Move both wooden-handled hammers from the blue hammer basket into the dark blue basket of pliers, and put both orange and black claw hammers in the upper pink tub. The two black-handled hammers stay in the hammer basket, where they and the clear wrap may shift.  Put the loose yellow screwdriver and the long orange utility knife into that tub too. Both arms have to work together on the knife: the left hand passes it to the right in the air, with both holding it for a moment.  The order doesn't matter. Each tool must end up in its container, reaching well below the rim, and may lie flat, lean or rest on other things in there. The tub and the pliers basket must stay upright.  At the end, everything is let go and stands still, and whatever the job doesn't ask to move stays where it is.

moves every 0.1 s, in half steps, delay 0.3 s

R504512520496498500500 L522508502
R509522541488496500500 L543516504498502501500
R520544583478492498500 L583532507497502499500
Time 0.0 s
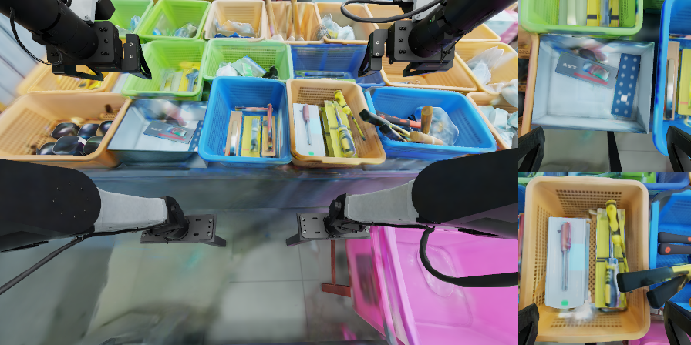C563 R569562343500588547600499502098 L428563338497589545600500506098

R528554614473486497500 L609536507500500500500
R532566633472484495472 L627542508500496500500
R531574636471482493472 L632544512503492501500
R527580620473482492460 L632548517503486501500
R518586604476482493471 L632552521500484500500
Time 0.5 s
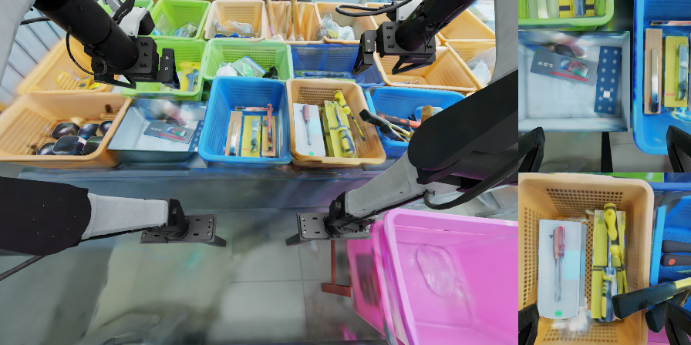C563 R573572361498594533600500506086 L448571338502592540600500496098

R508580560477486496484 L633558527500484500493
R500568530478490498500 L636558528500484500493
R495536503484494500500 L635562526502486499460
R495510498493496499500 L636562528502486499460
R493500495 L623564533505486497460
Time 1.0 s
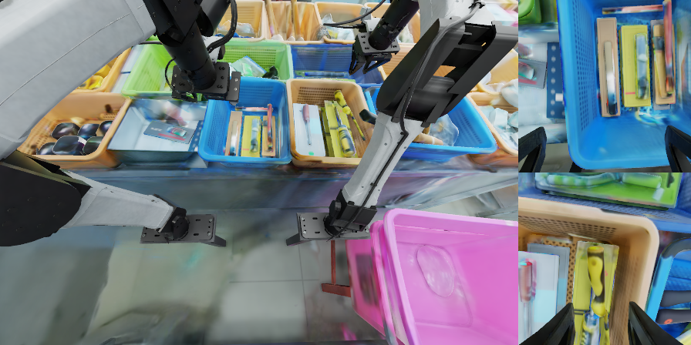C563 R578588382498598520599499513043 L476581339503593537600500492094

R493498492 L614566538509488495479
R493498492 L582558533510488497489
R493500492 L560546531510490497500
R494498494 L532518526510492497500
R495498496 L515502519508494498500
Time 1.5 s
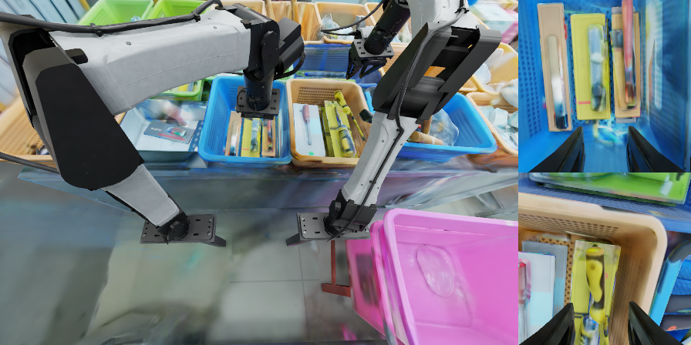C563 R578592383498599517599500513043 L502598342501595533600502493035

L505494513506494499500
L500494509505496502500
L499494507504496503500
L498494505
L498496505
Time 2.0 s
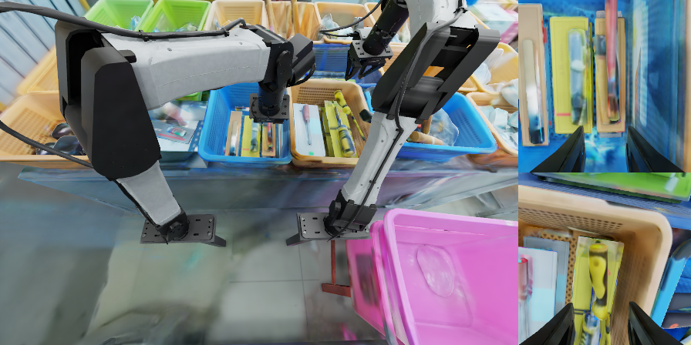C563 R577592382498599515599500515043 L508603345502594535600499496035

hold
L496502497
L496502497
hold
hold
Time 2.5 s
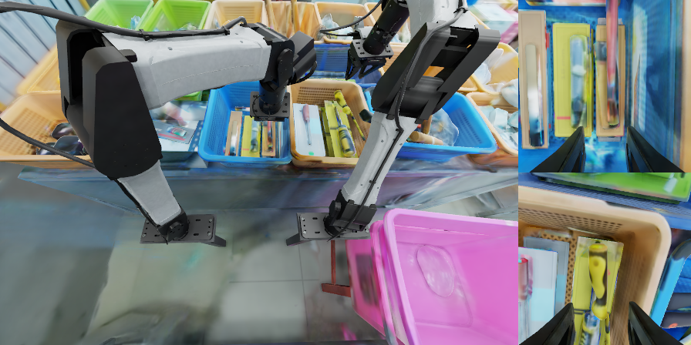C563 R577591382498599515599500515043 L508602346501593537600500498035

hold
R500520500497500499500 L502522504498502496500
R501540497493500499500 L508542510495502491500
R499572494488498500500 L511578517491502484500
R498590492486498499500 L518608520488502477500
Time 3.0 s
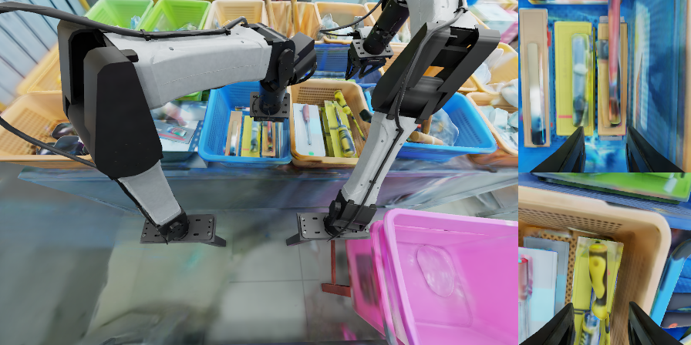C563 R577591382498599515599500515043 L508602346500593537600501498035

R499580498490498499500 L518606524488502477500
R501560506496500497500 L523588526492504477500
R502548512 L528560526497506479500
R502550508 L525548521499506482500
R500552504 L518546520500506488500
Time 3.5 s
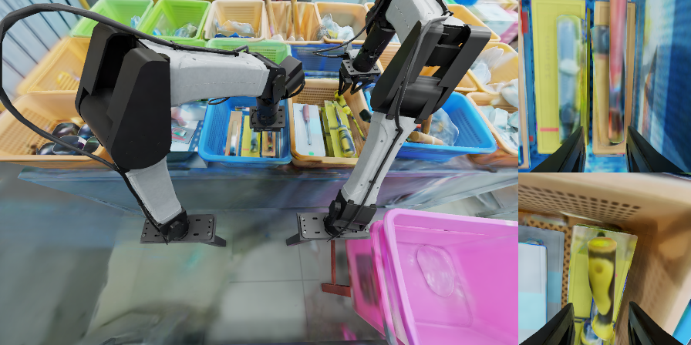C563 R576605379497600505599502516043 L508618347505595530600495500035

R500548504 L513548516500504491500
R501532506 L506536511499504494500
R501518506 L501524506499504494500
R502510504502500499492 L499512503500504496494
R502512499500500500492 L498510501500504496494
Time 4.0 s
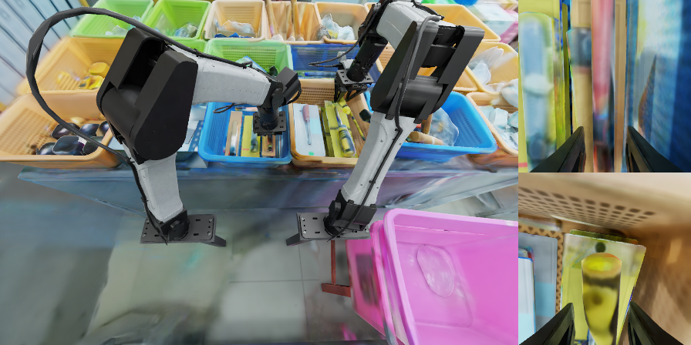C563 R576613380497600504599502516043 L512626351511595530599489499035

R500512496 L497510499
R500508496 L496510497
R500508496 L496506497
R500508496
R500506496498500501465 L496504497497500499471
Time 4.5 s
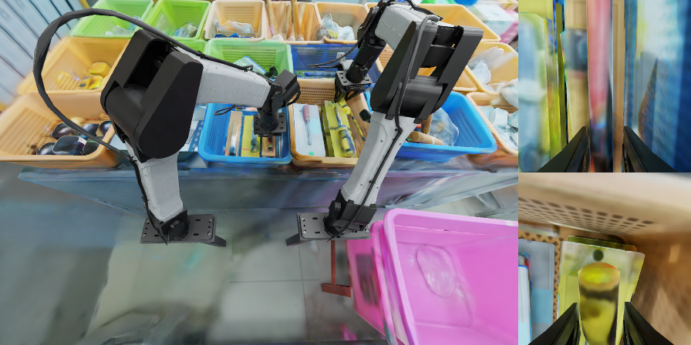C563 R577614381498600506599501516036 L513628352513594531599487498029

R500506496496500502465 L496504497497500499471
R500508496496502500481 L498502496498500501483
R500506496496502500481 L498502496498500501483
R500506496497502499481 L498502496498500501483
R499488498498508501490 L495484496
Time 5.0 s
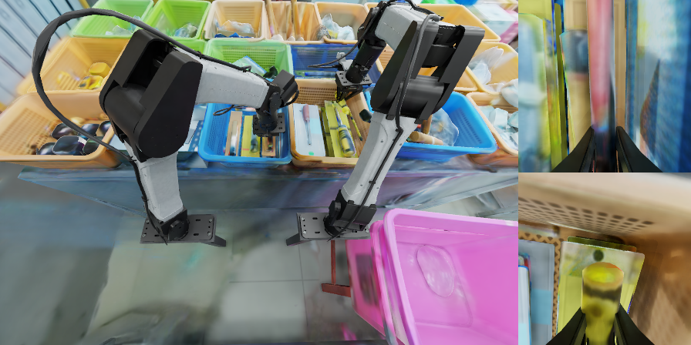C563 R576614381498600507599501516021 L513628352514594530599486497018

R496470497498514501490 L493466495
R490458499498542501490 L489446492
R485448501500566500490 L489424492
R483410498511582499490 L486392492
R484380491518588499490 L485364494507500496490
R493340483529578498490 L480342493509498495490
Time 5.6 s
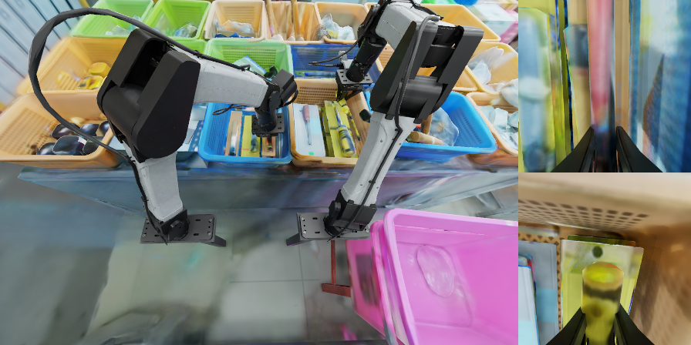C563 R576612381498600505600501506021 L511628350513595528599488497018

R500300479541564496490 L474334487509498495490
R503304480544548492490 L473360485506500499490
R502332478537534493490 L474388482
R501396481523522496490 L481430485
R501444486511514499490 L486456492
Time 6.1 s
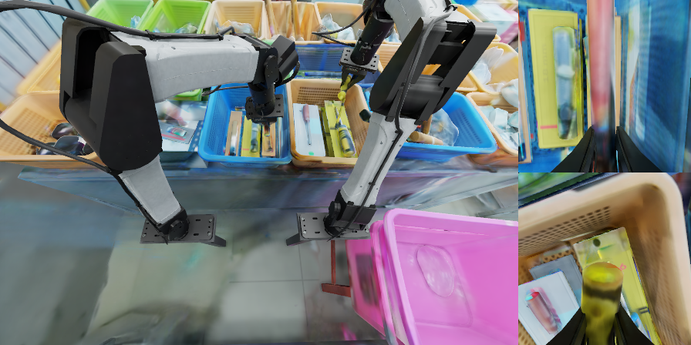C563 R573595380503599514593502464021 L508606349514595529599486497018

R501466490508508498490 L492466498
R502464495508506498490 L497464504507498496490
R502464499510504497490 L502462508509498495490
R502464499510502497490 L505462509511498494490
R501470502510502497490 L505462509511498494490
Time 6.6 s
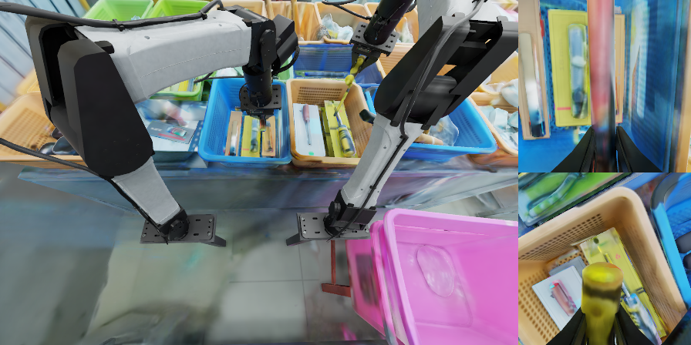C563 R573582378506598521589504454021 L505600345511596526599489497018

R500476500508500498490 L502470508509498495490
R500480500506500499490 L501484506
R500480500506500499490
R502486499 L498506501
R501494497 L498506501
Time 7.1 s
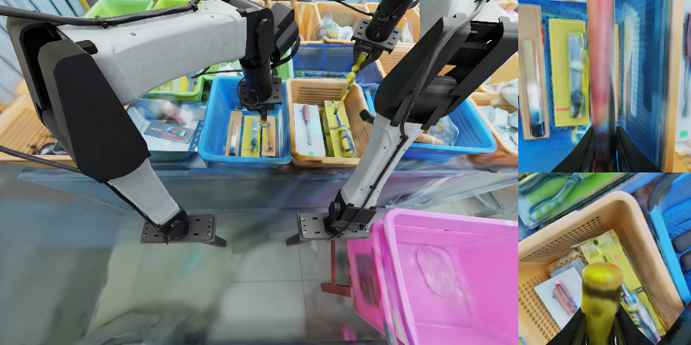C563 R574580378508597523588504453021 L505595346514595529599486497018

L500506500
R500506500 L500506500
R501510502 L500506500
R501510502 L502506499
R501508502 L502506499
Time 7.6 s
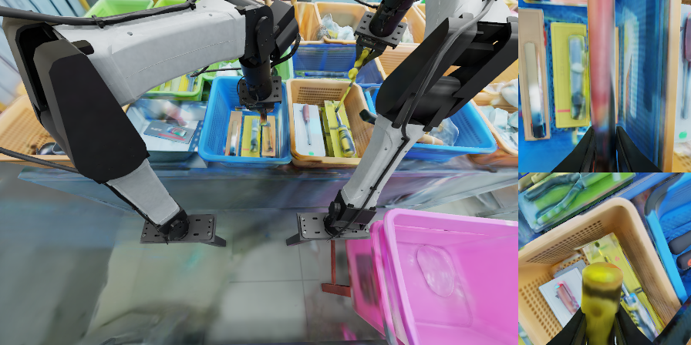C563 R574577378508596526588505453021 L505594347514594530599486497018

R501508502 L502506499
R501508502 L502504499
R501508502 L502504499
R501508502 L500504500
R501506502 L500504500
R501506502 L500504500
R519500485500510500490 L500504500
R537494468500520500490 L500504500
R572476436502538499490 L500504500
R606446410509556495490 L500504500
R626432385513568491490 L500504500
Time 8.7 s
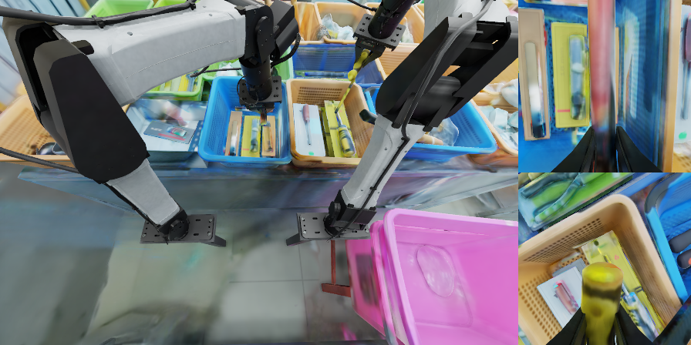C563 R574579377508597524588504452021 L505594347514594530599486497018

R630434372512572489490
R625456366506572494490 L502504499
R622474365501570497490 L500504500
R615496360496566502490
R608506356496562505490
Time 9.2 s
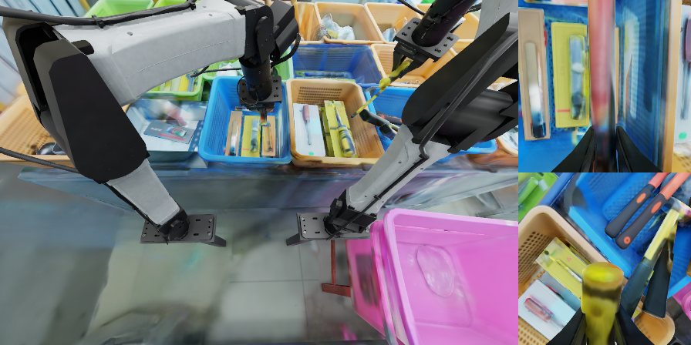C563 R596572358519596521565504424021 L505594347514594530599486497018

R600514354495558507490
R596516354496554509490
R591524357498550513490
R587528359499548514490
R580536363499544514490
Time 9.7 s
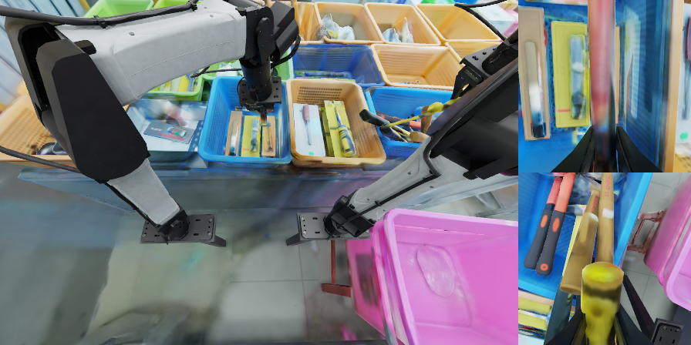C563 R621574329523597507523502403021 L505595347514594530599487498018

R578548364500542516490
R572562365501542515490
R568566362504544511490
R558568361504544507490
R555568358505544504490
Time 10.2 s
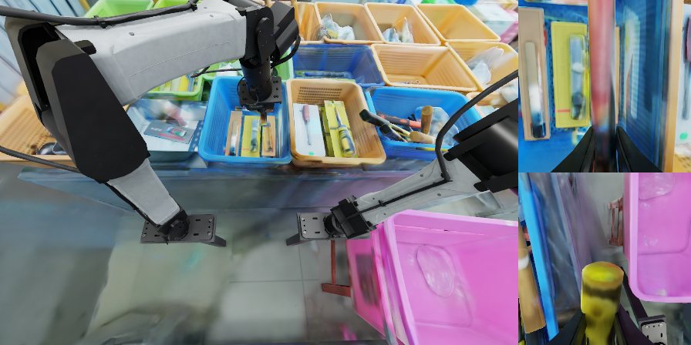C563 R640580298516599497484500401021 L505595347514594530599487498018

R547574356506542503490
R544578355505542502490
R540582353505542502490
R539582355504542500490
R539590358504542500490
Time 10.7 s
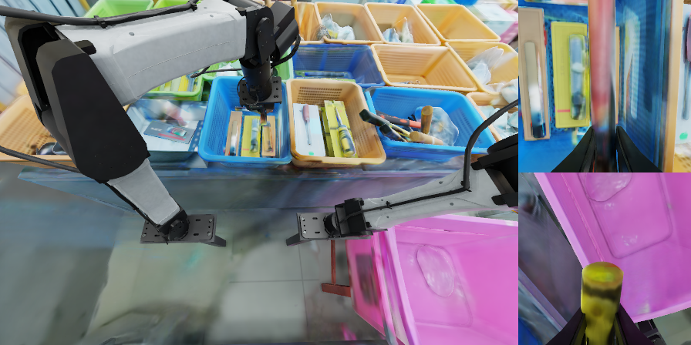C563 R650594266508599494451498413021 L505595347514594530599487498018

R538596361504542498490
R538612377504538495490
R539622392503536494490
R535642422502526492490
R529660445501520493490
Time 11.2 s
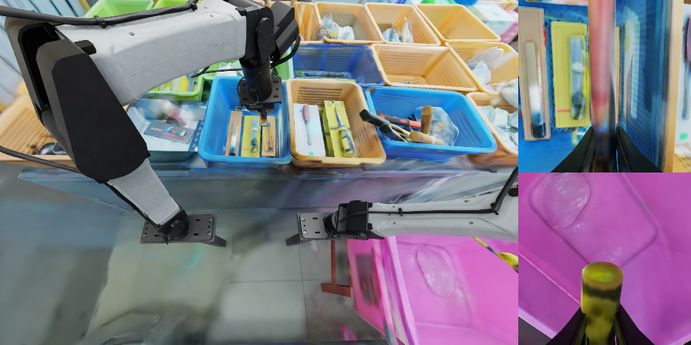C563 R654614236502600493427497432021 L505595347514594530599487498018

R520676471502512495490
R518682483501510493490
R519682485500508491490
R522680486499506489490
R524678485499506489490
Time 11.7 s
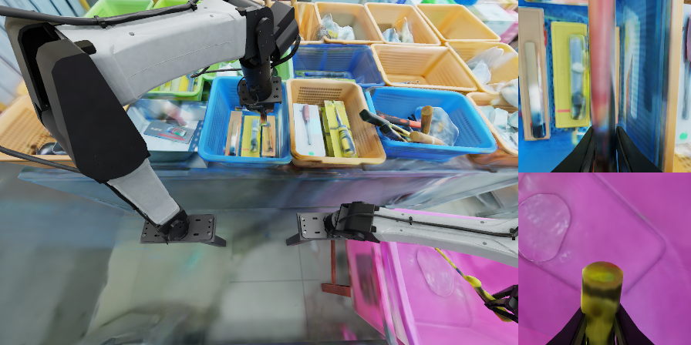C563 R657644223500600494417497444021 L505595347514594530599487498018

R521680484499506489490
R518666483500506491490
R519648481499506489490
R527606478498506488490
R528576480498504488490
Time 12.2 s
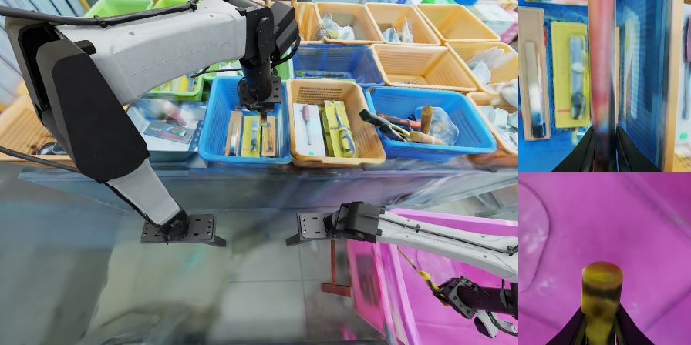C563 R656682223499600494416496445021 L505595347514594530599487498018

R525556484499504489490
R518554488501504493490
R508540493
R501526497
R497512499504502500526
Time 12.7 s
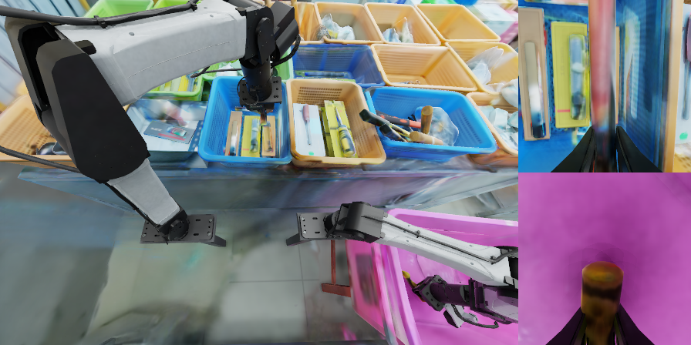C563 R658702221502600493416498446021 L505595347514594530599487498018

R499508498504502498526
R499508498502502499522
R499508498
R497508499
R496506502
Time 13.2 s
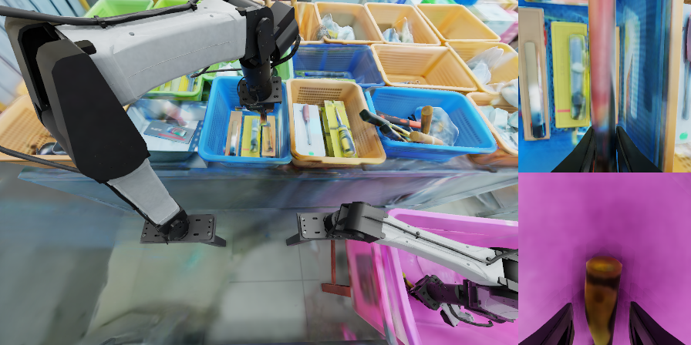C563 R659705221503600493415499447045 L505595347514594530599487498018

R495506503
R496504502
R496502502
hold
hold
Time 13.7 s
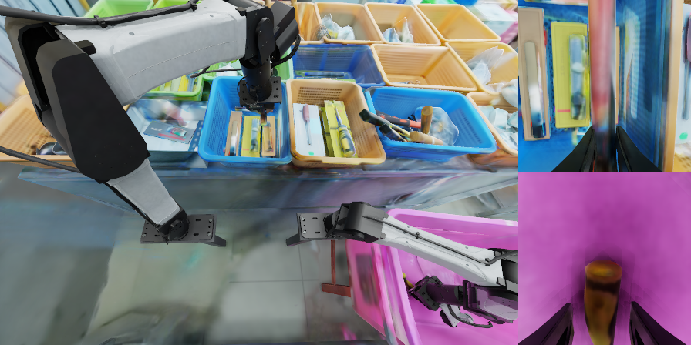C563 R659706221504600493415500447046 L505595347514594530599487498018

hold
R500474500
R500448500
R498394501
R511336499498496496500
R527290495496490493500
R533272498496484489500
R516280509497480495500
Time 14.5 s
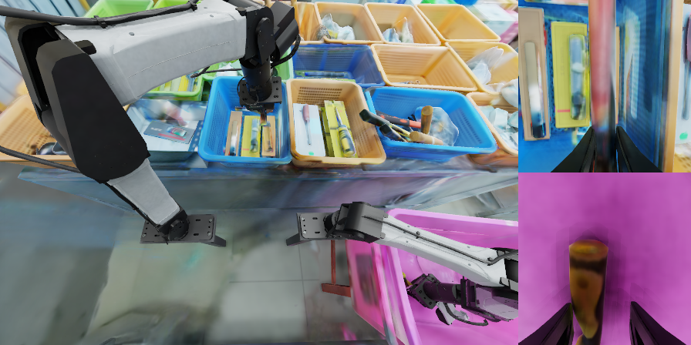C563 R654703223500600495415497448046 L505595347514594530599487498018

R492298523501476502500
R482308533501474506500
R476310540502472508500
R476306552502470508500
R481298556502468504500
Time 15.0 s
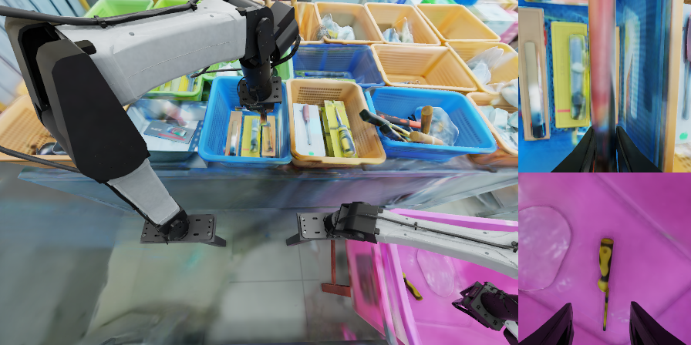C563 R661662220508599492418502443046 L505595347514594530599487498018

R482300576501464502500
R477306595500460500500
R467328623500454500500
R460344643499452503500
R456366656498450501500 L507498496503514501490
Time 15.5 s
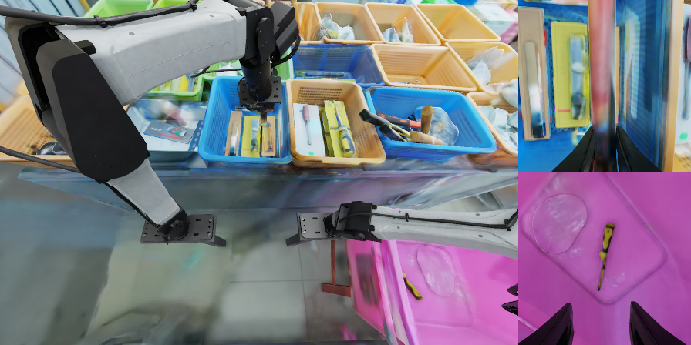C563 R659628228508599493428501431046 L505595347514594530599487498018

R457380663499450498500 L512498493507526501490
R453392665498450496500 L524494489517552502490
R451396661498452496500 L534484486526572502490
R446400660497454495500 L546468484536590499490
R439402656498456492500 L555452484541602496490
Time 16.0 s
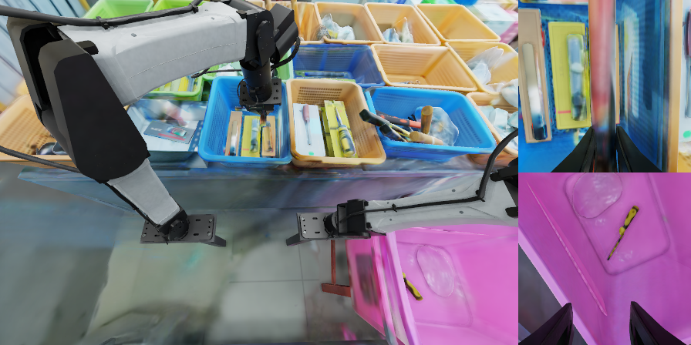C563 R655603257511599495453501412046 L505596346514595529599488492018

R425406650497458490500 L559450486543604495490
R418410645497460490500 L557454487541602496490
R408416639499462489500 L549460489536586494490
R401422636498462488500 L543462490531572494490
R393430629501464486500 L533462493523548492490
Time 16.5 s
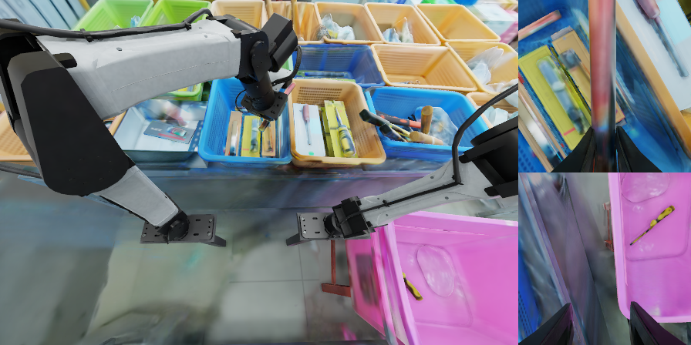C563 R646589292514599499485501401046 L511597343527591532582496442018

R388432625504466482500 L525464496518530490490
R386434621506468481500 L520466496513518491490
R387434619509470479500 L516466496510512490490
R382440610512472480500 L513466495509508491490
R374448599514474483500 L513466495509506491490
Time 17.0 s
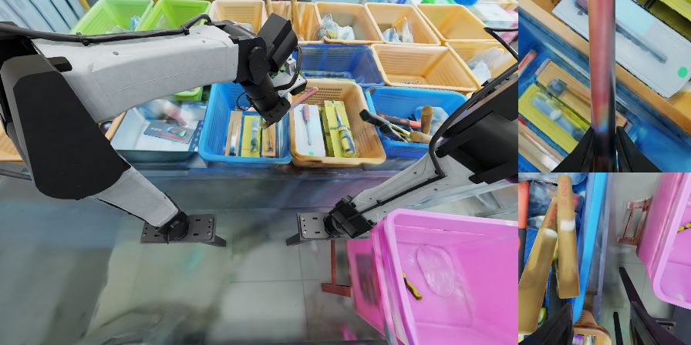C563 R626579323518598504517501401046 L515596342537588530559503419018

R360458581513478491500 L511470496507504492490
R353460569515480494500 L511480499503504494490
R343466551515484499500 L505492502
R339472538515486503500 L504498503
R334476529515488507500 L502498504
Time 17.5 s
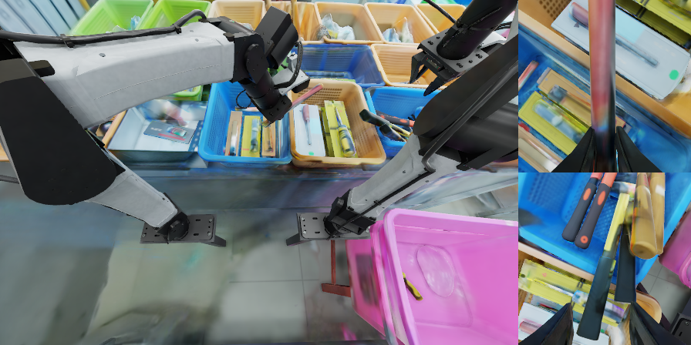C563 R599573349521597515541505409046 L516593341541586532555505417018

R333478523515488510500 L500498504
R337480510517492514505 L500498504
R342484502518494515505 L500498504
R374488491511502512500
R405490486505506509500
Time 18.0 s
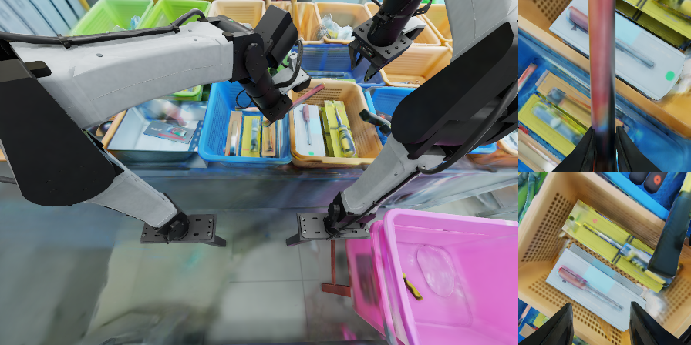C563 R563572358513596523556512418047 L517592341542585531555504416018

R452488487503508505500
R482488492503508501500 L500504500
R498490492502506499500 L500504500
R499490494 L500504500
R499490494 L500504500
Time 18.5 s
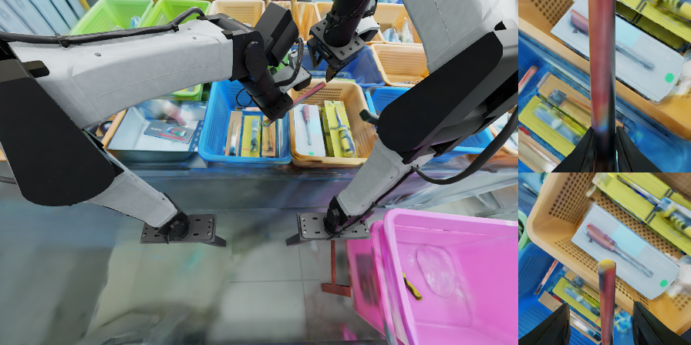C563 R541572358507596526557517420050 L517591341542585532555504416017

R500490496 L500504500
R500490496 L499506498
R503492496 L499506498
R504492498 L499504498
R504496498
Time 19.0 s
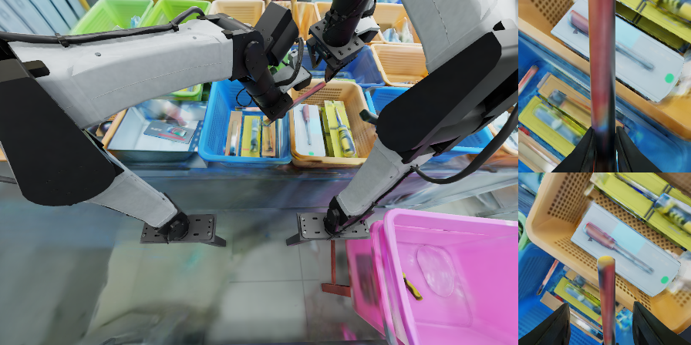C563 R541572357507597525555517418050 L517591341542585532555504416017

R502496499
R502496499
R501496497
R499496498
R499496498
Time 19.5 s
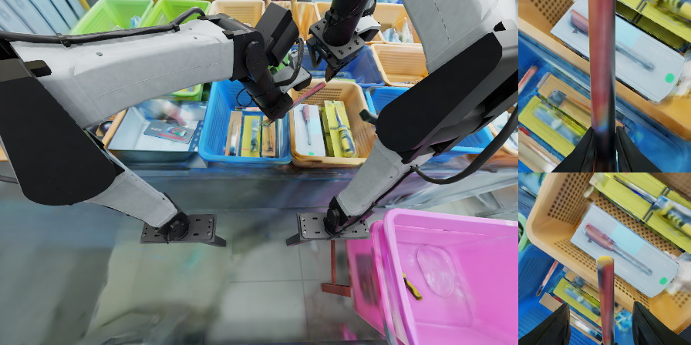C563 R541572357508596525555517418050 L517591341542585532555504416017

R499496498
R501496497
hold
hold
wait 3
R503522505493500499500
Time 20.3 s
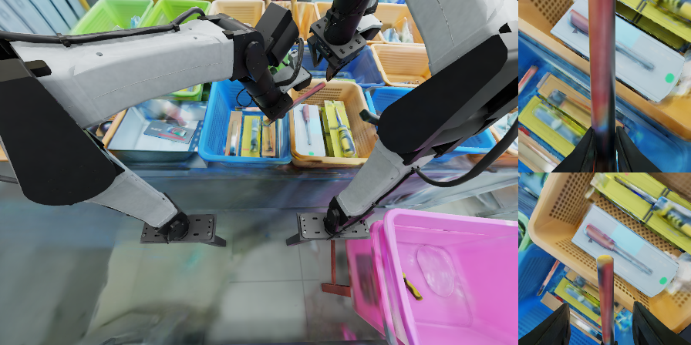C563 R541571357508596527555518419050 L517591341542585532555504416017

R505542509487500498500
R507560512482500496500
R507572517477500496500
R506572519478500498500
R506570519481500499500
R506564515484498500500
R503560514487498500500
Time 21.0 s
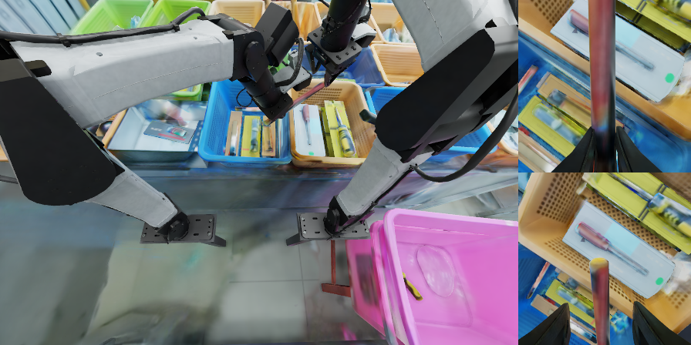C563 R541576357510597520555512418050 L517591341542585532555504416017

R502546512489498501500
R500536512491498500500
R499526510492498502500
R499524507492500502500
R499524507492500502479
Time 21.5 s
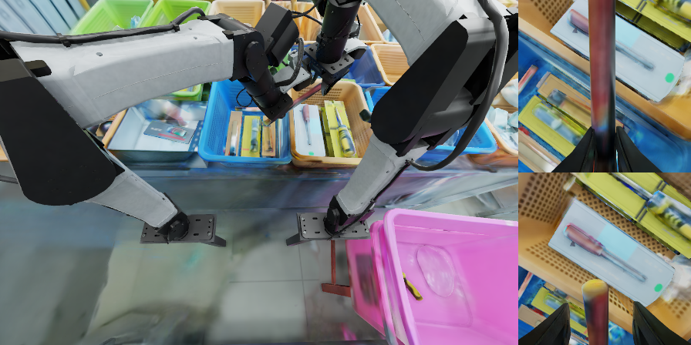C563 R543584358512598514556506417050 L517591341542585532555504416017

R501522506494500501479
R500520504495500503488
R499512503
R500506500
R499504498
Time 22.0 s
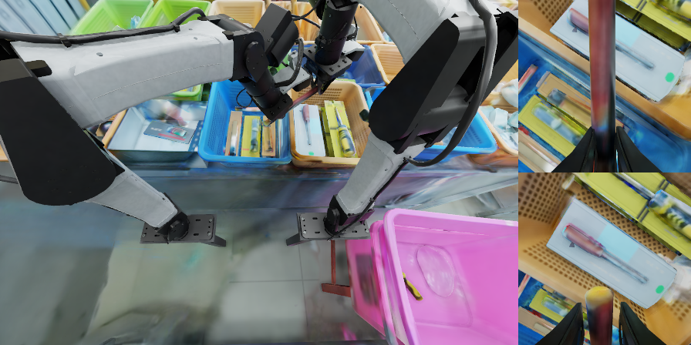C563 R543586359511599512556504417030 L517592341542585532555504416017

R499502498500500500471
R500502500499500498471
R500500500500500500484
R500498500500500500484
R500498500500500500484
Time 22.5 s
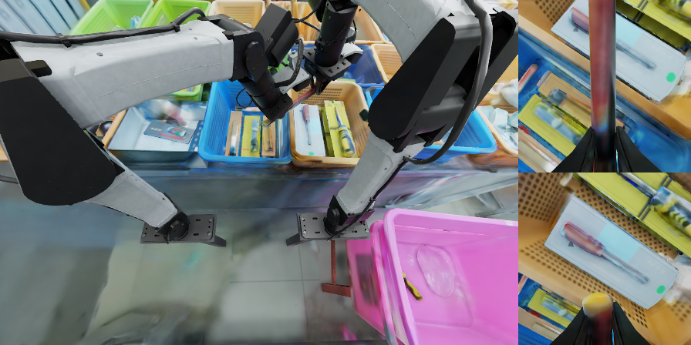C563 R543587359510599511556504417018 L517592341542585532555504417017

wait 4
L501498502502500499534
L500498500502500499534
L500500500502500499526
R499496503
R501496502
R501496502 L501494502
R501496502 L493476495
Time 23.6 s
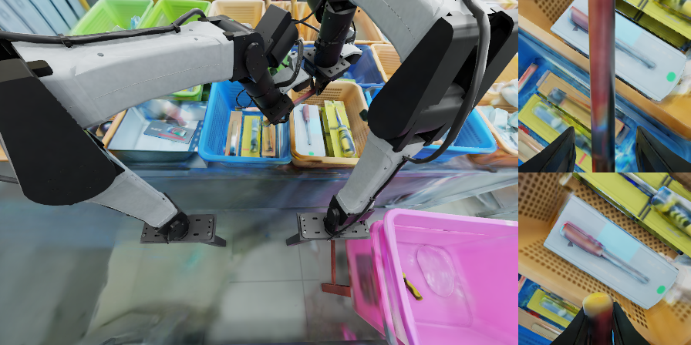C563 R542587359510599511556503417018 L517592341542585532555504417050

R501496502 L482460487
R528488496502502499490 L451430477500492500500
R556480490503502496490 L425402471500486500500
R609462479503506494490 L386396476499468498500
R646446466507506492490 L355412481496452497500
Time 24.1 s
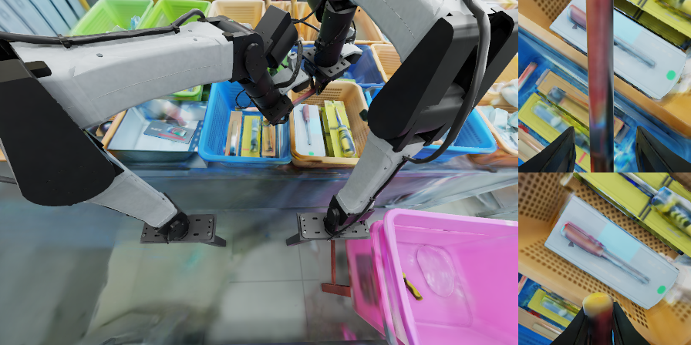C563 R543587359510599511556503417018 L516592340541586531555504417050

R675430452509506488490 L335438481489442501500
R681426444507504485490 L330452481486438503500
R678434437504502482490 L341460480484440504500
R672440436504502482490 L352460480486442503500
R666456416500508487490 L384464479490454503500
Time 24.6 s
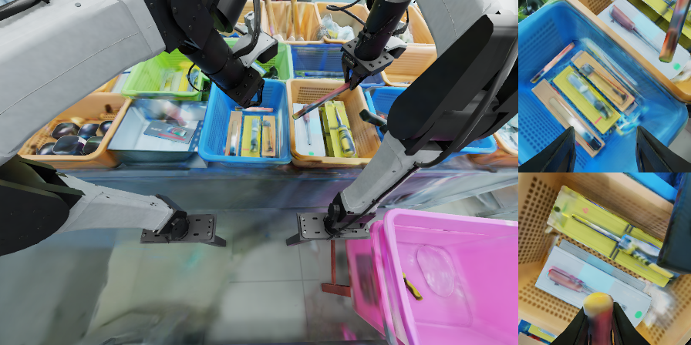C563 R569580357514598514547506412018 L494574338537583541572502430050

R660464401499516489490 L409470479492464502500
R644482380495524496490 L447482481494478501500
R629494368496530500490 L472488486495488503500
R611512357495536507490 L486490487496492502500
R598526351496540514490 L490488490498494501500
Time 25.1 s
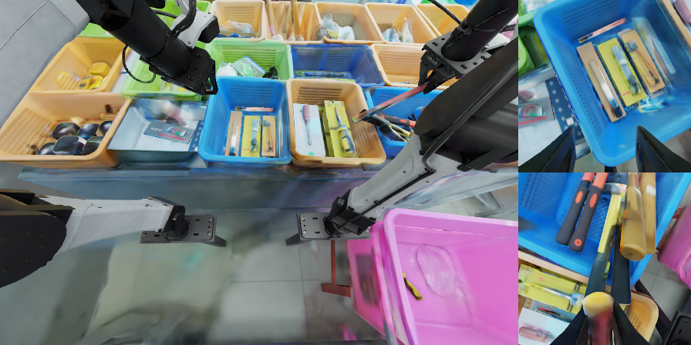C563 R607573342523597512533504406018 L470568337523586546590500455050

R585540347496542518490 L490488494500494500500
R580546349499544519490 L490490494
R570562348502546520490 L491490496
R563576349503548521490 L494494497
R546586347506550519490 L495494498
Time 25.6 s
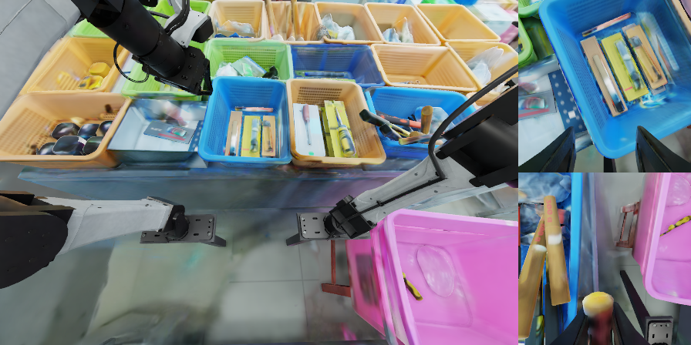C563 R633575311520598501499501400018 L468567336521587544590500457050

R537588347509550516490 L497498499
R520592345509550513490
R511594346511550512490
R504598345513550511490
R501600347513550511490
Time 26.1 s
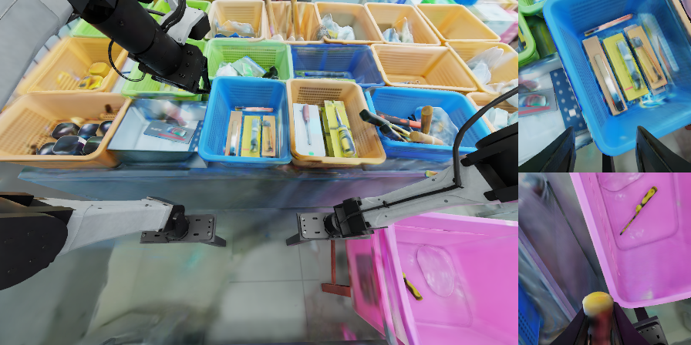C563 R645589275508600497460500409018 L467566336521587545591499459050

R500614354513546511490
R499626364513544511490
R498654392512536509490
R500672416510530506490
R502690453508520502490
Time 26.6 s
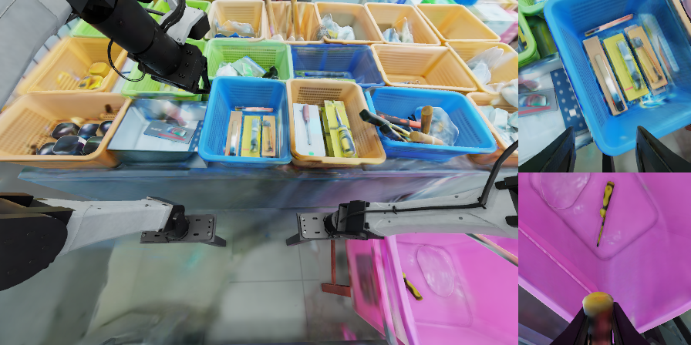C563 R645608240499600500428500431018 L467566336521587545591499459050

R510698476504512498490
R513702491502508495490
R515702494500508491490
R517702493499506489490
R514702492497508490490
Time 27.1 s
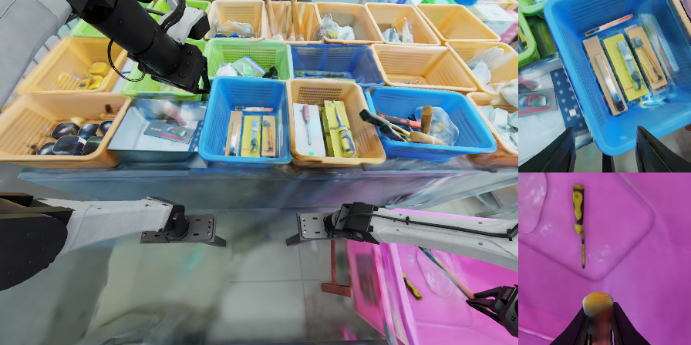C563 R643643225492599506417497444018 L467566336521587545591499459050

R513692491498508492490
R510682492498508492490
R515640490498506492490
R518602490497506490490
R517570493498504492490
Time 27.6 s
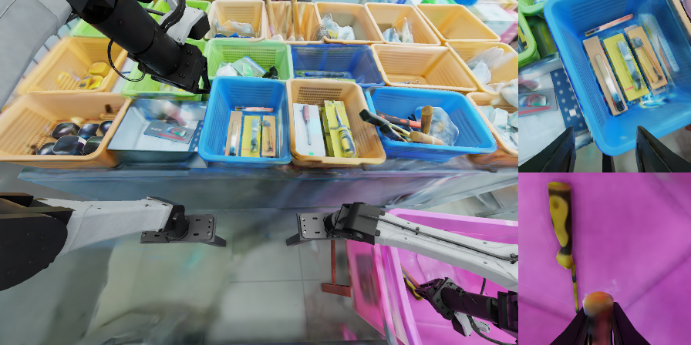C563 R642684225492599507416497445018 L467566336521587545591499459050

R512560498499504494490
R502542504
R491528509
R486514512505504502519
R490510510504504503519
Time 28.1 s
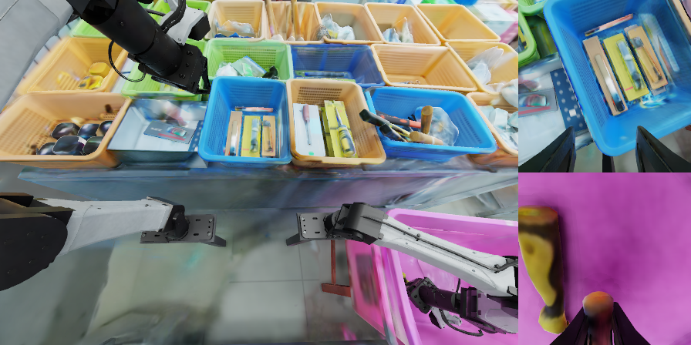C563 R646703222496600504416499446018 L467567336521587545591499459050

R488510511504504503516
R487510509
R487508509
R487508509
R489506508
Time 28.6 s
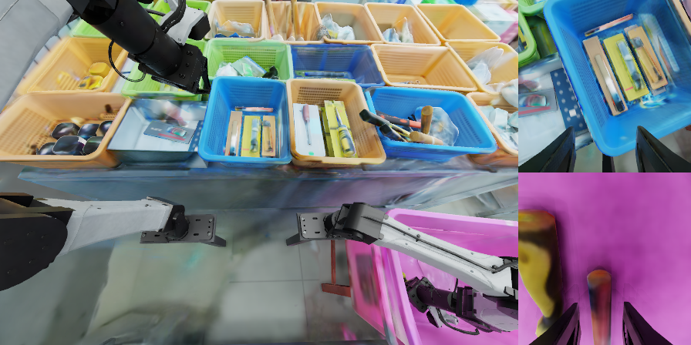C563 R646704222497600505415500447035 L467567336521587545591499459050

R491504505
R495502503
hold
hold
hold
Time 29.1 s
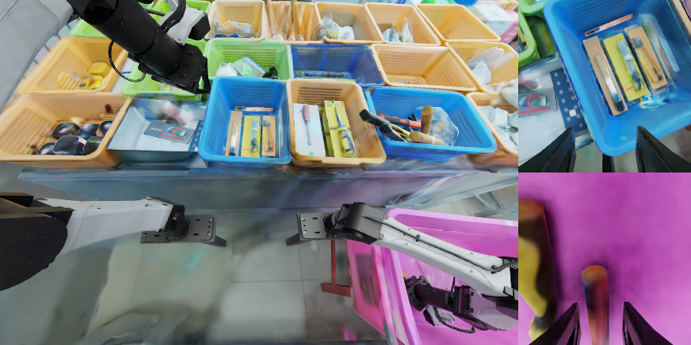C563 R644705223496600506415500448035 L467567336521587545591499459050

R502474499
R502448499
R504396500499498498500
R520340491496494493500
R534296488491486487500
R536282492489480483500
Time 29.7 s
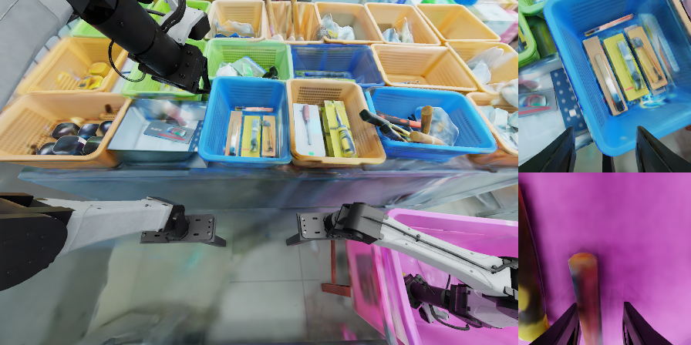C563 R640705226493599508415498448035 L467567336521587545591499459050

R521288505489474488500
R504300516490470494500
R495306523491468496500
R491306525490466499500
R488304532490466499500
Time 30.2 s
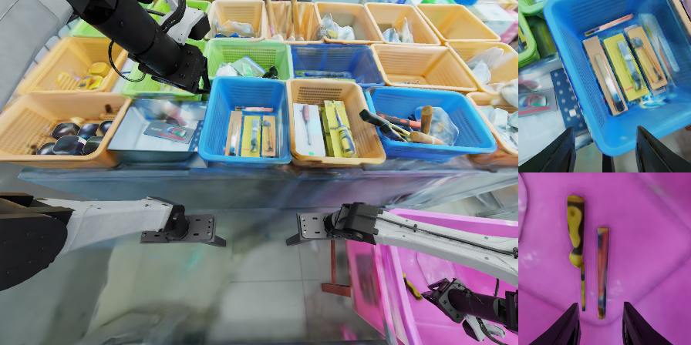C563 R645670224501600503418503443035 L467567336521587545591499459050

R487304539490464499500
R491308559489464497500
R496308575488462495500
R494322601488462495500
R492336618491462496500
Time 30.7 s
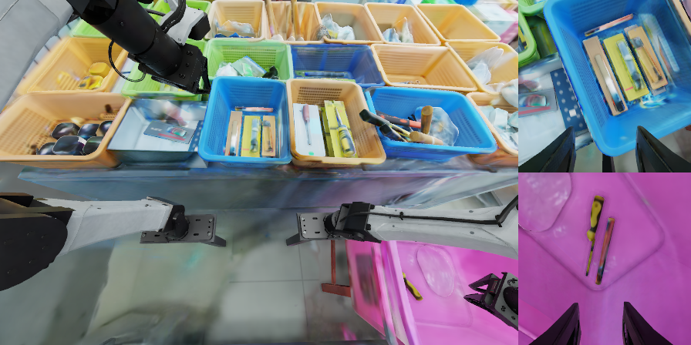C563 R645636229505600499429503429035 L467567336521587545591499459050

R487356635491464496500
R486370642493466495500
R486380649493470495500
R488384648493474492500
R489384647493476492500
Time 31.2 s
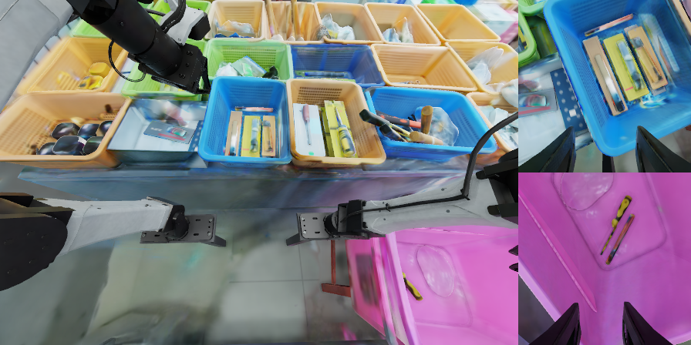C563 R647607252510599497450502413035 L467567336521587545591499459050

R487384644494476489500
R483390644495476487500
R480408643496476489500
R469426644498472488500
R466432646499468482500
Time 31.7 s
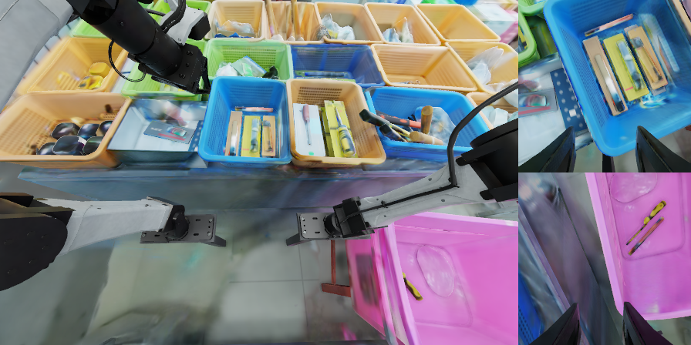C563 R647586285517599498472503404035 L467567336521587545591499459050

R444446644500460484506
R433458644501454486506
R428484635500458491509
R431504629499464494506
R454516600496480497500
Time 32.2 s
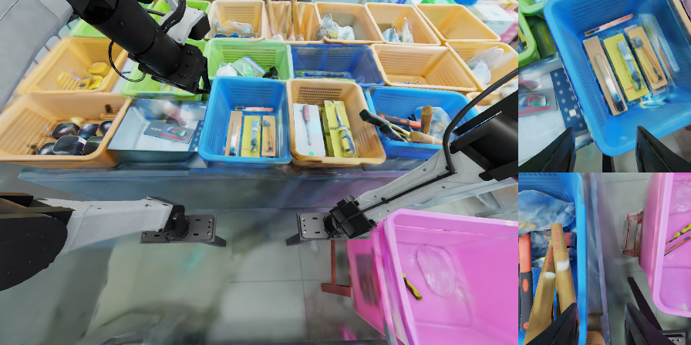C563 R640574318525597506500506400039 L467567336521587545591499459050

R478522576495492498500
R500506541497502495500
R508490514500504491500
R506476499503504489500
R505472497503502489500
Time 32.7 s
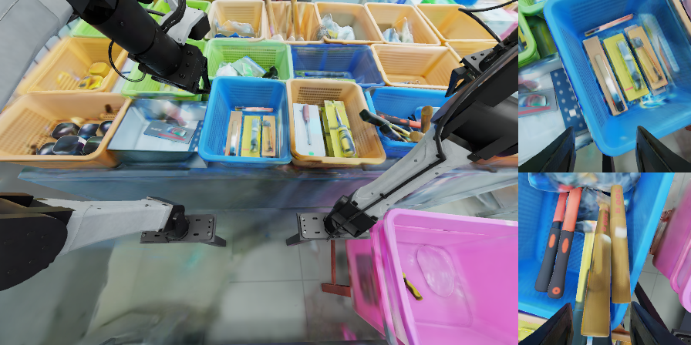C563 R627580341520598508521504402046 L467567336521587545591499459050

R504472498503502489500
R504472498503502489500
R502472499504500491500
R500476500505500493500
R498480501504498495500
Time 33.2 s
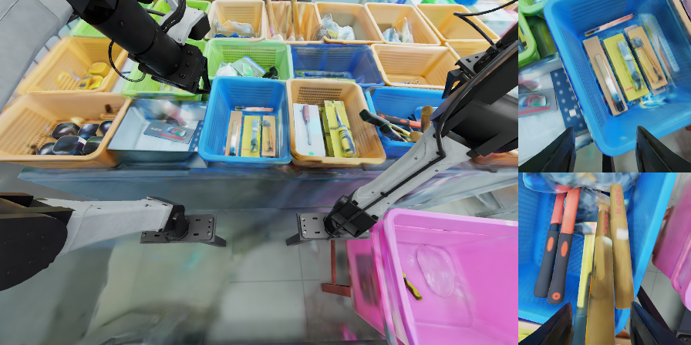C563 R628581342520598506519502402046 L467567336521587545591499459050

R497486499
R498492501
hold
hold
hold
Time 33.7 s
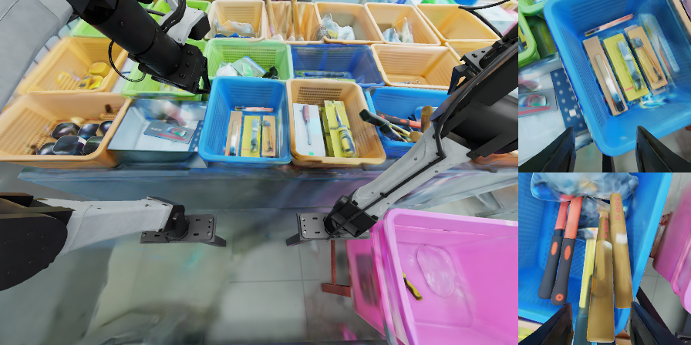C563 R629578342524597508519503402046 L467567336521587545591499459050

hold
R503524501497500506500
R505544502495502512500
R510580501491504521500
R514614504487504530500
R515622507488504532500
R515616507490504528500
R510592506494502519500
R508574507498500513500
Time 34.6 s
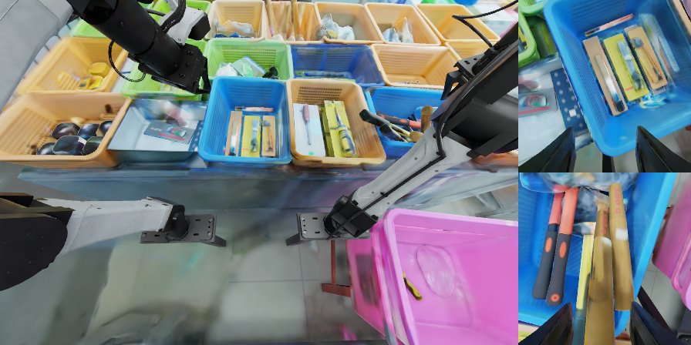C563 R629585342517598504518501402046 L467567336521587545591499459050

R510568506500500509500
R509570504499500507500
R508558502499500507500
R507540501501500506500
R507526501
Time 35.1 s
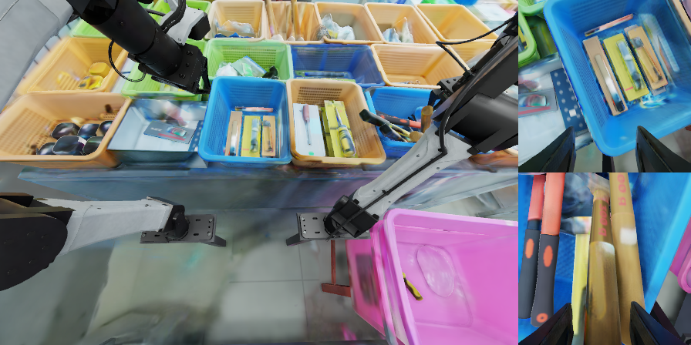C563 R630599343510600501517499401046 L467567336521587545591499459050

R504526498499502507500
R502526495498502508493
R500526496498502508493
R500524496498500508495
R498522496497500506500
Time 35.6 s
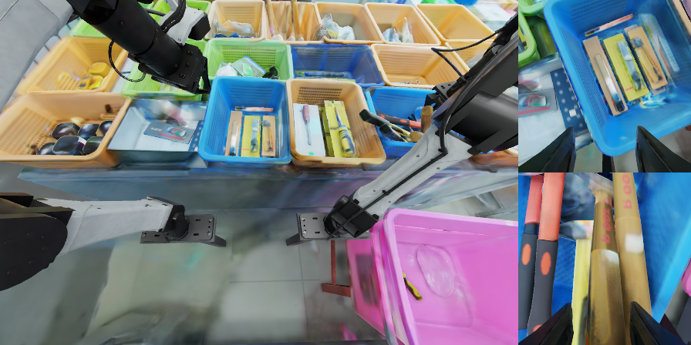C563 R631600343510599502517500401045 L467567336521587545591499459050

R499516498
R497510499
R500502500500500500462
R500498500500500500462
R500498500500500500473
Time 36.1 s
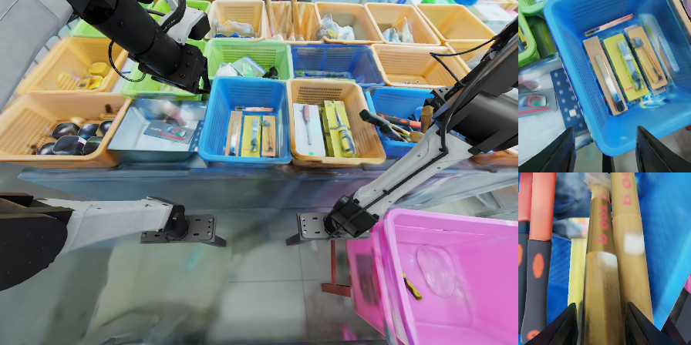C563 R631603343507600501516500401039 L467567336521587545591499459050

R500498500500500500473
R500498500500500500473
R496476505501500497490
R490454508503500496490
R483430514506500494490
R477406517510500490490
R465380524512500480490
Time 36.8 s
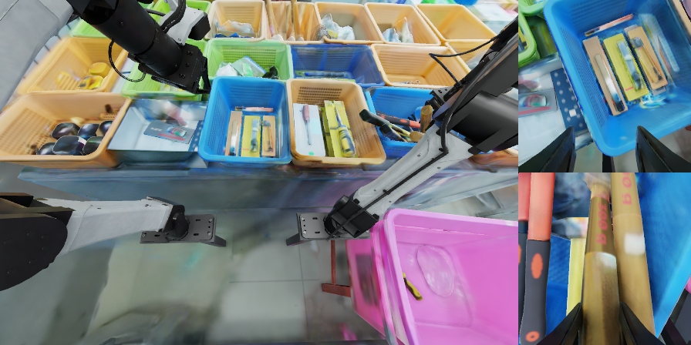C563 R631604343506600500516499401029 L467567336521587545591499459050

R456362528515500473490
R470364528517500464490
R486366524517500456490
R496384514519502460490
R504398500518504465490
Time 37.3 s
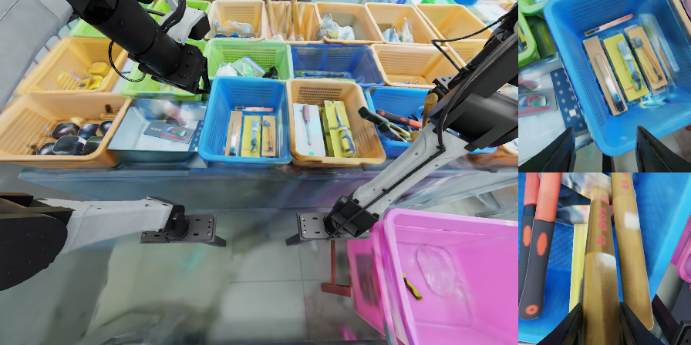C563 R625595344506600497516496401029 L467567336521587545591499459050

R514412488513506470490
R520422487511508471490
R522428486510508472490
R522428486510508472490
R520432487510506472490
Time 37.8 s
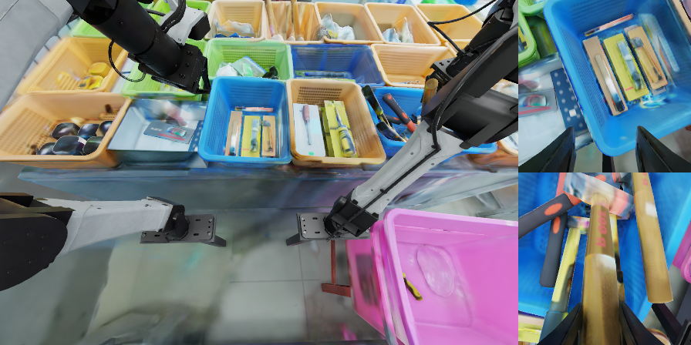C563 R621588349512599502520499402029 L467567336521587545591499459050

R520442487507506476490
R517466489502504483490
R512496500499502494490
R505520509
R501524511498498505490
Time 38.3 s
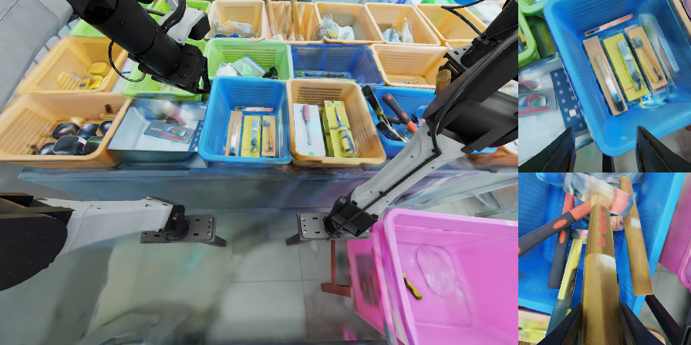C563 R623578346523597506517502401029 L467567336521587545591499459050

R501524511498498505490
R501524511498498505490
R501522511
R500518509
R499510507
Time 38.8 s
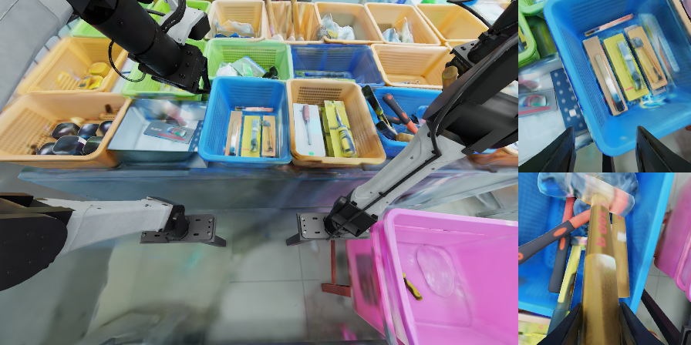C563 R624577346526596506516502401029 L467567336521587545591499459050

R498502505
R497496504
R498496501
hold
hold
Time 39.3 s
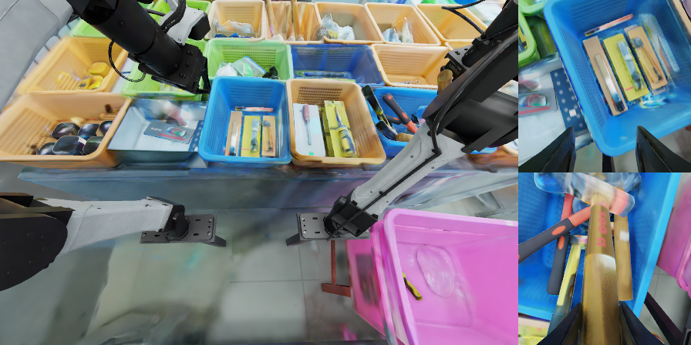C563 R624580347524597505516501401029 L467567336521587545591499459050

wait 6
R496494509502490495490
R491490521505480488490
R485484543510460476490
R479474562516442466490
R476458581522426456490
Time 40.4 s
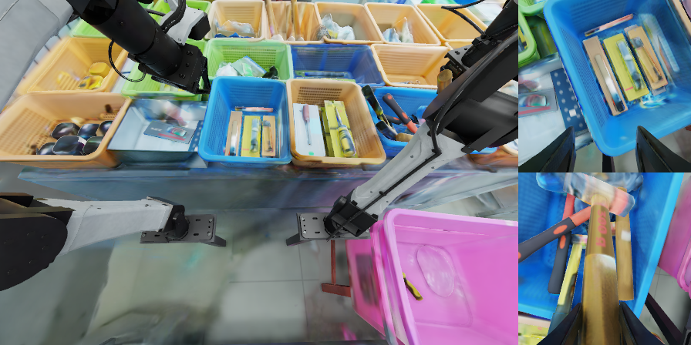C563 R624580347524597506518501402029 L467567336521587545591499459050

R484444595529418448490
R489446609528412446490
R489452618526408447490
R487460626521404450490
R479464632519400451490
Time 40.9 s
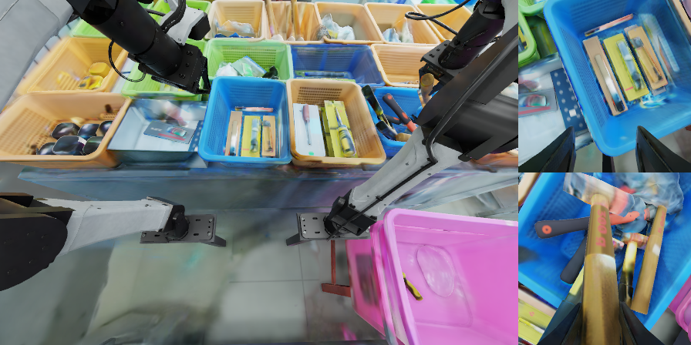C563 R617581357531593520555500416029 L467567336521587545591499459050

R470464637515396453490
R468472645514394456490
R464484652509392458490
R464486654508392461490
R459476655512390459490
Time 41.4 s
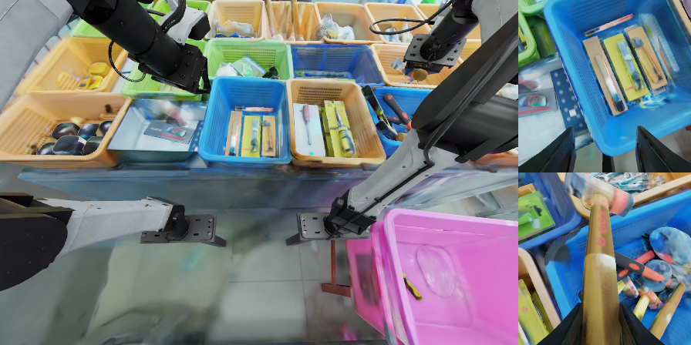C563 R613580374533585541591484461029 L467567336521587545591499459050

R454466653517390461490
R446464651521388459490
R439470647524388460490
R432498642521388459490
R427520642519388460490
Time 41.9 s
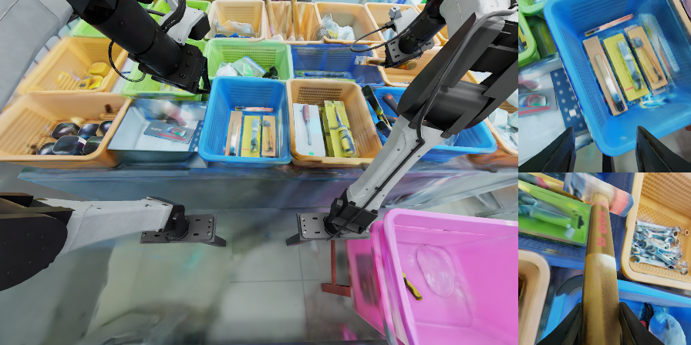C563 R608586396520584551590464523029 L467567336521587545591499459050

R429560621513410474490
R432588596509432488490
R445584562504458500490
R462564551508472507490
R478540546513482511490
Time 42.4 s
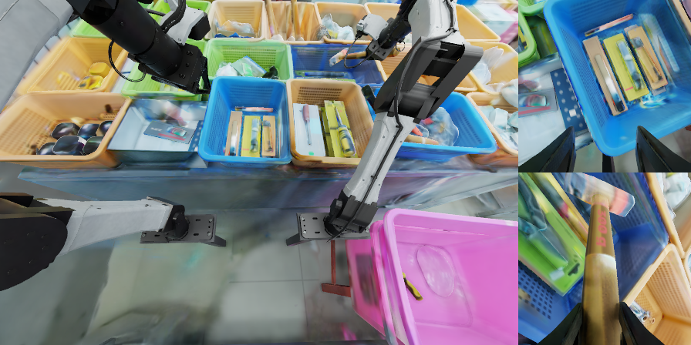C563 R601595418508581558551447567029 L467567336521587545591499459050

R486536537512488514490
R489538531509490516490
R493550529504490516490
R489548526501492515490
R487546518499492514490
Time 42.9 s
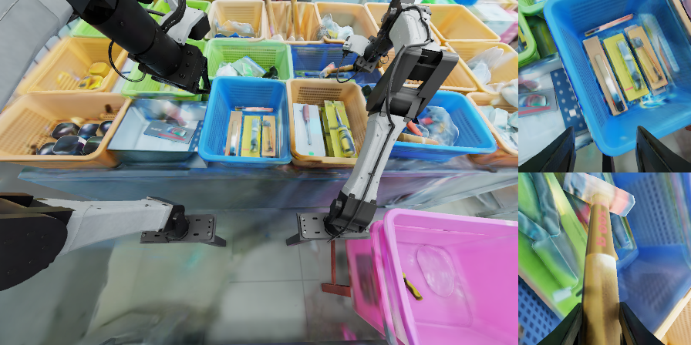C563 R599608422503583556541448575029 L467567336521587545591499459050

R483542507496494514517
R482542501496494514517
R481540499496494514515
R479544495492494514500
R481542490492496514500
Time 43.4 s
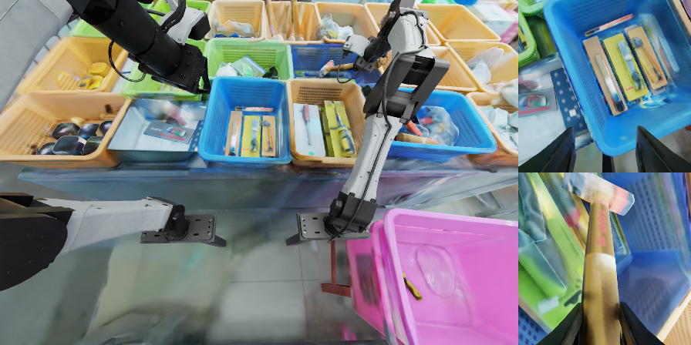C563 R600608426502581559541445573036 L467567336521587545591499459050

R485536490491496512500
R490532490491498509500
R495520491494500506500
R499508494
R500502496
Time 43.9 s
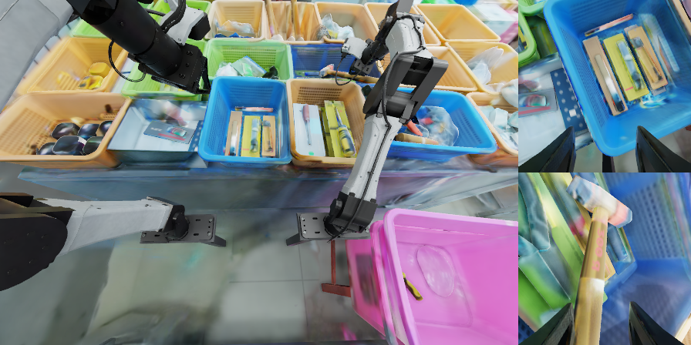C563 R598612426497581559541447575044 L467567336521587545591499459050

R500502496
hold
hold
hold
R502476495505502497500
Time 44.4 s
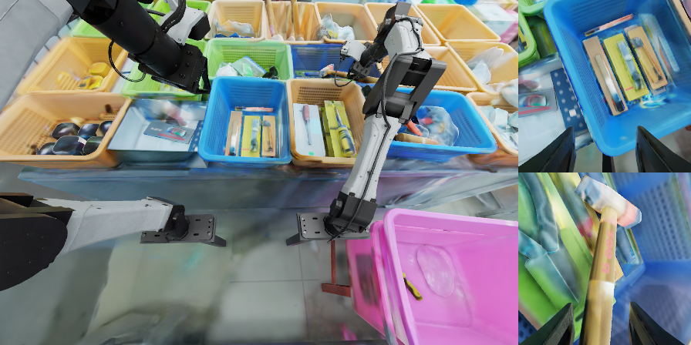C563 R597614425495582557542450576044 L467567336521587545591499459050

R503454489511500496500
R509402475519510506500
R519330476534518513500
R527322467525534537500
R529336466516544555500
R524380448501556568500
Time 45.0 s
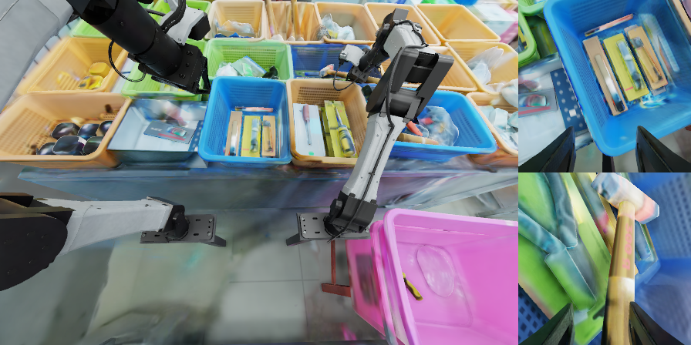C563 R597615421494583555545454576044 L467567336521587545591499459050

R516428425487564576500
R510476406471574573500
R509472399469580565500
R512454398473586547500
R520444400475590534500
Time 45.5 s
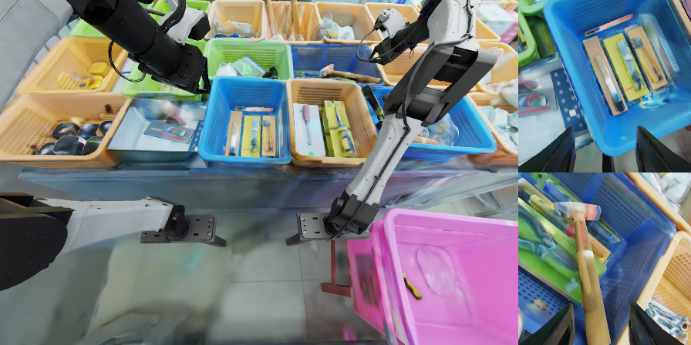C563 R606593413488578562580471552044 L467567336521587545591499459050

R530448397474594523500
R536458396476596518500
R543472390475600513500
R544476385476602511500
R548470387481604503500
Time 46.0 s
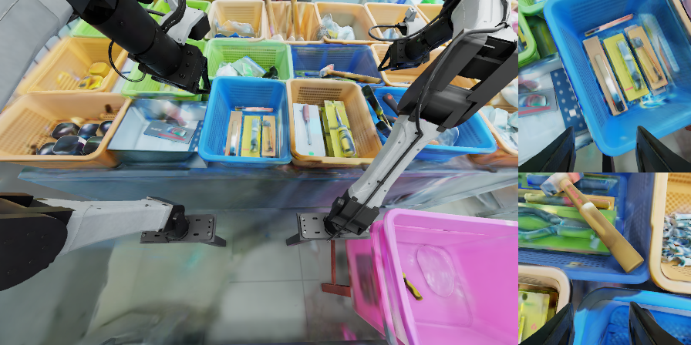C563 R609592394493587548600505505044 L467567336521587545591499459050

R548466387484604500500
R547466386487606498500
R548466383489606497500
R549472377488606495500
R550474375487606493500
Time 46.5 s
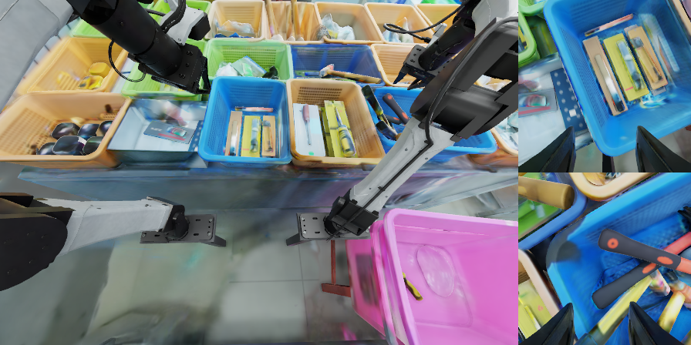C563 R616592374510595530583509445044 L467567336521587545591499459050

R549490368487594493495
R548504362489582492495
R538512381493556492500
R534510413498532488500
R526492461503512485500
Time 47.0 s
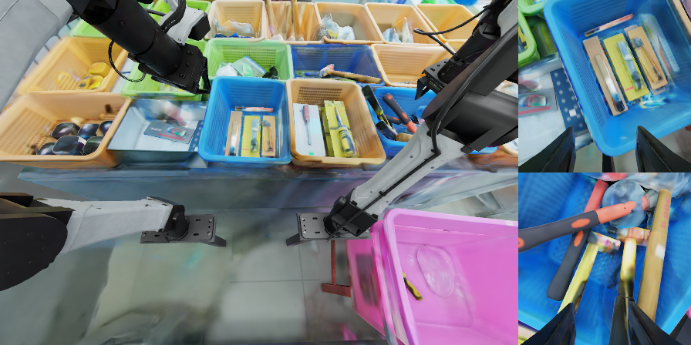C563 R625593352520598510535502406041 L467567336521587545591499459050

R521480488507502483500
R517470502507498483500
R512470500505498484500
R508470498503498485500
R507472496501498486500
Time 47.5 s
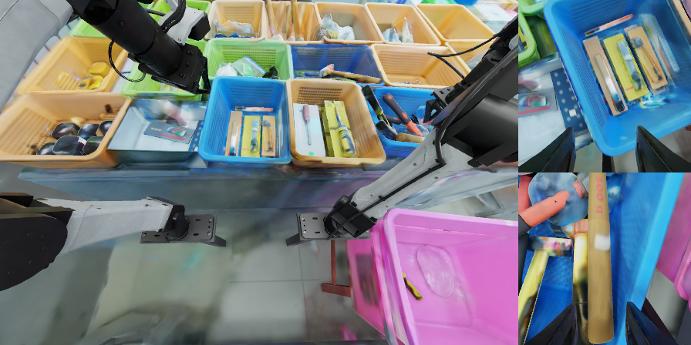C563 R629599338519598502516499401040 L467567336521587545591499459050

R508474493500498488500
R505484497501498493500
R503496501
hold
hold
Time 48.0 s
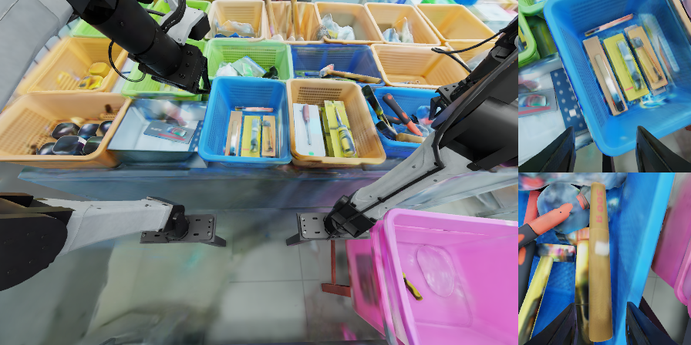C563 R630595337525597504516500401040 L467567336521587545591499459050

hold
hold
hold
hold
R504522503
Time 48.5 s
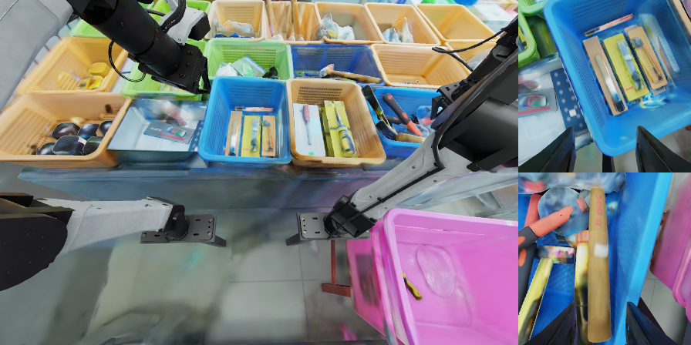C563 R630595337526597504516500401040 L467567336521587545591499459050

R512542505
R520574507
R530594509
R534594511
R535588510
R533570510
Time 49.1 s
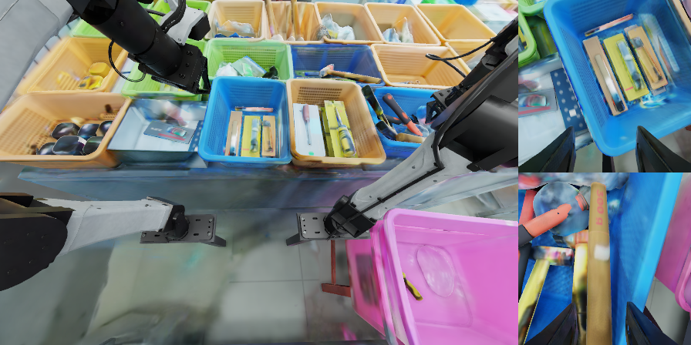C563 R631602338526597504518499402040 L467567336521587545591499459050

R527558508
R523554505
R521556505
R516544500
R511534499
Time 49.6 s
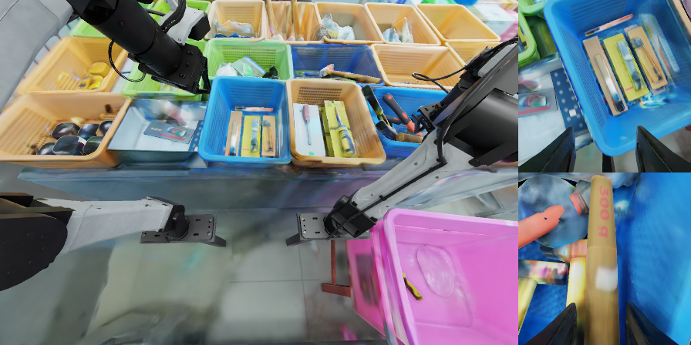C563 R635614339526596504518499402040 L467567336521587545591499459050

R506524494
R503522494
R502522492498502505493
R502524492497502506493
R500522496
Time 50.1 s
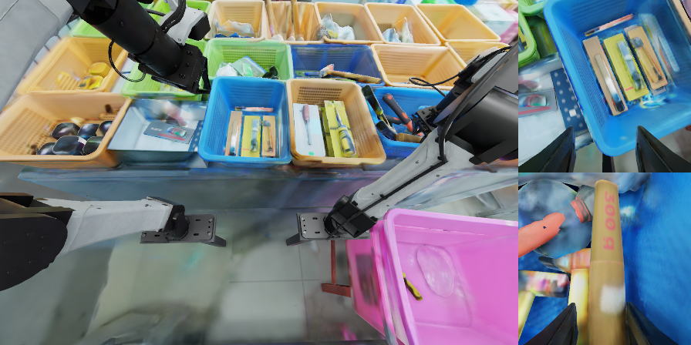C563 R637617340528596505518500402040 L467567336521587545591499459050

R497516499
R496514497
R495510496
R494508494497500504468
R494506494497500504468
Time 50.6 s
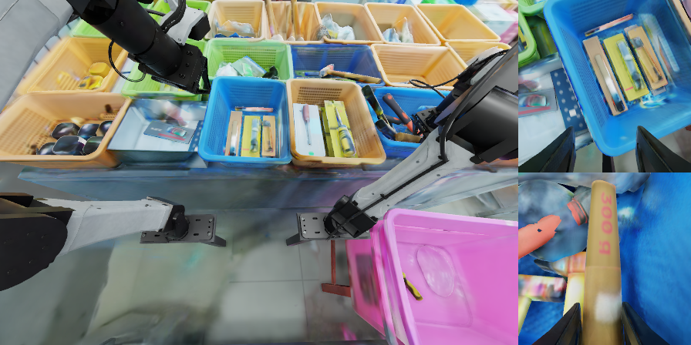C563 R638619340527596505518500402033 L467567336521587545591499459050

R495504496499500503473
R495504496499500503473
R495504496499500503473
R491484500
R488466502
R483442507
R478420510
R475394516
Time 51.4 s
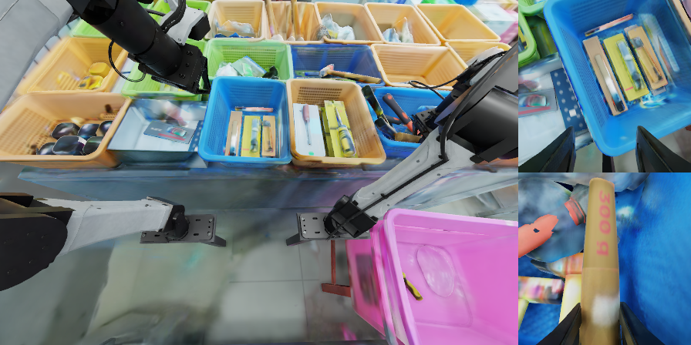C563 R638619340527596504517499401029 L467567336521587545591499459050

R472370520503500494490
R471350523505502488490
R470340523506502485490
R486332521510504481490
R497324515514504479490
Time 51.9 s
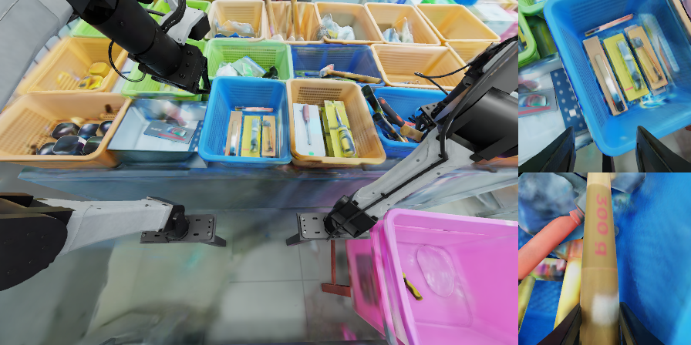C563 R632610340517599500518497402029 L467567336521587545591499459050

R505346509512504480490
R509368504512504480490
R505410502507504485490
R504436500507504485490
R507450501507504483490
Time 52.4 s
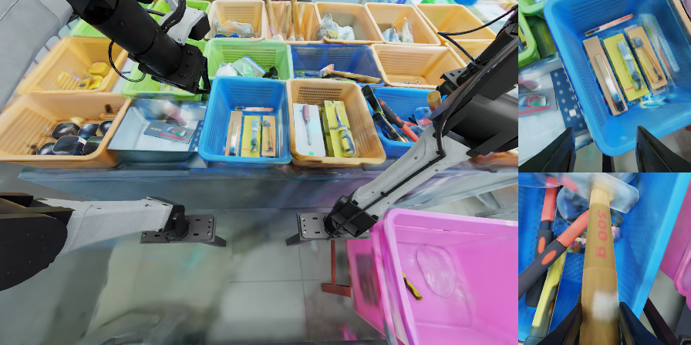C563 R629587343518598503519500402028 L467567336521587545591499459050

R512448505509504479490
R516446509513504477490
R521444514513504474490
R521446514513502474490
R519452510513502477490
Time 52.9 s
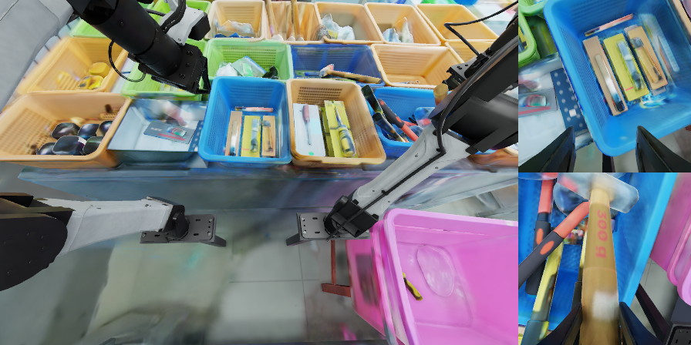C563 R627586341514599500518497402028 L467567336521587545591499459050

R514464504509502484490
R509470500507502487490
R504478498504500491490
R503488501
hold
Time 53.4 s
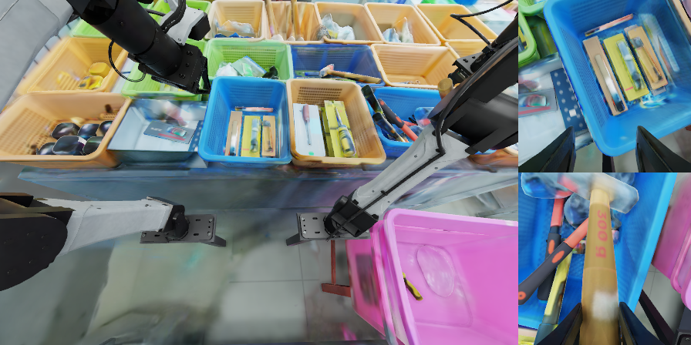C563 R629582343521598504517500401028 L467567336521587545591499459050

R502504504
R501506502
R501506502
R501506502
R498506501
R498506501
R498506501
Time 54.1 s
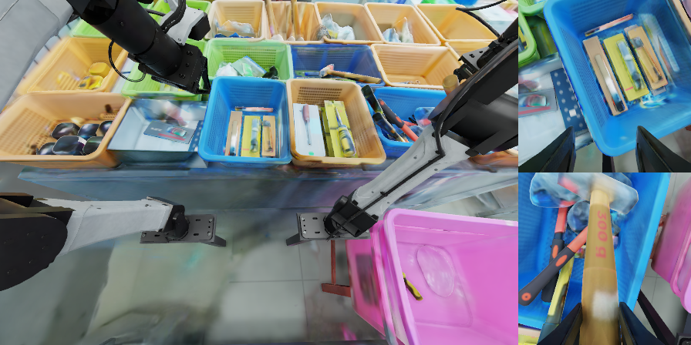C563 R630579343525597505517501401028 L467567336521587545591499459050

R498506501
R498506501
R492502514503488496490
R484500525504478491490
R471490550509456479490
R460474569517440468490
R458460589523424458490
R463454603527416453490
R466460617523410451490
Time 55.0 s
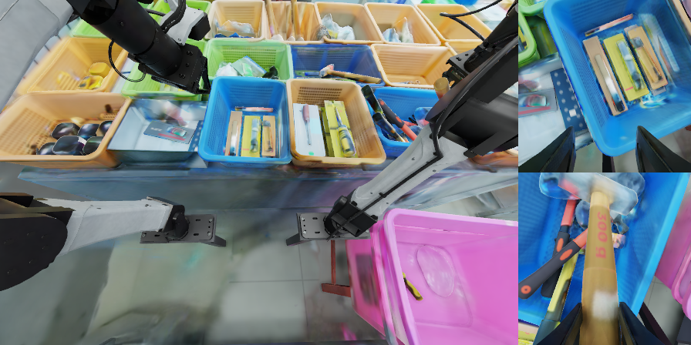C563 R626581347527596509529500404028 L467567336521587545591499459050

R466468626522406452490
R459476634515402453490
R452478638514398454490
R444476644513394457490
R440486649509392458490
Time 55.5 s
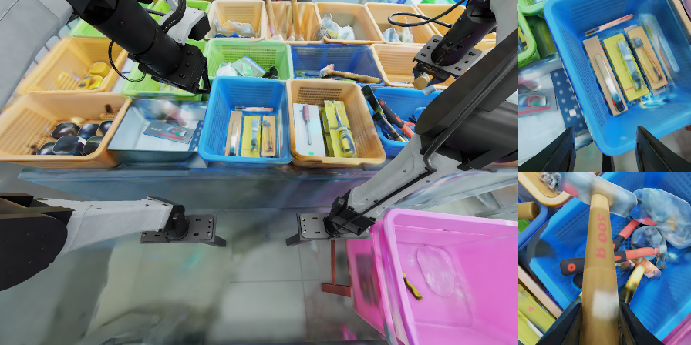C563 R614579363535588533574495433028 L467567336521587545591499459050

R439500654504390461490
R435500661504388461490
R431492661507388462490
R424482658511386462490
R421478655516386462490
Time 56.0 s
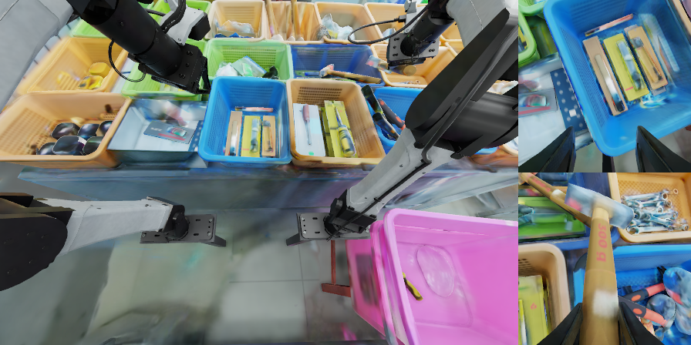C563 R603582383527583549596474492028 L467567336521587545591499459050

R415484649517386464490
R409512641516386462490
R403540635516388462490
R410590611506408474490
R423622592504430486490
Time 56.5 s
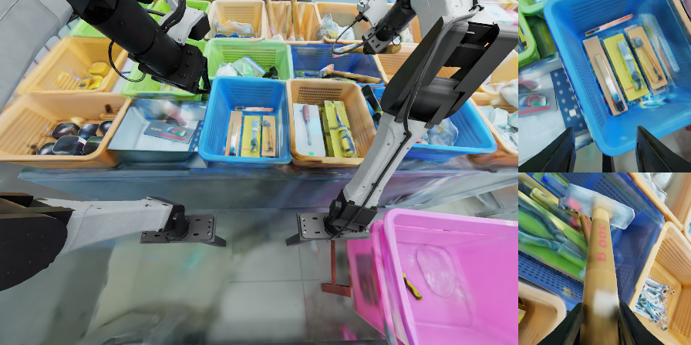C563 R592583410513579560571451550028 L467567336521587545591499459050

R445618566500454500490
R463598552502472508490
R478566544507482512490
R483546539508486514490
R488560532501488515490
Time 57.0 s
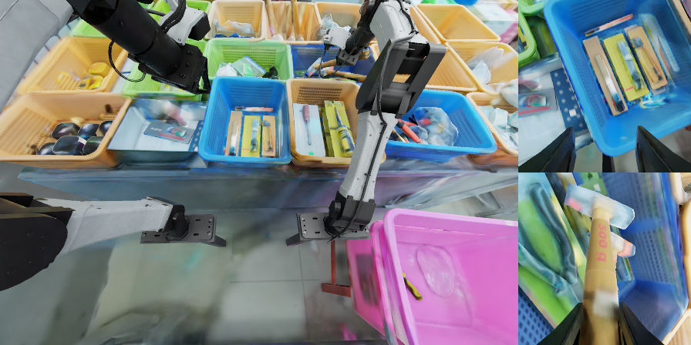C563 R580607425500583556533448578029 L467567336521587545591499459050

R491576525495490516490
R491574516493492515490
R487570505490492515490
R486568496488492516517
R485568494488492516517
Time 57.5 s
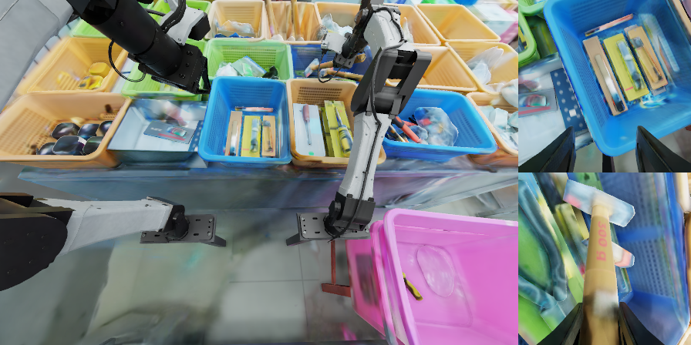C563 R580608430499580560531443576028 L467567336521587545591499459050

R485568494488492516516
R484572488485492515500
R485570485483494514500
R490554485486496512500
R492534486489496508500
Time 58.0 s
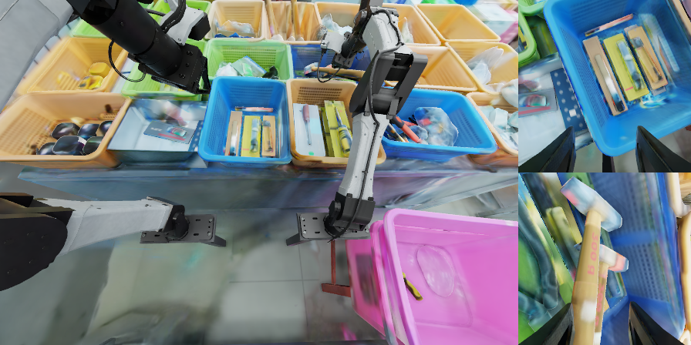C563 R580609433497579562531442575044 L467567336521587545591499459050

R493510488494498506500
R495498491
R497496495
R498496496
R499494498
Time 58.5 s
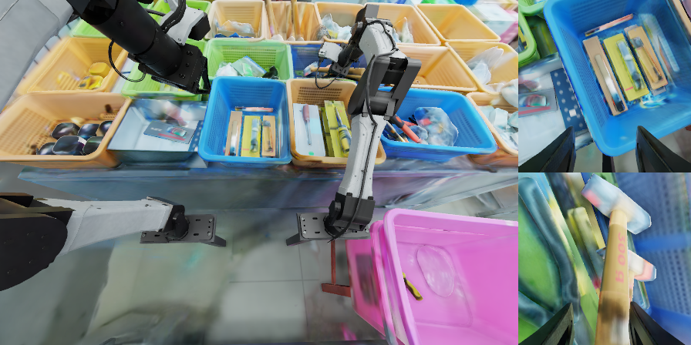C563 R579617431491582556532449580045 L467567336521587545591499459050

R500490500
R500490500
R501488502
R502488504
R502488504
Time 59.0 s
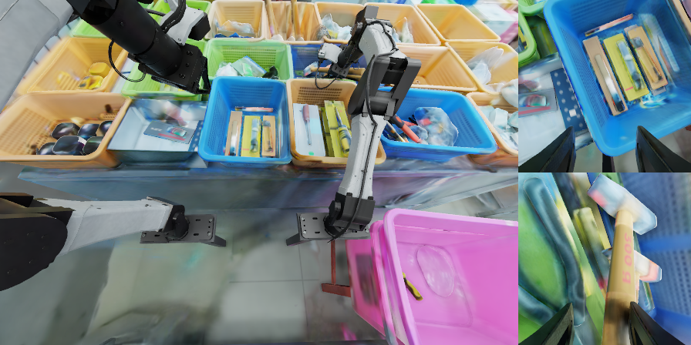C563 R578618430490583555532450581045 L467567336521587545591499459050

R502488504
R502488504
R502490504
R501464497508500498500
R502440492514500497500
R508394477519510510500
R516352471524520523500
R525352466515536549500
R531378460499546569500
R529432450483560582500
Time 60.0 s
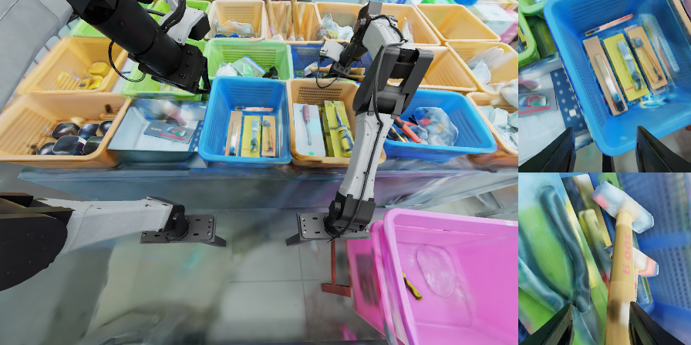C563 R578612426490582557534449579045 L467567336521587545591499459050

R525476441473568588500
R516526434459578588500
R516522434459584584500
R521500438467592573500
R527486437470596566500
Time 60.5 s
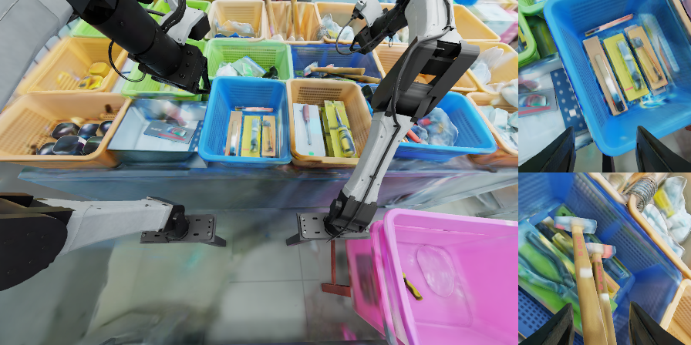C563 R587588420483574565574466558045 L467567336521587545591499459050

R535484440473602556500
R544490444472606549500
R548504442472608545500
R551512443470610541500
R553514439473610538500
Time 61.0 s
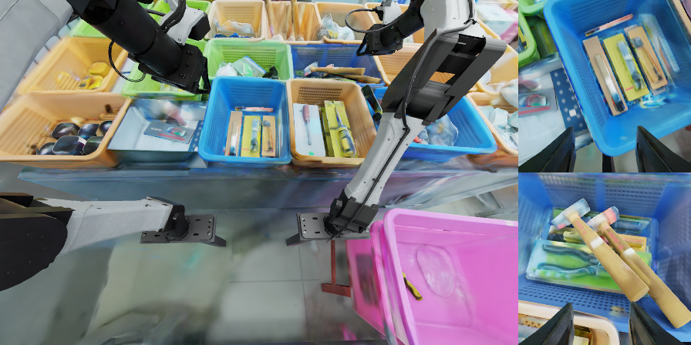C563 R592587409486580558599510510045 L467567336521587545591499459050

R555508438474612535500
R556500435480614529500
R556494435483616527500
R556498435487616526500
R558496434490618524500
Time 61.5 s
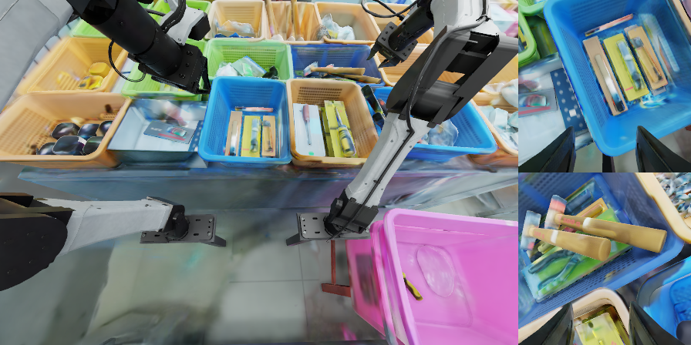C563 R599589400501588548580528447045 L467567336521587545591499459050

R559494433491618521500
R558490432493620520500
R559496429495620521500
R562518425492620523500
R567546413485610527494
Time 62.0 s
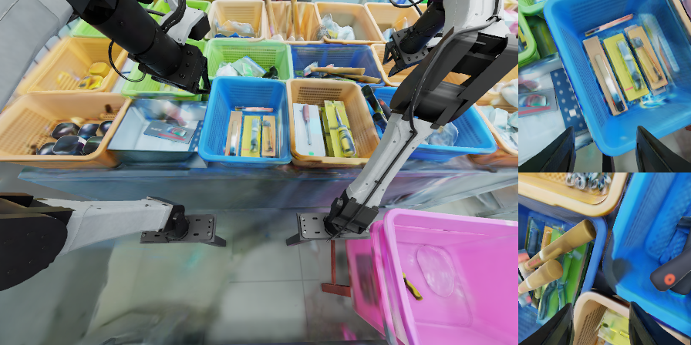C563 R609587389516592535516532407045 L467567336521587545591499459050

R572556406484602525494
R563570415475570521500
R550580425468542520500
R526562452473520513500
R511550471477508508500
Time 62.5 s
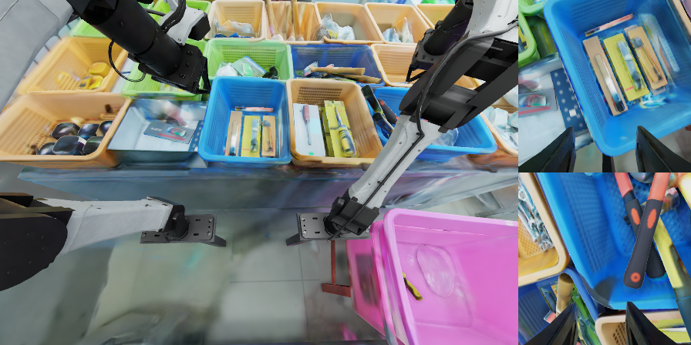C563 R622588375520596521453528416039 L467567336521587545591499459050

R501534481484504504500
R501528486486502503500
R503528489488502502500
R503528489488502502500
R504526491489502501500
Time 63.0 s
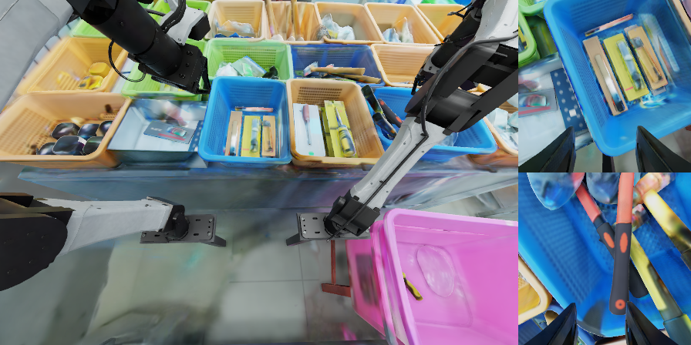C563 R625592370517598514445521419039 L467567336521587545591499459050

R503518494491502500500
R502508495
R501502497
hold
hold
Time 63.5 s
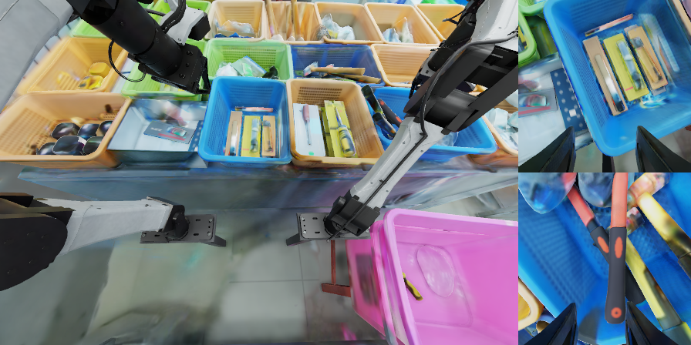C563 R626595369516598509444516419039 L467567336521587545591499459050

hold
hold
hold
R508518493498498501500
R519536485496500505500
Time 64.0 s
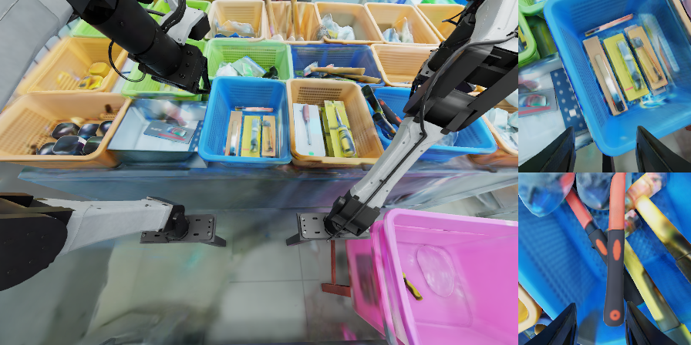C563 R626595368516598508444516419039 L467567336521587545591499459050

R536566469489500508500
R552576462490500508500
R563592457487498509500
R561604457486496512500
R549596469490494510500
R537582475493494508500
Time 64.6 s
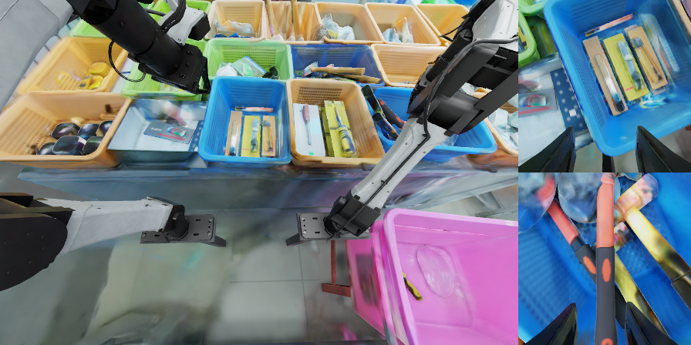C563 R630604363512599501442508419039 L467567336521587545591499459050

R522562486497494504500
R515552494501494502500
R510550497
R511548499
R511532499
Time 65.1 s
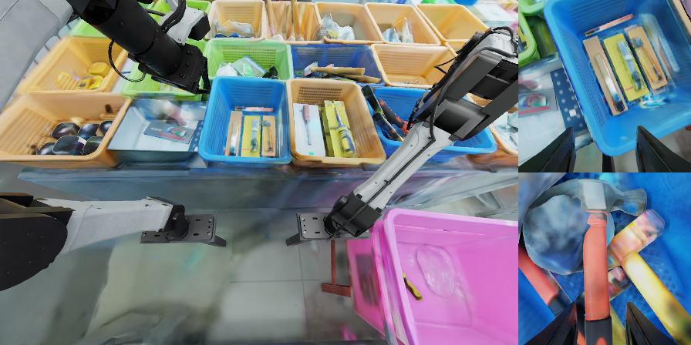C563 R638620357507600494442499419039 L467567336521587545591499459050

R509520500
R508510498
R505510497
R502510495499498503494
R502510495499498503494
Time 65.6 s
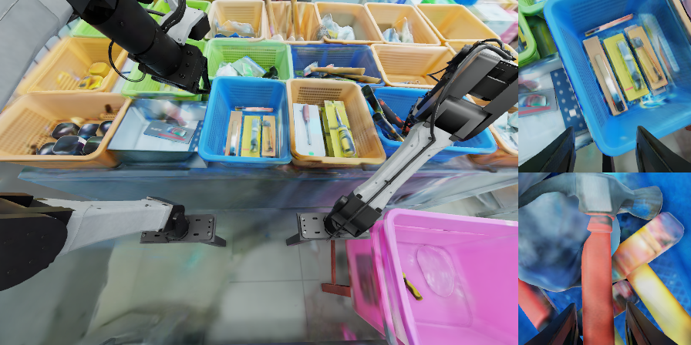C563 R639626357507600494443499418039 L467567336521587545591499459050

R501510493
R500510496
R496508497
R496502502
R496500502501500502467
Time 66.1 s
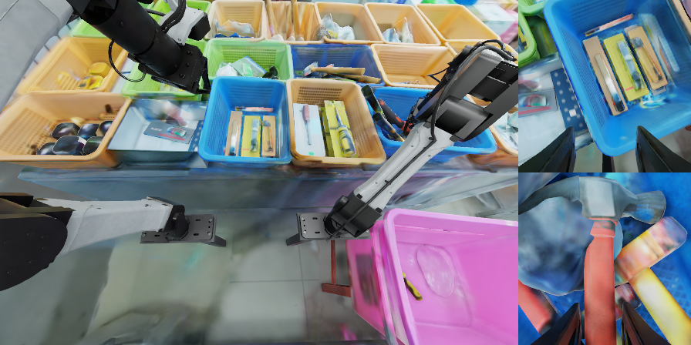C563 R639627357507600494443499418034 L467567336521587545591499459050

R497498504501500502467
R496498502501500502479
R496498502501500502479
R496498502501502502479
R493476504
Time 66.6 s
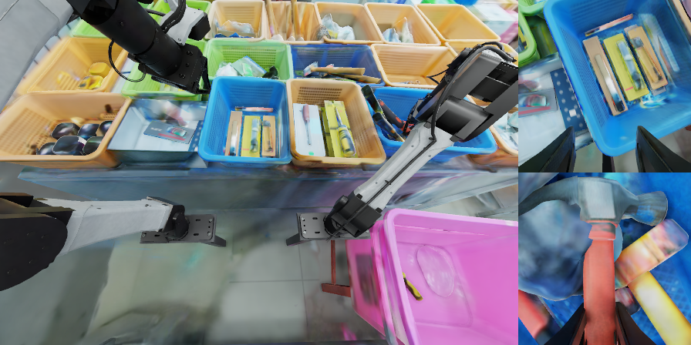C563 R640627356507600494444499417022 L467567336521587545591499459050

R491454505502502499490
R485428506504500498490
R482402505506502494490
R479370507509502491490
R475346509510500485490
R478326510514496476490
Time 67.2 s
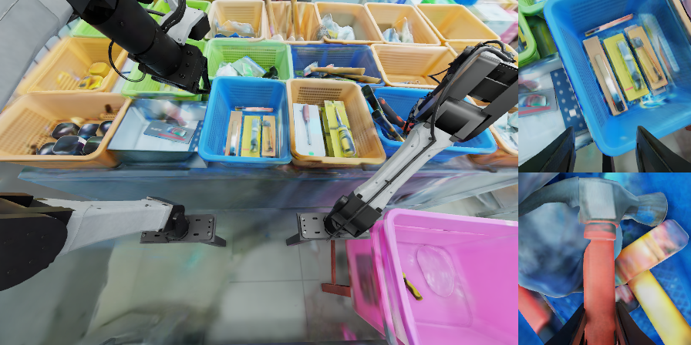C563 R639626357505600494443498418022 L467567336521587545591499459050

R482314505514494467490
R489302497517486452490
R499290489518480438490
R507302485513476436490
R519324485509478441490
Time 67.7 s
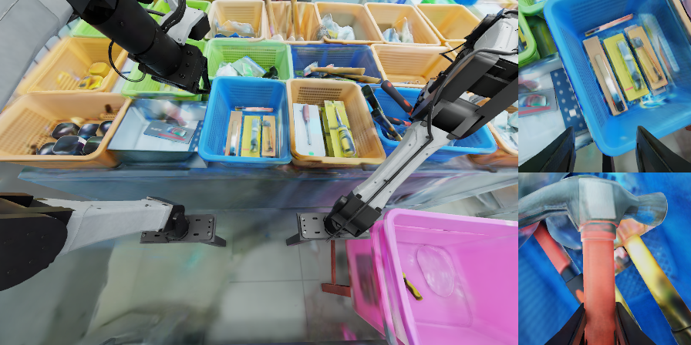C563 R635609361507600499446503416022 L467567336521587545591499459050

R526374490505486454490
R526414488501492465490
R520438487499496473490
R519448489500498475490
R519446494503500476490
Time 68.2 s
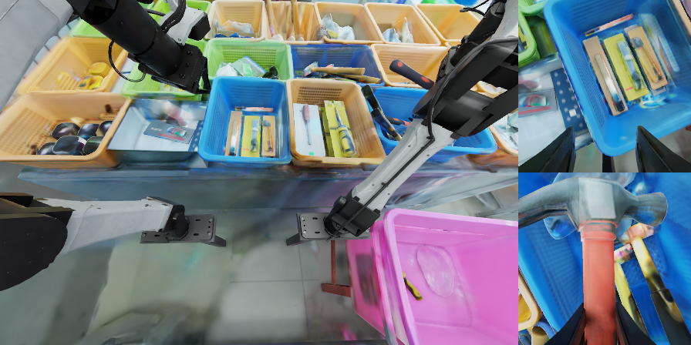C563 R633587360527596507459518411022 L467567336521587545591499459050

R522446499506500474490
R522448499505500477490
R517458498506500481490
R514460497507502483490
R508472498505502488490
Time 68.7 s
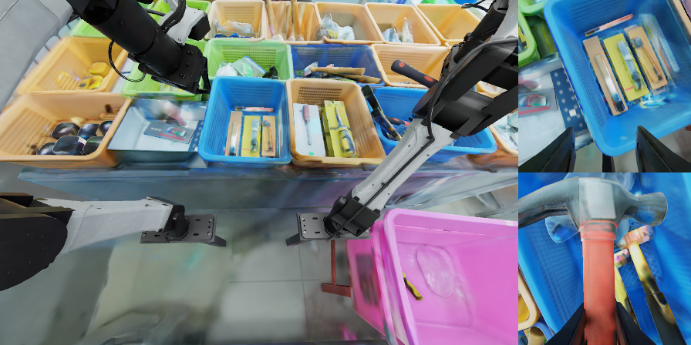C563 R634585359530595505461517410022 L467567336521587545591499459050

R504482498503502494490
R500496500
R501506502
R499508503
R499506503
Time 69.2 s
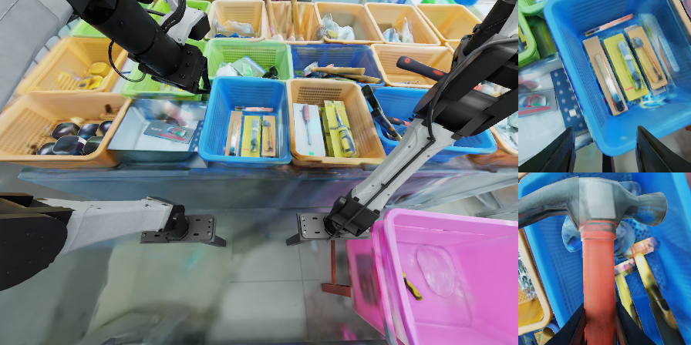C563 R636579359538592508463523410022 L467567336521587545591499459050

R499508503
R499506503
R499506503
R499506503
R499506503
R499506503
R501504477494496501490
R503502451489490501490
R505498397478482501490
R511476353473476497490
R526462322476478493490
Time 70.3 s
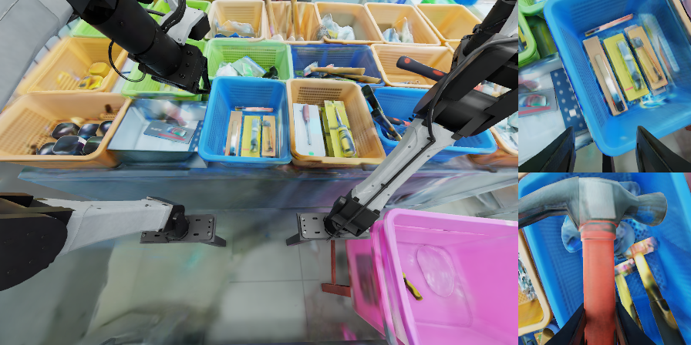C563 R635580358537593506463521410022 L467567336521587545591499459050

R533462311476478490490
R545482316478486494490
R552506324479494495490
R564524333486504499490
R568534337491512500490
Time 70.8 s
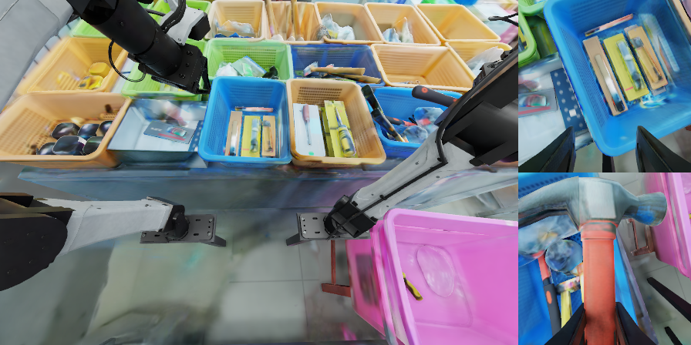C563 R637579328534594495470506405022 L467567336521587545591499459050

R573532342498518501490
R573530346504520498490
R572532351506522499490
R573544355508522502490
R577556358507522505490
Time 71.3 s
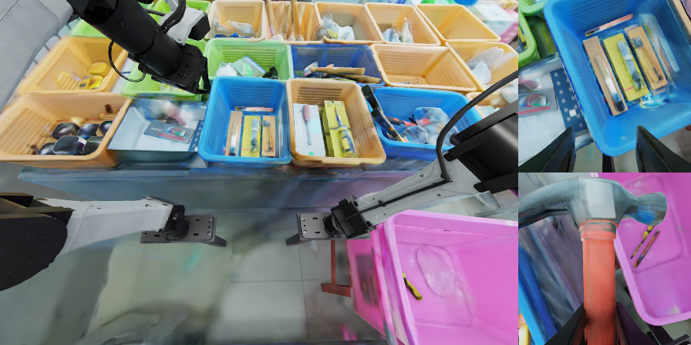C563 R650584291530594483457497410022 L467567336521587545591499459050

R583556359509522504490
R585552360509524500490
R583548359510526497490
R569574369507528496490
R556602378508530498490
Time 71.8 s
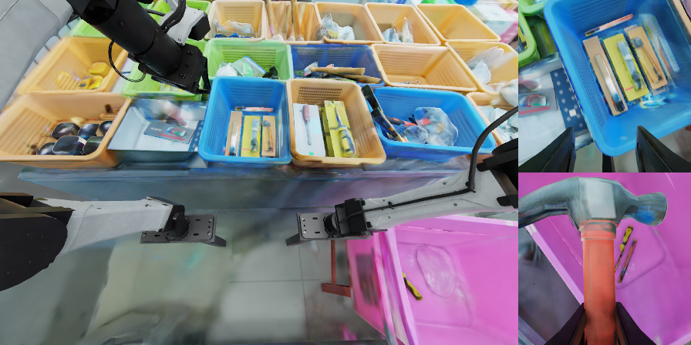C563 R662593258521595478438496422022 L467567336521587545591499459050

R536638403509532500490
R529656420508532498490
R525670438508530493490
R518680449505528493490
R517688461504524491490
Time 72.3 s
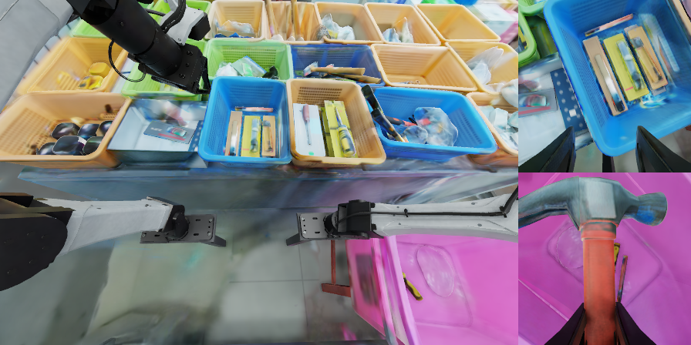C563 R672612232514596475422495437022 L467567336521587545591499459050

R516690466503520489490
R518688474501514490490
R516686480500510488490
R515688485500508488490
R510688490500506491490
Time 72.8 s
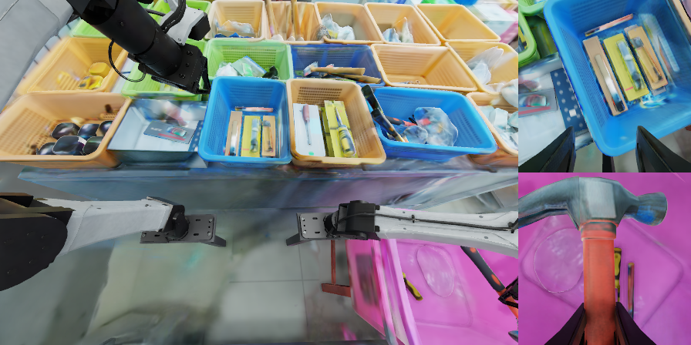C563 R672647224509597476414495449022 L467567336521587545591499459050

R506684490501504493490
R506676490501504493490
R514636488499504489490
R522598486500504487490
R524564485500504487490
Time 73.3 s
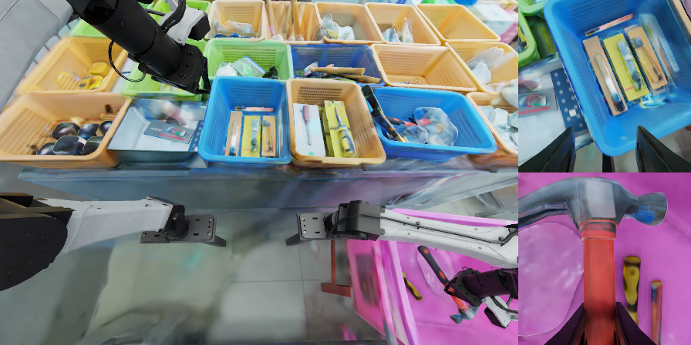C563 R671686224508597476413495451022 L467567336521587545591499459050

R524548485499504489490
R513538491501502490490
R493534499
R481532506505502502527
R476532506506502503527
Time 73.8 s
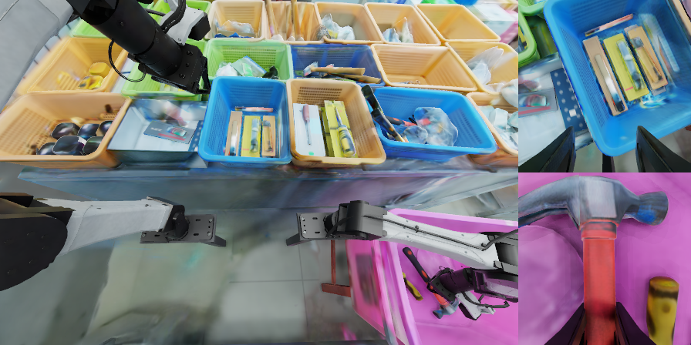C563 R675702222512596473413498451022 L467567336521587545591499459050

R474532507507502505523
R468534513511502508500
R465536515512500509500
R466536514512500509500
R469532515509500509500
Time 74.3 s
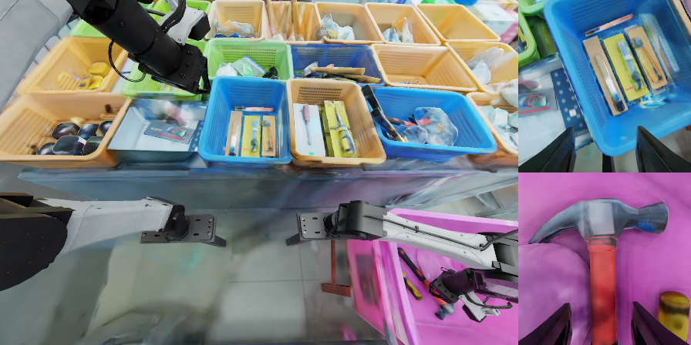C563 R678701221516594471412500452048 L467567336521587545591499459050

R478520514507500508500
R488508511505500504500
R495500507
R497500504
R497498504
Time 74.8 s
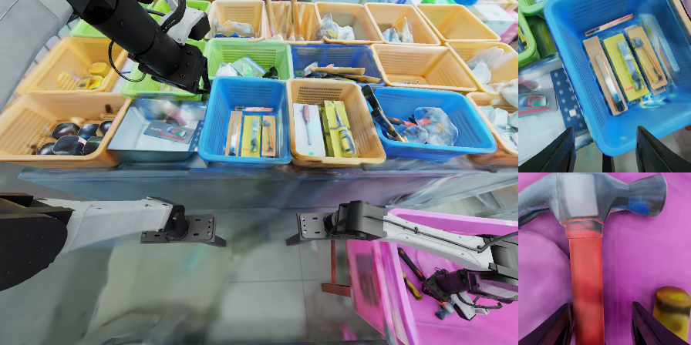C563 R674706222513596475412499453048 L467567336521587545591499459050

hold
hold
R504470498
R505446497
R508392498499496498500
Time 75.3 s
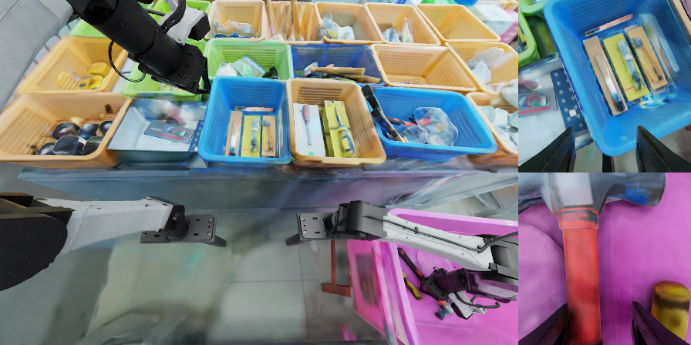C563 R673706222512596476412499453048 L467567336521587545591499459050

R518340495498494496500
R529298495500486496500
R538280498502478495500
R526284506506470499500
R507298517510466506500
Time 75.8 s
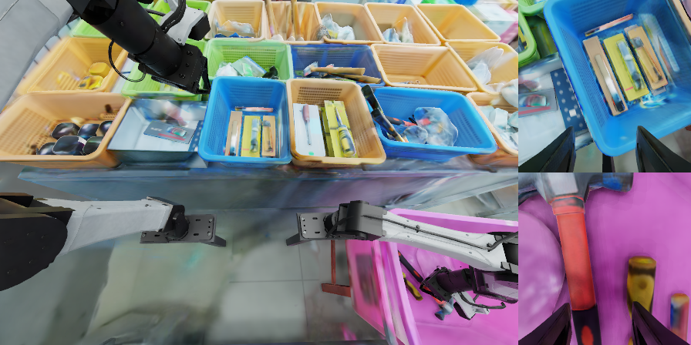C563 R669696224508597478412496452048 L467567336521587545591499459050

R491310525512464514500
R488312525512464514500
R489304531511462512500
R487296539512462509500
R475298564511460508500
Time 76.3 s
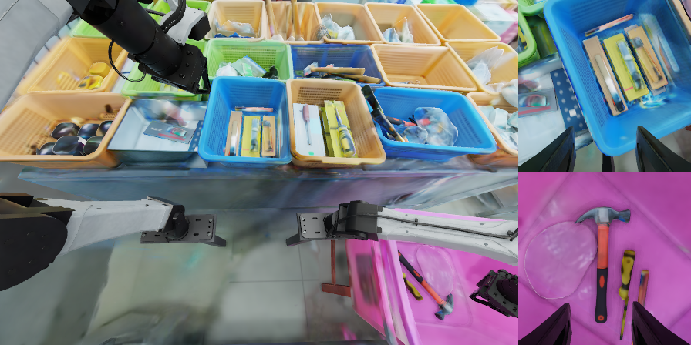C563 R673658226511598483420499439048 L467567336521587545591499459050

R466308584508458507500
R453332622507456505500
R449352644505454502500
R444378656502456499500
R437402660501460497500
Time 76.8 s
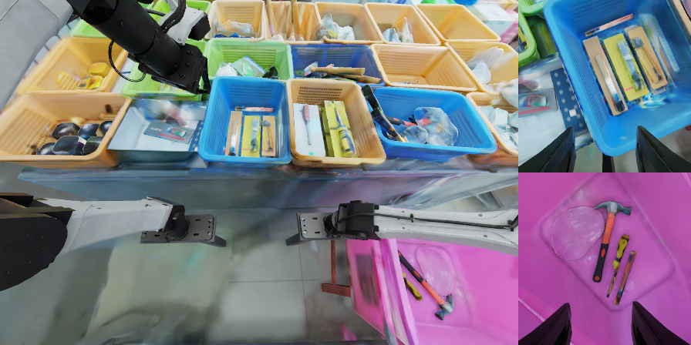C563 R672625233509599491434499425048 L467567336521587545591499459050

R439422659500464496500
R440430658499466494500
R446430655497470490500
R447428654498472488500
R446430651496476489500
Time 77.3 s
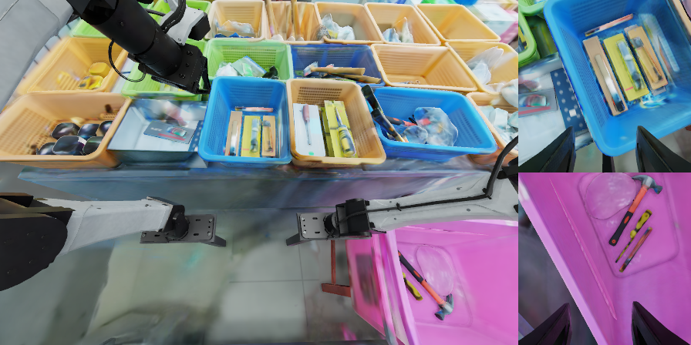C563 R661606265511599495458500409048 L467567336521587545591499459050

R445436649496478489500
R446442648496482489500
R454440648497486486500
R459442650498490480500
R462456651498492483500
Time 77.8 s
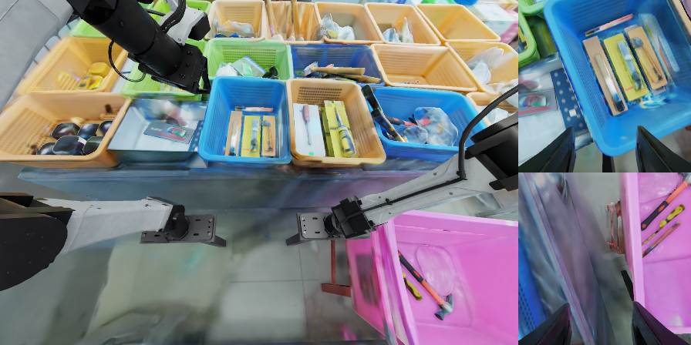C563 R650597300514599497481500402048 L467567336521587545591499459050

R464480652497496486500
R467492652495500487500
R467498652496502484493
R467498652499502482493
R471528630499504485493
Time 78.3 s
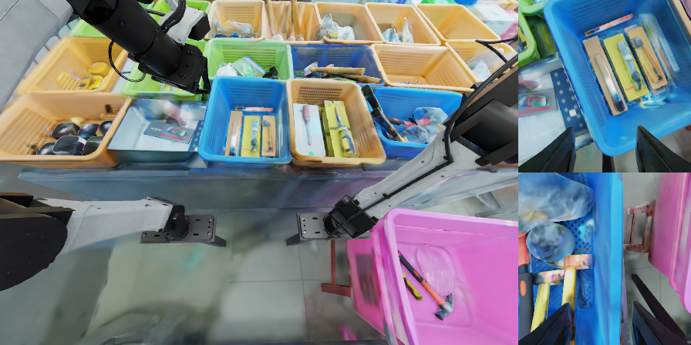C563 R640590334522598499495501400048 L467567336521587545591499459050

R474558607498506488500
R485568568494508494500
R498558551496508493500
R511526533501506490500
R516498521505504488500
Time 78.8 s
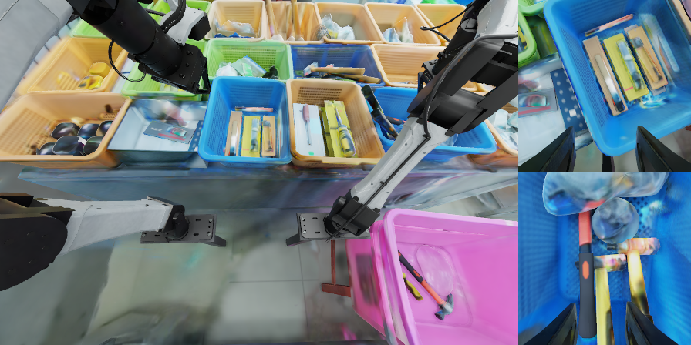C563 R631598363526597499499499400039 L467567336521587545591499459050

R515482515507502487500
R513480511505502488500
R510480510504502491500
R509482509504500491500
R507486508502500492500
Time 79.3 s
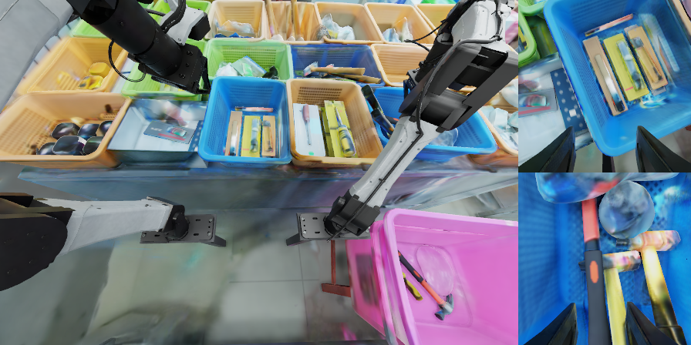C563 R630606367525597495496496400039 L467567336521587545591499459050

R502496504
hold
hold
hold
hold
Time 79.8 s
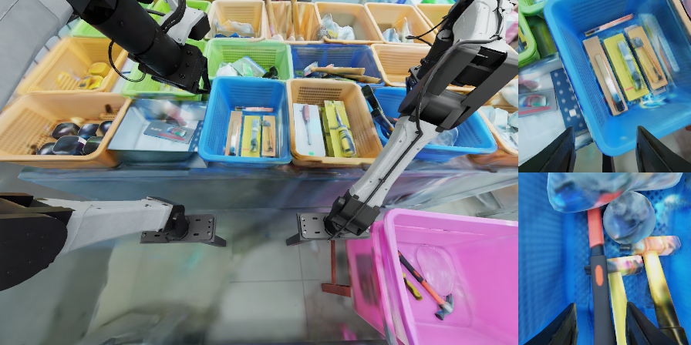C563 R631604368529596497495498400039 L467567336521587545591499459050

hold
hold
hold
hold
R512524498499498503500
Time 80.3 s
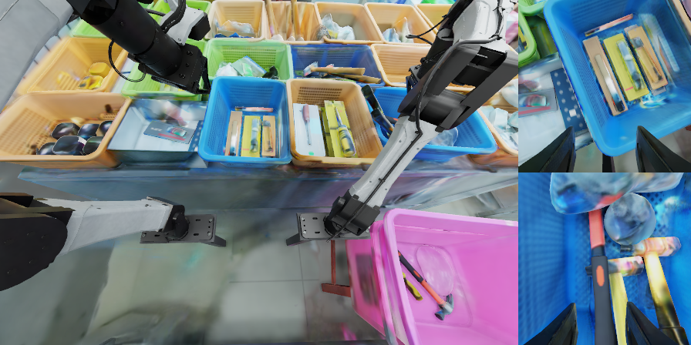C563 R631603369530595497495499400039 L467567336521587545591499459050

R524544498
R540580499498494505500
R554608498499490507500
R557610501502488508500
R551602506504488507500
R537576514505490504500
R522560515506490503500
R515554510505492504500
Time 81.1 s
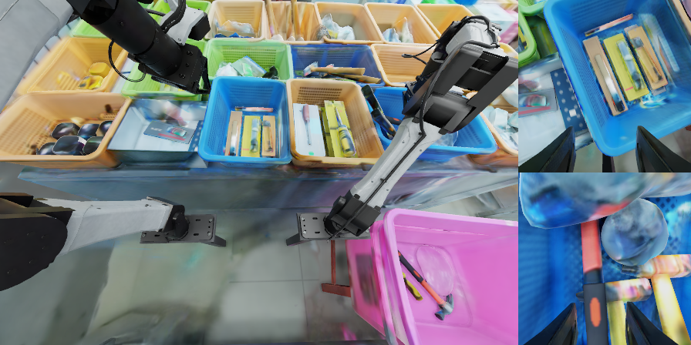C563 R639618367528596495497496400039 L467567336521587545591499459050

R510554506505494504500
R510542501503496505500
R506532499501496506500
R502522499500496504500
R499514498502496504500
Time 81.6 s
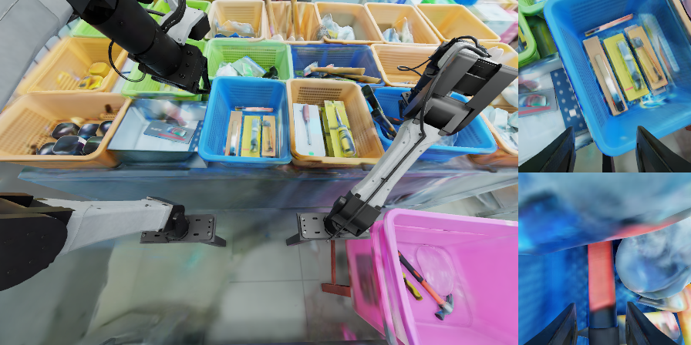C563 R643627369528596498500498400039 L467567336521587545591499459050

R499510498502496504493
R498510496500496504493
R498506496
hold
hold
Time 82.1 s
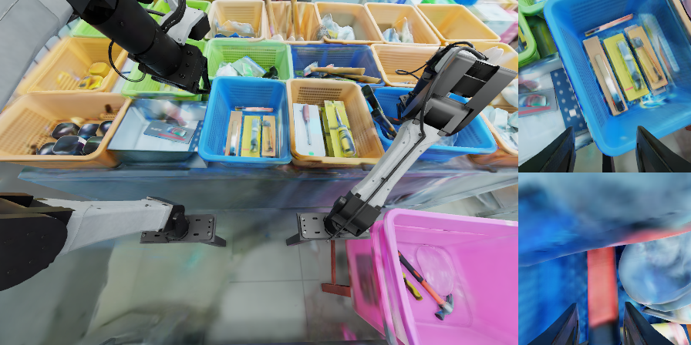C563 R643630369528596498500498400035 L467567336521587545591499459050

hold
R500500500501500502468
R500498500500500500468
R501498502502500499479
R501498502502502499479
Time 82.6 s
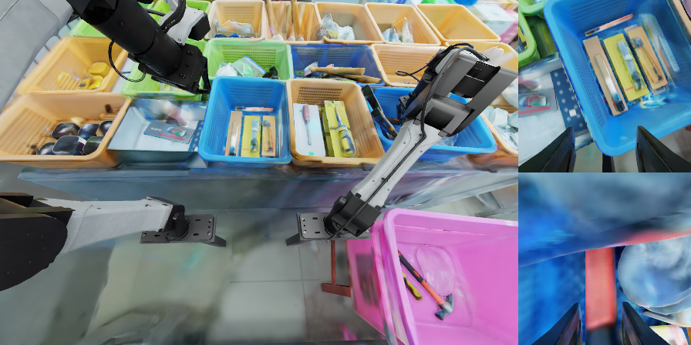C563 R643631369526597499502498400028 L467567336521587545591499459050

R499498503502502499479
R501486502507500508490
R504474503513500516490
R497452504517500527490
R489436506519498535490
R464428508511496528490
R437418509504496520490
R427404508499496507490
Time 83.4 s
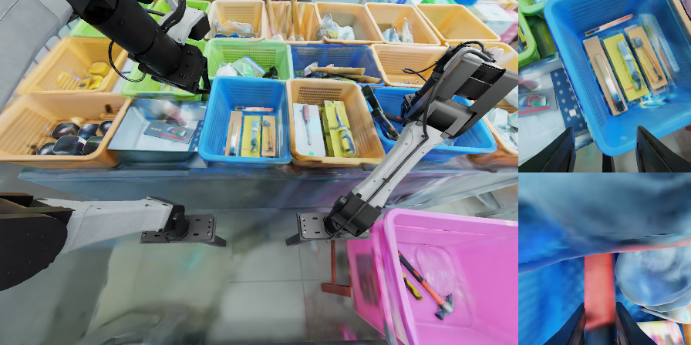C563 R644628369518598504500504400023 L467567336521587545591499459050

R427390513503498496490
R447352515511502478490
R469306510520504462490
R492264502529508445490
R506248494532510434490
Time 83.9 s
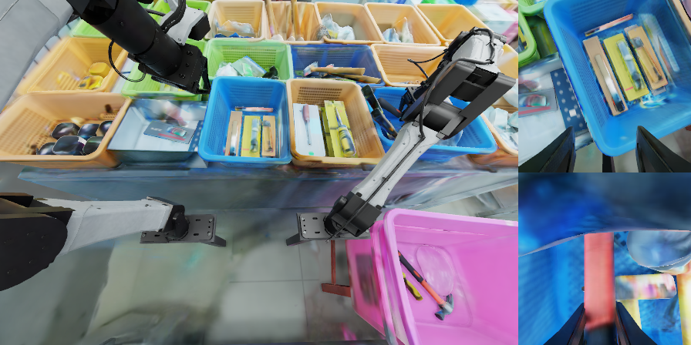C563 R634622370503600503502503400023 L467567336521587545591499459050

R514282488526512440490
R517328489520510448490
R519388494514510463490
R517422493510508472490
R515432494510506476490
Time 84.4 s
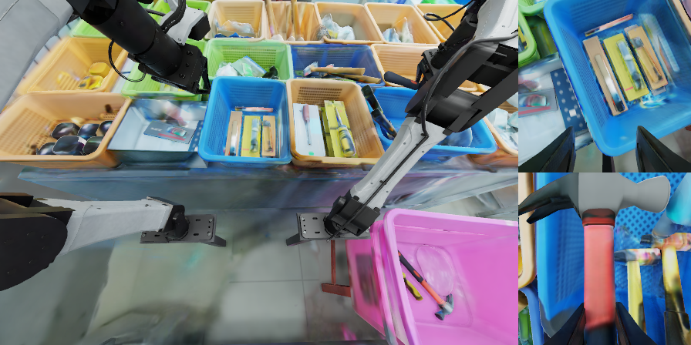C563 R630591372524596516504516401023 L467567336521587545591499459050

R514432497510506476490
R514432497510506476490
R514430497512506475490
R513432500513504477490
R512436500513504482490
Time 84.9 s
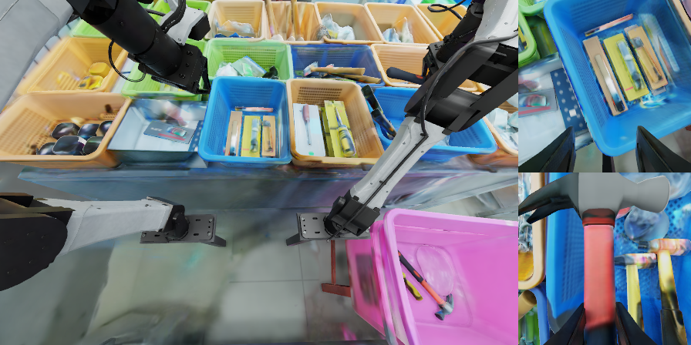C563 R630588371529594515503515401023 L467567336521587545591499459050

R513454502510502485490
R512480505507502492490
R506504503
R503516505
R500518504
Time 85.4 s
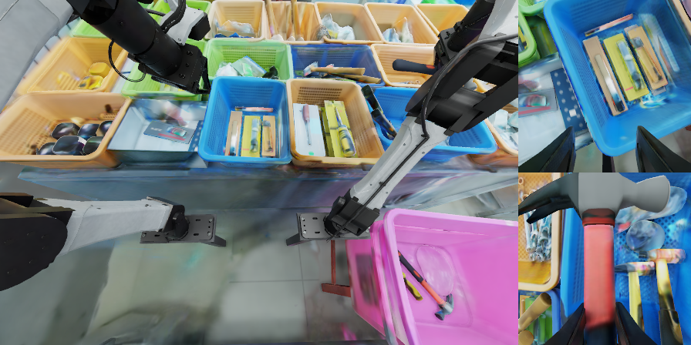C563 R632579371538590520502521402023 L467567336521587545591499459050

R499514503
R499512503
R499510503
R499506503
hold
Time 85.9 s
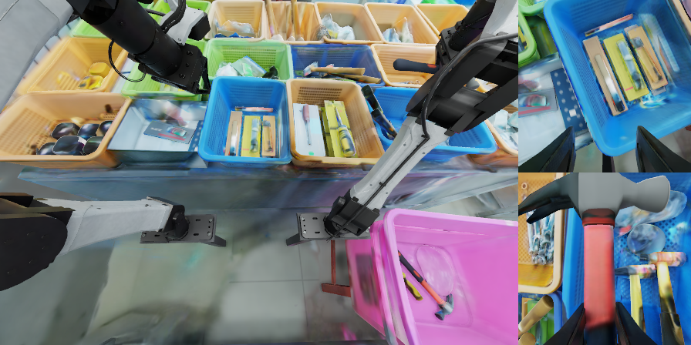C563 R632579371539590520502521402023 L467567336521587545591499459050

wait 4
R502500478496502502490
R506500453494506501490
R509498404486510503490
R515486360482516501490
R522468328482520496490
R525460316483522493490
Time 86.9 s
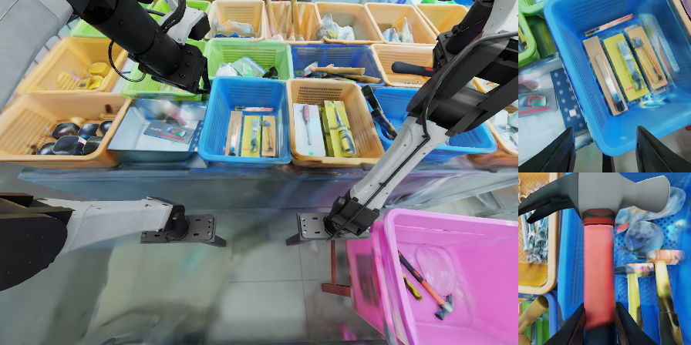C563 R632582369537591517501518402023 L467567336521587545591499459050

R520470311480526493490
R515488314477530496490
R505510313478536501490
R500520313480542502490
R491530313486550503490
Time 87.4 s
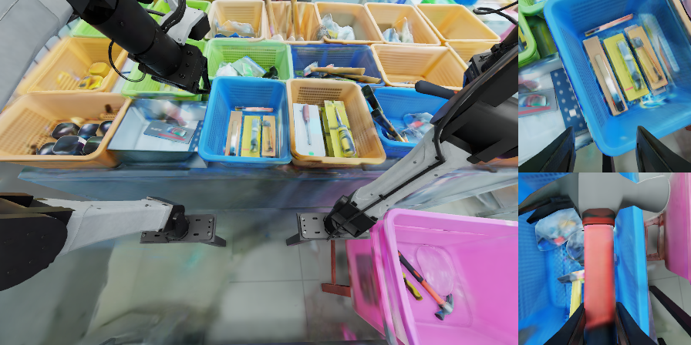C563 R636578337537593503485509402023 L467567336521587545591499459050

R488530315489556501490
R484534320492560502490
R482538321495564503490
R479542324496564505490
R477546325497566506490
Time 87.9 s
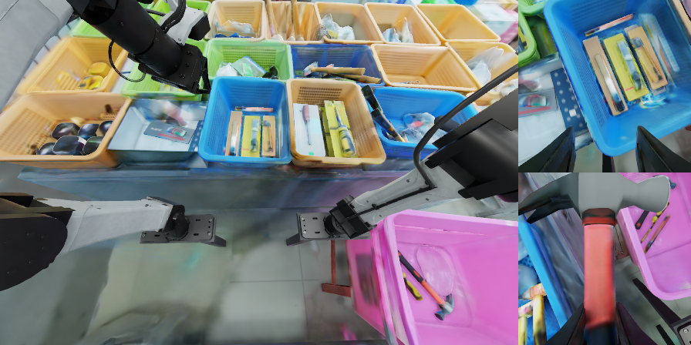C563 R636583301532594487455503411023 L467567336521587545591499459050

R473548330498564508490
R472552333500562509490
R472566344502560508490
R473582355502558508490
R479616379503550510490
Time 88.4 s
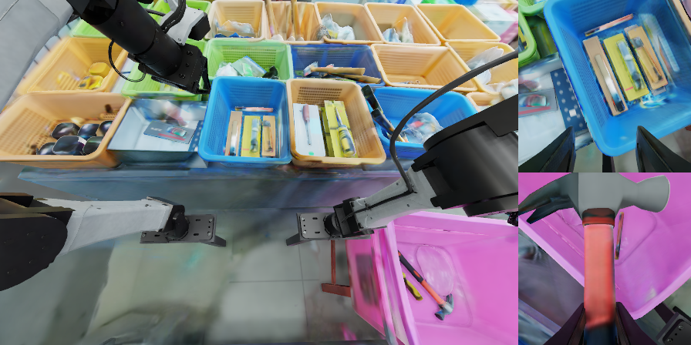C563 R634590264521594475419502441023 L467567336521587545591499459050

R485642394503546510490
R492668418502540508490
R497674431500536504490
R501676447498530501490
R503676455497526499490
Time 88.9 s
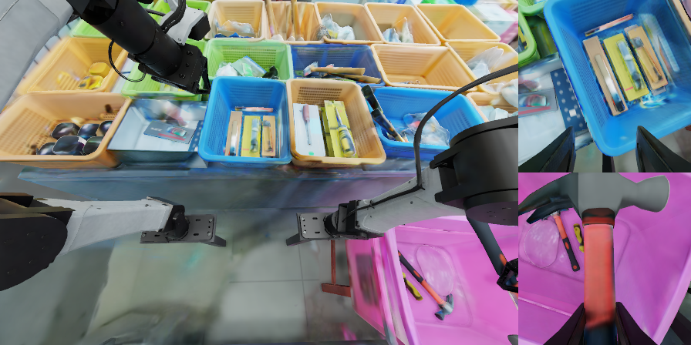C563 R630608236508595470403500476023 L467567336521587545591500459050

R500678463496522500490
R498680471496518500490
R494682481496512500490
R489682488496508500490
R485680490496506500490
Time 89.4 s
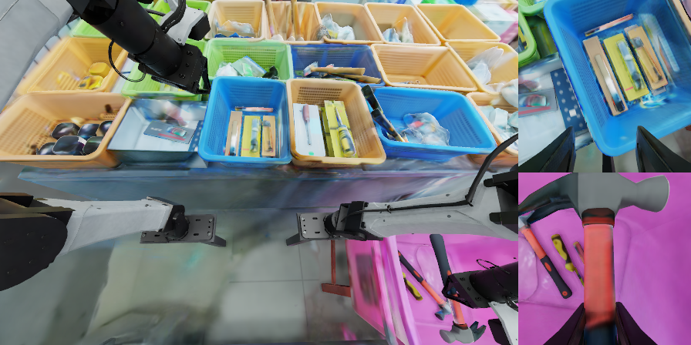C563 R630643227501596471400499492023 L467567336521587545591500459050

R483680493496506500490
R481670494494504501490
R484660495495504503490
R489624492496504500490
R491594491496504500490
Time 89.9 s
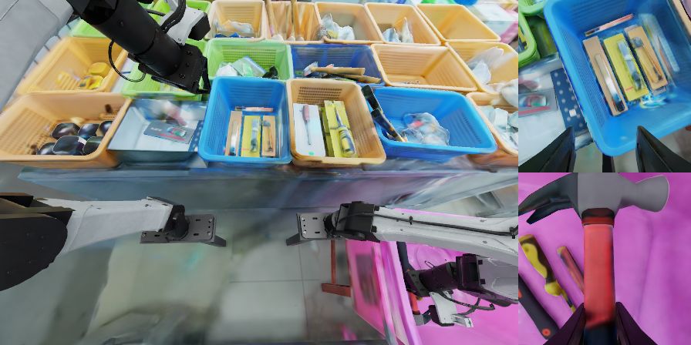C563 R631679226501596471400499494023 L467567336521587545591500459050

R484568495495504503490
R475562500497504506490
R462548505499504510490
R451534511500504513490
R449526514504504516526
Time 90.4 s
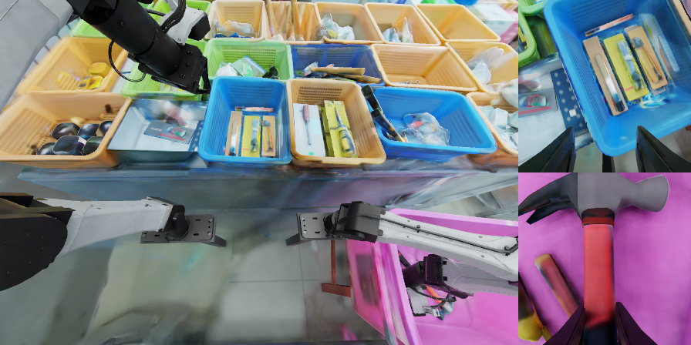C563 R634700225505595469400504494023 L467567336521587545591500459050

R447526515504504516526
R443526517505504518522
R434530525509502520500
R431532528512502521500
R437528527511502519500
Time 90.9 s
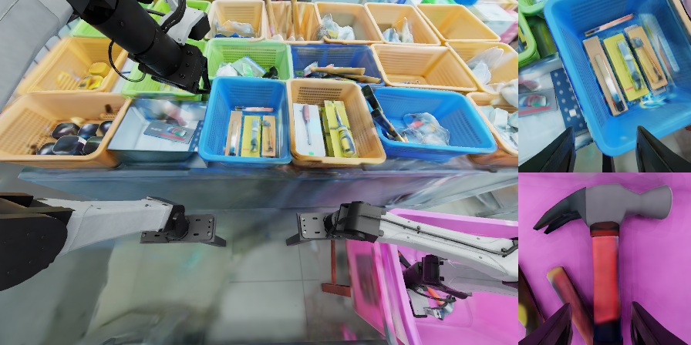C563 R637701222509593464400508495048 L467567336521587545591500459050

R457518521508502514500
R477508512505500509500
R490504508
R494502506
R494502506
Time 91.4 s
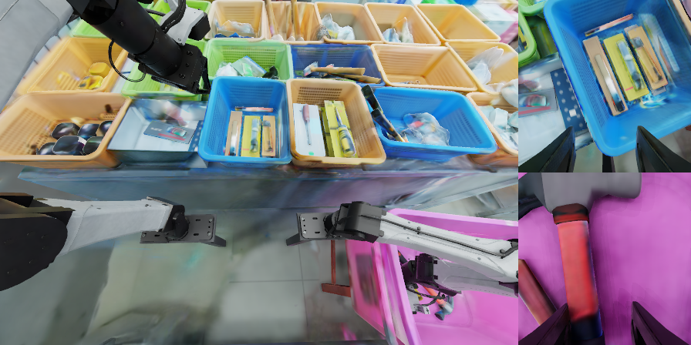C563 R630704225502594467400501496048 L467567336521587545591500459050

R494502506
R497502504
hold
hold
hold
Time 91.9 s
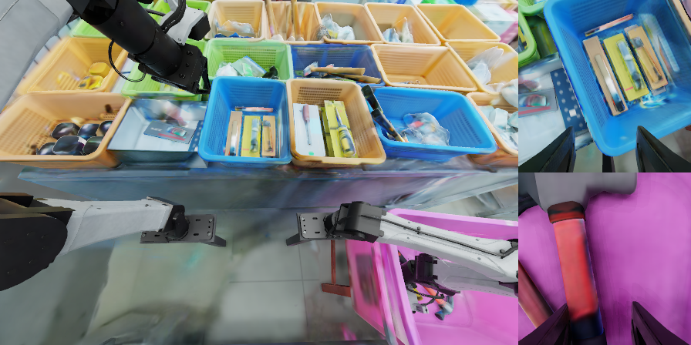C563 R629704225500595468400499496048 L467567336521587545591500459050

R502478499
R502456499
R503408501502498499513
R514362497500498496513
R541324487499492489516
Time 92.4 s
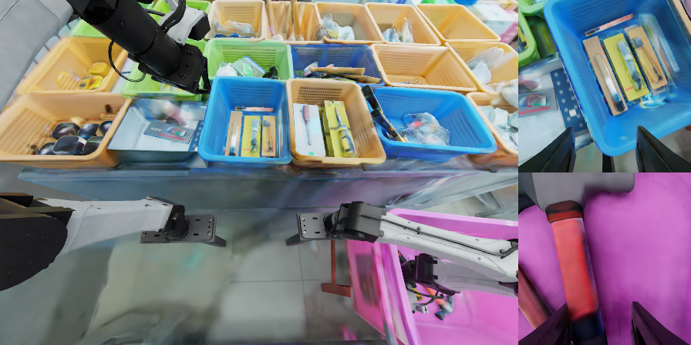C563 R628704226499595468400498496048 L467567336521587545591500459050

R552310483499488485510
R542312489501482490515
R522320499505480497510
R511326503507478501514
R507326505508478502509
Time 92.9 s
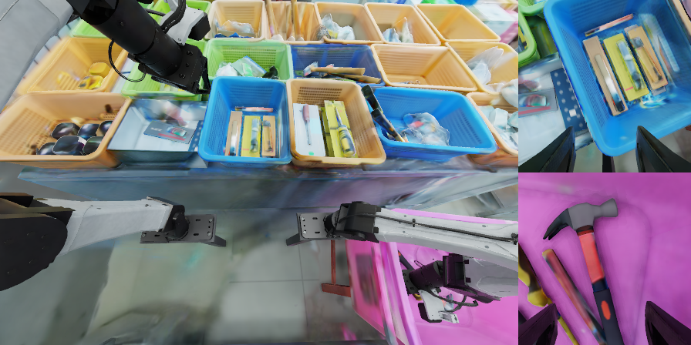C563 R630678225500595469400498494072 L467567336521587545591500459050

R514320501507478501513
R519314501508478498509
R517320502508478498508
R510328506506480499500
R502364508507482501500
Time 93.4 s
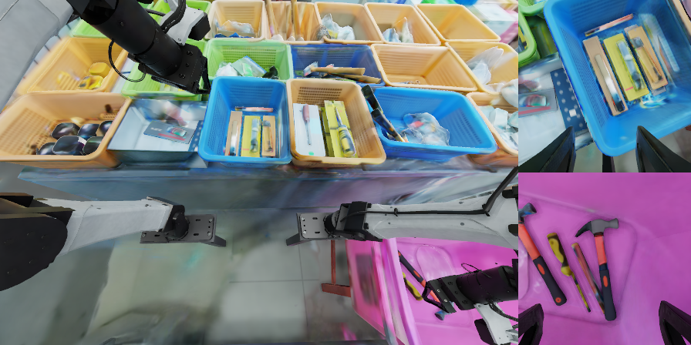C563 R632645225503596472402498482093 L467567336521587545591500459050

R498390508506486499500
R498430508504490498500
R502452504502494495500
R509464500500494491500
R516464496497496486500
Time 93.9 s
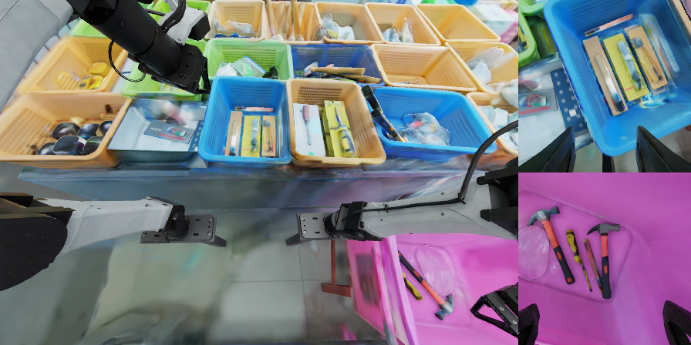C563 R635621225503597476404496473098 L467567336521587545591500459050

R523462492496496484500
R525462491495498482500
R525464491495498482500
R519474492497500486500
R511488496498500492500
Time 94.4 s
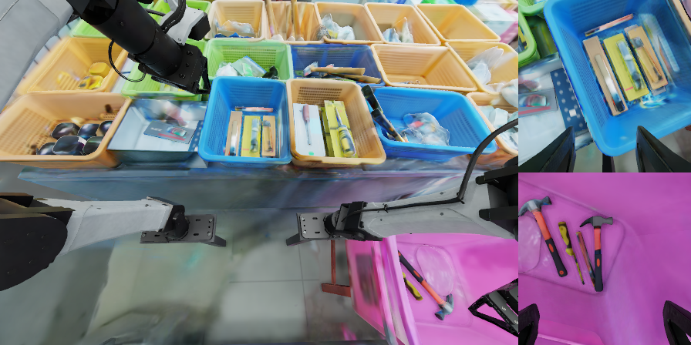C563 R632619227500598478404493471098 L467567336521587545591500459050

R507500496
R506504499
R504504498
hold
R500504500
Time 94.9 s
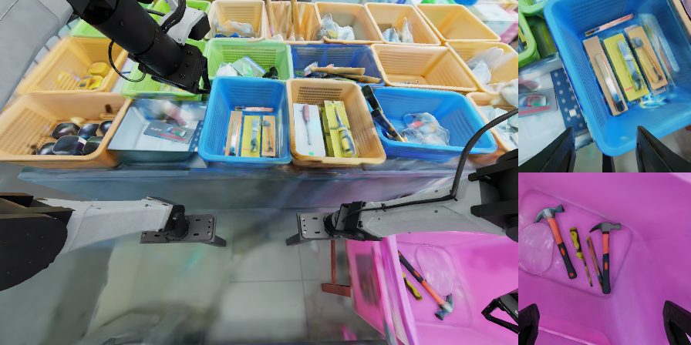C563 R635615226506597476404499471098 L467567336521587545591500459050

R498504501
R498504501
R496504502
R496504502
R498504501
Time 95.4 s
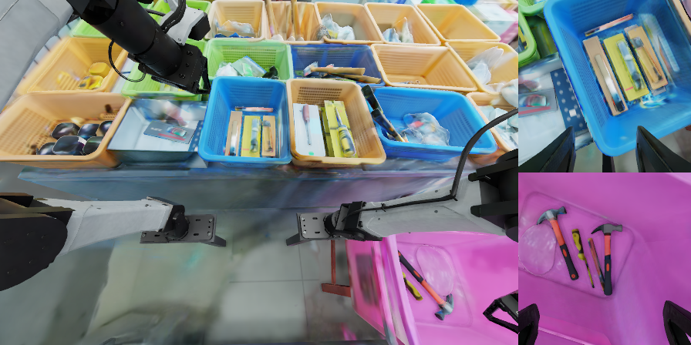C563 R635615225507597476404500471098 L467567336521587545591500459050

R498504501
R498504501
R498504501
R498504501
R498504501
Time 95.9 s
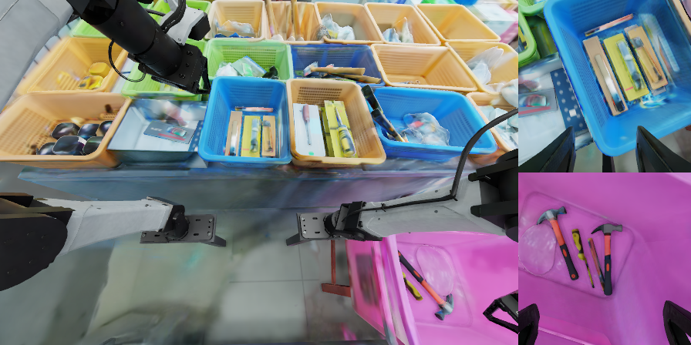C563 R635615225507597476404500471098 L467567336521587545591500459050

R498504501
R498504501
R498504501
R498504501
R498504501
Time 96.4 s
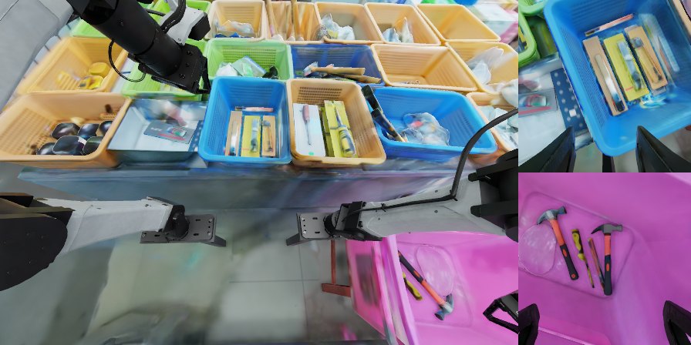C563 R635615225507597476404500471098 L467567336521587545591500459050

R498504501
done
